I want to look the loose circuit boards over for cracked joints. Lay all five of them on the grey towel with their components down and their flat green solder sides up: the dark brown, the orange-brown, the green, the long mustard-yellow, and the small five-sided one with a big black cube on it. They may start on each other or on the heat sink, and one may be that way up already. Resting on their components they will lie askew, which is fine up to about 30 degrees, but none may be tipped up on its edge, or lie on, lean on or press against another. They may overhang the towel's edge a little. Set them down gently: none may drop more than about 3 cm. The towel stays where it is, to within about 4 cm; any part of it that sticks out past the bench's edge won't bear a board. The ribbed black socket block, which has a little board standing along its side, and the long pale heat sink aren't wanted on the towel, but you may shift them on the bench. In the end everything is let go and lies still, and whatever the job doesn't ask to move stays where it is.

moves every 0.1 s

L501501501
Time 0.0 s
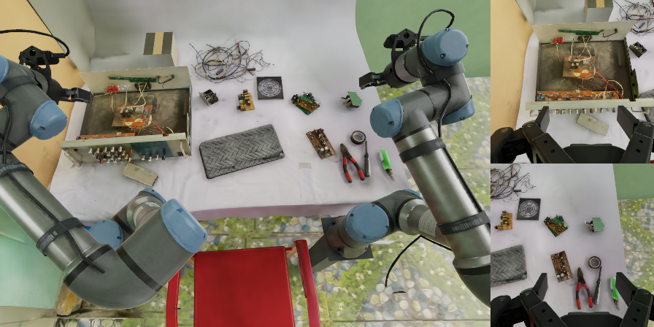C563 R602678410496589546600501506087 L370677396497588547600501505087

L505504505500500499500
L511510512499500497500
L519516518498500495500
L527522523498499494500
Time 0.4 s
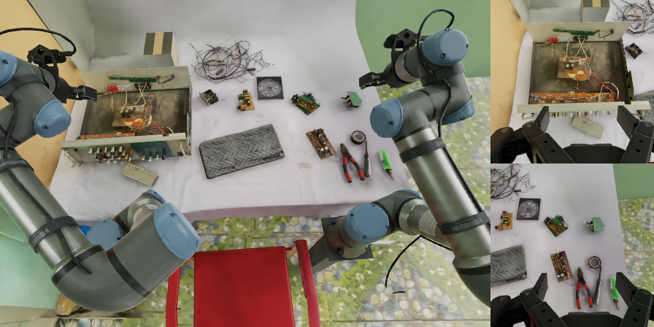C563 R602678410496589546600501506087 L375680400501589546600497505087

L536526527498499493500
L545532529497499493500
L554536530496499492500
L564540528495499492500
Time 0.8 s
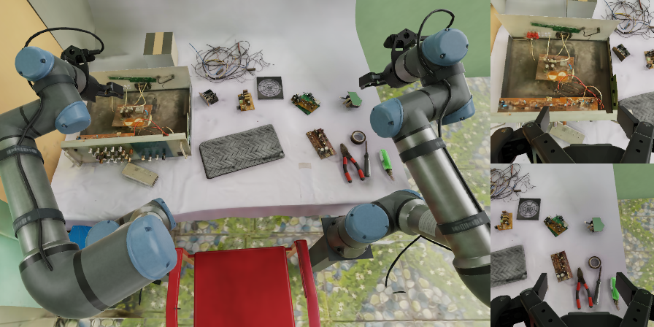C563 R602678410496589546600501506087 L392691410508590542599488506087

L572543524495499492500
L581547518494499492500
L588549511494498493500
L593551502493498493500
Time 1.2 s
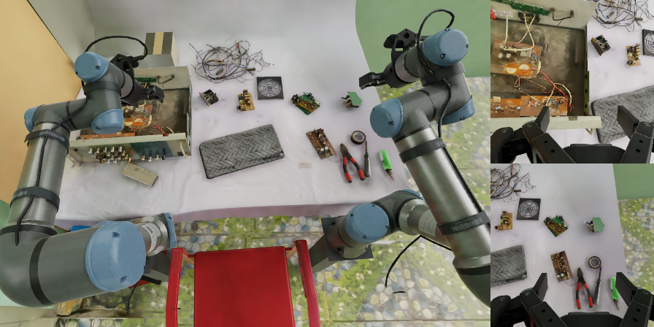C563 R602678410496589546600501506087 L421708416516592536597479509087

L595551492493498494500
L594551483493498495500
L592550474494498496500
L587548467494498496500
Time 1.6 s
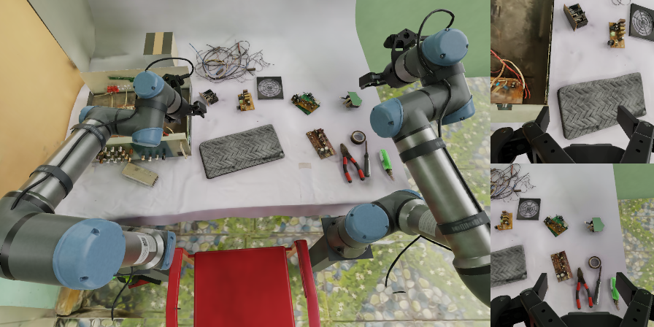C563 R602678410496589546600501506087 L455726410521593529596474514087

L579546461494498496500
L570541458495498497500
L560537457496498498500
L550532459496499499500
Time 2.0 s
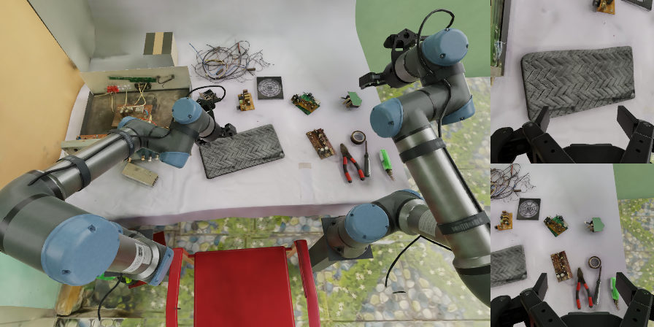C563 R602678410496589546600501506087 L480740395524594524594471518087

L539526465497499499500
L528519473
L517512483499499499500
L507506492
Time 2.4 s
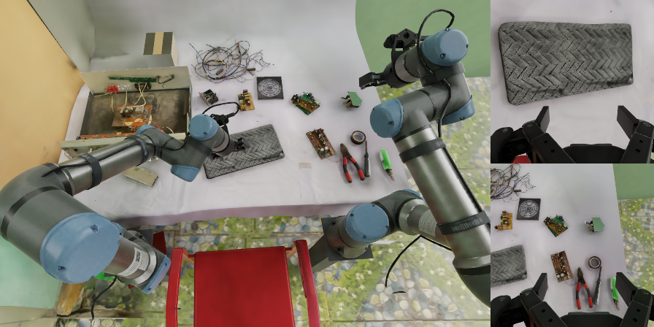C563 R602678410496589546600501506087 L489746386525594522594471519087

L501503498
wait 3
R498500503
R492500510499499500500
R482500522497499500500
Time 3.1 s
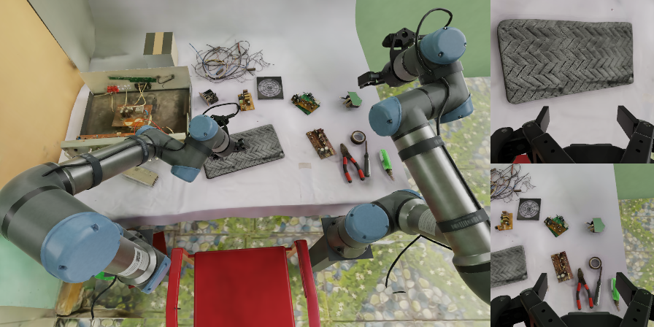C563 R601678412496589545600501507087 L489747386525594522594471519087

R471502534495498500500
R461506545494498501500
R451511553493498501500
R442517560492498500500
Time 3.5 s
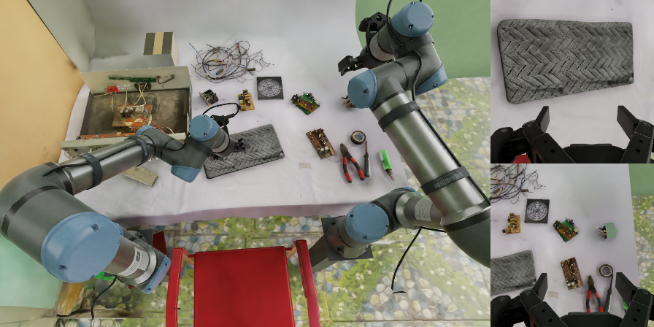C563 R586681429495592538600502509087 L489747386525594522594471519087

R433526565490497500500
R426537568490496499500
R420548568489497500500
R415558565490497499500
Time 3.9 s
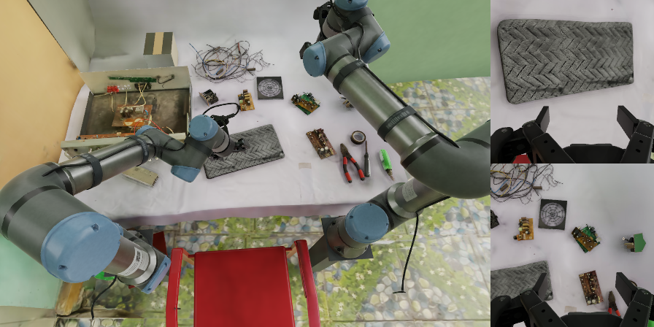C563 R560694453494596526599503512087 L489747386525594522594471519087

R413568560489497499500
R413577553490497498500
R416584545490498497500
R420588537490498497500
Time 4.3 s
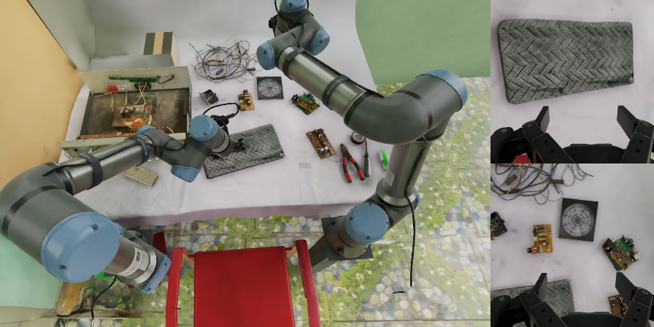C563 R530722471496599513599502515087 L489747386525594522594471519087

R427588528491498497500
R436585521492498498500
R446578513493499498500
R456566508494499498500
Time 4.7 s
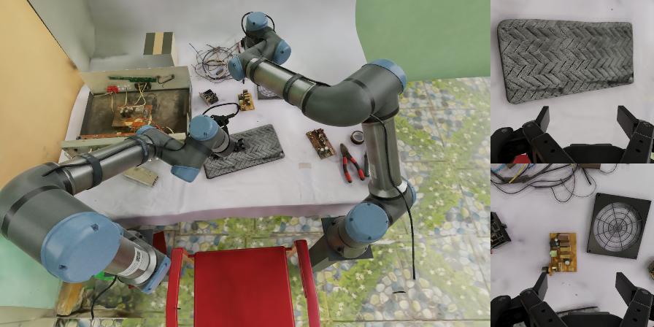C563 R507751479499600503598501517087 L489747386525594522594471519087

R468551504496499498500
R481532502
R491515501
R497504500
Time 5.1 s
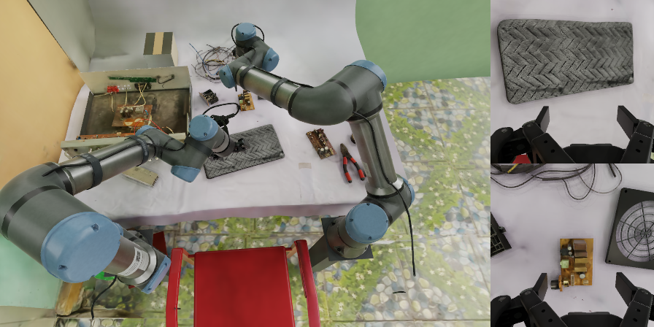C563 R501762480500600501598500518087 L489747386525594522594471519087

hold
hold
hold
R500507499499500500460
R502512499499500500460
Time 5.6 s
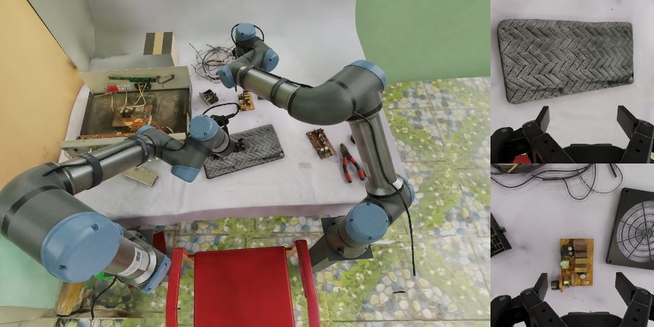C563 R501763480500600500598500518079 L489747386525594522594471519087

R503517498498500500460
R504516498499500500471
R503516499499500500487
R502517499500500500495
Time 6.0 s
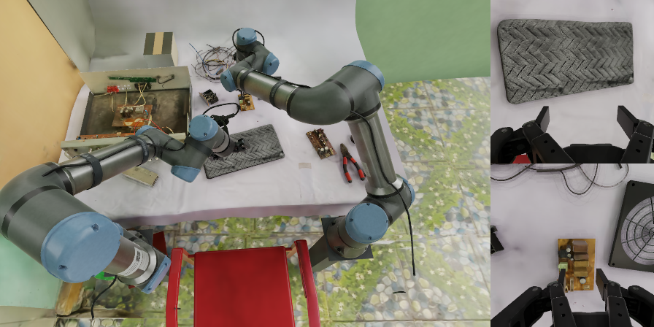C563 R502768479500600499598500518042 L489747386525594522594471519087

R501518500
R501518499
R500515500
R501512499
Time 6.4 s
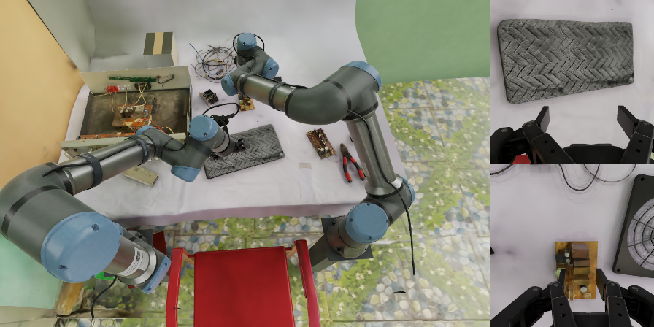C563 R502773479500600499598500518042 L489747386525594522594471519087

R500510500
R501506499
R500504500
hold
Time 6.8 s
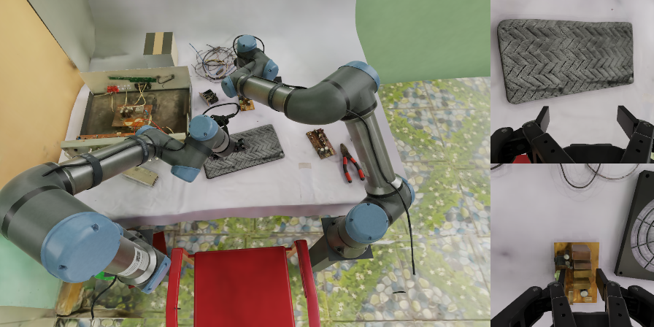C563 R502775479500600499598500518042 L489747386525594522594471519087

hold
R500500500500500500460
R500499500500500500460
R500499500500500500460
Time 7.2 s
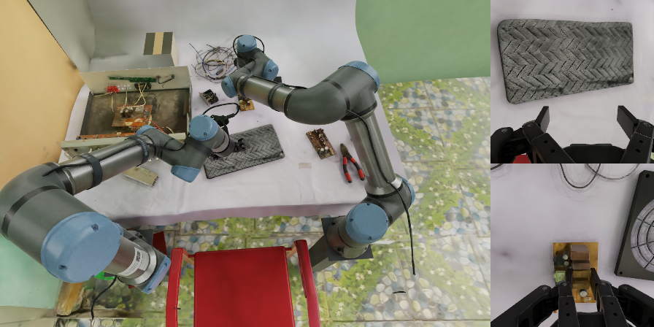C563 R502775479500600499598500518025 L489747386525594522594471519087

R500500500500500500475
R500500500500500500476
R500500500500500500476
R500493500500500500476
R500487500
R501477499
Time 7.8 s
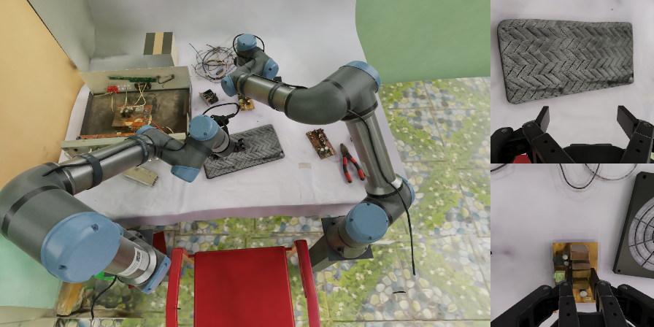C563 R502773479500600499598500518024 L489747386525594522594471519087

R502471498499500501490
R505467493494501503490
R508467490489501504490
R513467484484501505490
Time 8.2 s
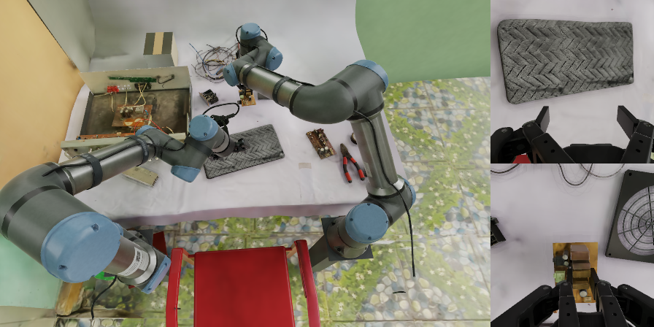C563 R504763476497599490598505517024 L489747386525594522594471519087

R515468481481501506490
R517468478480502507490
R517468478480502507490
R518470477479502507490
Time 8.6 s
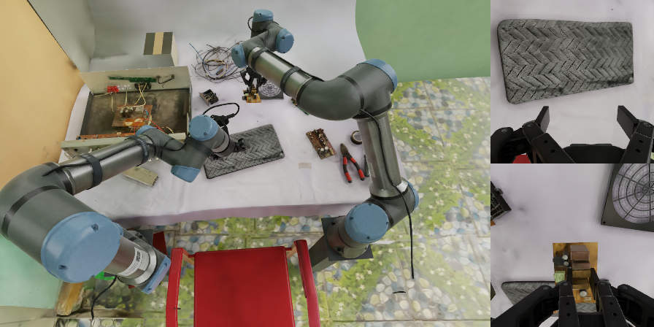C563 R510751468489593466598516512024 L489747386525594522594471519087

R518468477479502507490
R518470477479502507490
R518470477479501507490
R518470478479501507490
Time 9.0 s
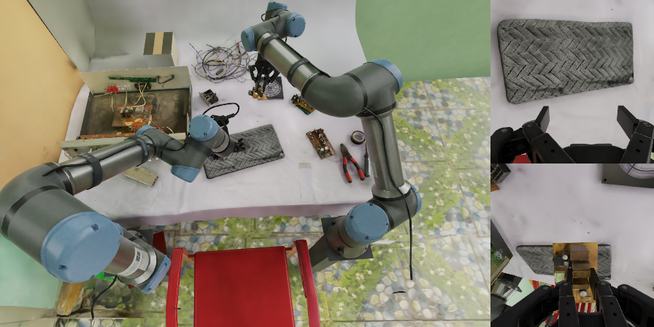C563 R516740460480580443596527505024 L489747386525594522594471519087

R518470478479502507490
R518470477480502506490
R518470477479502507490
R518469478479502507490
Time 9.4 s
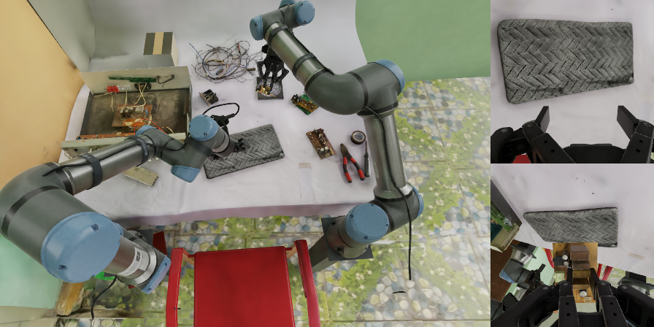C563 R522729451473560425593535494024 L489747386525594522594471519087

R518469479479502507490
R518469478480502506490
R518470478480501507490
R518470478479502507490
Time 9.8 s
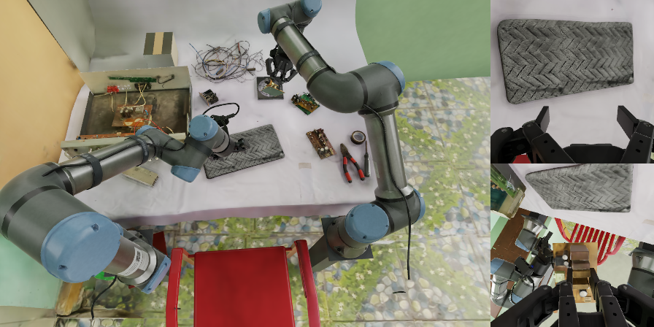C563 R528719444468540414591539484024 L489747386525594522594471519087

R518469479479502507490
R518469478479502506490
R518469479479502507490
R516474482482501506490
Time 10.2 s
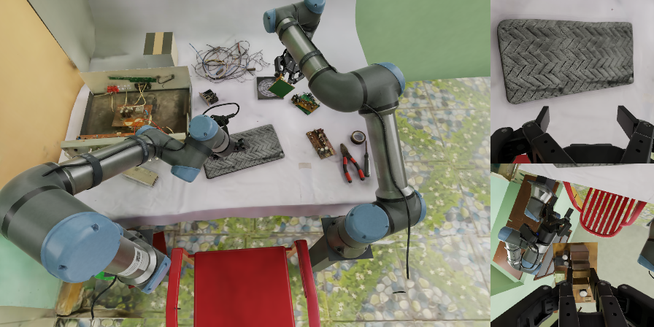C563 R535706435463510408586541470024 L489747386525594522594471519087

R513478485485501505490
R507489492492501502490
R504496496496501501490
hold
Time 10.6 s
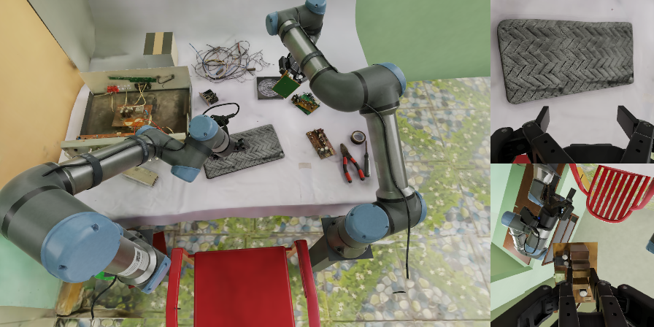C563 R538702432462499408584540465024 L489747386525594522594471519087

hold
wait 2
L502499502501501501500
L505497507504503501500
L510493516508506501500
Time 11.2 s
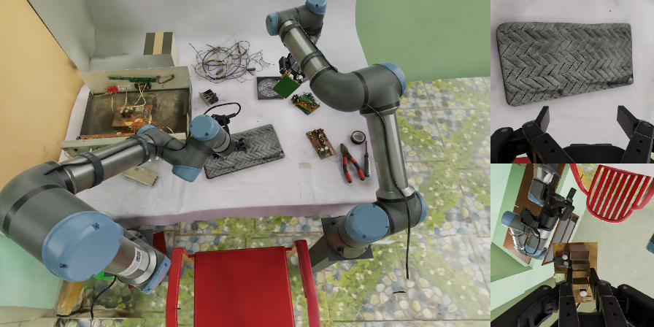C563 R538702432462499408584541465024 L490746387524594524594471517087

L515490525512509500500
L521486533516512501500
L526482537520514502500
L530478541524516503500
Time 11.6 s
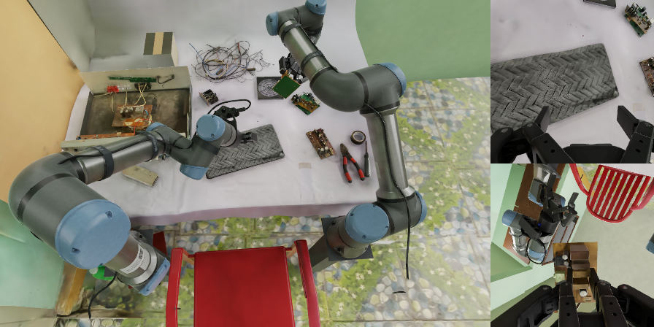C563 R538702432462499408584541465024 L498741399528588539596471496087

L533475542526516504500
L535472543528517504500
L537468541529516505500
L537466538531515506500
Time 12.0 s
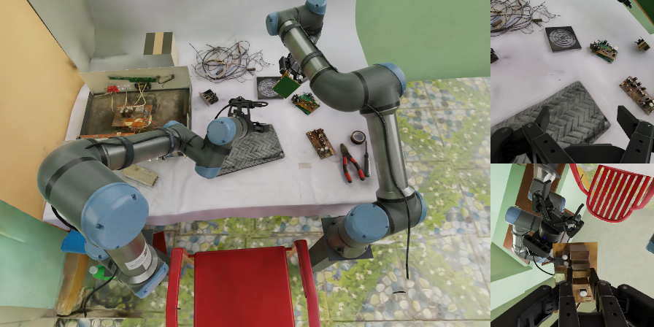C563 R538702432462499408584541465024 L510731414534572561593483469087

L537464533532513507500
L535464527532512507500
L532464522531510507500
L529465516530508506500
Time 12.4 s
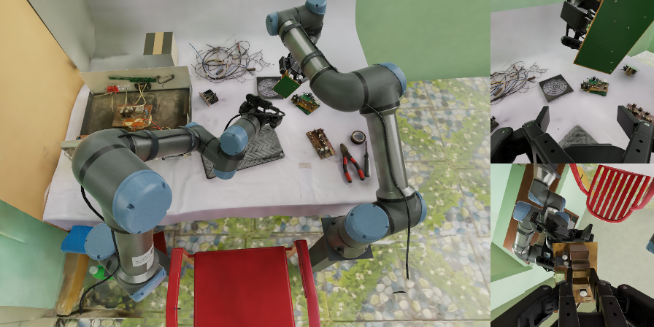C563 R538702432462499408584541465024 L522718424539546580588507453087

L525467510529506506500
L521471504528504506500
L517475500525502505500
L513479497522500504500
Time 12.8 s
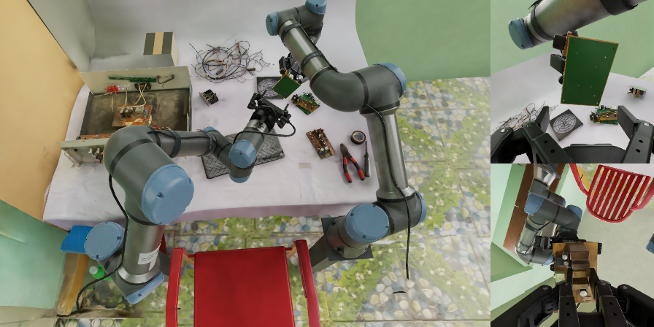C563 R538702432462499408584541465024 L529708425540520589585528455087

L509482495519499503500
L507486493517499503500
L504490493513499502500
L503493494510499502500
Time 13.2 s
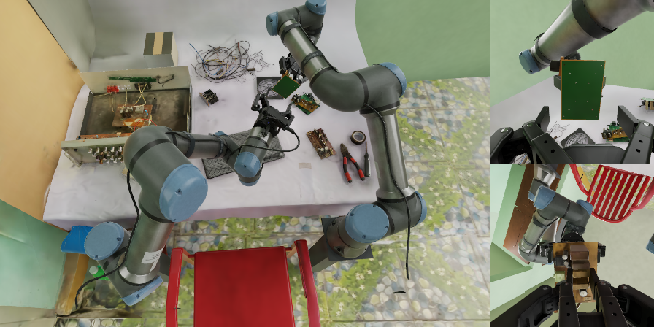C563 R538702432462499408584541465024 L531703423539504592584538462087

L502496496506499501500
L502498498
hold
hold
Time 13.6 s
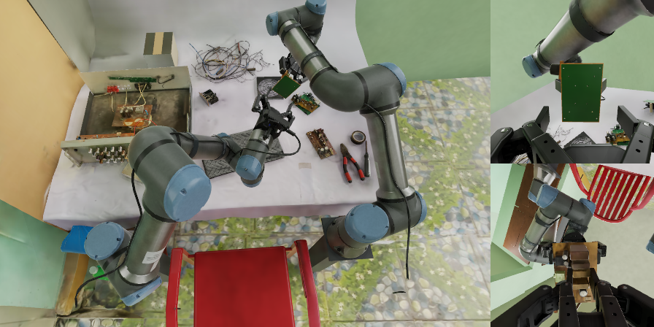C563 R538702432462499408584541465024 L532702423538500592584541465087

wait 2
L502500505500500501494
L504501511500500502494
L505502514500500502495
L505502515
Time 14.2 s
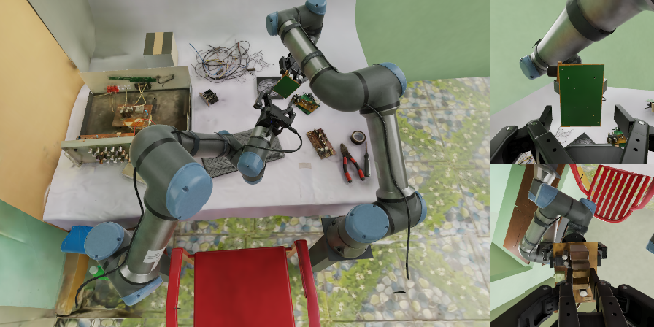C563 R538702432462499408584541465024 L533702426538500592584543465081

L505501515
L506500516
L504501511
L502501508
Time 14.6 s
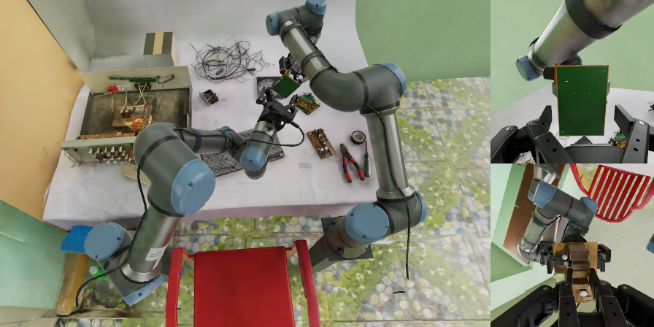C563 R538702432462499408584541465024 L535702430538500592584543465082

L501501506
L501500505
L501500503
hold
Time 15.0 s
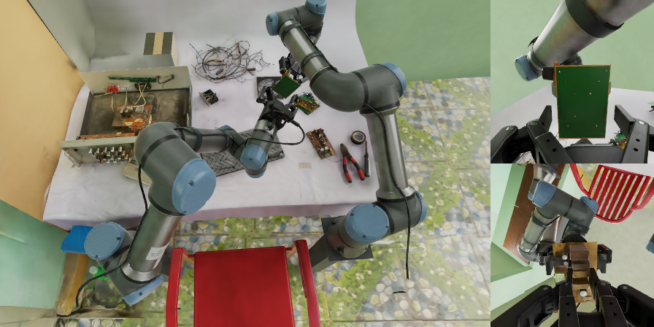C563 R538702432462499408584541465024 L535702432538500592584543465082

hold
L499501501500500500460
L499501500500500500460
L499501500500500500460
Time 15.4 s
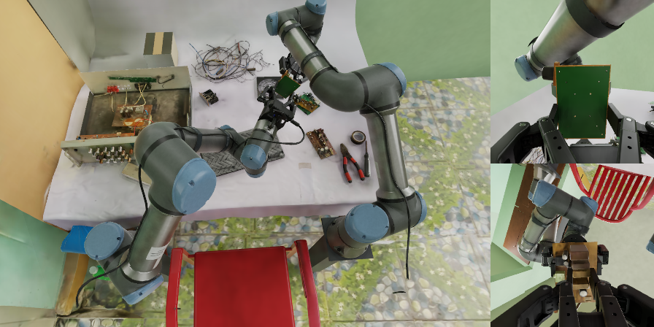C563 R538702432462499408584541465024 L536702432538500592583543465065

L499500500500500500460
L499500500500500500460
L499500500500500500460
R500500500500500500514 L499501500
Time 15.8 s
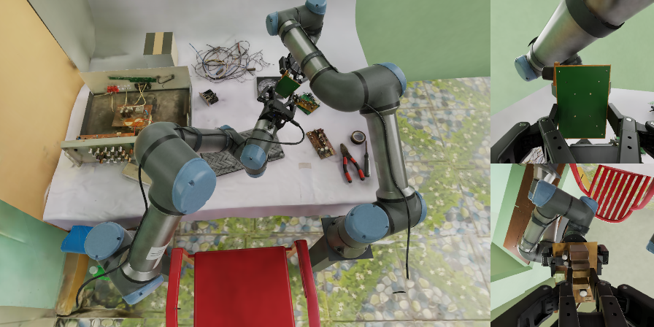C563 R538702432462499408584541465024 L536702432539500592583543465065

R500501500500500500514
R502504505500500500514 L497505495
R504508509500500500508 L496508491
R505510513 L495510487
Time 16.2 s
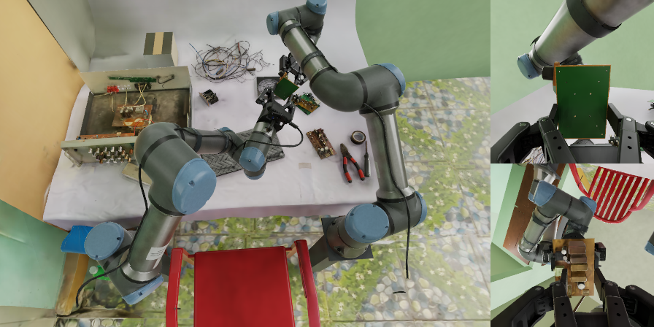C563 R539703434462500408584541465037 L534704430538500592584543465065

R505511513 L496510487
R503508510 L498507491
R503509509502501498500 L497507492498500502490
R503511509503502496500 L495508492496501504490
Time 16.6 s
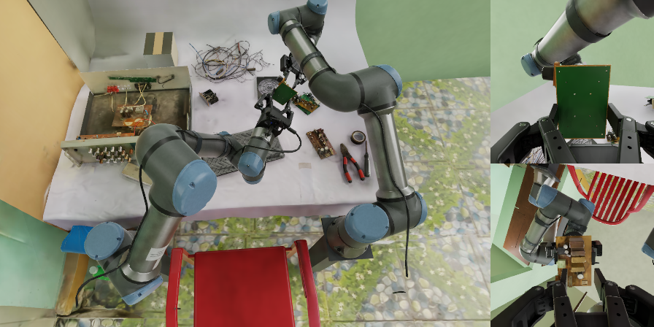C563 R540705437462500408584541465037 L533707427538501592583543465065

R505513511505502495500 L492511489494501505490
R505512511505502495500 L493509489494502504490
R505512512505502495500 L492509490494501504490
R503508508503502497500 L495505493496501503490
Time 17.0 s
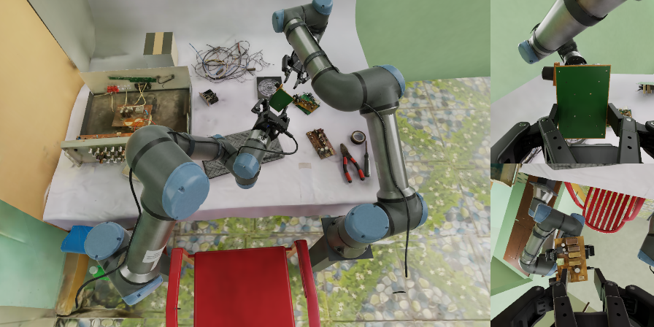C563 R542710441459509409586537465037 L530712423539511591580545460065

R503508508505503496500 L494506494495501504490
R503510508506503494500 L494507494494502505490
R505512511508504491500 L491510491491502507490
R504511510507504492500 L492509492492502507490
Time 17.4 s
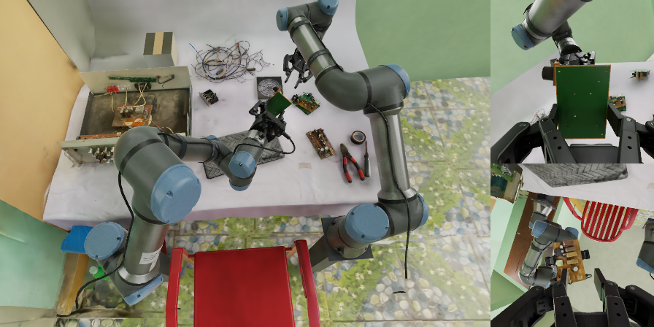C563 R543714444457519412587533464037 L528715421540522589575547455065

R505512510508504492500 L491509492491502507490
R505512510508504492500 L491509492491502507490
R505513511508504491500 L491509491490502507490
R505510508507504493500 L493507493492502506490
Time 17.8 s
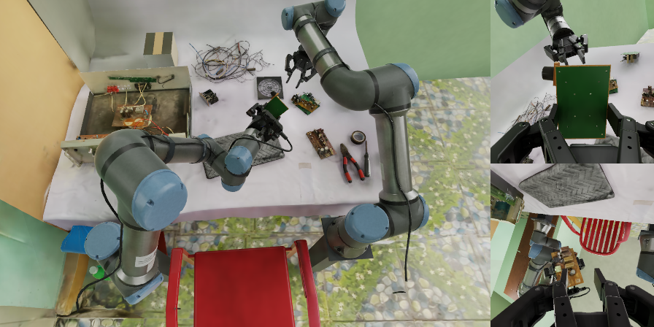C563 R545718448455532416589527463037 L524719418539536585570548447065

R504510508507504493506 L493508494492502507490
R505511509508504492506 L492509493491502507490
R505513511509504490505 L491510492490503508490
R504509508507503493500 L493506494492502506490
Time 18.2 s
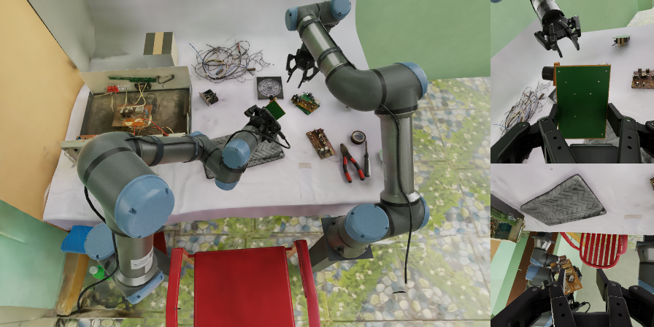C563 R547723451455545423590522461043 L522723416538549579564548440065

R504509507507503493500 L493506494492502507490
R504510508508504493500 L492508493491502507490
R506513510509505490500 L491509492490503508490
R504508507506504493500 L494506495493502506490
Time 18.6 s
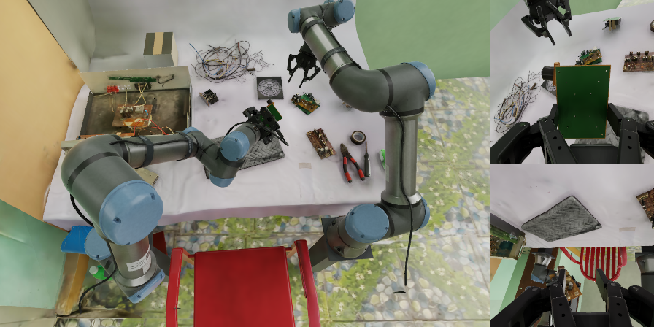C563 R549726454457556430590517459043 L519727413534561572558547433065

R504509508506503493505 L494506494493502506490
R504510508508504493505 L493506494491502507490
R505513511510505490505 L491509492489502509490
R503508506507503493500 L494505496493501506490
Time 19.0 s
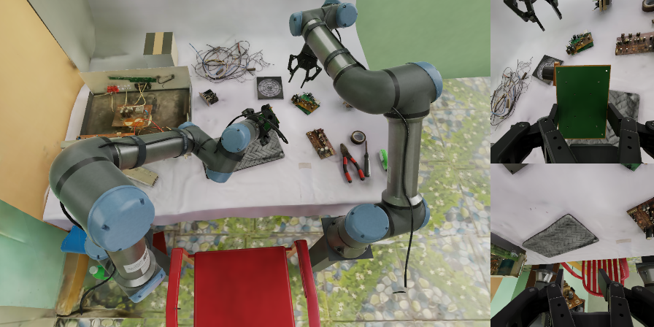C563 R551730457460567438589513456048 L516730411529572563552544426065

R503508507506503493500 L494505496493502505490
R504510507507503493500 L493506495492502506490
R505513510510505490500 L491509492489503509490
R503509507507503493500 L495505495493502506490
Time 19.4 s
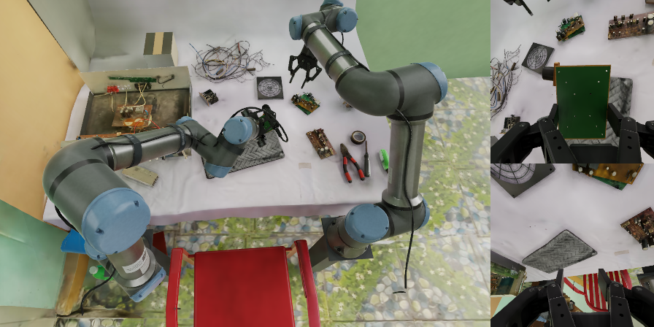C563 R552734460464576446588508453048 L513734409524580554546540421065

R503509507506503493500 L494505495493502506490
R503510508507504493500 L494506495492502506490
R504513510509505491500 L491509493489502508490
R503508507507503493500 L494505495492501505490
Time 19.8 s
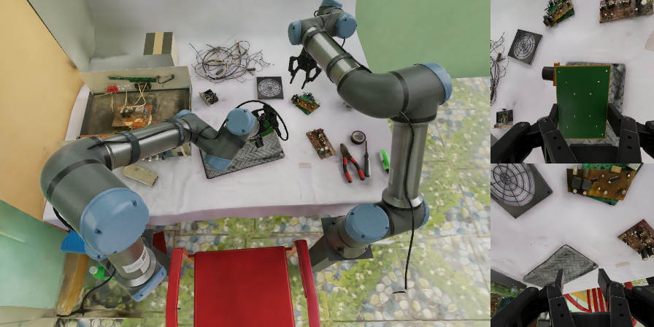C563 R554737463469584455586505449048 L510737407518588545541534415065

R503509507506503493500 L494505495493501506490
R504510508507503493500 L493506494492502507490
R505513510509505491500 L491509493490503508490
R504509508507503493500 L493508495492502506490
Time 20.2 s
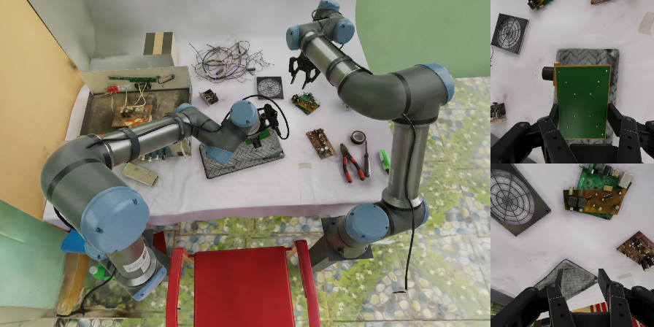C563 R556741466476590464584501446048 L507740404511593535536529411065

R503510507507503493500 L494509495493502506490
R504511508507503493500 L493509495492502507490
R505513509508504492500 L491511493490502508490
R504510508507504493500 L493509495492502506490
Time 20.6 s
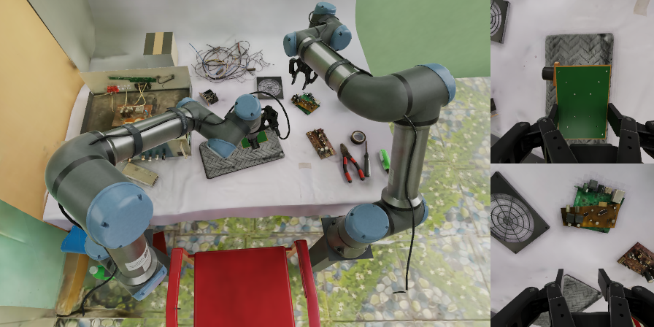C563 R557745469483595474582499442048 L505743402503597525532522408065

R504511508507504493500 L493510494492502506490
R504511508507503493500 L493510494493502506490
R504512509507503493500 L492510494492501506490
R503511508506503494500 L493509495493501506490
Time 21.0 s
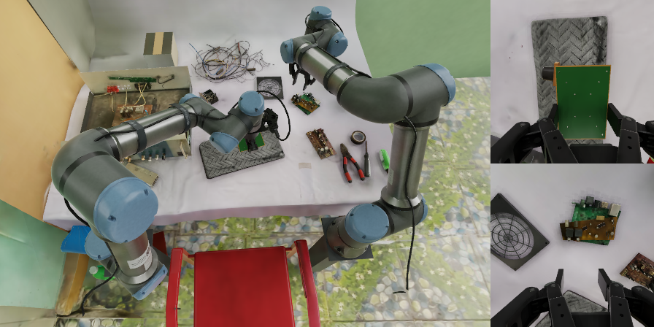C563 R559749472490598482579497439048 L502747400496599515528516405065

R503509507505503495500 L494507496494501505490
R503508506503502497500 L495507496496501503490
R502507505502501498500 L496507496498501502490
R501508505 L496507497
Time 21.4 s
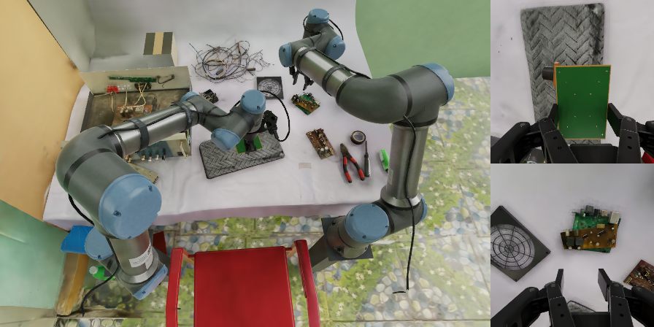C563 R560751474494599487577496437048 L500750398492599511527512404065

R502510504501501498500 L496506497498501501490
R502509504 L497506496
R502507504501501498500 L497505497498500501490
R501507503 L497505497
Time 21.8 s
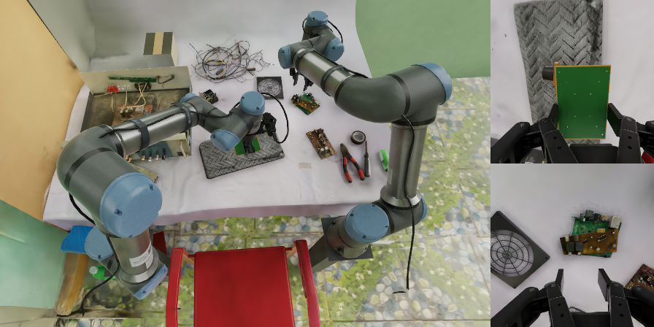C563 R561753476496599488577495436048 L498752397491599509526511404065

R501506503501500499500 L497505498499500501490
R500507502 L498504498
R500506502501500499500 L499503498499501501490
R500506502 L498503498
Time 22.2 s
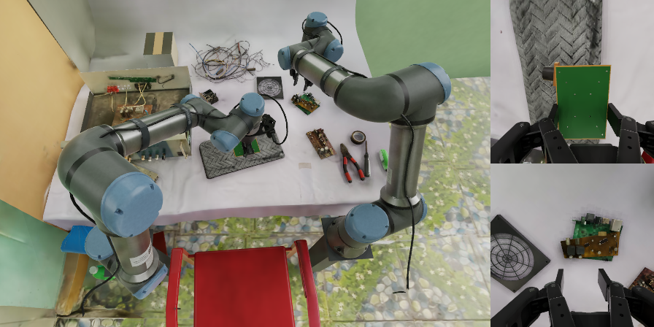C563 R561755477497599489577496436048 L497753397490599508526510404065

R501505502 L499503498
R501505502 L499502499
R501504502501500499500 L499502499499500501490
R500504502 L499502499
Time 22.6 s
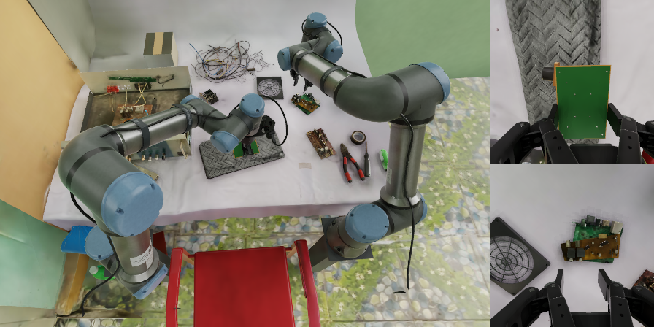C563 R562756477498599490577495436048 L497754396489599507525509404065

R500504501 L499502499
R500503501 L499502499
R500504501 L499503499
R500505501 L499502499
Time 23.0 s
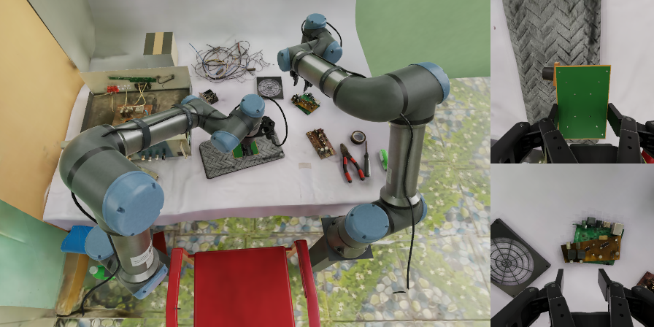C563 R562757478498600491577496436048 L497755396489599507525509404065

R500505501500501499500 L499502499499500500490
R501504502 L498502498
R501504502 L498502499
R500504501
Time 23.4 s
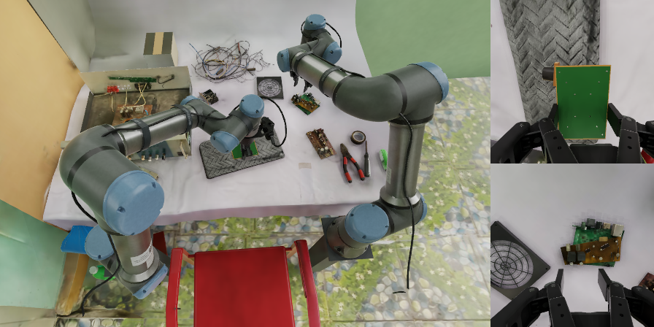C563 R562757478499600491576495435048 L496756395489599506525508404065

R500503501
R499502501
R500502501
hold
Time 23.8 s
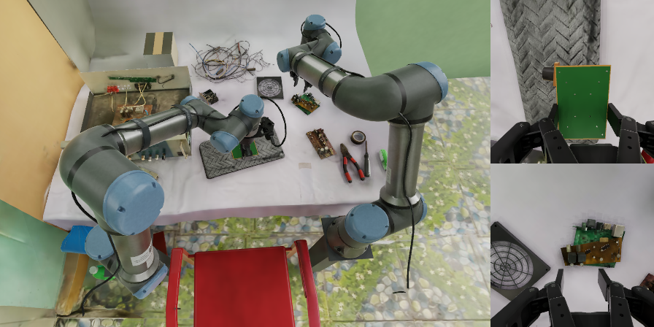C563 R562758478499600491576495435048 L496756396489599506525508404065

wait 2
R500505501501498502500 L501506500
R501509501501497505500 L502512500
R502513501501495507500 L502517500500499501490
R503513501501496506500 L502517499
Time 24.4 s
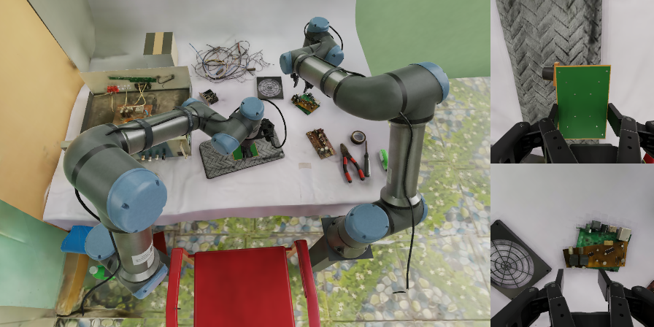C563 R563761479493599492579500438048 L496759396489599506526509404065

R501515500501497503500 L501514499
R500516499 L501513499
R499517498 L500512500
R499517498 L500512500
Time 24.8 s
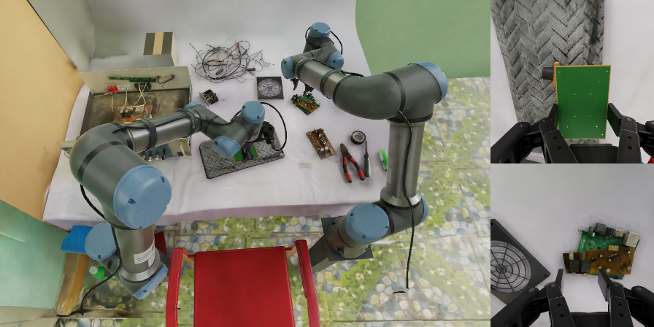C563 R563766479492599493580502440048 L497764396488599506526509404065

R498518498 L500512500
R498518497 L500512499
R498518497 L500512499
R499514498 L500510499
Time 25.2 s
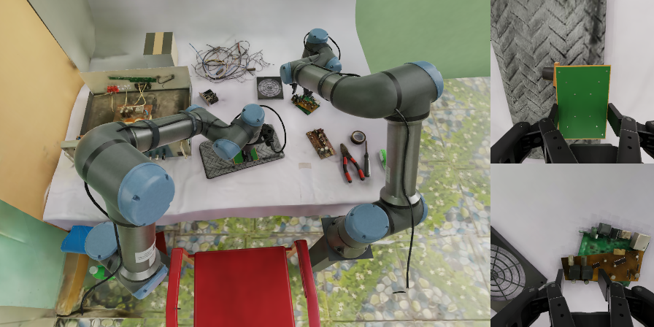C563 R562772478492599493580502440048 L497767396488599506526509404065

R499510499 L500509500
R499508499 L500508500
R499505498 L500506499
R500503498 L500503499
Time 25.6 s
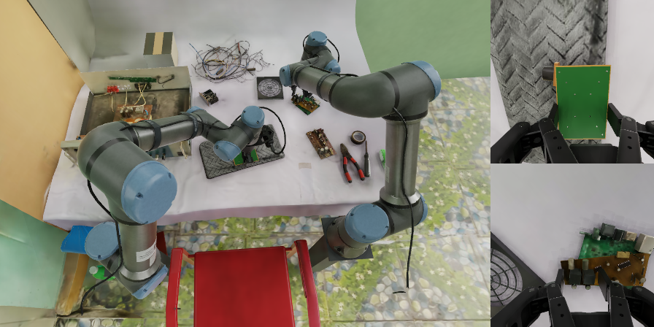C563 R562775478492599493580502440048 L497769396488599506526509404065

hold
hold
R500500500500500500460 L500501500500500500514
R500499500500500500460 L500500500500500500510
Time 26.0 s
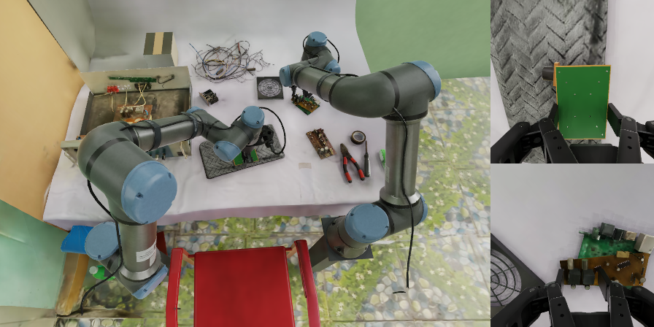C563 R562775478492599492580502440041 L497770396488599506526509404067

R500499500500500500460 L500500500500500500510
R500499500500500500466
R500500500500500500466
R500500500500500500466
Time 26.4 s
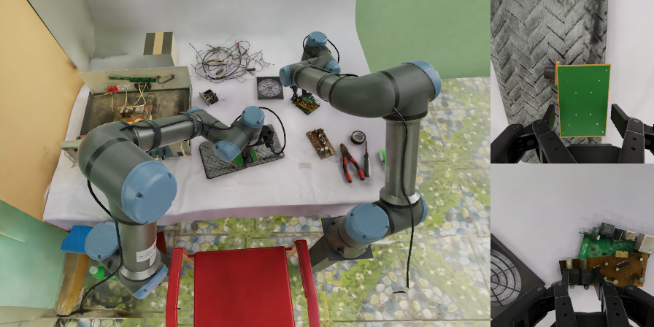C563 R562775478492599492580502440034 L497770396488599506526509404074

R500494501 L501495499
R501489501 L501490499
R500480501 L503481500
R500477500 L504475501
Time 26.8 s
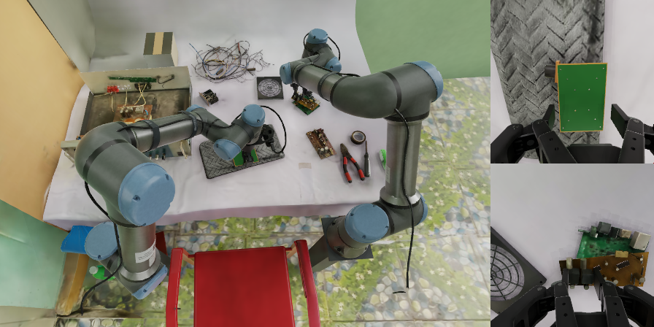C563 R562771478492599492580502440034 L497766395488599505526508404074

R497474495496502501490 L506472501504501498500
R494474490493503502490 L506472502507501496500
R489474483487505504490 L508473503512502492500
R488474478483506504490 L510473504515503489500
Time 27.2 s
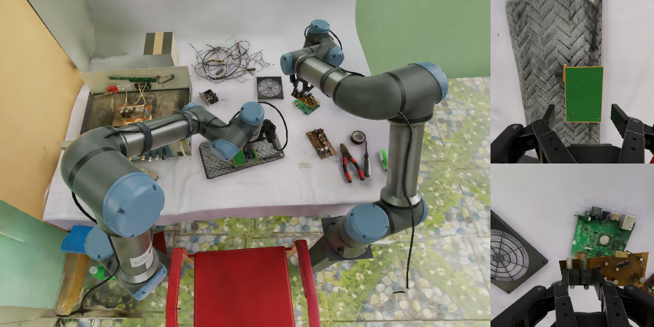C563 R560761474488598482577498436034 L499757396494599515525516405074

R484474473480507505490 L512473505518504487500
R483476469479507505490 L513473506519504487500
R481476468479507505490 L513473506519504488500
R481476468478507505490 L514473505519504488500
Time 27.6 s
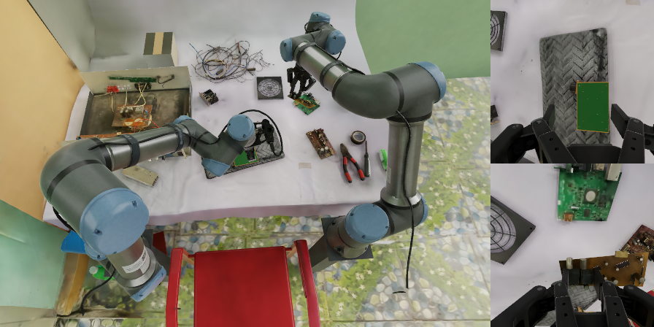C563 R554751463480589459572485432034 L504747398511592537525534409074

R481475468478507505490 L514472505519504488495
R481475468478508505490 L514473505519504487495
R481475468479508504490 L513473506519504487494
R481476468479508504490 L513473506519504487500
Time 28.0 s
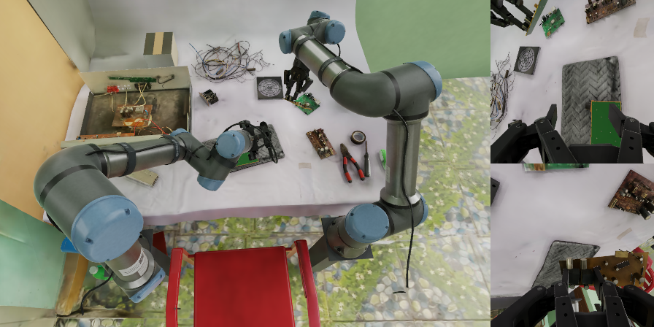C563 R547742451470573439567471432034 L509738400527578557527550418069

R481476468479507505490 L513472505519504487500
R480475469478507505490 L513474505519504488500
R480475469478507505490 L513474505519504488500
R480475469478507505490 L513475505518504488500
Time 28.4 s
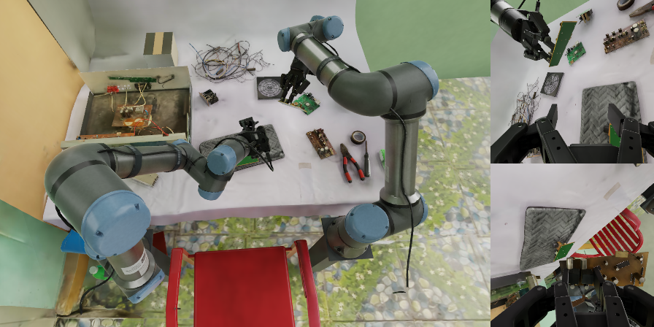C563 R540732439460553425563456436034 L514728402541557571533564430068

R480475468479507505490 L513474504518504487500
R480475468479507505490 L513474504518504487500
R481475468479508505490 L513474504519503488500
R481474469478508505490 L513474504519503488500
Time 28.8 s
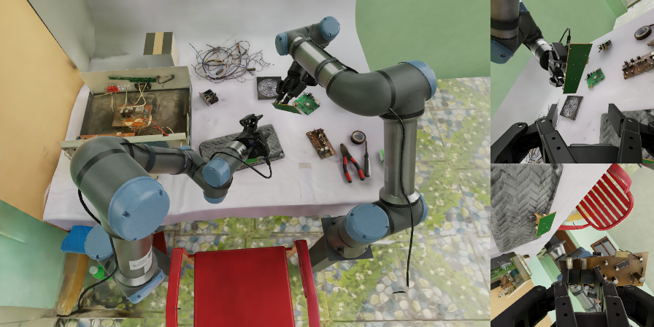C563 R533723428450529418561444443034 L519718404552532579541572445068

R481474469478508505490 L514474505519504488500
R480474469479507505490 L514473505519504487500
R483479473482506504490 L511477504516504489500
R486481478485505504490 L509481503513502491500
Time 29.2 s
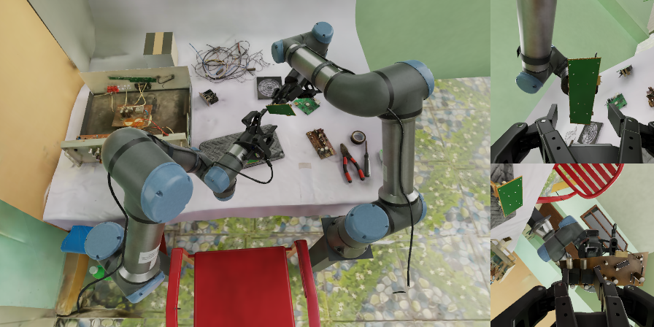C563 R527715418442507418560435452034 L523710405558508581549576458068

R493490488492503502490 L505490502507502495500
R497496495496501501490 L502495502503500498500
hold
hold
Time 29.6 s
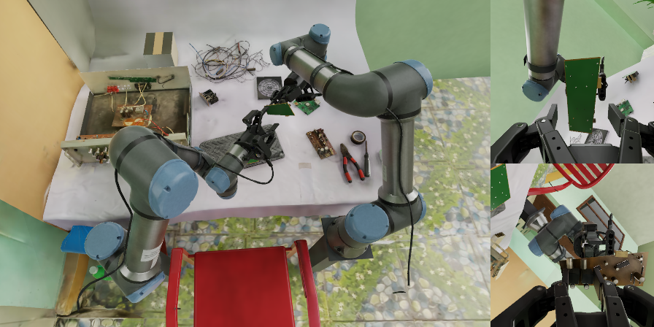C563 R525712415441500420560433456034 L524708406559501581552576462068

hold
hold
hold
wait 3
L503501504501501500500
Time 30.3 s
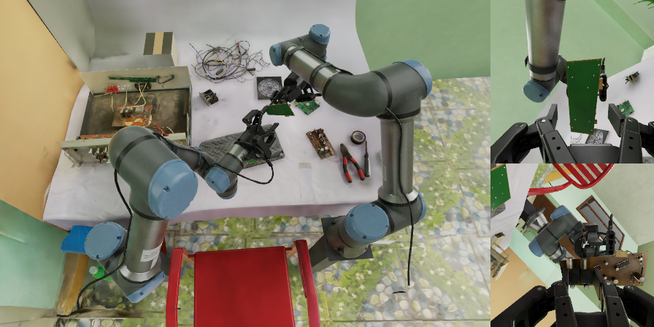C563 R525712415441500420560433456034 L524707406559500581552576462068

L506503509501502500500
L509503514
L510503515
L508502512
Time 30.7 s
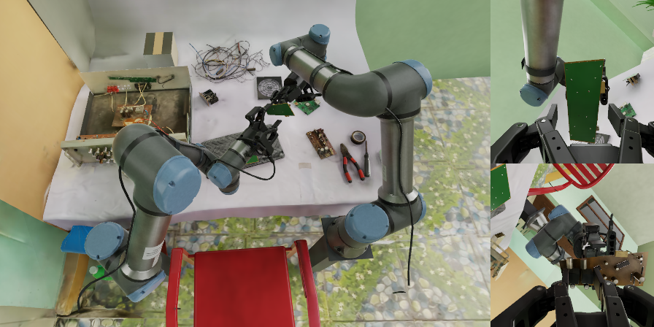C563 R525712415441500420560433456034 L527708409560499580551577462068

L506502509
L502502505
L502502503
L500502502
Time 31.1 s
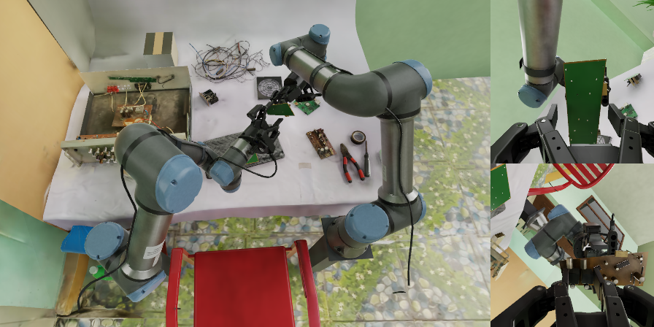C563 R525712415441500420560433456034 L528708411560499580551577462068

L500502501
L500502501500500500460
L500502501500500500460
L500501501500500500460
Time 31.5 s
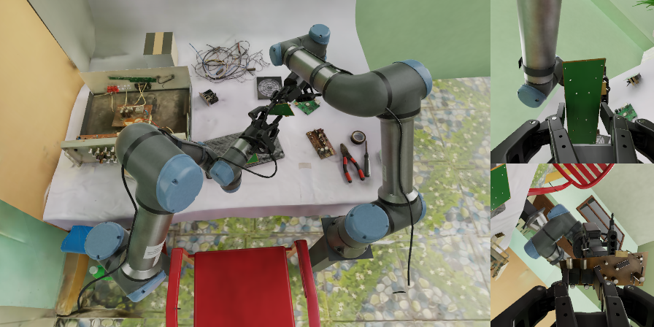C563 R525712415441500420560433456034 L528708411560499580551577462048

L500500501500500500460
L500500501499500500460
L500500501499500500460
R499501500500500500514 L500501501499500500460
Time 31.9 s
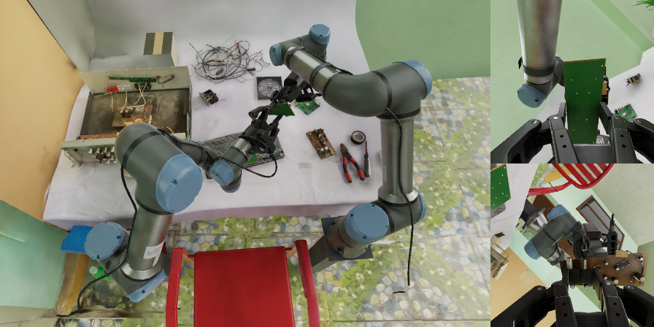C563 R525712415441500420560433456034 L528708411560500580551577461046

R499501500500500500514
R502504504500500500514 L497505496
R506507508500500500509 L494508492
R509510511 L491511489
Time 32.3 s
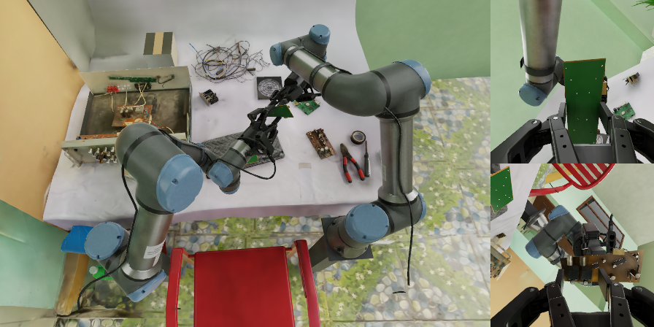C563 R526714417441500419560433456048 L527710410560500580551576461046

R509510511 L492510489
R505507508 L495507492
R507507505502500499500 L493508495498500502490
R510508502504500497500 L491510498496499504490
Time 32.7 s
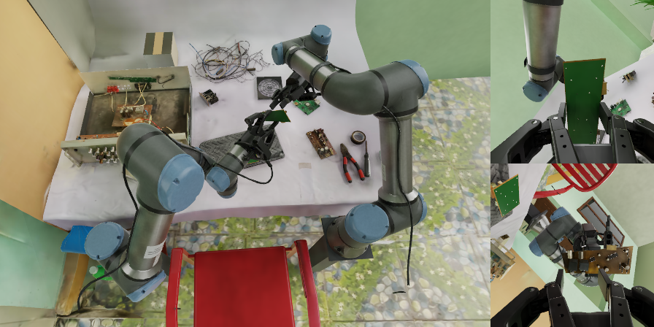C563 R528717420441501419560433455048 L524713407560502580550577460046

R514510501506500496500 L487512498494499505490
R513509501506500496500 L487510498495499505490
R513509501506500497500 L487510499495500504490
R513510499507499496500 L487510500493499506490
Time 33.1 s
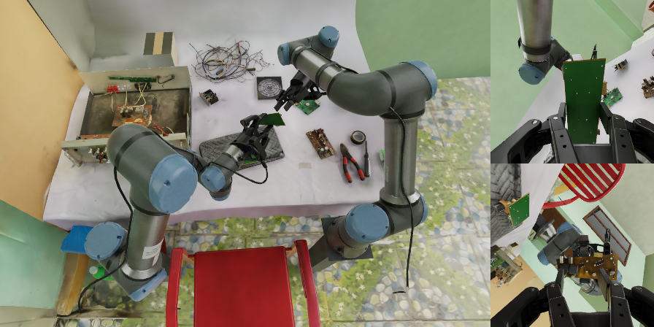C563 R533721420441510420557434451048 L520717407559511580546577455046

R514509498508499495500 L487510501492499507490
R514509497509499494500 L486509501491499508490
R513508498508500495500 L488509502492499506490
R513508497509499495500 L488508502491499507490
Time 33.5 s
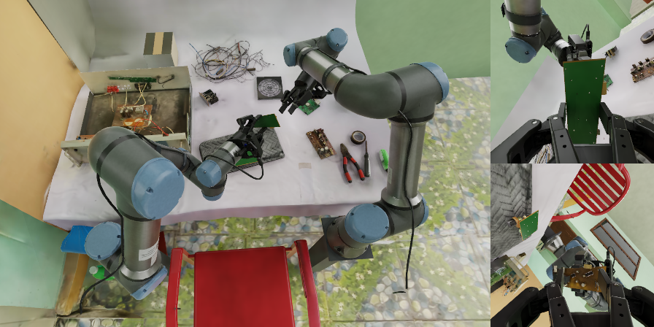C563 R537725419443522421553436444048 L515721407556525579540575447046

R513508497509499495500 L488509503491499507490
R514509496510499494500 L486509503490499509490
R511507497508500495500 L489508502492499506490
R511507497508500495500 L489507502492499507490
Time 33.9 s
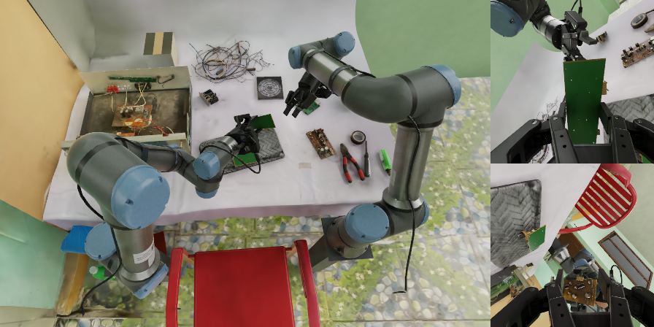C563 R542728418446535423550439438048 L511724408552539576533572439046

R512507497509499494500 L489509502491499507490
R515509496511499493500 L487509503490499509490
R510506497508499495500 L491506502493499506490
R510506497508500496493 L491505503493499506490
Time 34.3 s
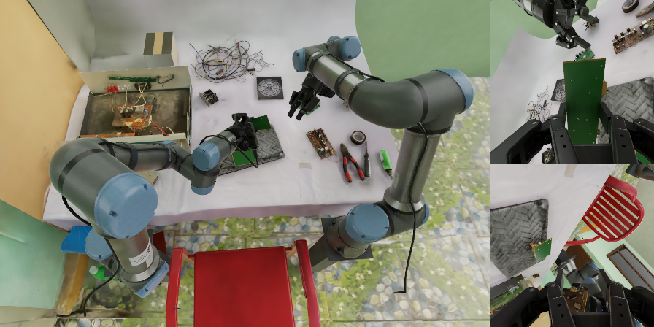C563 R546731418450546427546443432048 L508728409548551572528568433046

R511507497509499495493 L490507503491499507490
R514509496511499493493 L486508504489498509490
R509506497507499495500 L491504502493499506490
R509506497507500495500 L491504503493499506490
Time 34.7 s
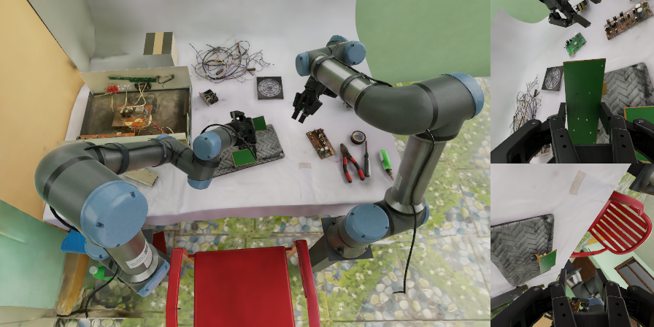C563 R550734417454557432543448427041 L504731410541564565523562425046

R510507497509499495500 L491506503492499507490
R514508496512499493500 L487508504489499509490
R514509496512499493495 L487509504489499510490
R514509495511499493495 L486509504489499510490
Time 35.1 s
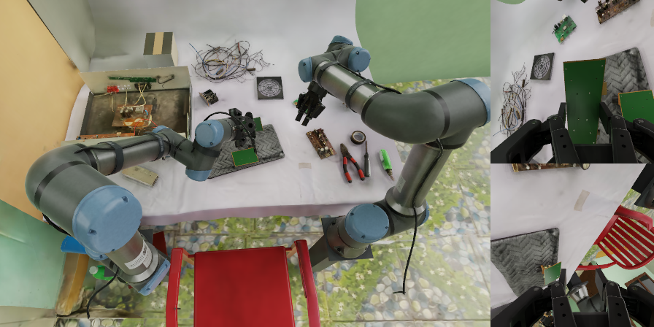C563 R554737416460570440540455420038 L499734411532576556517554418046

R513509495511499493500 L488508504489498509490
R513509496511499493500 L487508504489498509490
R513509496512499493500 L487508504489498509490
R514509496512499493500 L486509504489499510490
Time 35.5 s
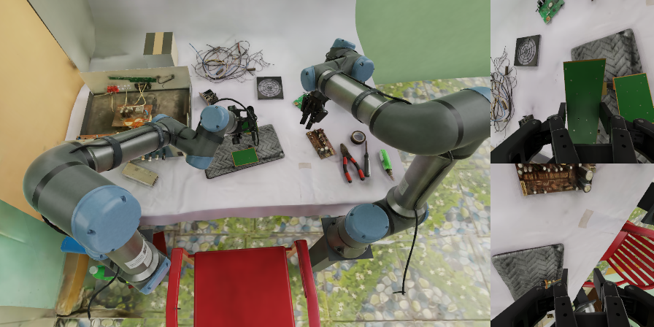C563 R559741414468581450538463415036 L495738412521586546513544411046

R514509495511499494500 L487509504489499509490
R514509496511499494500 L487510505489499509490
R514510496511499493500 L487510504489498509490
R509506497508499495500 L491507503493499507490
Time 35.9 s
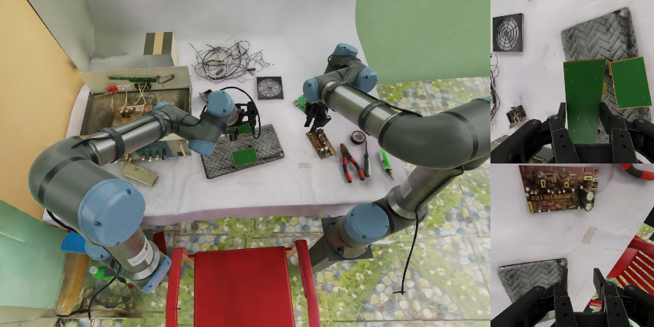C563 R564744413475589462537472411036 L490741414510594533510533406046

R509506497507500495500 L491507503493499506490
R510506497508499496500 L490508503492499507490
R514509495511499494500 L487510504489498509490
R510507496508499496500 L491507503492499507490
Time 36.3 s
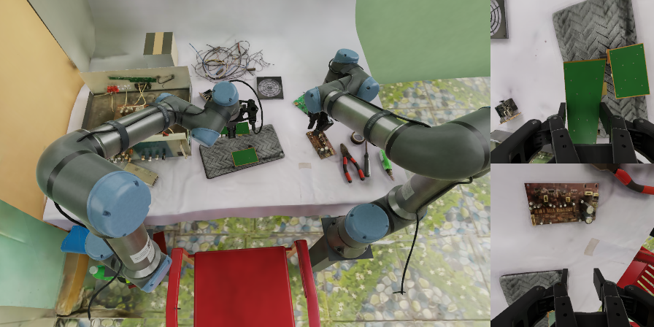C563 R567747412481594471536479409036 L486744414501597523509523403046

R509507496507500495500 L490508503493499506490
R510507497507500495500 L490508504493499506490
R513509496510499494500 L487510505490499508490
R511508497508499495500 L490508504492499507490
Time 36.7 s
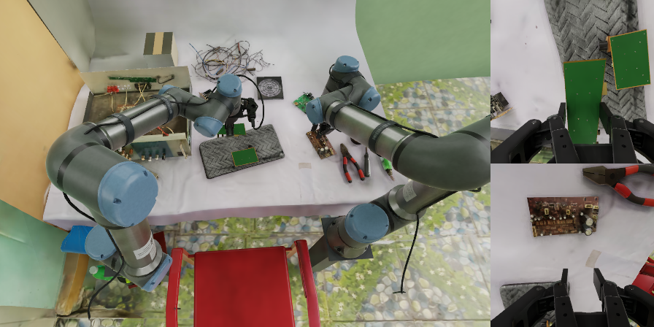C563 R571750411488597480536486408036 L483747416493599513508514401046

R511508496508499496500 L489509503492499507490
R511508496507500496500 L489509503493499506490
R512508495508500496500 L489509504492499506490
R511508497507500495500 L490509504493499506490
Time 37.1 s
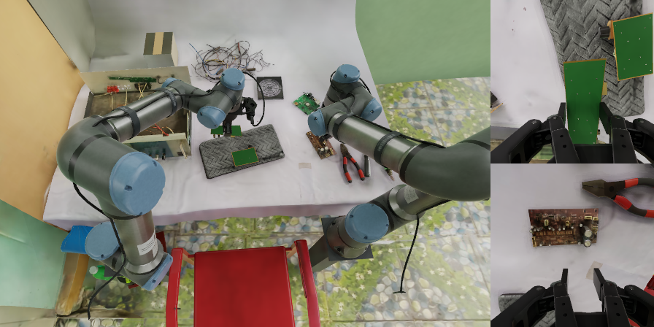C563 R575753410493599489536493407036 L479750417485599504508505401046

R509506497506499496500 L492507503494499505490
R508506497504499497500 L492507503496500504490
R507506497 L493506502
R507506497502500499500 L493507503499500501490
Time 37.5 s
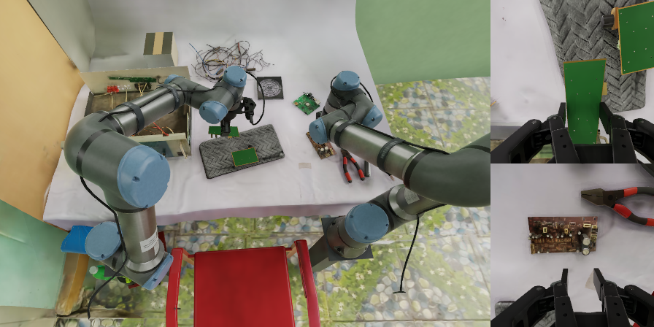C563 R578755409497600494537496407036 L476753418481598499508501400046

R506505498 L494506502499499501490
R506505498 L495506502
R505505498501500500500 L495505501498500501490
R505505498 L496505502
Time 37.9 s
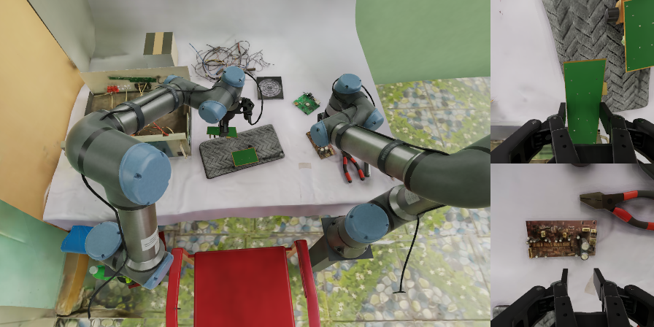C563 R579757409497600496537497407036 L474754418480598498509500400046

R504504498 L496505501498500501490
R504503499501500499500 L497504501
R504503498 L496504501
R504503498 L497503502
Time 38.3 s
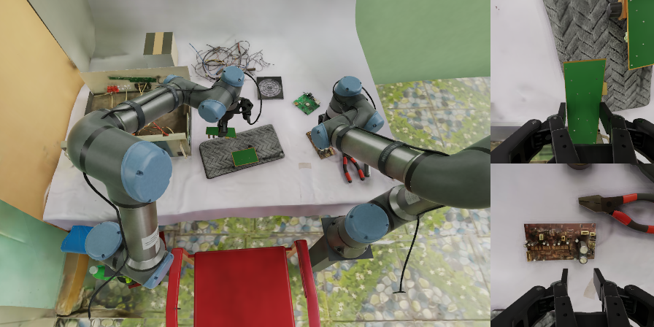C563 R581758408498600497537498407036 L473756419479598497509498400046

R503502498 L497503501499500501490
R503502499 L497503500
R503502499501500500500 L498503500
R503502499 L498502501
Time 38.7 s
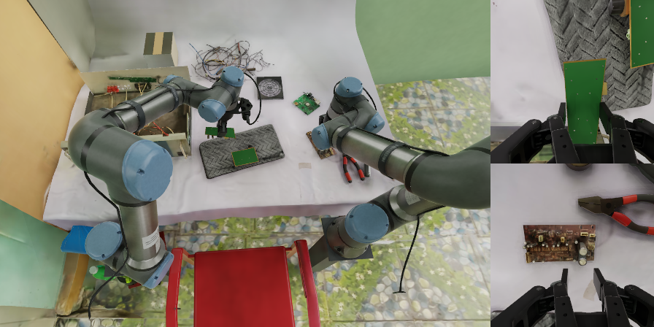C563 R581759408498600497537498407036 L472756419478598496509498400046

R503503498 L498503501
R502502499 L497503501499500501490
R502502499 L498503501
R503502499501500499500 L497503500
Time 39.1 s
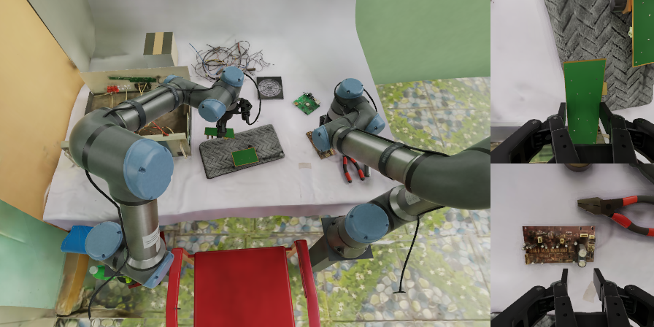C563 R582759408498600498537499407036 L472757419478597495509497400046

R503502498 L498502501
R503502498 L498503501
R502502498 L498502501499500501490
R502502499 L498502501
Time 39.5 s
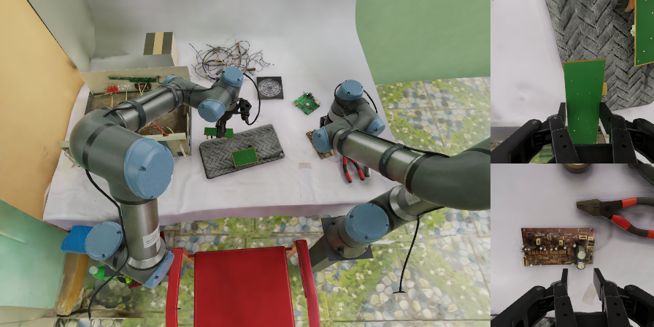C563 R583760408499600499537499407036 L471758419477597494509496400046

R501501499 L498501500
hold
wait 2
R502506499 L501506500500499499490
R503512499501501500500 L503512500
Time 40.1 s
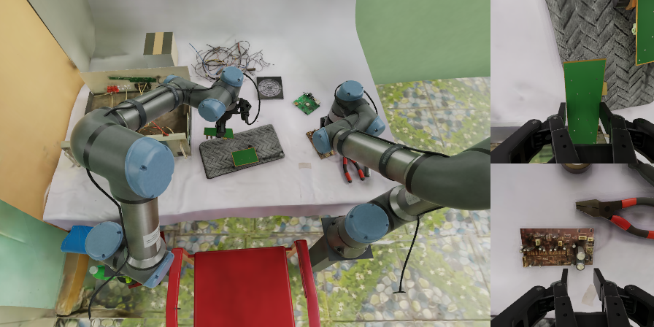C563 R583761407499600499537499407036 L471759419477597494510496401046

R503517499 L504517499500499498490
R502516499502501500500 L504516499500499498490
R501516499 L503515498
R501516499 L501516499
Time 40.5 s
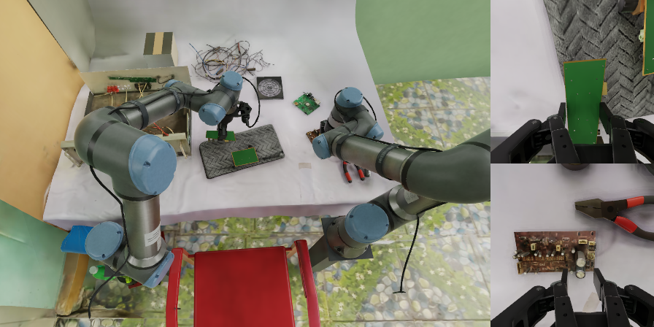C563 R584767407499600501536501407036 L472764419479598494511496401046

R500517500 L500517499
R500517500 L500517499
R500515500 L500515500
R500512499 L500512499
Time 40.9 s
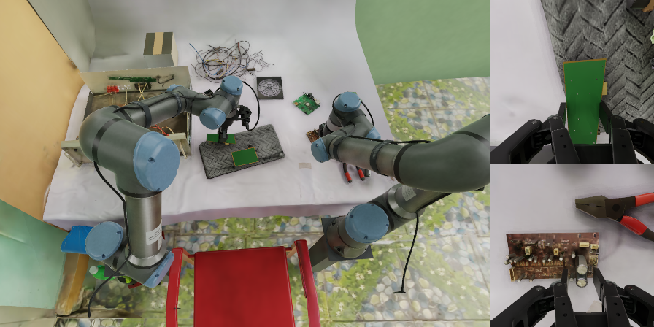C563 R584772407499600501536501407036 L472770419479598494511496401046

R500509500 L500509500
R500505500 L500506499
R501502500 L500503500
hold
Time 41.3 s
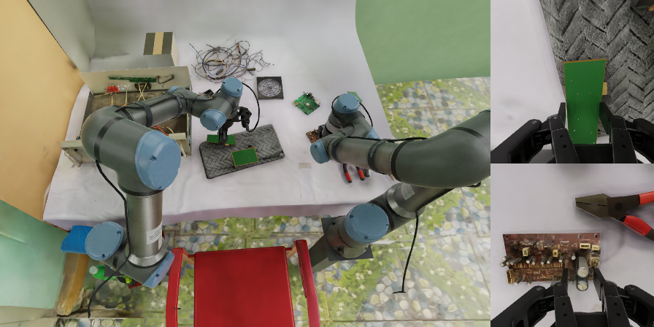C563 R584774407499600501536501407036 L472771419479598494511496401046

hold
R500500500500500500464 L500501499500500500514
R500500500500500500464 L500501499500500500510
R500500500500500500465 L500501499500500500510
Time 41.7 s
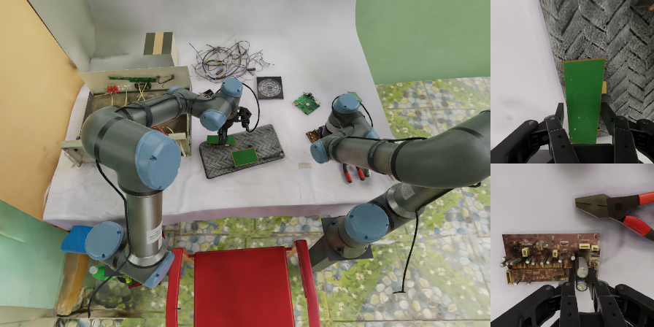C563 R584774407499600501536501407018 L472771419479598494511496401055

R500500500500500500481
R500500500500500500484
R500500500500500500484
R500495500500500500484 L501495500
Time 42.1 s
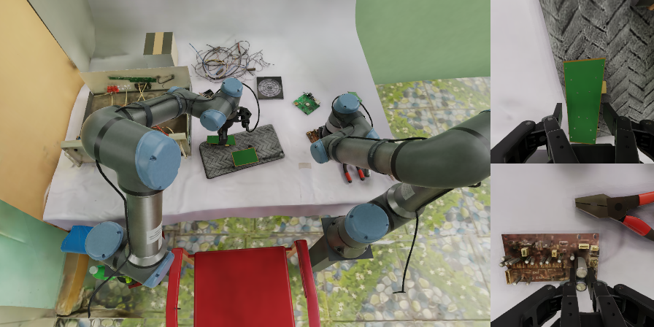C563 R584774407499600501536501407017 L472771419479598494511496401056

R500490500 L502491501
R500483501 L503483501
R499480502 L505479502
R498478503499499502490 L508476503502501500500
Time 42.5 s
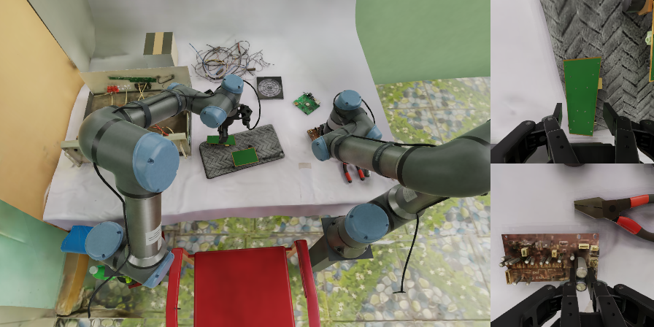C563 R584769407499600500536501407017 L473767419479598494511496401056

R497477504498498504490 L511477504504502499500
R495477507496496508490 L514476505508505499500
R494477509494494511490 L517476506512507498500
R492478511492492514490 L522477506516509498500
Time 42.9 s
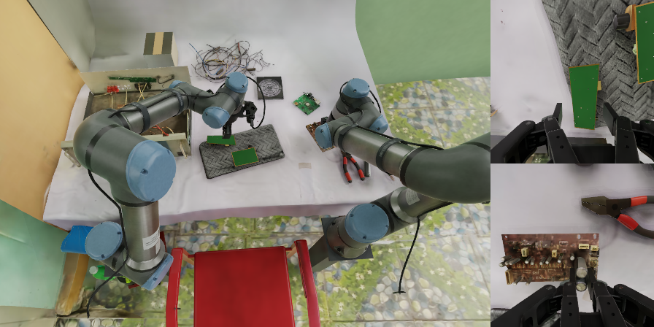C563 R582760409489599494541499409017 L478759421481598505505506400056

R491478512491491515490 L525477507518510498500
R490478513491491516490 L528477508519511498506
R490477514491491517490 L529477508519512498506
R490478514491490517490 L530477508518512497510
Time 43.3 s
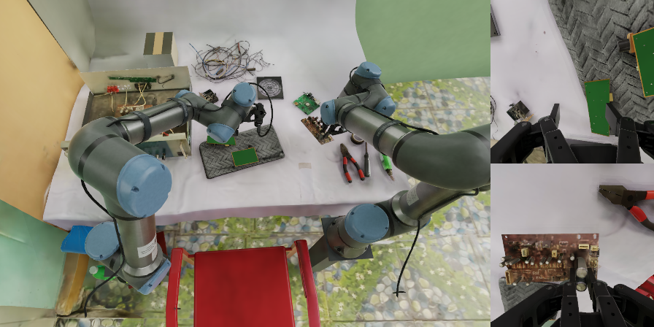C563 R579752413471594481552499414017 L488751424486594530492529405063

R490477514491490517490 L531477508518511497505
R490478514490490516490 L531476508519511497508
R490477514490491516490 L531476508519511498500
R490478515490491516490 L530477508519512498508
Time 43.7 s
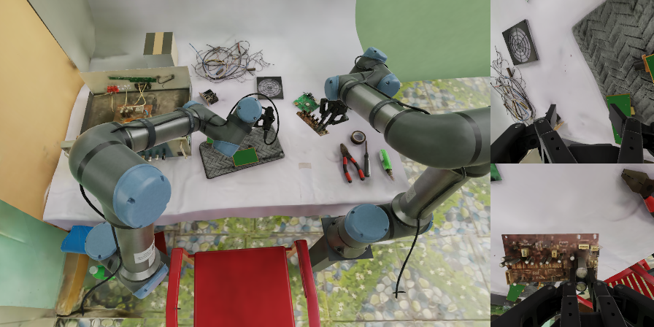C563 R576744418456583465562500421017 L499743427495585553480551416071

R490477514491491517490 L530478508518511498505
R491478515491491517490 L530479507519511498508
R491477514491491516490 L531479507519511498500
R491478515491490516490 L531479507519511498508
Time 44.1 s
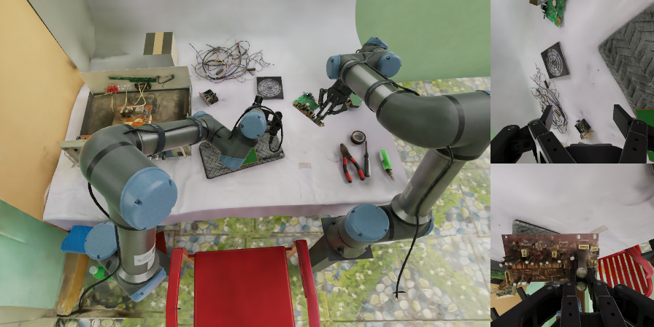C563 R573736423445568451570505429017 L510735430506570571472570434079

R490477514491490516490 L531479507518511498505
R491478515490490517490 L530478507518511498507
R491478515490491516490 L531477508519512498500
R491478515490491517490 L531477508519512497500
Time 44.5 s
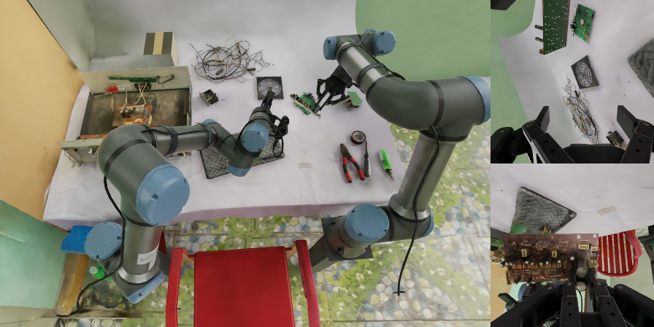C563 R569728428440549437577512437017 L521727432519552584466583456087

R491478514491491516490 L532478508519511497500
R491477514491491517490 L531478507518511497500
R491478515491491516490 L532477507518511498500
R490478515491491516490 L531477507518511498500
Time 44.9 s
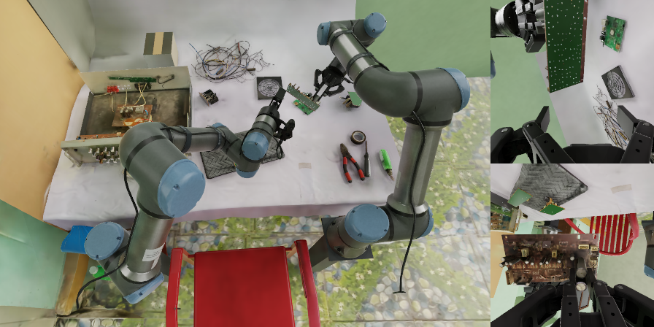C563 R566719433440528425580522444017 L532719435533531589465592481087

R491478515490490516490 L532477507519511498500
R491478514490490516490 L531478507519511498500
R492478515490490517490 L531477506519511498500
R492482512492492514490 L526481506516510498500
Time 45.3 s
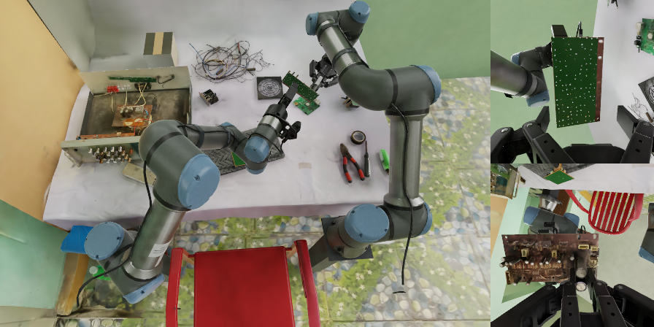C563 R564711438446507416581532451017 L544711437546509589467594508087

R494486510494494512490 L522484505513508498500
R496493505497497506490 L512492504507504499500
R498498503499498503490 L505496502503501499500
hold
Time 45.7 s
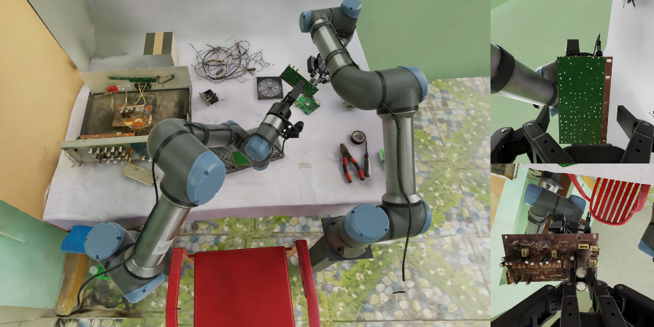C563 R562708440449500414580536453017 L548708438550500586469593518087

hold
hold
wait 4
L503502505501500501500
L505504510501499501500
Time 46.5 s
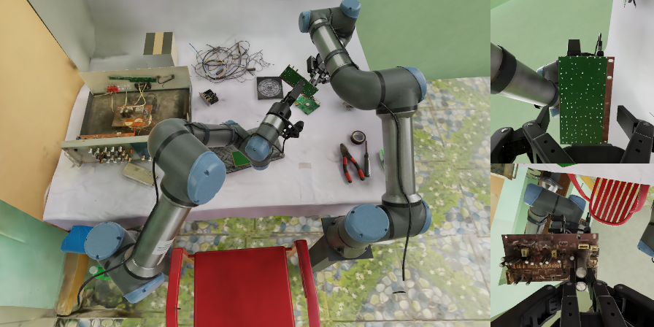C563 R562708440450500414580536453017 L548708438550500587469593518087

L505504509
L505502510
L506500511
L505500509
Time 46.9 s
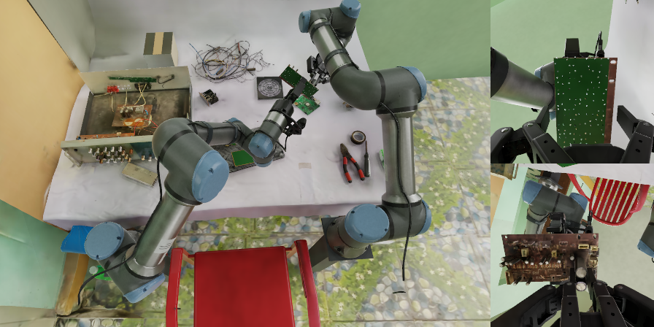C563 R562708440450500414580536453017 L551709442549500587468593518087

L503501506
L502501504
L502501504
L501500503
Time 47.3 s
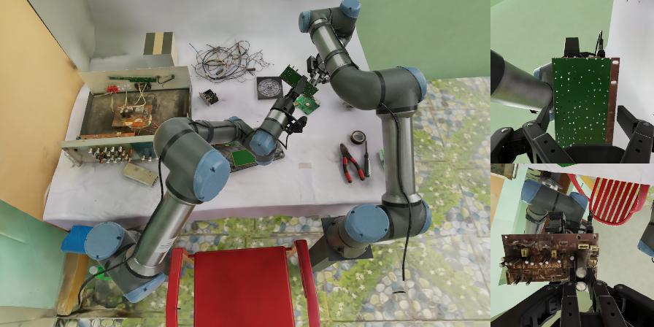C563 R562708440450500414580536453017 L551709444549500587468593518087

hold
hold
L500501500500500500460
L500501500500500500460
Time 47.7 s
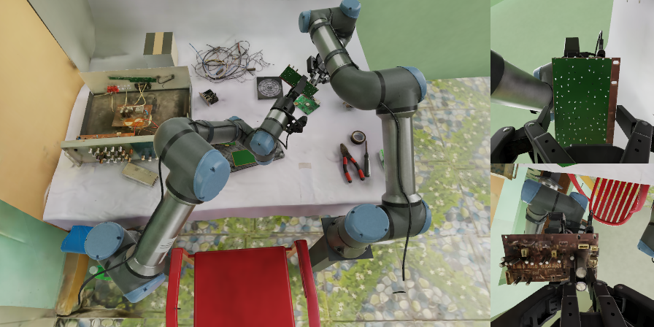C563 R562708440450500414581536453017 L551709444549500587468593518082

L500500500500500500460
L500499499500500500460
L500499499500500500460
L500499499500500500460
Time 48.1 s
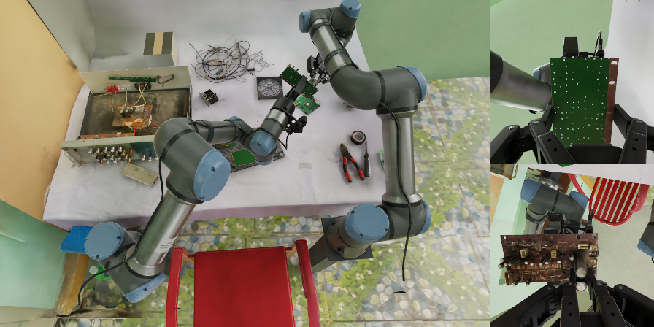C563 R562708440450500413581536453016 L551709444549500587468593518078

R500501500500501500514
R500501500500501500514 L500500499
R502504505500500500514 L498503495
R506505508500500500507 L495506491
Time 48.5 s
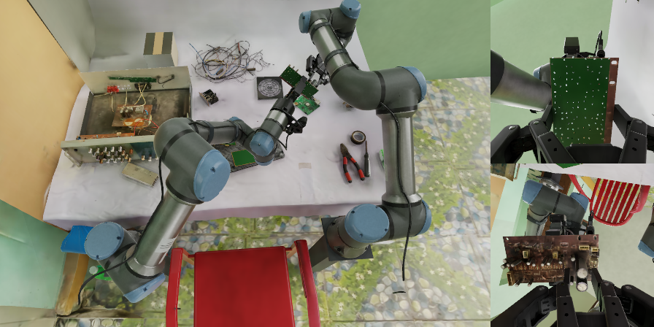C563 R562709441449500414580536453030 L551710443549500587468593518078

R508509512 L493509488
R508510511 L493509488
R505507508 L495506492
R506508507502498499500 L494507494497498500490
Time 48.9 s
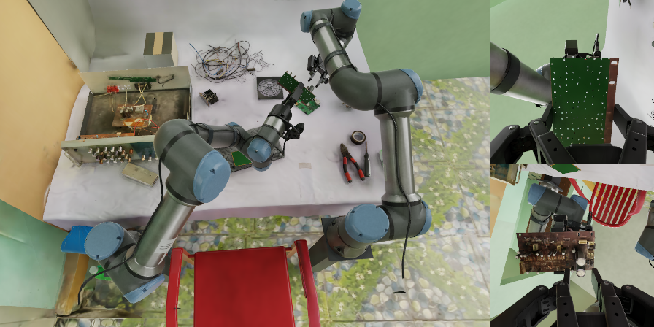C563 R564712444449500414580536453030 L549713440549500587468593518078

R506510507505497499500 L492508495494497499490
R508514510508496499500 L490511494492496499490
R507513509508497500500 L490512494492496499490
R506509507505498500500 L493508496494497499490
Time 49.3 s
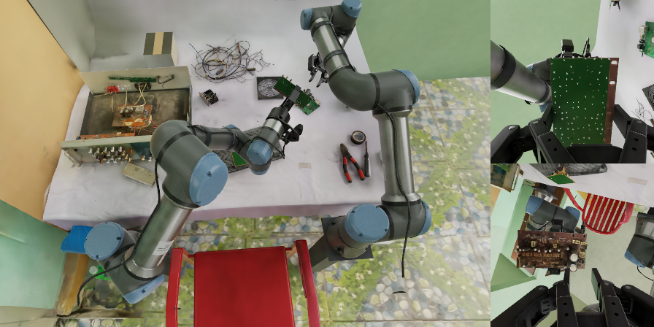C563 R567716448453508412582540459030 L546716438545508589468594508078

R505510506507497499500 L492508496492495499490
R506512506509496499500 L491509497490494498490
R507515508513494499500 L489512495487493498490
R507512508513494499500 L489512496486493498490
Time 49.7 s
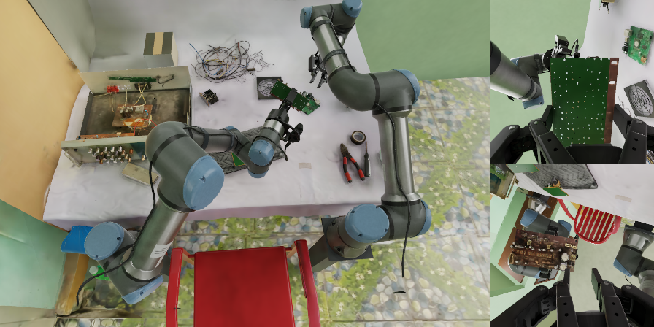C563 R569721450458519411585543468030 L543720436539518590470595493078

R506512508514494499500 L489511496485493498490
R506511507513495499500 L489510497486493498490
R506511506513494499500 L489511497486493498490
R506512507514494499500 L489511497486492498490
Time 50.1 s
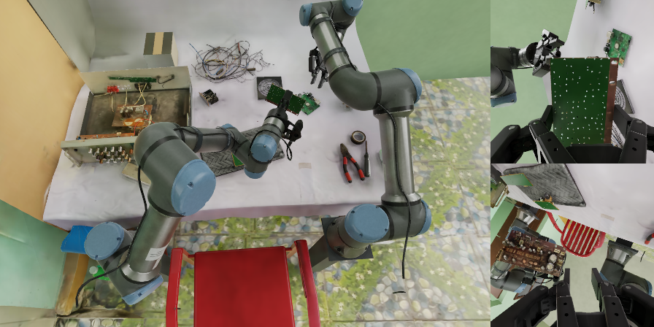C563 R571725453464534413587546482030 L539724435532534588473593474078

R505511506512494499500 L491510497487493498490
R506511506513495499505 L490510497487493498490
R506511507513494499505 L490511497486493498490
R505510506513495499500 L490509498487493498490
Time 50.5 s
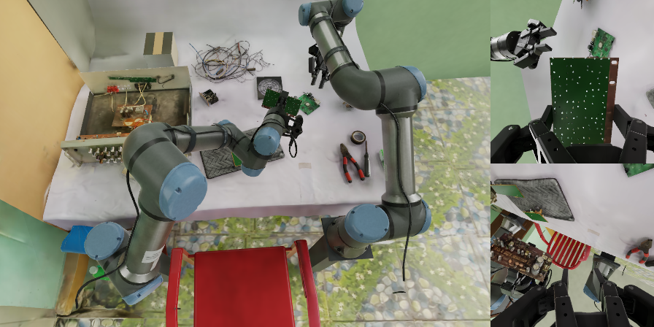C563 R572729455470547417588547494035 L536728434526547585478588458078

R505510506513494499500 L490509498487493498490
R506511506514494499500 L489510498486492498490
R505510506512494499500 L491508499487493498490
R505510506512495499500 L491508499487493497490
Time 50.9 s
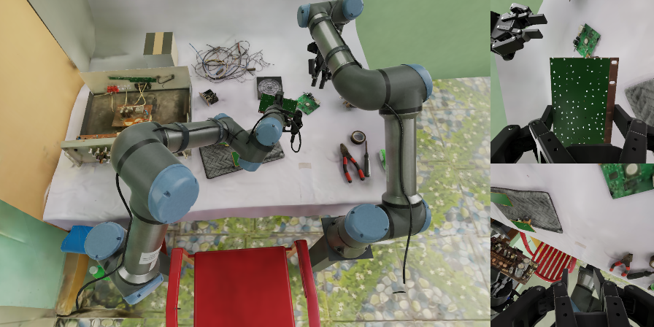C563 R574734458477561424589545509035 L532732433519561577485579440078

R505511506513494499500 L491509499486493497490
R505509505513495499500 L491507499487493498490
R505510506513494499500 L491507499487493498490
R506511506514494499500 L490509499486492498490
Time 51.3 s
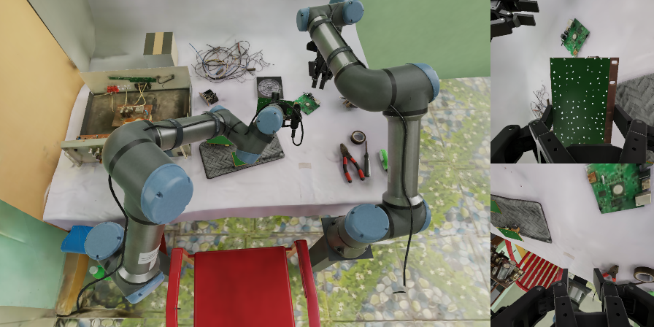C563 R576738460482573434588542523035 L529735432515573566492568427078

R505510505512494499500 L491508499487493498490
R505509505512495499505 L492508499487493498490
R505511507513495499505 L491508499486493498490
R505510506513495499505 L491508500487493498490
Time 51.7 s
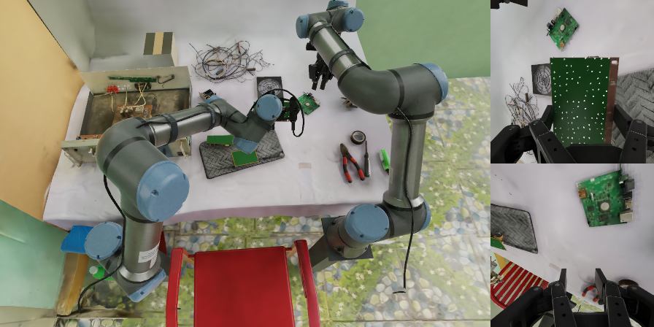C563 R577742463488583446587536535040 L526739431511584554501554416078

R505510506513494499500 L491508499488493498490
R505511506513494499500 L490509498487492498490
R505511506512494499500 L490508499487493498490
R505510506512495499500 L491508499487493498490
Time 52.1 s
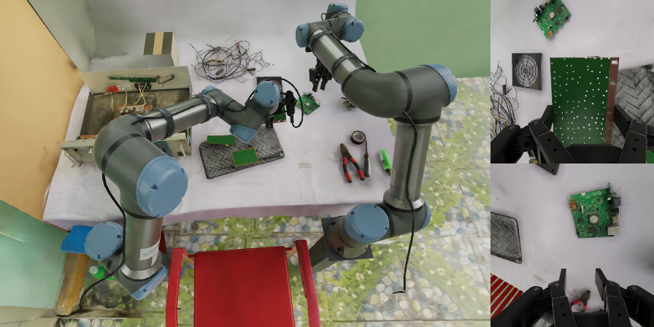C563 R579747465492590458584529546040 L523742430509591540509540409078

R505511507513495499500 L491509499487493497490
R505511506513495499500 L491509499487493498490
R505511507512494499500 L491511499487493498490
R506512506512494499500 L491512498487493498490
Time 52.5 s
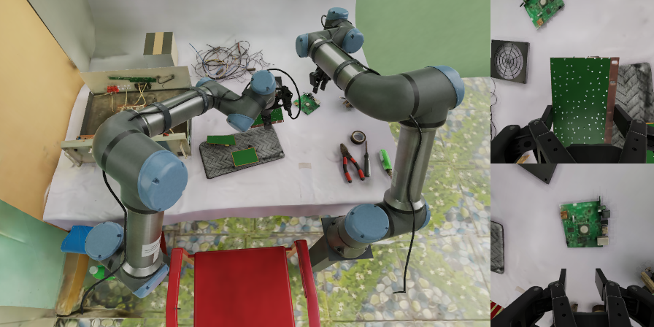C563 R580750467495595470582521554040 L520745429509596528517526405078

R506512507513494499500 L490513499487493498490
R505511506512495499500 L490512499488494498490
R504510506510496499500 L491511499489494499490
R504510505509496499500 L492510499490494499490
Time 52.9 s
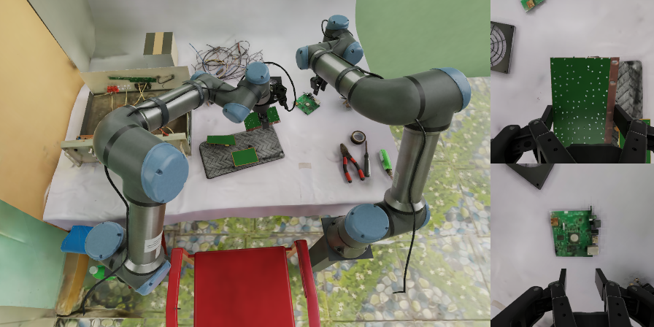C563 R582755470498599486578510562040 L516749428510599512526509404078

R504509505508497499500 L493510499491495499490
R504507503506497499500 L495508500494497499490
R503506502504499500500 L495508500496498499490
R503505502503499500500 L495507500497499500490
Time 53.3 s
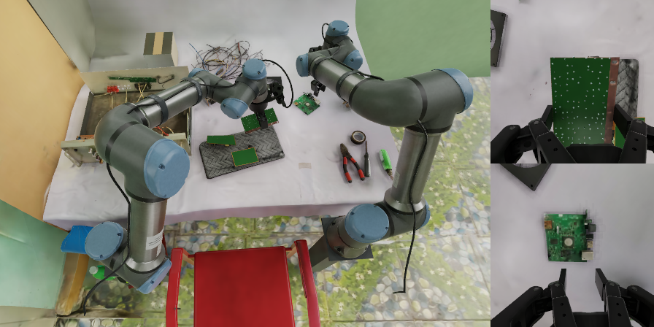C563 R583758472499600493576505565040 L515751428511599505530502405078

R503506503 L494508500497499500490
R503506503502499500500 L495508499497499500490
R503506502 L496507500
R503506501 L496508500498499500490
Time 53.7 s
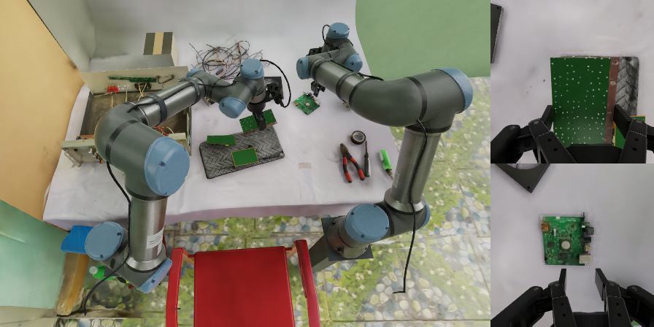C563 R583760473498600495575504566040 L513753427511599503531499405078

R503506501501499499500 L496507500
R503506501 L496506500498499500490
R503505501 L497505500
R502504501501500500500 L497505500498499500490
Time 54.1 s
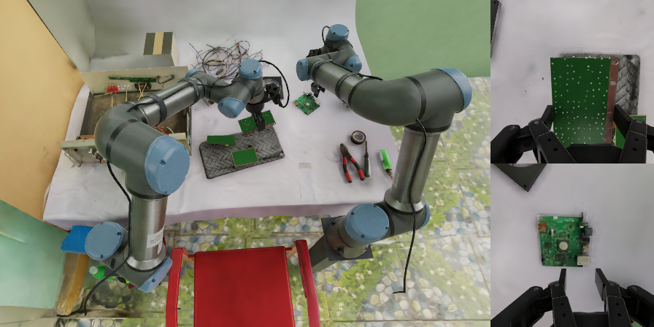C563 R584761473499600496575503567040 L512755427511599501531498405078

R502504501 L497505500
R502504500 L497505500
R502503500 L498504501499499500490
R503504500501500500500 L498505500
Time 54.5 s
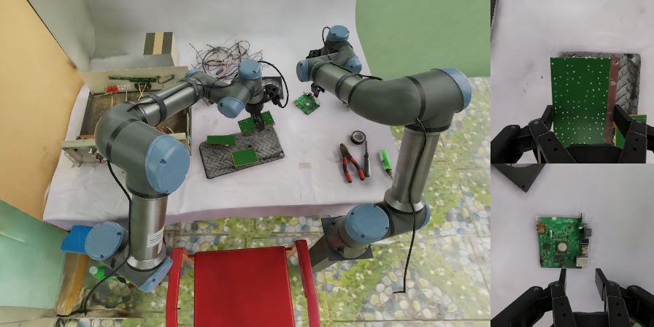C563 R584762474499600498575502567040 L512756427511599500532496405078

R503504501 L497505500
R503504501 L497504500
R502503501 L497504500499499500490
R502503501501499499500 L498504500
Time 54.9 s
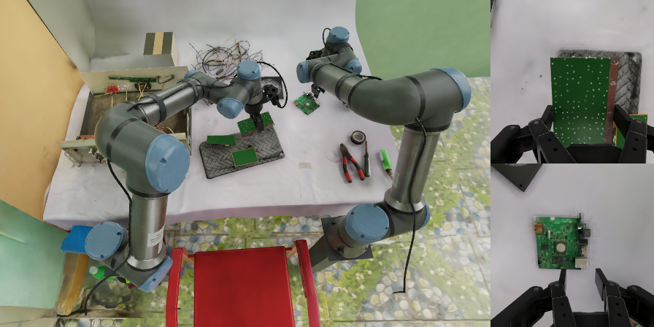C563 R584763474499600498574502567040 L511757427511599499533496406078

R502503501 L498504500
R502503500 L497504500499499500490
R501502501 L497504500
R502502500 L498504500
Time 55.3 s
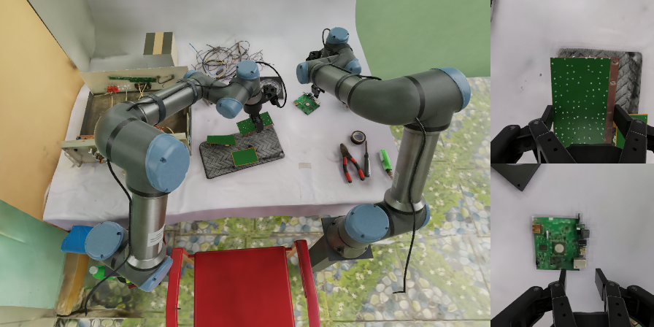C563 R585764474500600499574501567040 L510757427512599499534495406078

R502502500 L499503500
L499502501
L499502500
L499502500
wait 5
R499506500 L500507500499500501490
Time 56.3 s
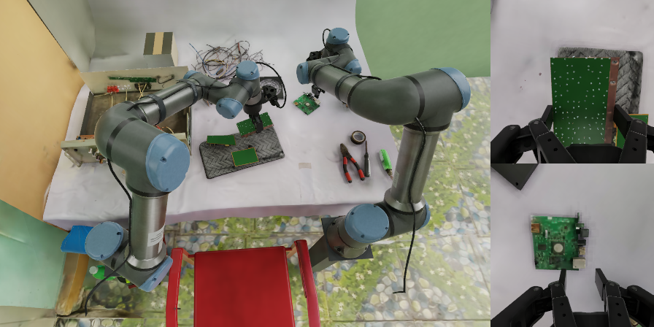C563 R585764474500600499574501567040 L510758427511599498534495406078

R499512500499500500500 L500512500
R499517500498501500500 L501517500
R499515500 L501514500500499501490
R499514501 L501515499
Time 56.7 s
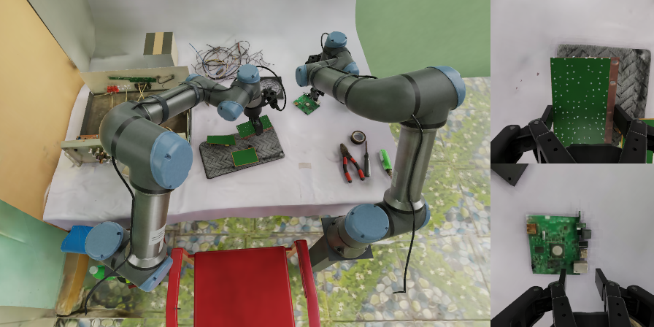C563 R585769474500600497574502567040 L510763427510599497534494406078

R499514501 L501515499
R499516500 L501516500
R499516500 L501517500
R499515499 L501516500
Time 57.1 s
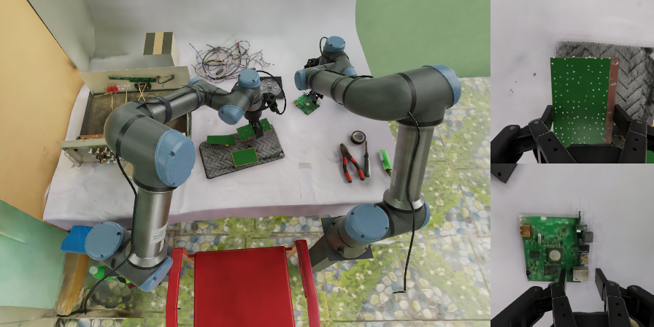C563 R585775475500600497574502567040 L510769427509600497535494406078

R500512499 L501512499
R500509499 L500509499
R499505500 L501504499
R499502500 L501502500
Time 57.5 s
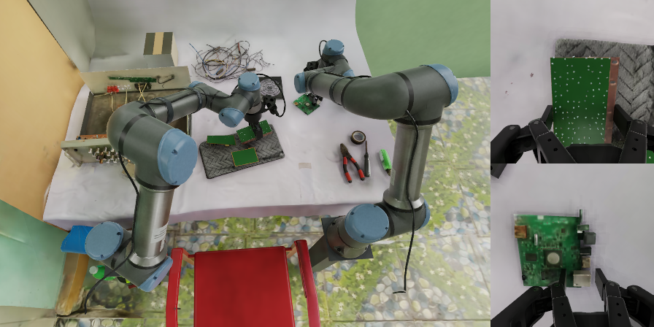C563 R585778474500600497575502567040 L510772427509600497535494406078

hold
hold
R499499500499500500460 L501499500500501499514
R499499500499500500460 L501499500500501499509
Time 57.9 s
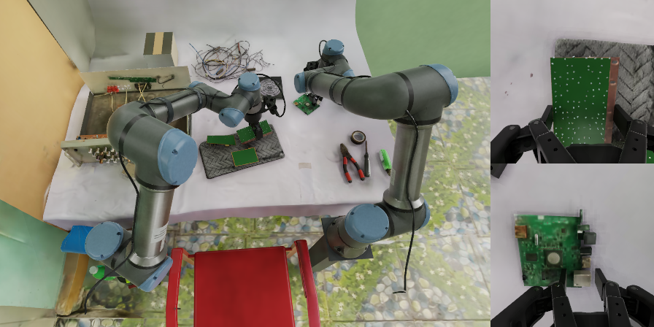C563 R585778474500600497575502567032 L510772427510599497534494406080

R500499500500500500461 L501499500500500500509
R500500500500500500477 L499499500500499500505
R500500500500500500478
R500500500499500500478
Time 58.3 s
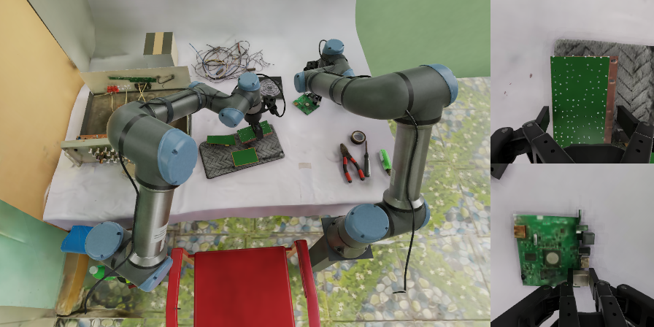C563 R585778474500600497575502567022 L510772427510599497535494406087

R500494500500500500478 L499494501
R500488500 L499489501
R500478499 L499481501
R499472499499500501490 L500477501
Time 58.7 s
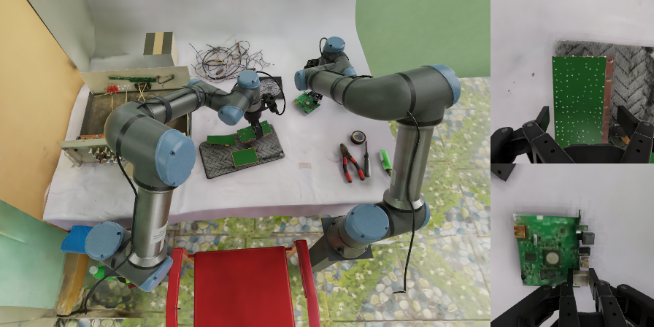C563 R585774474500600496575503567022 L510768427510599497535494406087

R497468496495502503490 L502474502501499497500
R494468493492504505490 L505475502501497494500
R492468488487506508490 L510474502502494488500
R490467485485507510490 L513475501502492485500
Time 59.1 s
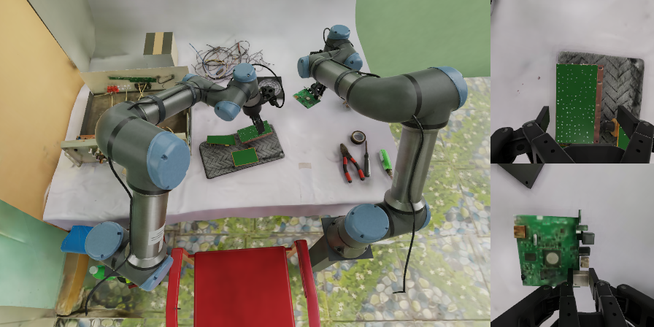C563 R582763471492599485577515562022 L512759427519598499538492408087

R489467483483508511490 L517475502503490482500
R489470482483509510490 L519475503503490481500
R488470482483508510490 L520475503503490480500
R488470482483508511490 L520475503503490480500
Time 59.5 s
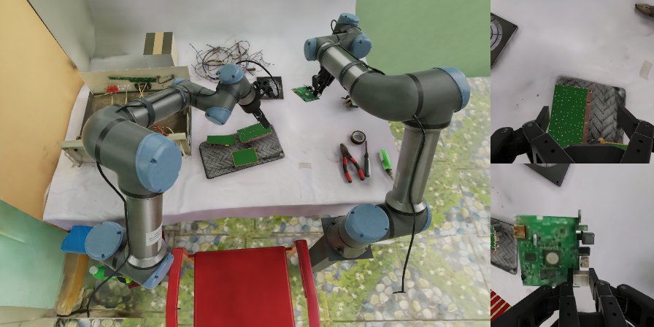C563 R578752464477591466579538548022 L519750428542591507546485413087

R488470481483508511490 L520475503503489480500
R489470482482508511490 L521475503503489480500
R488470482482508510490 L520474502503490480500
R488469482483508510490 L520475502503490480500
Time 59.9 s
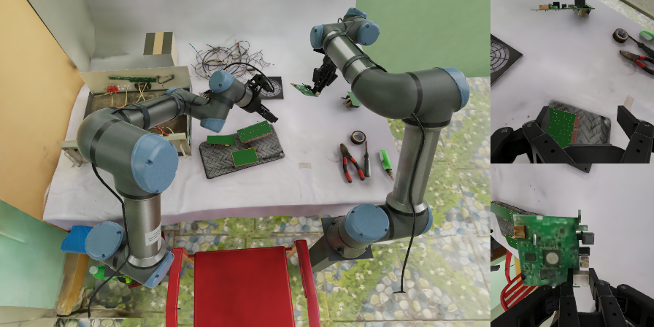C563 R574741457461578450577557529022 L527741430561577517553476418087

R488469481483508510490 L519475502503490480500
R489469482483508511490 L520475503503489480500
R489470483483508511490 L520477503502490480500
R488470483483508511490 L520477503502490480500
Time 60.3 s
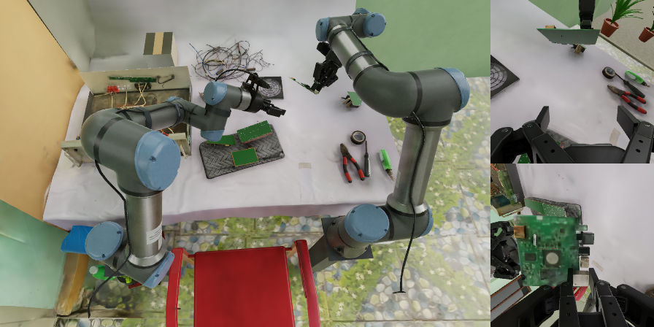C563 R569730450447560440570571508022 L534731431576558529555465424087

R488469483483508511490 L520477502502490480500
R488469483483508511490 L520477501502490480500
R489469482483508510490 L520478501502490480500
R489469482483508510490 L520478502503490480500
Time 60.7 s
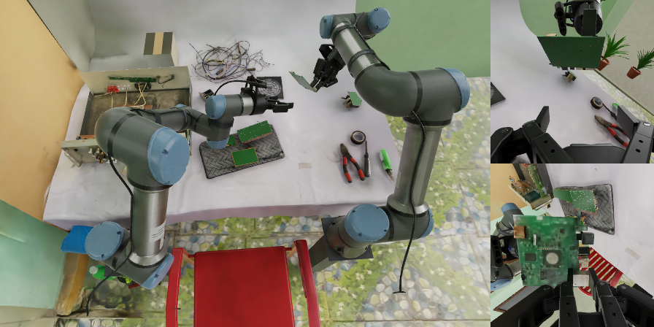C563 R565719444434538435560579485022 L541722432584537540554454430087

R489469483482508510490 L520476503503490481500
R488469484483508511490 L520476503503490481500
R488469484483508511490 L520476503502490480500
R489469483483508511490 L520477503502490480500
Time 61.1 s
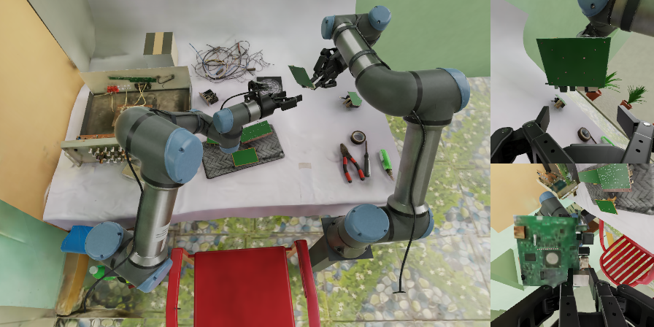C563 R560708438424514437546580463022 L548713433584514552550443435087

R491474485485507509490 L517480502502491483500
R492478488487506507490 L514484502502493486500
R496488494493503504490 L508492501501496492500
R498494497497501502490 L504498500500499497500
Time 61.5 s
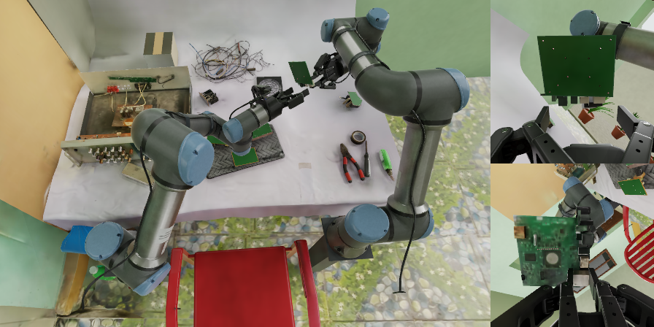C563 R558701434419500441537578449022 L552707434581500559546437437087

hold
hold
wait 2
L503500505501500499500
L507501510502499499500
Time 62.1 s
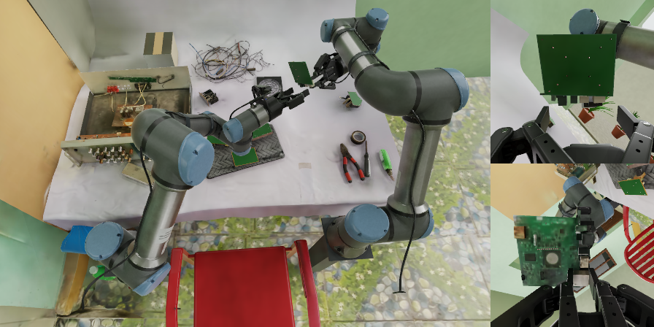C563 R558701434420499441537578449022 L553707434581500559546437437087

L507502509
L508503508
L510503508
L510502508
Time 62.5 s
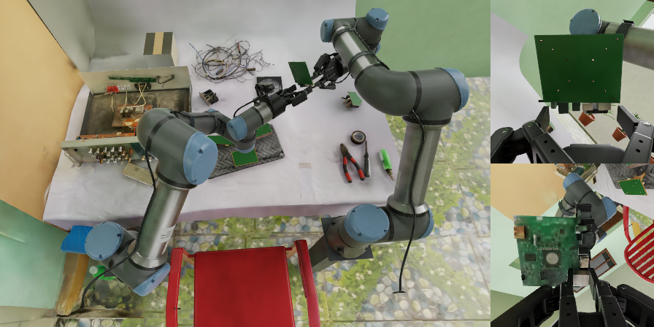C563 R558701434420499441537578449022 L556708437580499560546438437087

L507502505
L505502503
L504502503
L502502503
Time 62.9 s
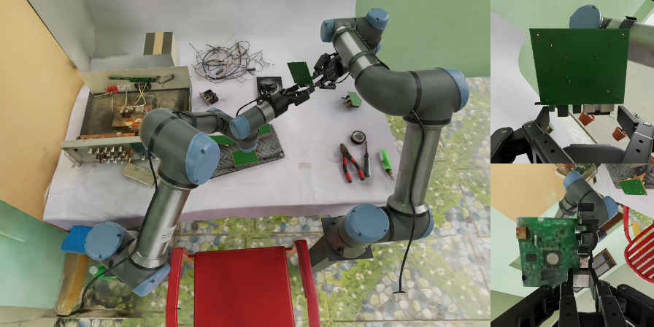C563 R558701434420499441537578449022 L558708438581499559546438437087

L500501502
L500501502
L500501501500500500460
L499501501500500500460
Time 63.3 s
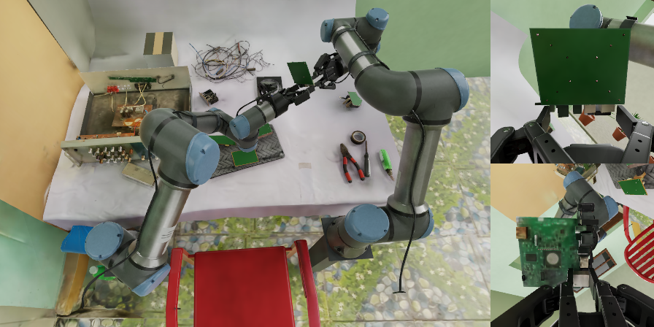C563 R558701434420499441537578449022 L558708438581499559546438437083

L499500501500500500460
L499500501500500500460
L500501501500500500460
L500501501500500500460
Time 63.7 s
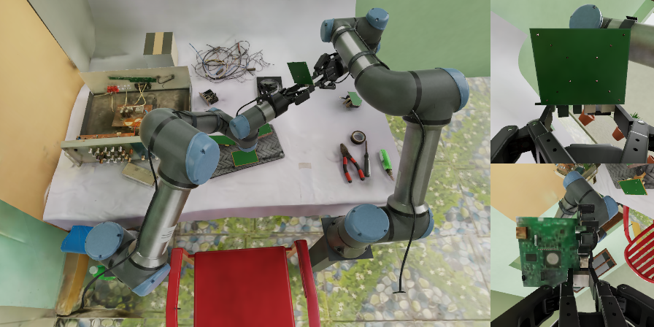C563 R558701434420499441537578449022 L558708438581499559546438436081

R500501500500500500514
R500501500500500500514 L499501501
R504505503500500500514 L496505498
R508508506500500500508 L492509495
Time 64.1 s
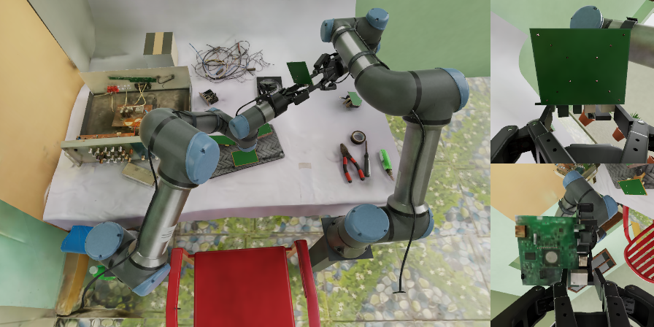C563 R558701434420499440537578449036 L557709438581499559546438437081

R512511509 L490511491
R512511509 L489511491
R508508506 L493507493
R507508506500501499500 L492505494498499500490
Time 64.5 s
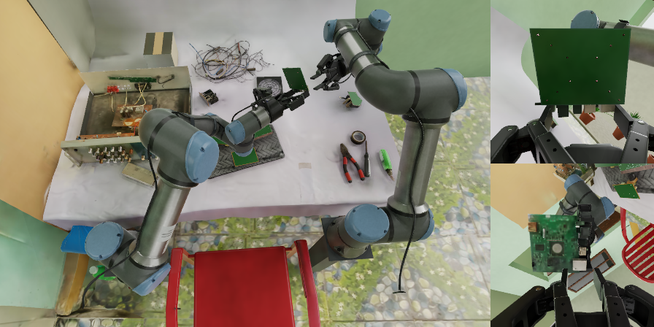C563 R562704436420500440537578449036 L554712436580499559546438437081

R508508506499502497500 L491505494496497500490
R511511508499503496500 L487507492495496499490
R511510507499503496500 L488507491495496499490
R511510507499503497500 L488507491495497499490
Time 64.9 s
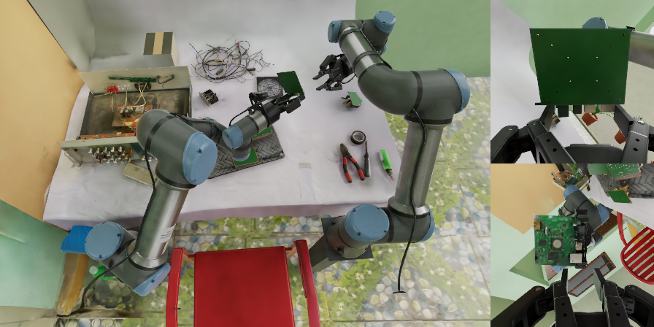C563 R565707439418503443539576448036 L549715434578502563548434443081

R509508506499502498500 L492505493496497500490
R509509506499503497500 L491505493495496500490
R510510507499503495500 L491505493493495499490
R512511507499505493500 L488507491491494499490
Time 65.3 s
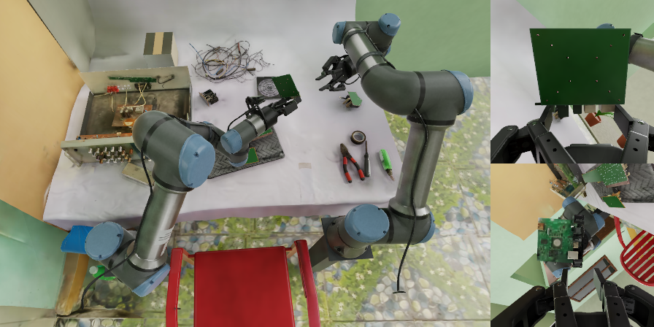C563 R568710440417505445540574446036 L546718432575506566551430449081

R512510508499505493500 L489507492491494499490
R508506505499503496500 L492504494495496500490
R508506505499503496500 L493504494494496500490
R509507505499504495500 L491505494493495499490
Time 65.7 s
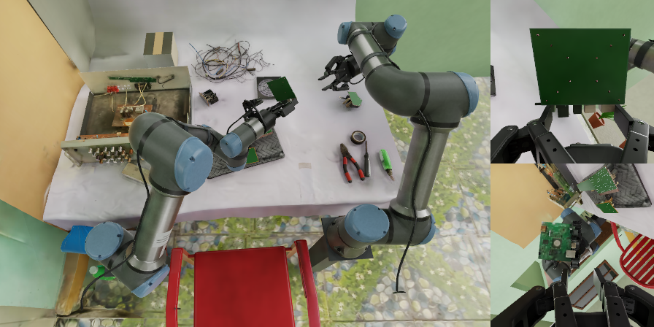C563 R572713443415511449543570443036 L542720430570513571554426460081

R513511507498505493500 L488507491490493499490
R511509507499505494500 L489506493492494499490
R511509507499505494510 L490506492491494500490
R511509506499505493510 L489506493491493499490
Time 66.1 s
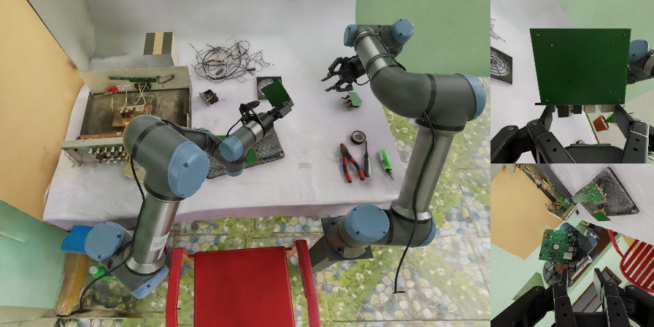C563 R576716445413517454545566440041 L538723428564520574556421474081

R512510507498505492509 L488506491489492499490
R510508505499504494500 L491505493492494499490
R510508506499505494507 L491505493491495499490
R511508506499505493507 L490506493491494499490
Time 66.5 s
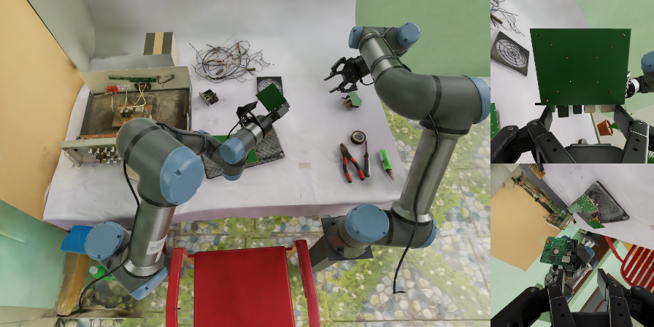C563 R580719447412524459546561436049 L534726426558529577557418488081

R512510507498506492507 L487507491489492499490
R509507505498504494500 L491505493493494500490
R509507505499504494506 L492505493492494500490
R510508506499505493506 L491506493491494499490
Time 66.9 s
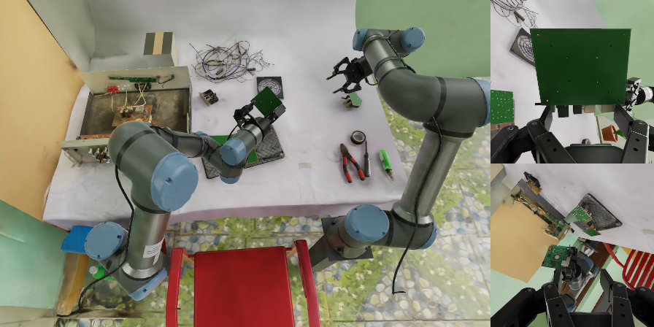C563 R583722449412531463548556432056 L530728423551537578557418502081

R513510507499506492506 L488507491488492499490
R509507505498504495500 L491505494492495499490
R509506504499504495507 L492504494492494500490
R510508505499505494507 L491506494492494499490
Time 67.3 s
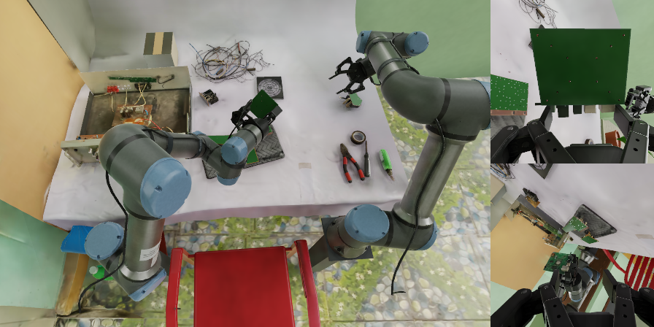C563 R586725451413537468548551429062 L527730422545546577555418516081

R513511507498506491507 L488507492489491499490
R509507505498504494500 L492505494493495499490
R508506504499504494507 L492504493492494499490
R509507505499505494507 L491506493491494499490
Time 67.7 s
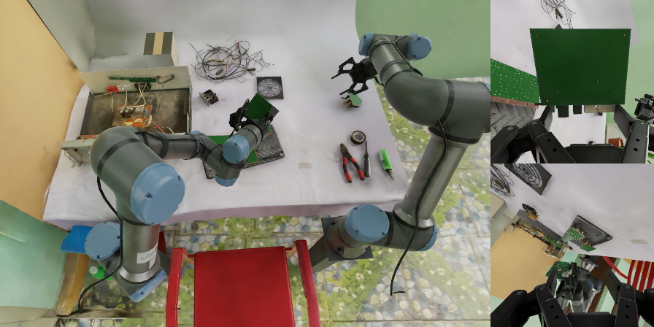C563 R589727453414542471548547426066 L524732420540552575553420527081

R513510506499506492507 L487507492488491499490
R509507504499504495500 L492505494492495500490
R509507504499504494507 L492504494492495500490
R509507505498504493507 L491506493491494499490
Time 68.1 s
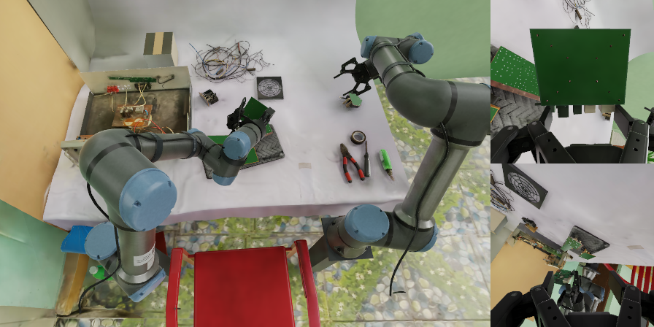C563 R593731455417550476547541422076 L520735417534562571550424543081

R513510507498506491507 L487507492489491499490
R508506504499504495500 L491505495493494499490
R509507504499504495507 L492504495493495500490
R509507505499505494507 L491505494491494499490
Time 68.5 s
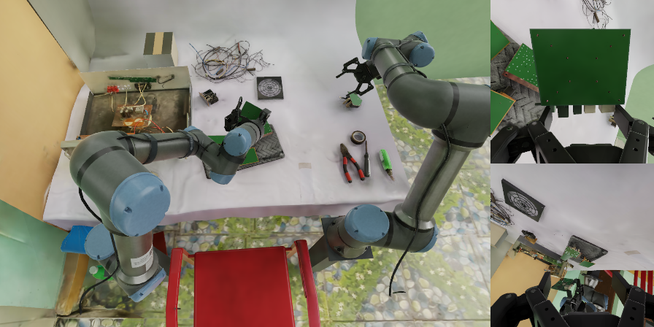C563 R597733457420556480546536419083 L516738415528569566545429554081

R513510507498506491506 L487507492488491499490
R508506504499504494500 L492504495492494499490
R509507504499504495500 L493503495493495499490
R510508505499505494500 L492504494492494499490
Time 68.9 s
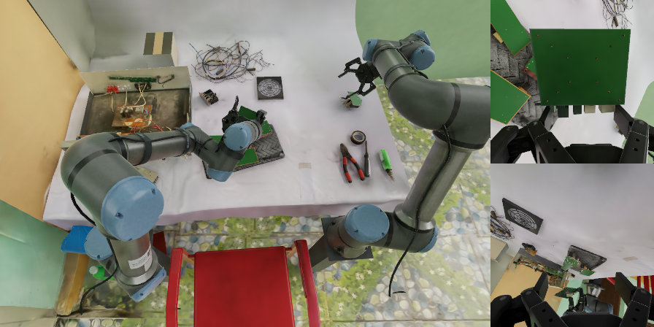C563 R599735458423561483545532416086 L513740414524575561541435564081

R513511507498506492500 L488506493489491499490
R509507504499504494500 L492504495492494499490
R509507504499504495500 L492504495493495499490
R510508505499505494500 L491505494492494499490
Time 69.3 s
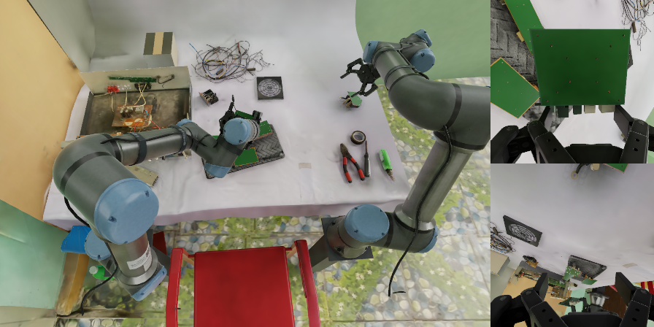C563 R603739460428568487541527413086 L509742411519582553533443575081

R513510507499506492500 L488507492489492499490
R509508504499504494500 L492504495492494499490
R509507504499504494500 L492504495492494499490
R510508505498504494500 L491505494492494499490
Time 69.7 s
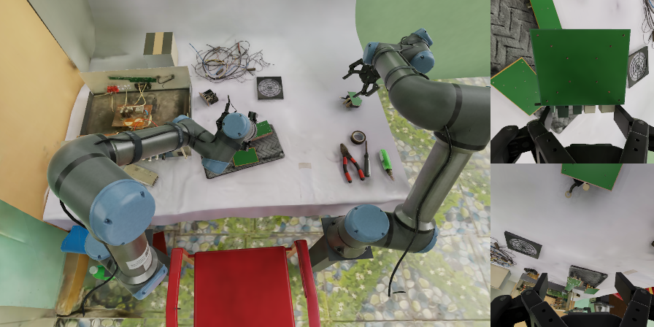C563 R607742462433574489538522410086 L505745409516588545526452584081

R512510507499505492500 L488506492489492499490
R509508505499504495500 L491504494492494499490
R509509505499504495500 L491505495492494499490
R510509506498505494500 L491505494492494499490
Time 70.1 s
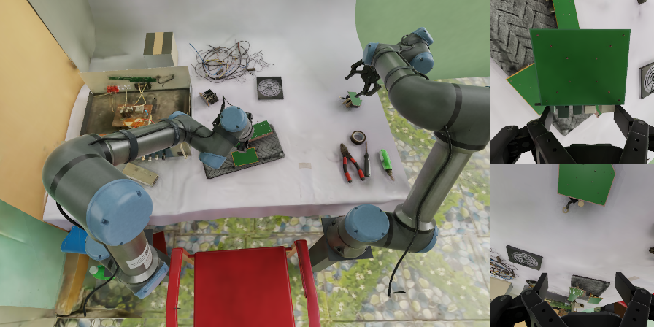C563 R611744464438578492535518408086 L502747407513592536519462591081

R513512507498505492500 L488507493490493499490
R511510506499504494500 L491505494492494499490
R510510505499504495500 L490505494493494499490
R511510506499505494500 L491505493492494499490
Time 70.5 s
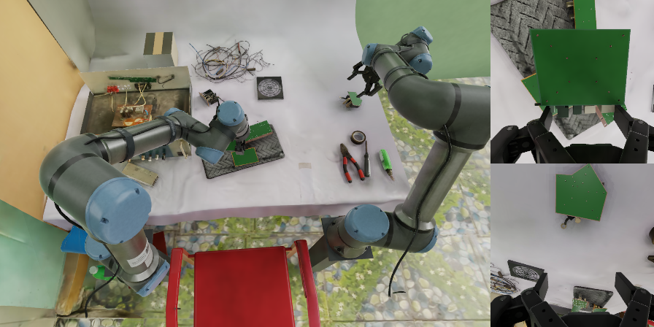C563 R615747466445583494531514406086 L498750404511596527511472595081

R513513506498505493500 L488506492491493499490
R512512506499504494500 L489507493491494499490
R511512506499504494500 L489506494492494499490
R511511507499504494500 L489508493492494500490
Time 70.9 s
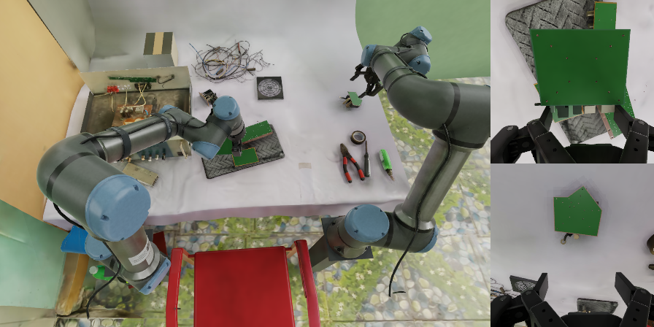C563 R619751468451587496527511404086 L494753402510598517503482598081

R511513506498504494500 L490507493492494500490
R511512506498504495500 L491506493493495499490
R510510506499504496500 L492505494494495499490
R508508505499502498500 L492505495496497499490
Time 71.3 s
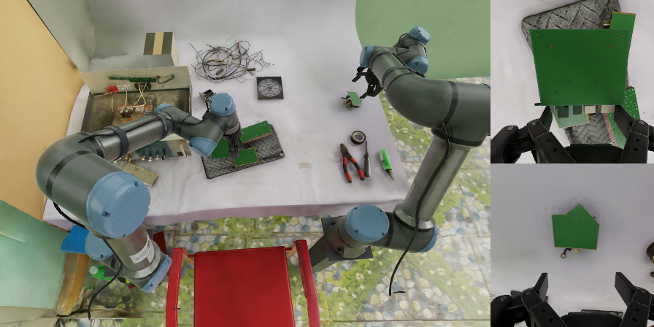C563 R623755470456590496523507403086 L490755400510599510496491600081

R507507504 L492506495497498500490
R506507503 L493506495
R505507502500501499500 L494505495
R505506502 L495504496499499500490
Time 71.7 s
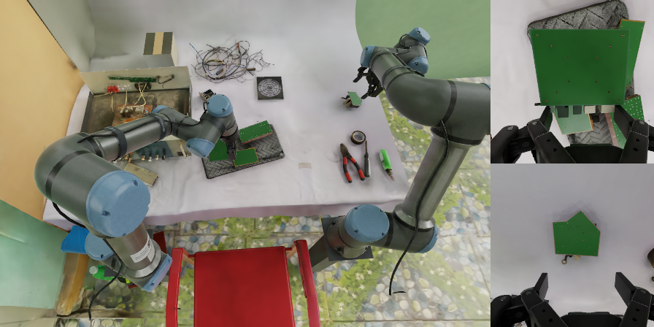C563 R624756471457590496523507403086 L488757398510599508495493600081

R504506502 L495503497
R504505502 L495503497
R504505502 L496504496
R504504502 L497503497
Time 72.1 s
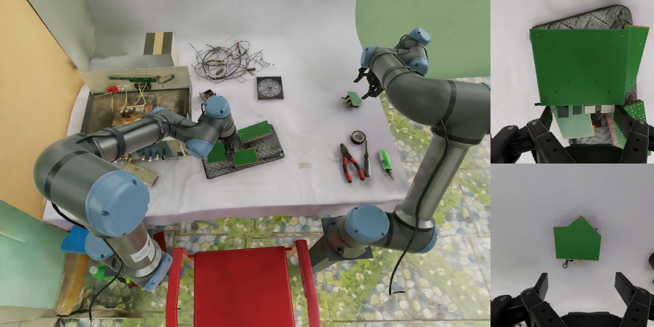C563 R626758472457590497523507403086 L486758397510599507494494600081

R503505501 L497502497499500499490
R503504502 L497502498
R503504502 L497502498
R503503502 L498502498
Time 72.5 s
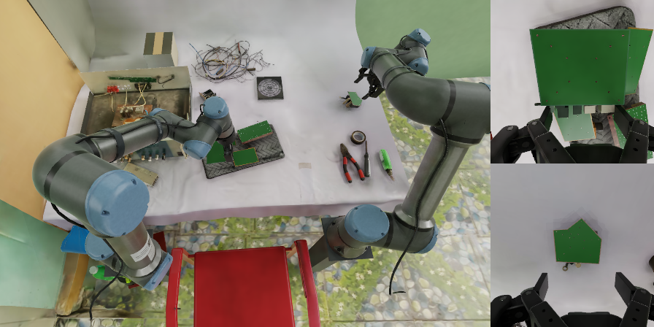C563 R626759472457590497523507403086 L485759397510599506494495600081

R502503501 L498502498500499500490
R502503501 L498501498
R502503501 L498501498
R503504501 L498501498
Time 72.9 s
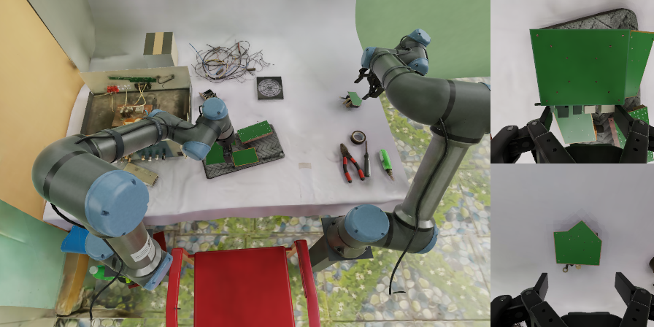C563 R627759473457590497523507403086 L484760396510599506493495600081

R503503501 L498501498
R502503501 L498501498499500500490
R502503501 L498501498
R502503502 L498501498
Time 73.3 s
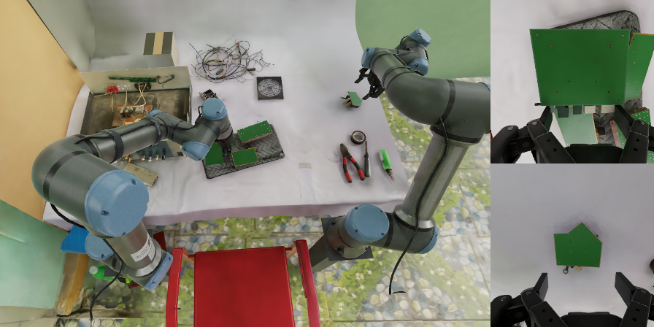C563 R627760473457590497523507403086 L484760396510599505493495600081

R503503501 L498501499
R502503502 L498502498
R502503500
R501503501
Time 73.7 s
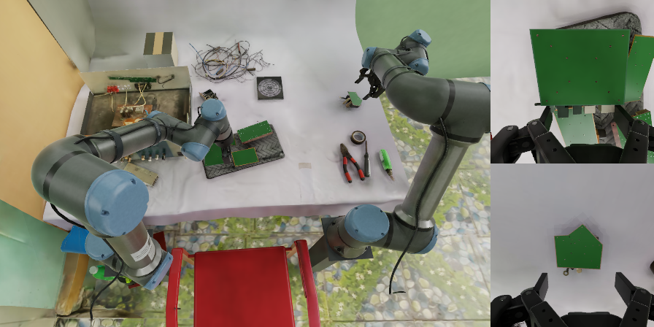C563 R628760473457590497523507403086 L483761396510599505493495600081

hold
hold
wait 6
R499505500 L500505501501499499490
R497511500501501500500 L500510501502499498490
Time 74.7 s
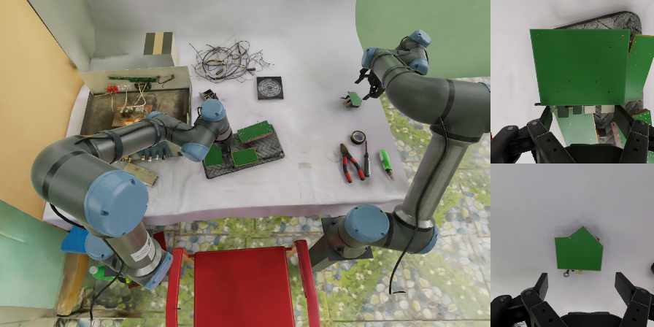C563 R628761474457590497523507403086 L483762396511599506493495600081

R496516499 L500515502504499498490
R494518499501501501500 L500516501504499498490
R496512499 L500512501
R494511499 L500512500
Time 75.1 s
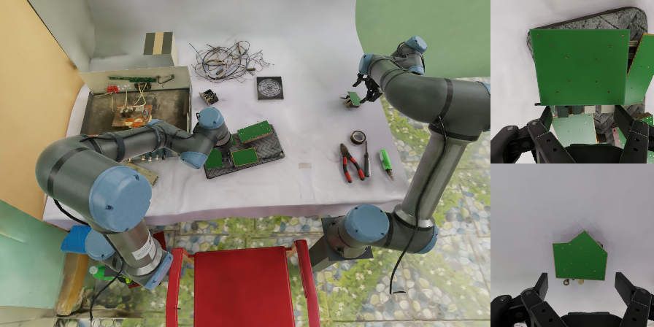C563 R627766474457590499521509403086 L483766396513599511492490599081

R494511499 L500513500
R491516499 L500516500
R492516499 L500516500
R491516499 L500516500
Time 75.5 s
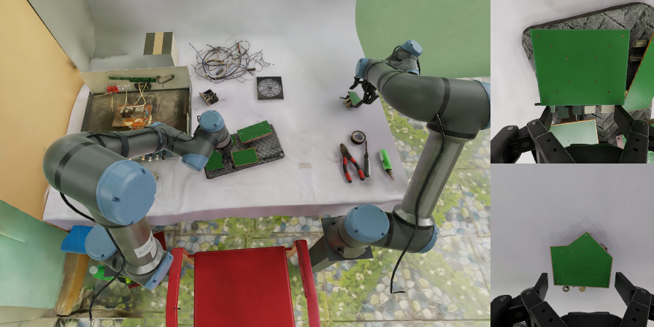C563 R625771474457590499521509403086 L483771396513599511492490599081

R494511499 L499512499
R495508499 L499509499
R496506499 L499507499
R497505499 L500506500
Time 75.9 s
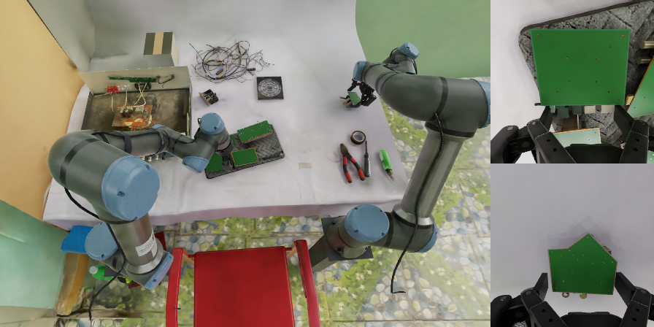C563 R623774474457590499521509403086 L483774396513599511492490599081

R498503498 L500504500
R499501499
R499501499
R499500499500500500460 L500501500500500500514
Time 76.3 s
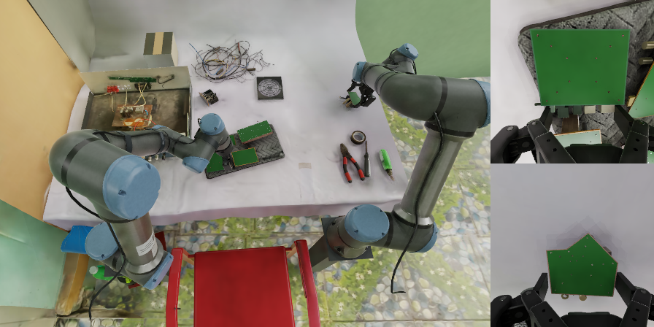C563 R623775473457590498521508403086 L483774396513599510492491599081

R499500499500500500460 L500500500500500500507
R499500499500500500460 L500500500500500500507
R500497499500500500460
R500497500500500500460
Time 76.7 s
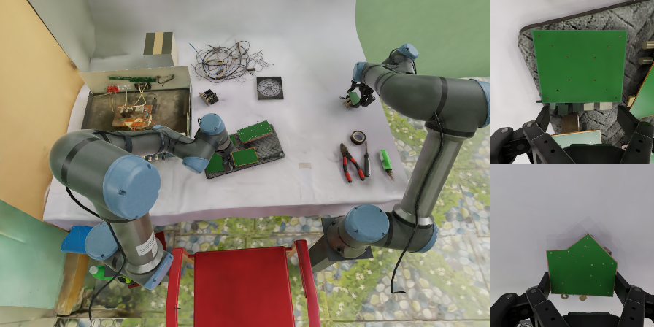C563 R623774473457590498521509403079 L483774396513599510492491599087

R500497500500500500460
R502494500 L499496500
R504490501 L499492499
R506483500 L498484499
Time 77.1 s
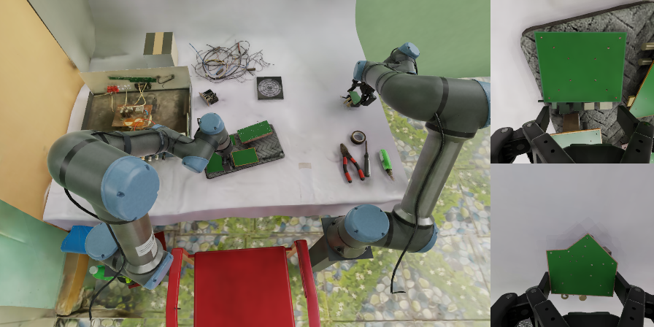C563 R624773473457590498521508403079 L483773396513599510492491599087

R506480501 L498480499
R504478499501499500490 L497478498
R501478498501498499490 L496478497
R496478495502493498490 L494478495499500501500
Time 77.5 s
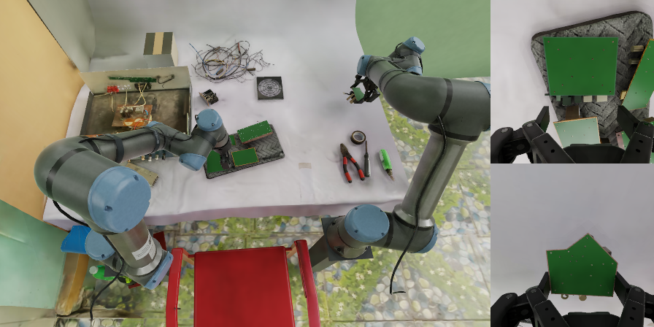C563 R625766473457590498523509403079 L481766394513599510492491599087

R493478493502490496490 L493478493
R488478491504485495490 L490478491499500502500
R485478490504483494490 L488478489
R481480487505480494490 L486479486499500502500
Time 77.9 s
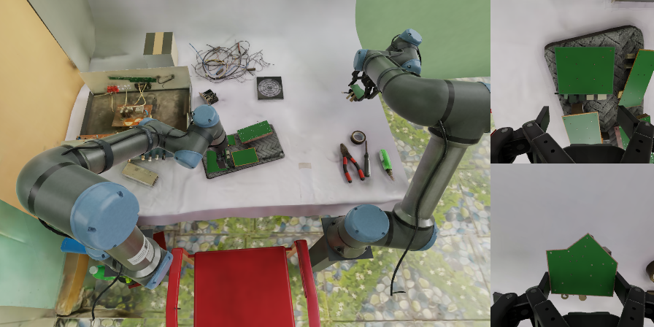C563 R620758470463593495541511409079 L478758391511599508492492599087

R479479486505480494490 L486480485498500502500
R479479484505479494490 L485479484498500503500
R479479485505480493490 L485479485
R479480485505480493490 L485478485499500502500
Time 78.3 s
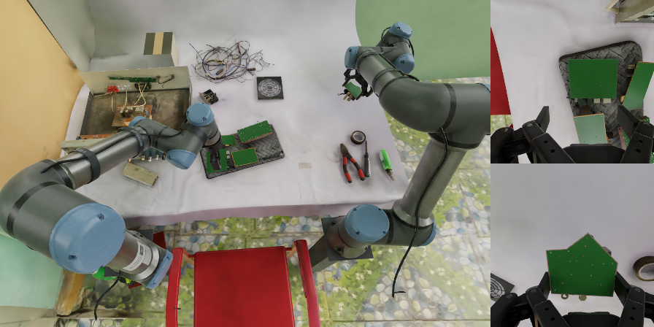C563 R613751464473596492563512424079 L473751385508599506492494600087

R478480485505480493490 L485480485498500502500
R478479485505479494490 L484479484498500503500
R479479485505479494490 L485478486
R479479485505480494490 L485478485499500502500
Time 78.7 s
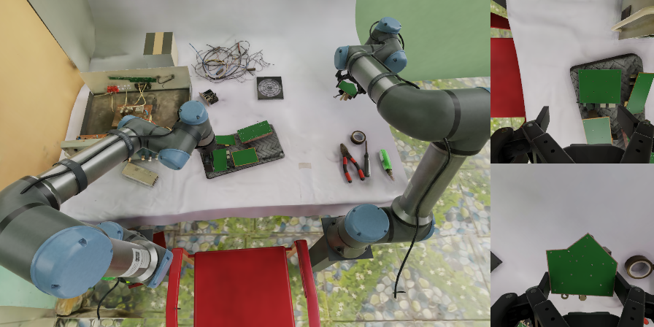C563 R605744459482598493581511443079 L467744379505600504492496600087

R479480485505480493490 L485479485
R478480485505480493490 L485479484498500502500
R479480485504480493490 L485478485499500502500
R479479485504480494490 L485479485498500503500
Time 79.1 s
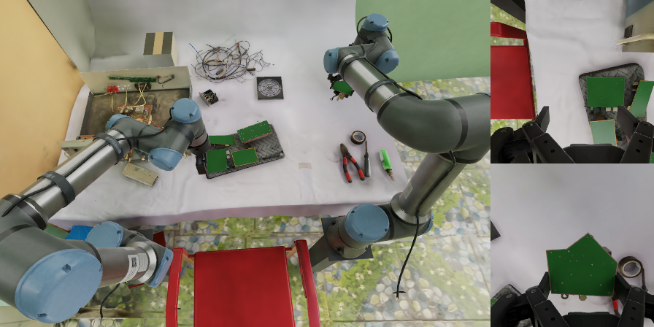C563 R598737454492600495594506465079 L462737374503600501492499600087

R479479485505480494490 L485479485
R482482487505483495490 L487482488499500502500
R485485489504486495490 L489485489
R492492494502492497490 L494491495
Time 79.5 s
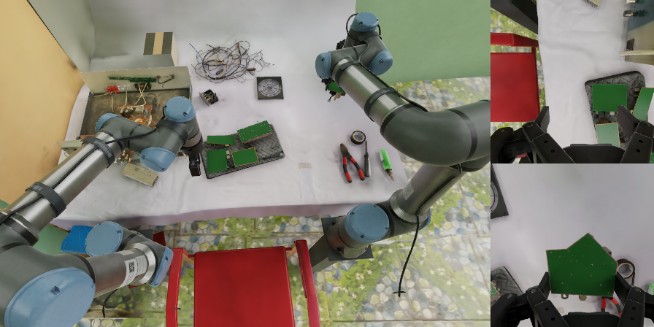C563 R591731450499600500599501485079 L458731369500600500492500600087

R496496497500496499490 L498495498
hold
hold
R497502498500498499490
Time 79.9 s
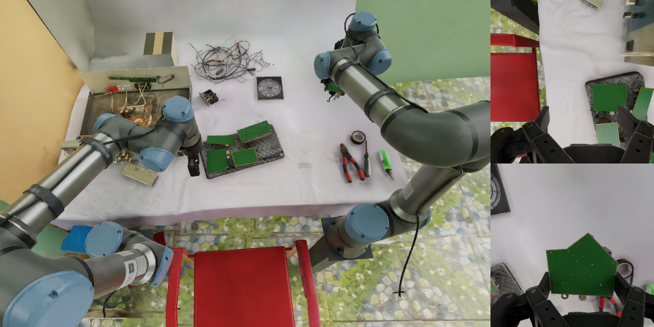C563 R591731450499600499599501487079 L457731369500600500492500600087

R486505495499491498490
R471511490498481497490
R456515484496471496490
R445521476495463495490
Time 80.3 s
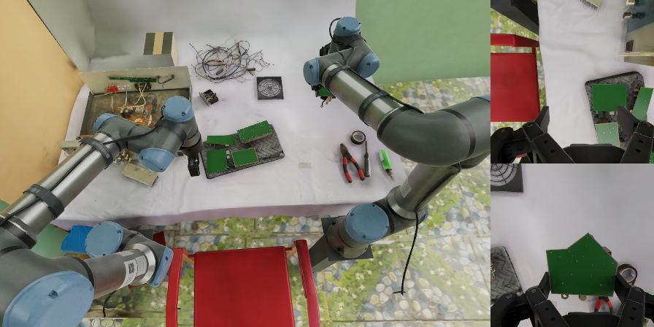C563 R580735446504600497599497512079 L457731369500600500492500600087

R437524469494456494490
R434527463493451494490
R434527458492448493490
R436527454491446493490
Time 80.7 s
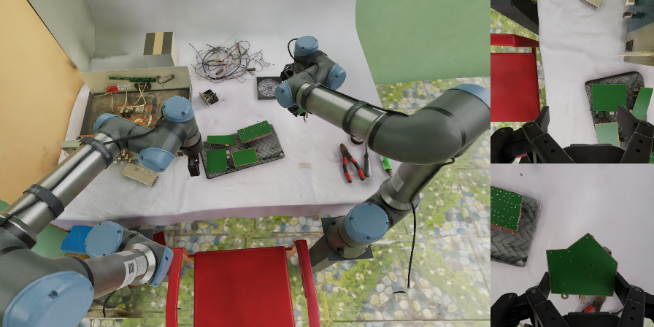C563 R556744433514599494574494567079 L457731369500600500492500600087

R441526451491446492490
R447524450491448492490
R455521452492452492490
R463518456492457493490
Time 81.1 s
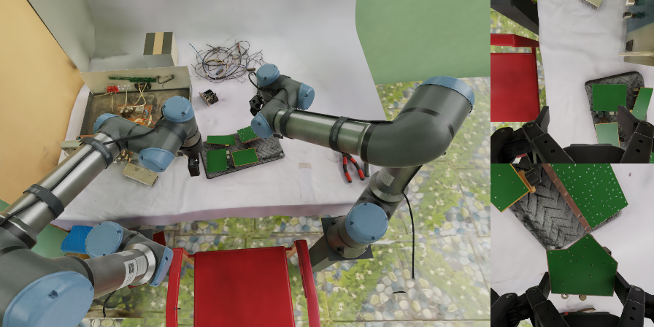C563 R537752416527596497518498598079 L457731369500600500492500600087

R472515463493464494490
R480512471495473495490
R488507482497483497490
R495503492499493498490
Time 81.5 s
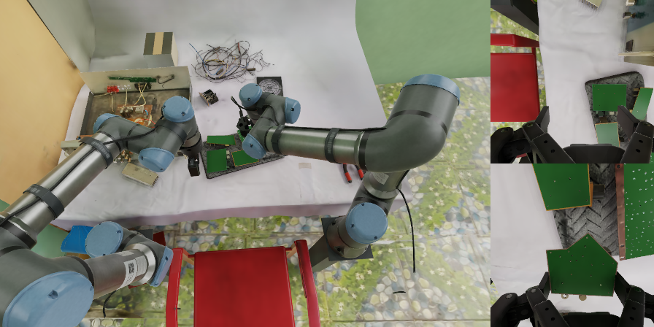C563 R530756407533594501487504599079 L457731369500600500492500600087

hold
hold
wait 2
R500506500
R500512500499499500490
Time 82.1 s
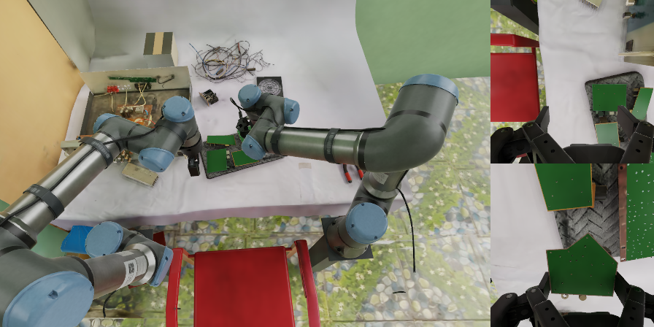C563 R530757406533594501486504599079 L457731369500600500492500600087

R500517500
R500515499
R501515499
R501516499
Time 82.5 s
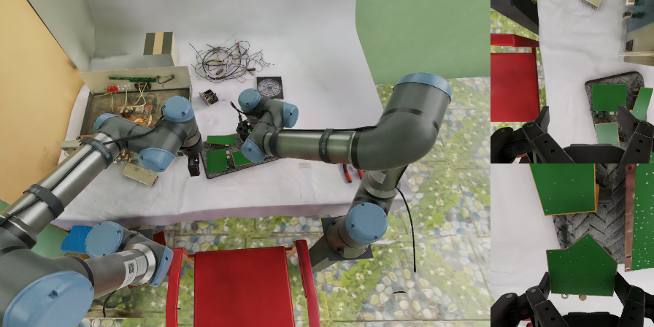C563 R530762406533594500485505599079 L457731369500600500492500600087

R500518499
R500518499
R500515499
R501511499
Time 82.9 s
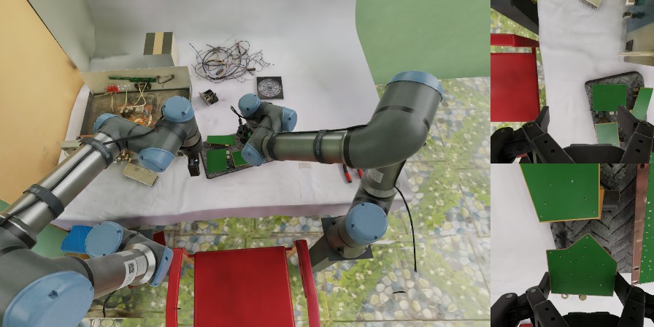C563 R530768406533594500486505599079 L457731369500600500492500600087

R501508500
R501505500
R500503500
hold
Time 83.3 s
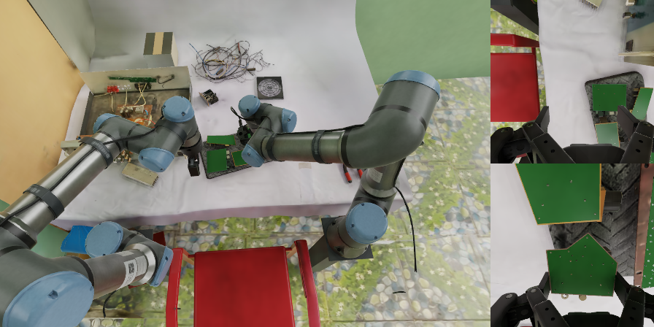C563 R530769406533594500486505599079 L457731369500600500492500600087

hold
R501500499500500501514
R501500499500500501508
R501500499500500501508
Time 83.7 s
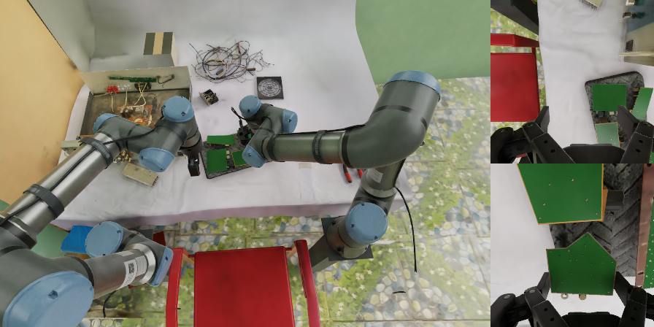C563 R530770406533595500485505599085 L457731369500600500492500600087

R500500500500500500506
hold
hold
R496487500
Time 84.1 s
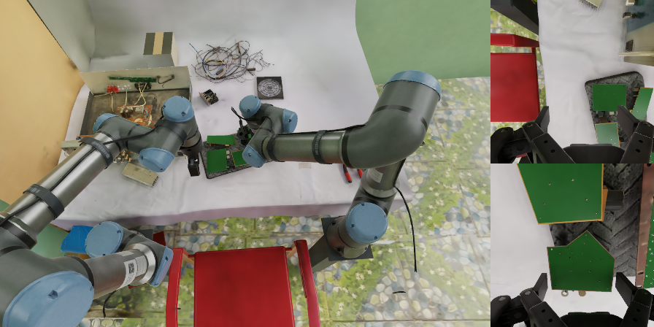C563 R530769406533594500485505599087 L457731369500600500492500600087

R493475500
R487456502500500503500
R485449503500500505500
R480442505500500508500
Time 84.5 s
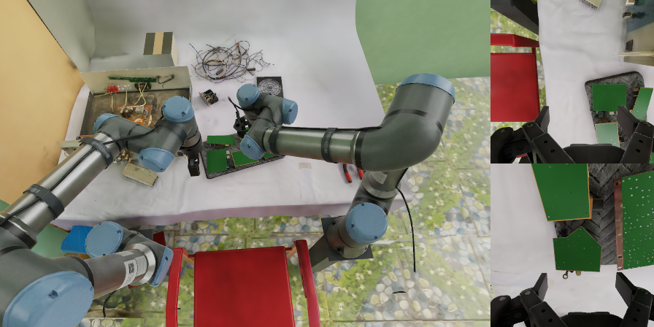C563 R525755407529596500485504599087 L457731369500600500492500600087

R479443506500500509500
R477442506500500510500
R478443506500500510500
R478442506500500510500
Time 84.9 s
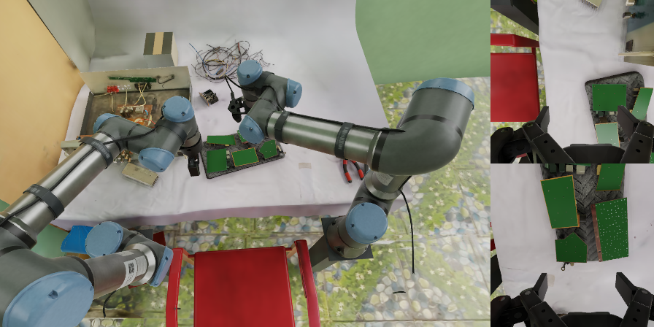C563 R517734409518598500485502599087 L457731369500600500492500600087

R478443507500500510500
R478442507500500510500
R478443507500500510500
R481450505500500509500
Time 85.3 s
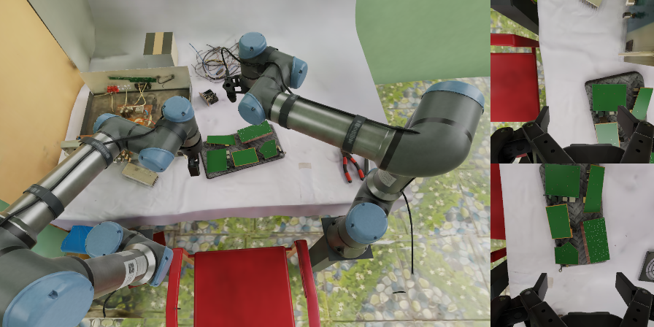C563 R509714412505600500485501599087 L457731369500600500492500600087

R484459504500500508500
R492478502500500504500
R497490501
hold
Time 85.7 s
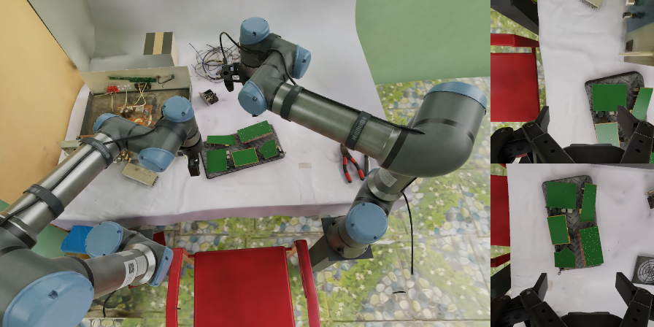C563 R506706412500600500485500599087 L457731369500600500492500600087

hold
hold
hold
hold
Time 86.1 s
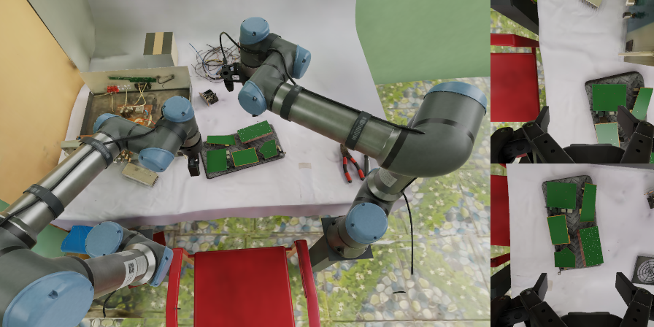C563 R506706412500600500485500599087 L457731369500600500492500600087

hold
hold
hold
hold
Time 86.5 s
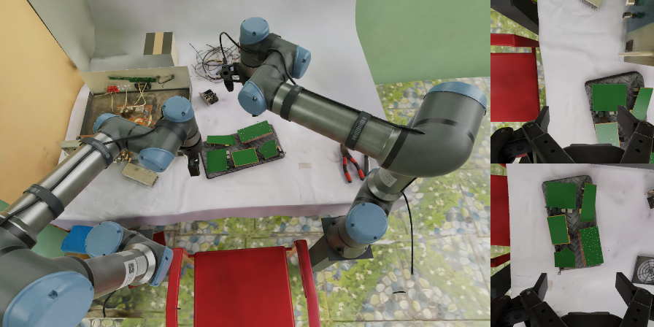C563 R506706412500600500485500599087 L457731369500600500492500600087

hold
hold
hold
hold
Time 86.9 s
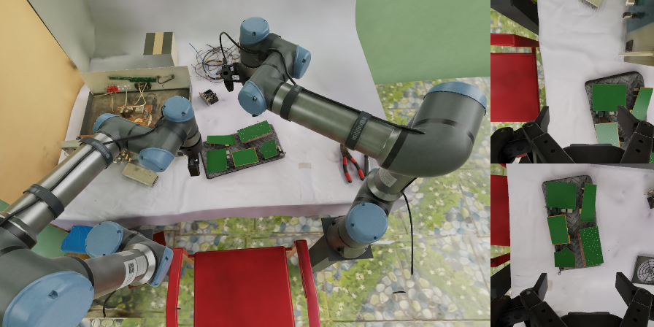C563 R506706412500600500485500599087 L457731369500600500492500600087

done
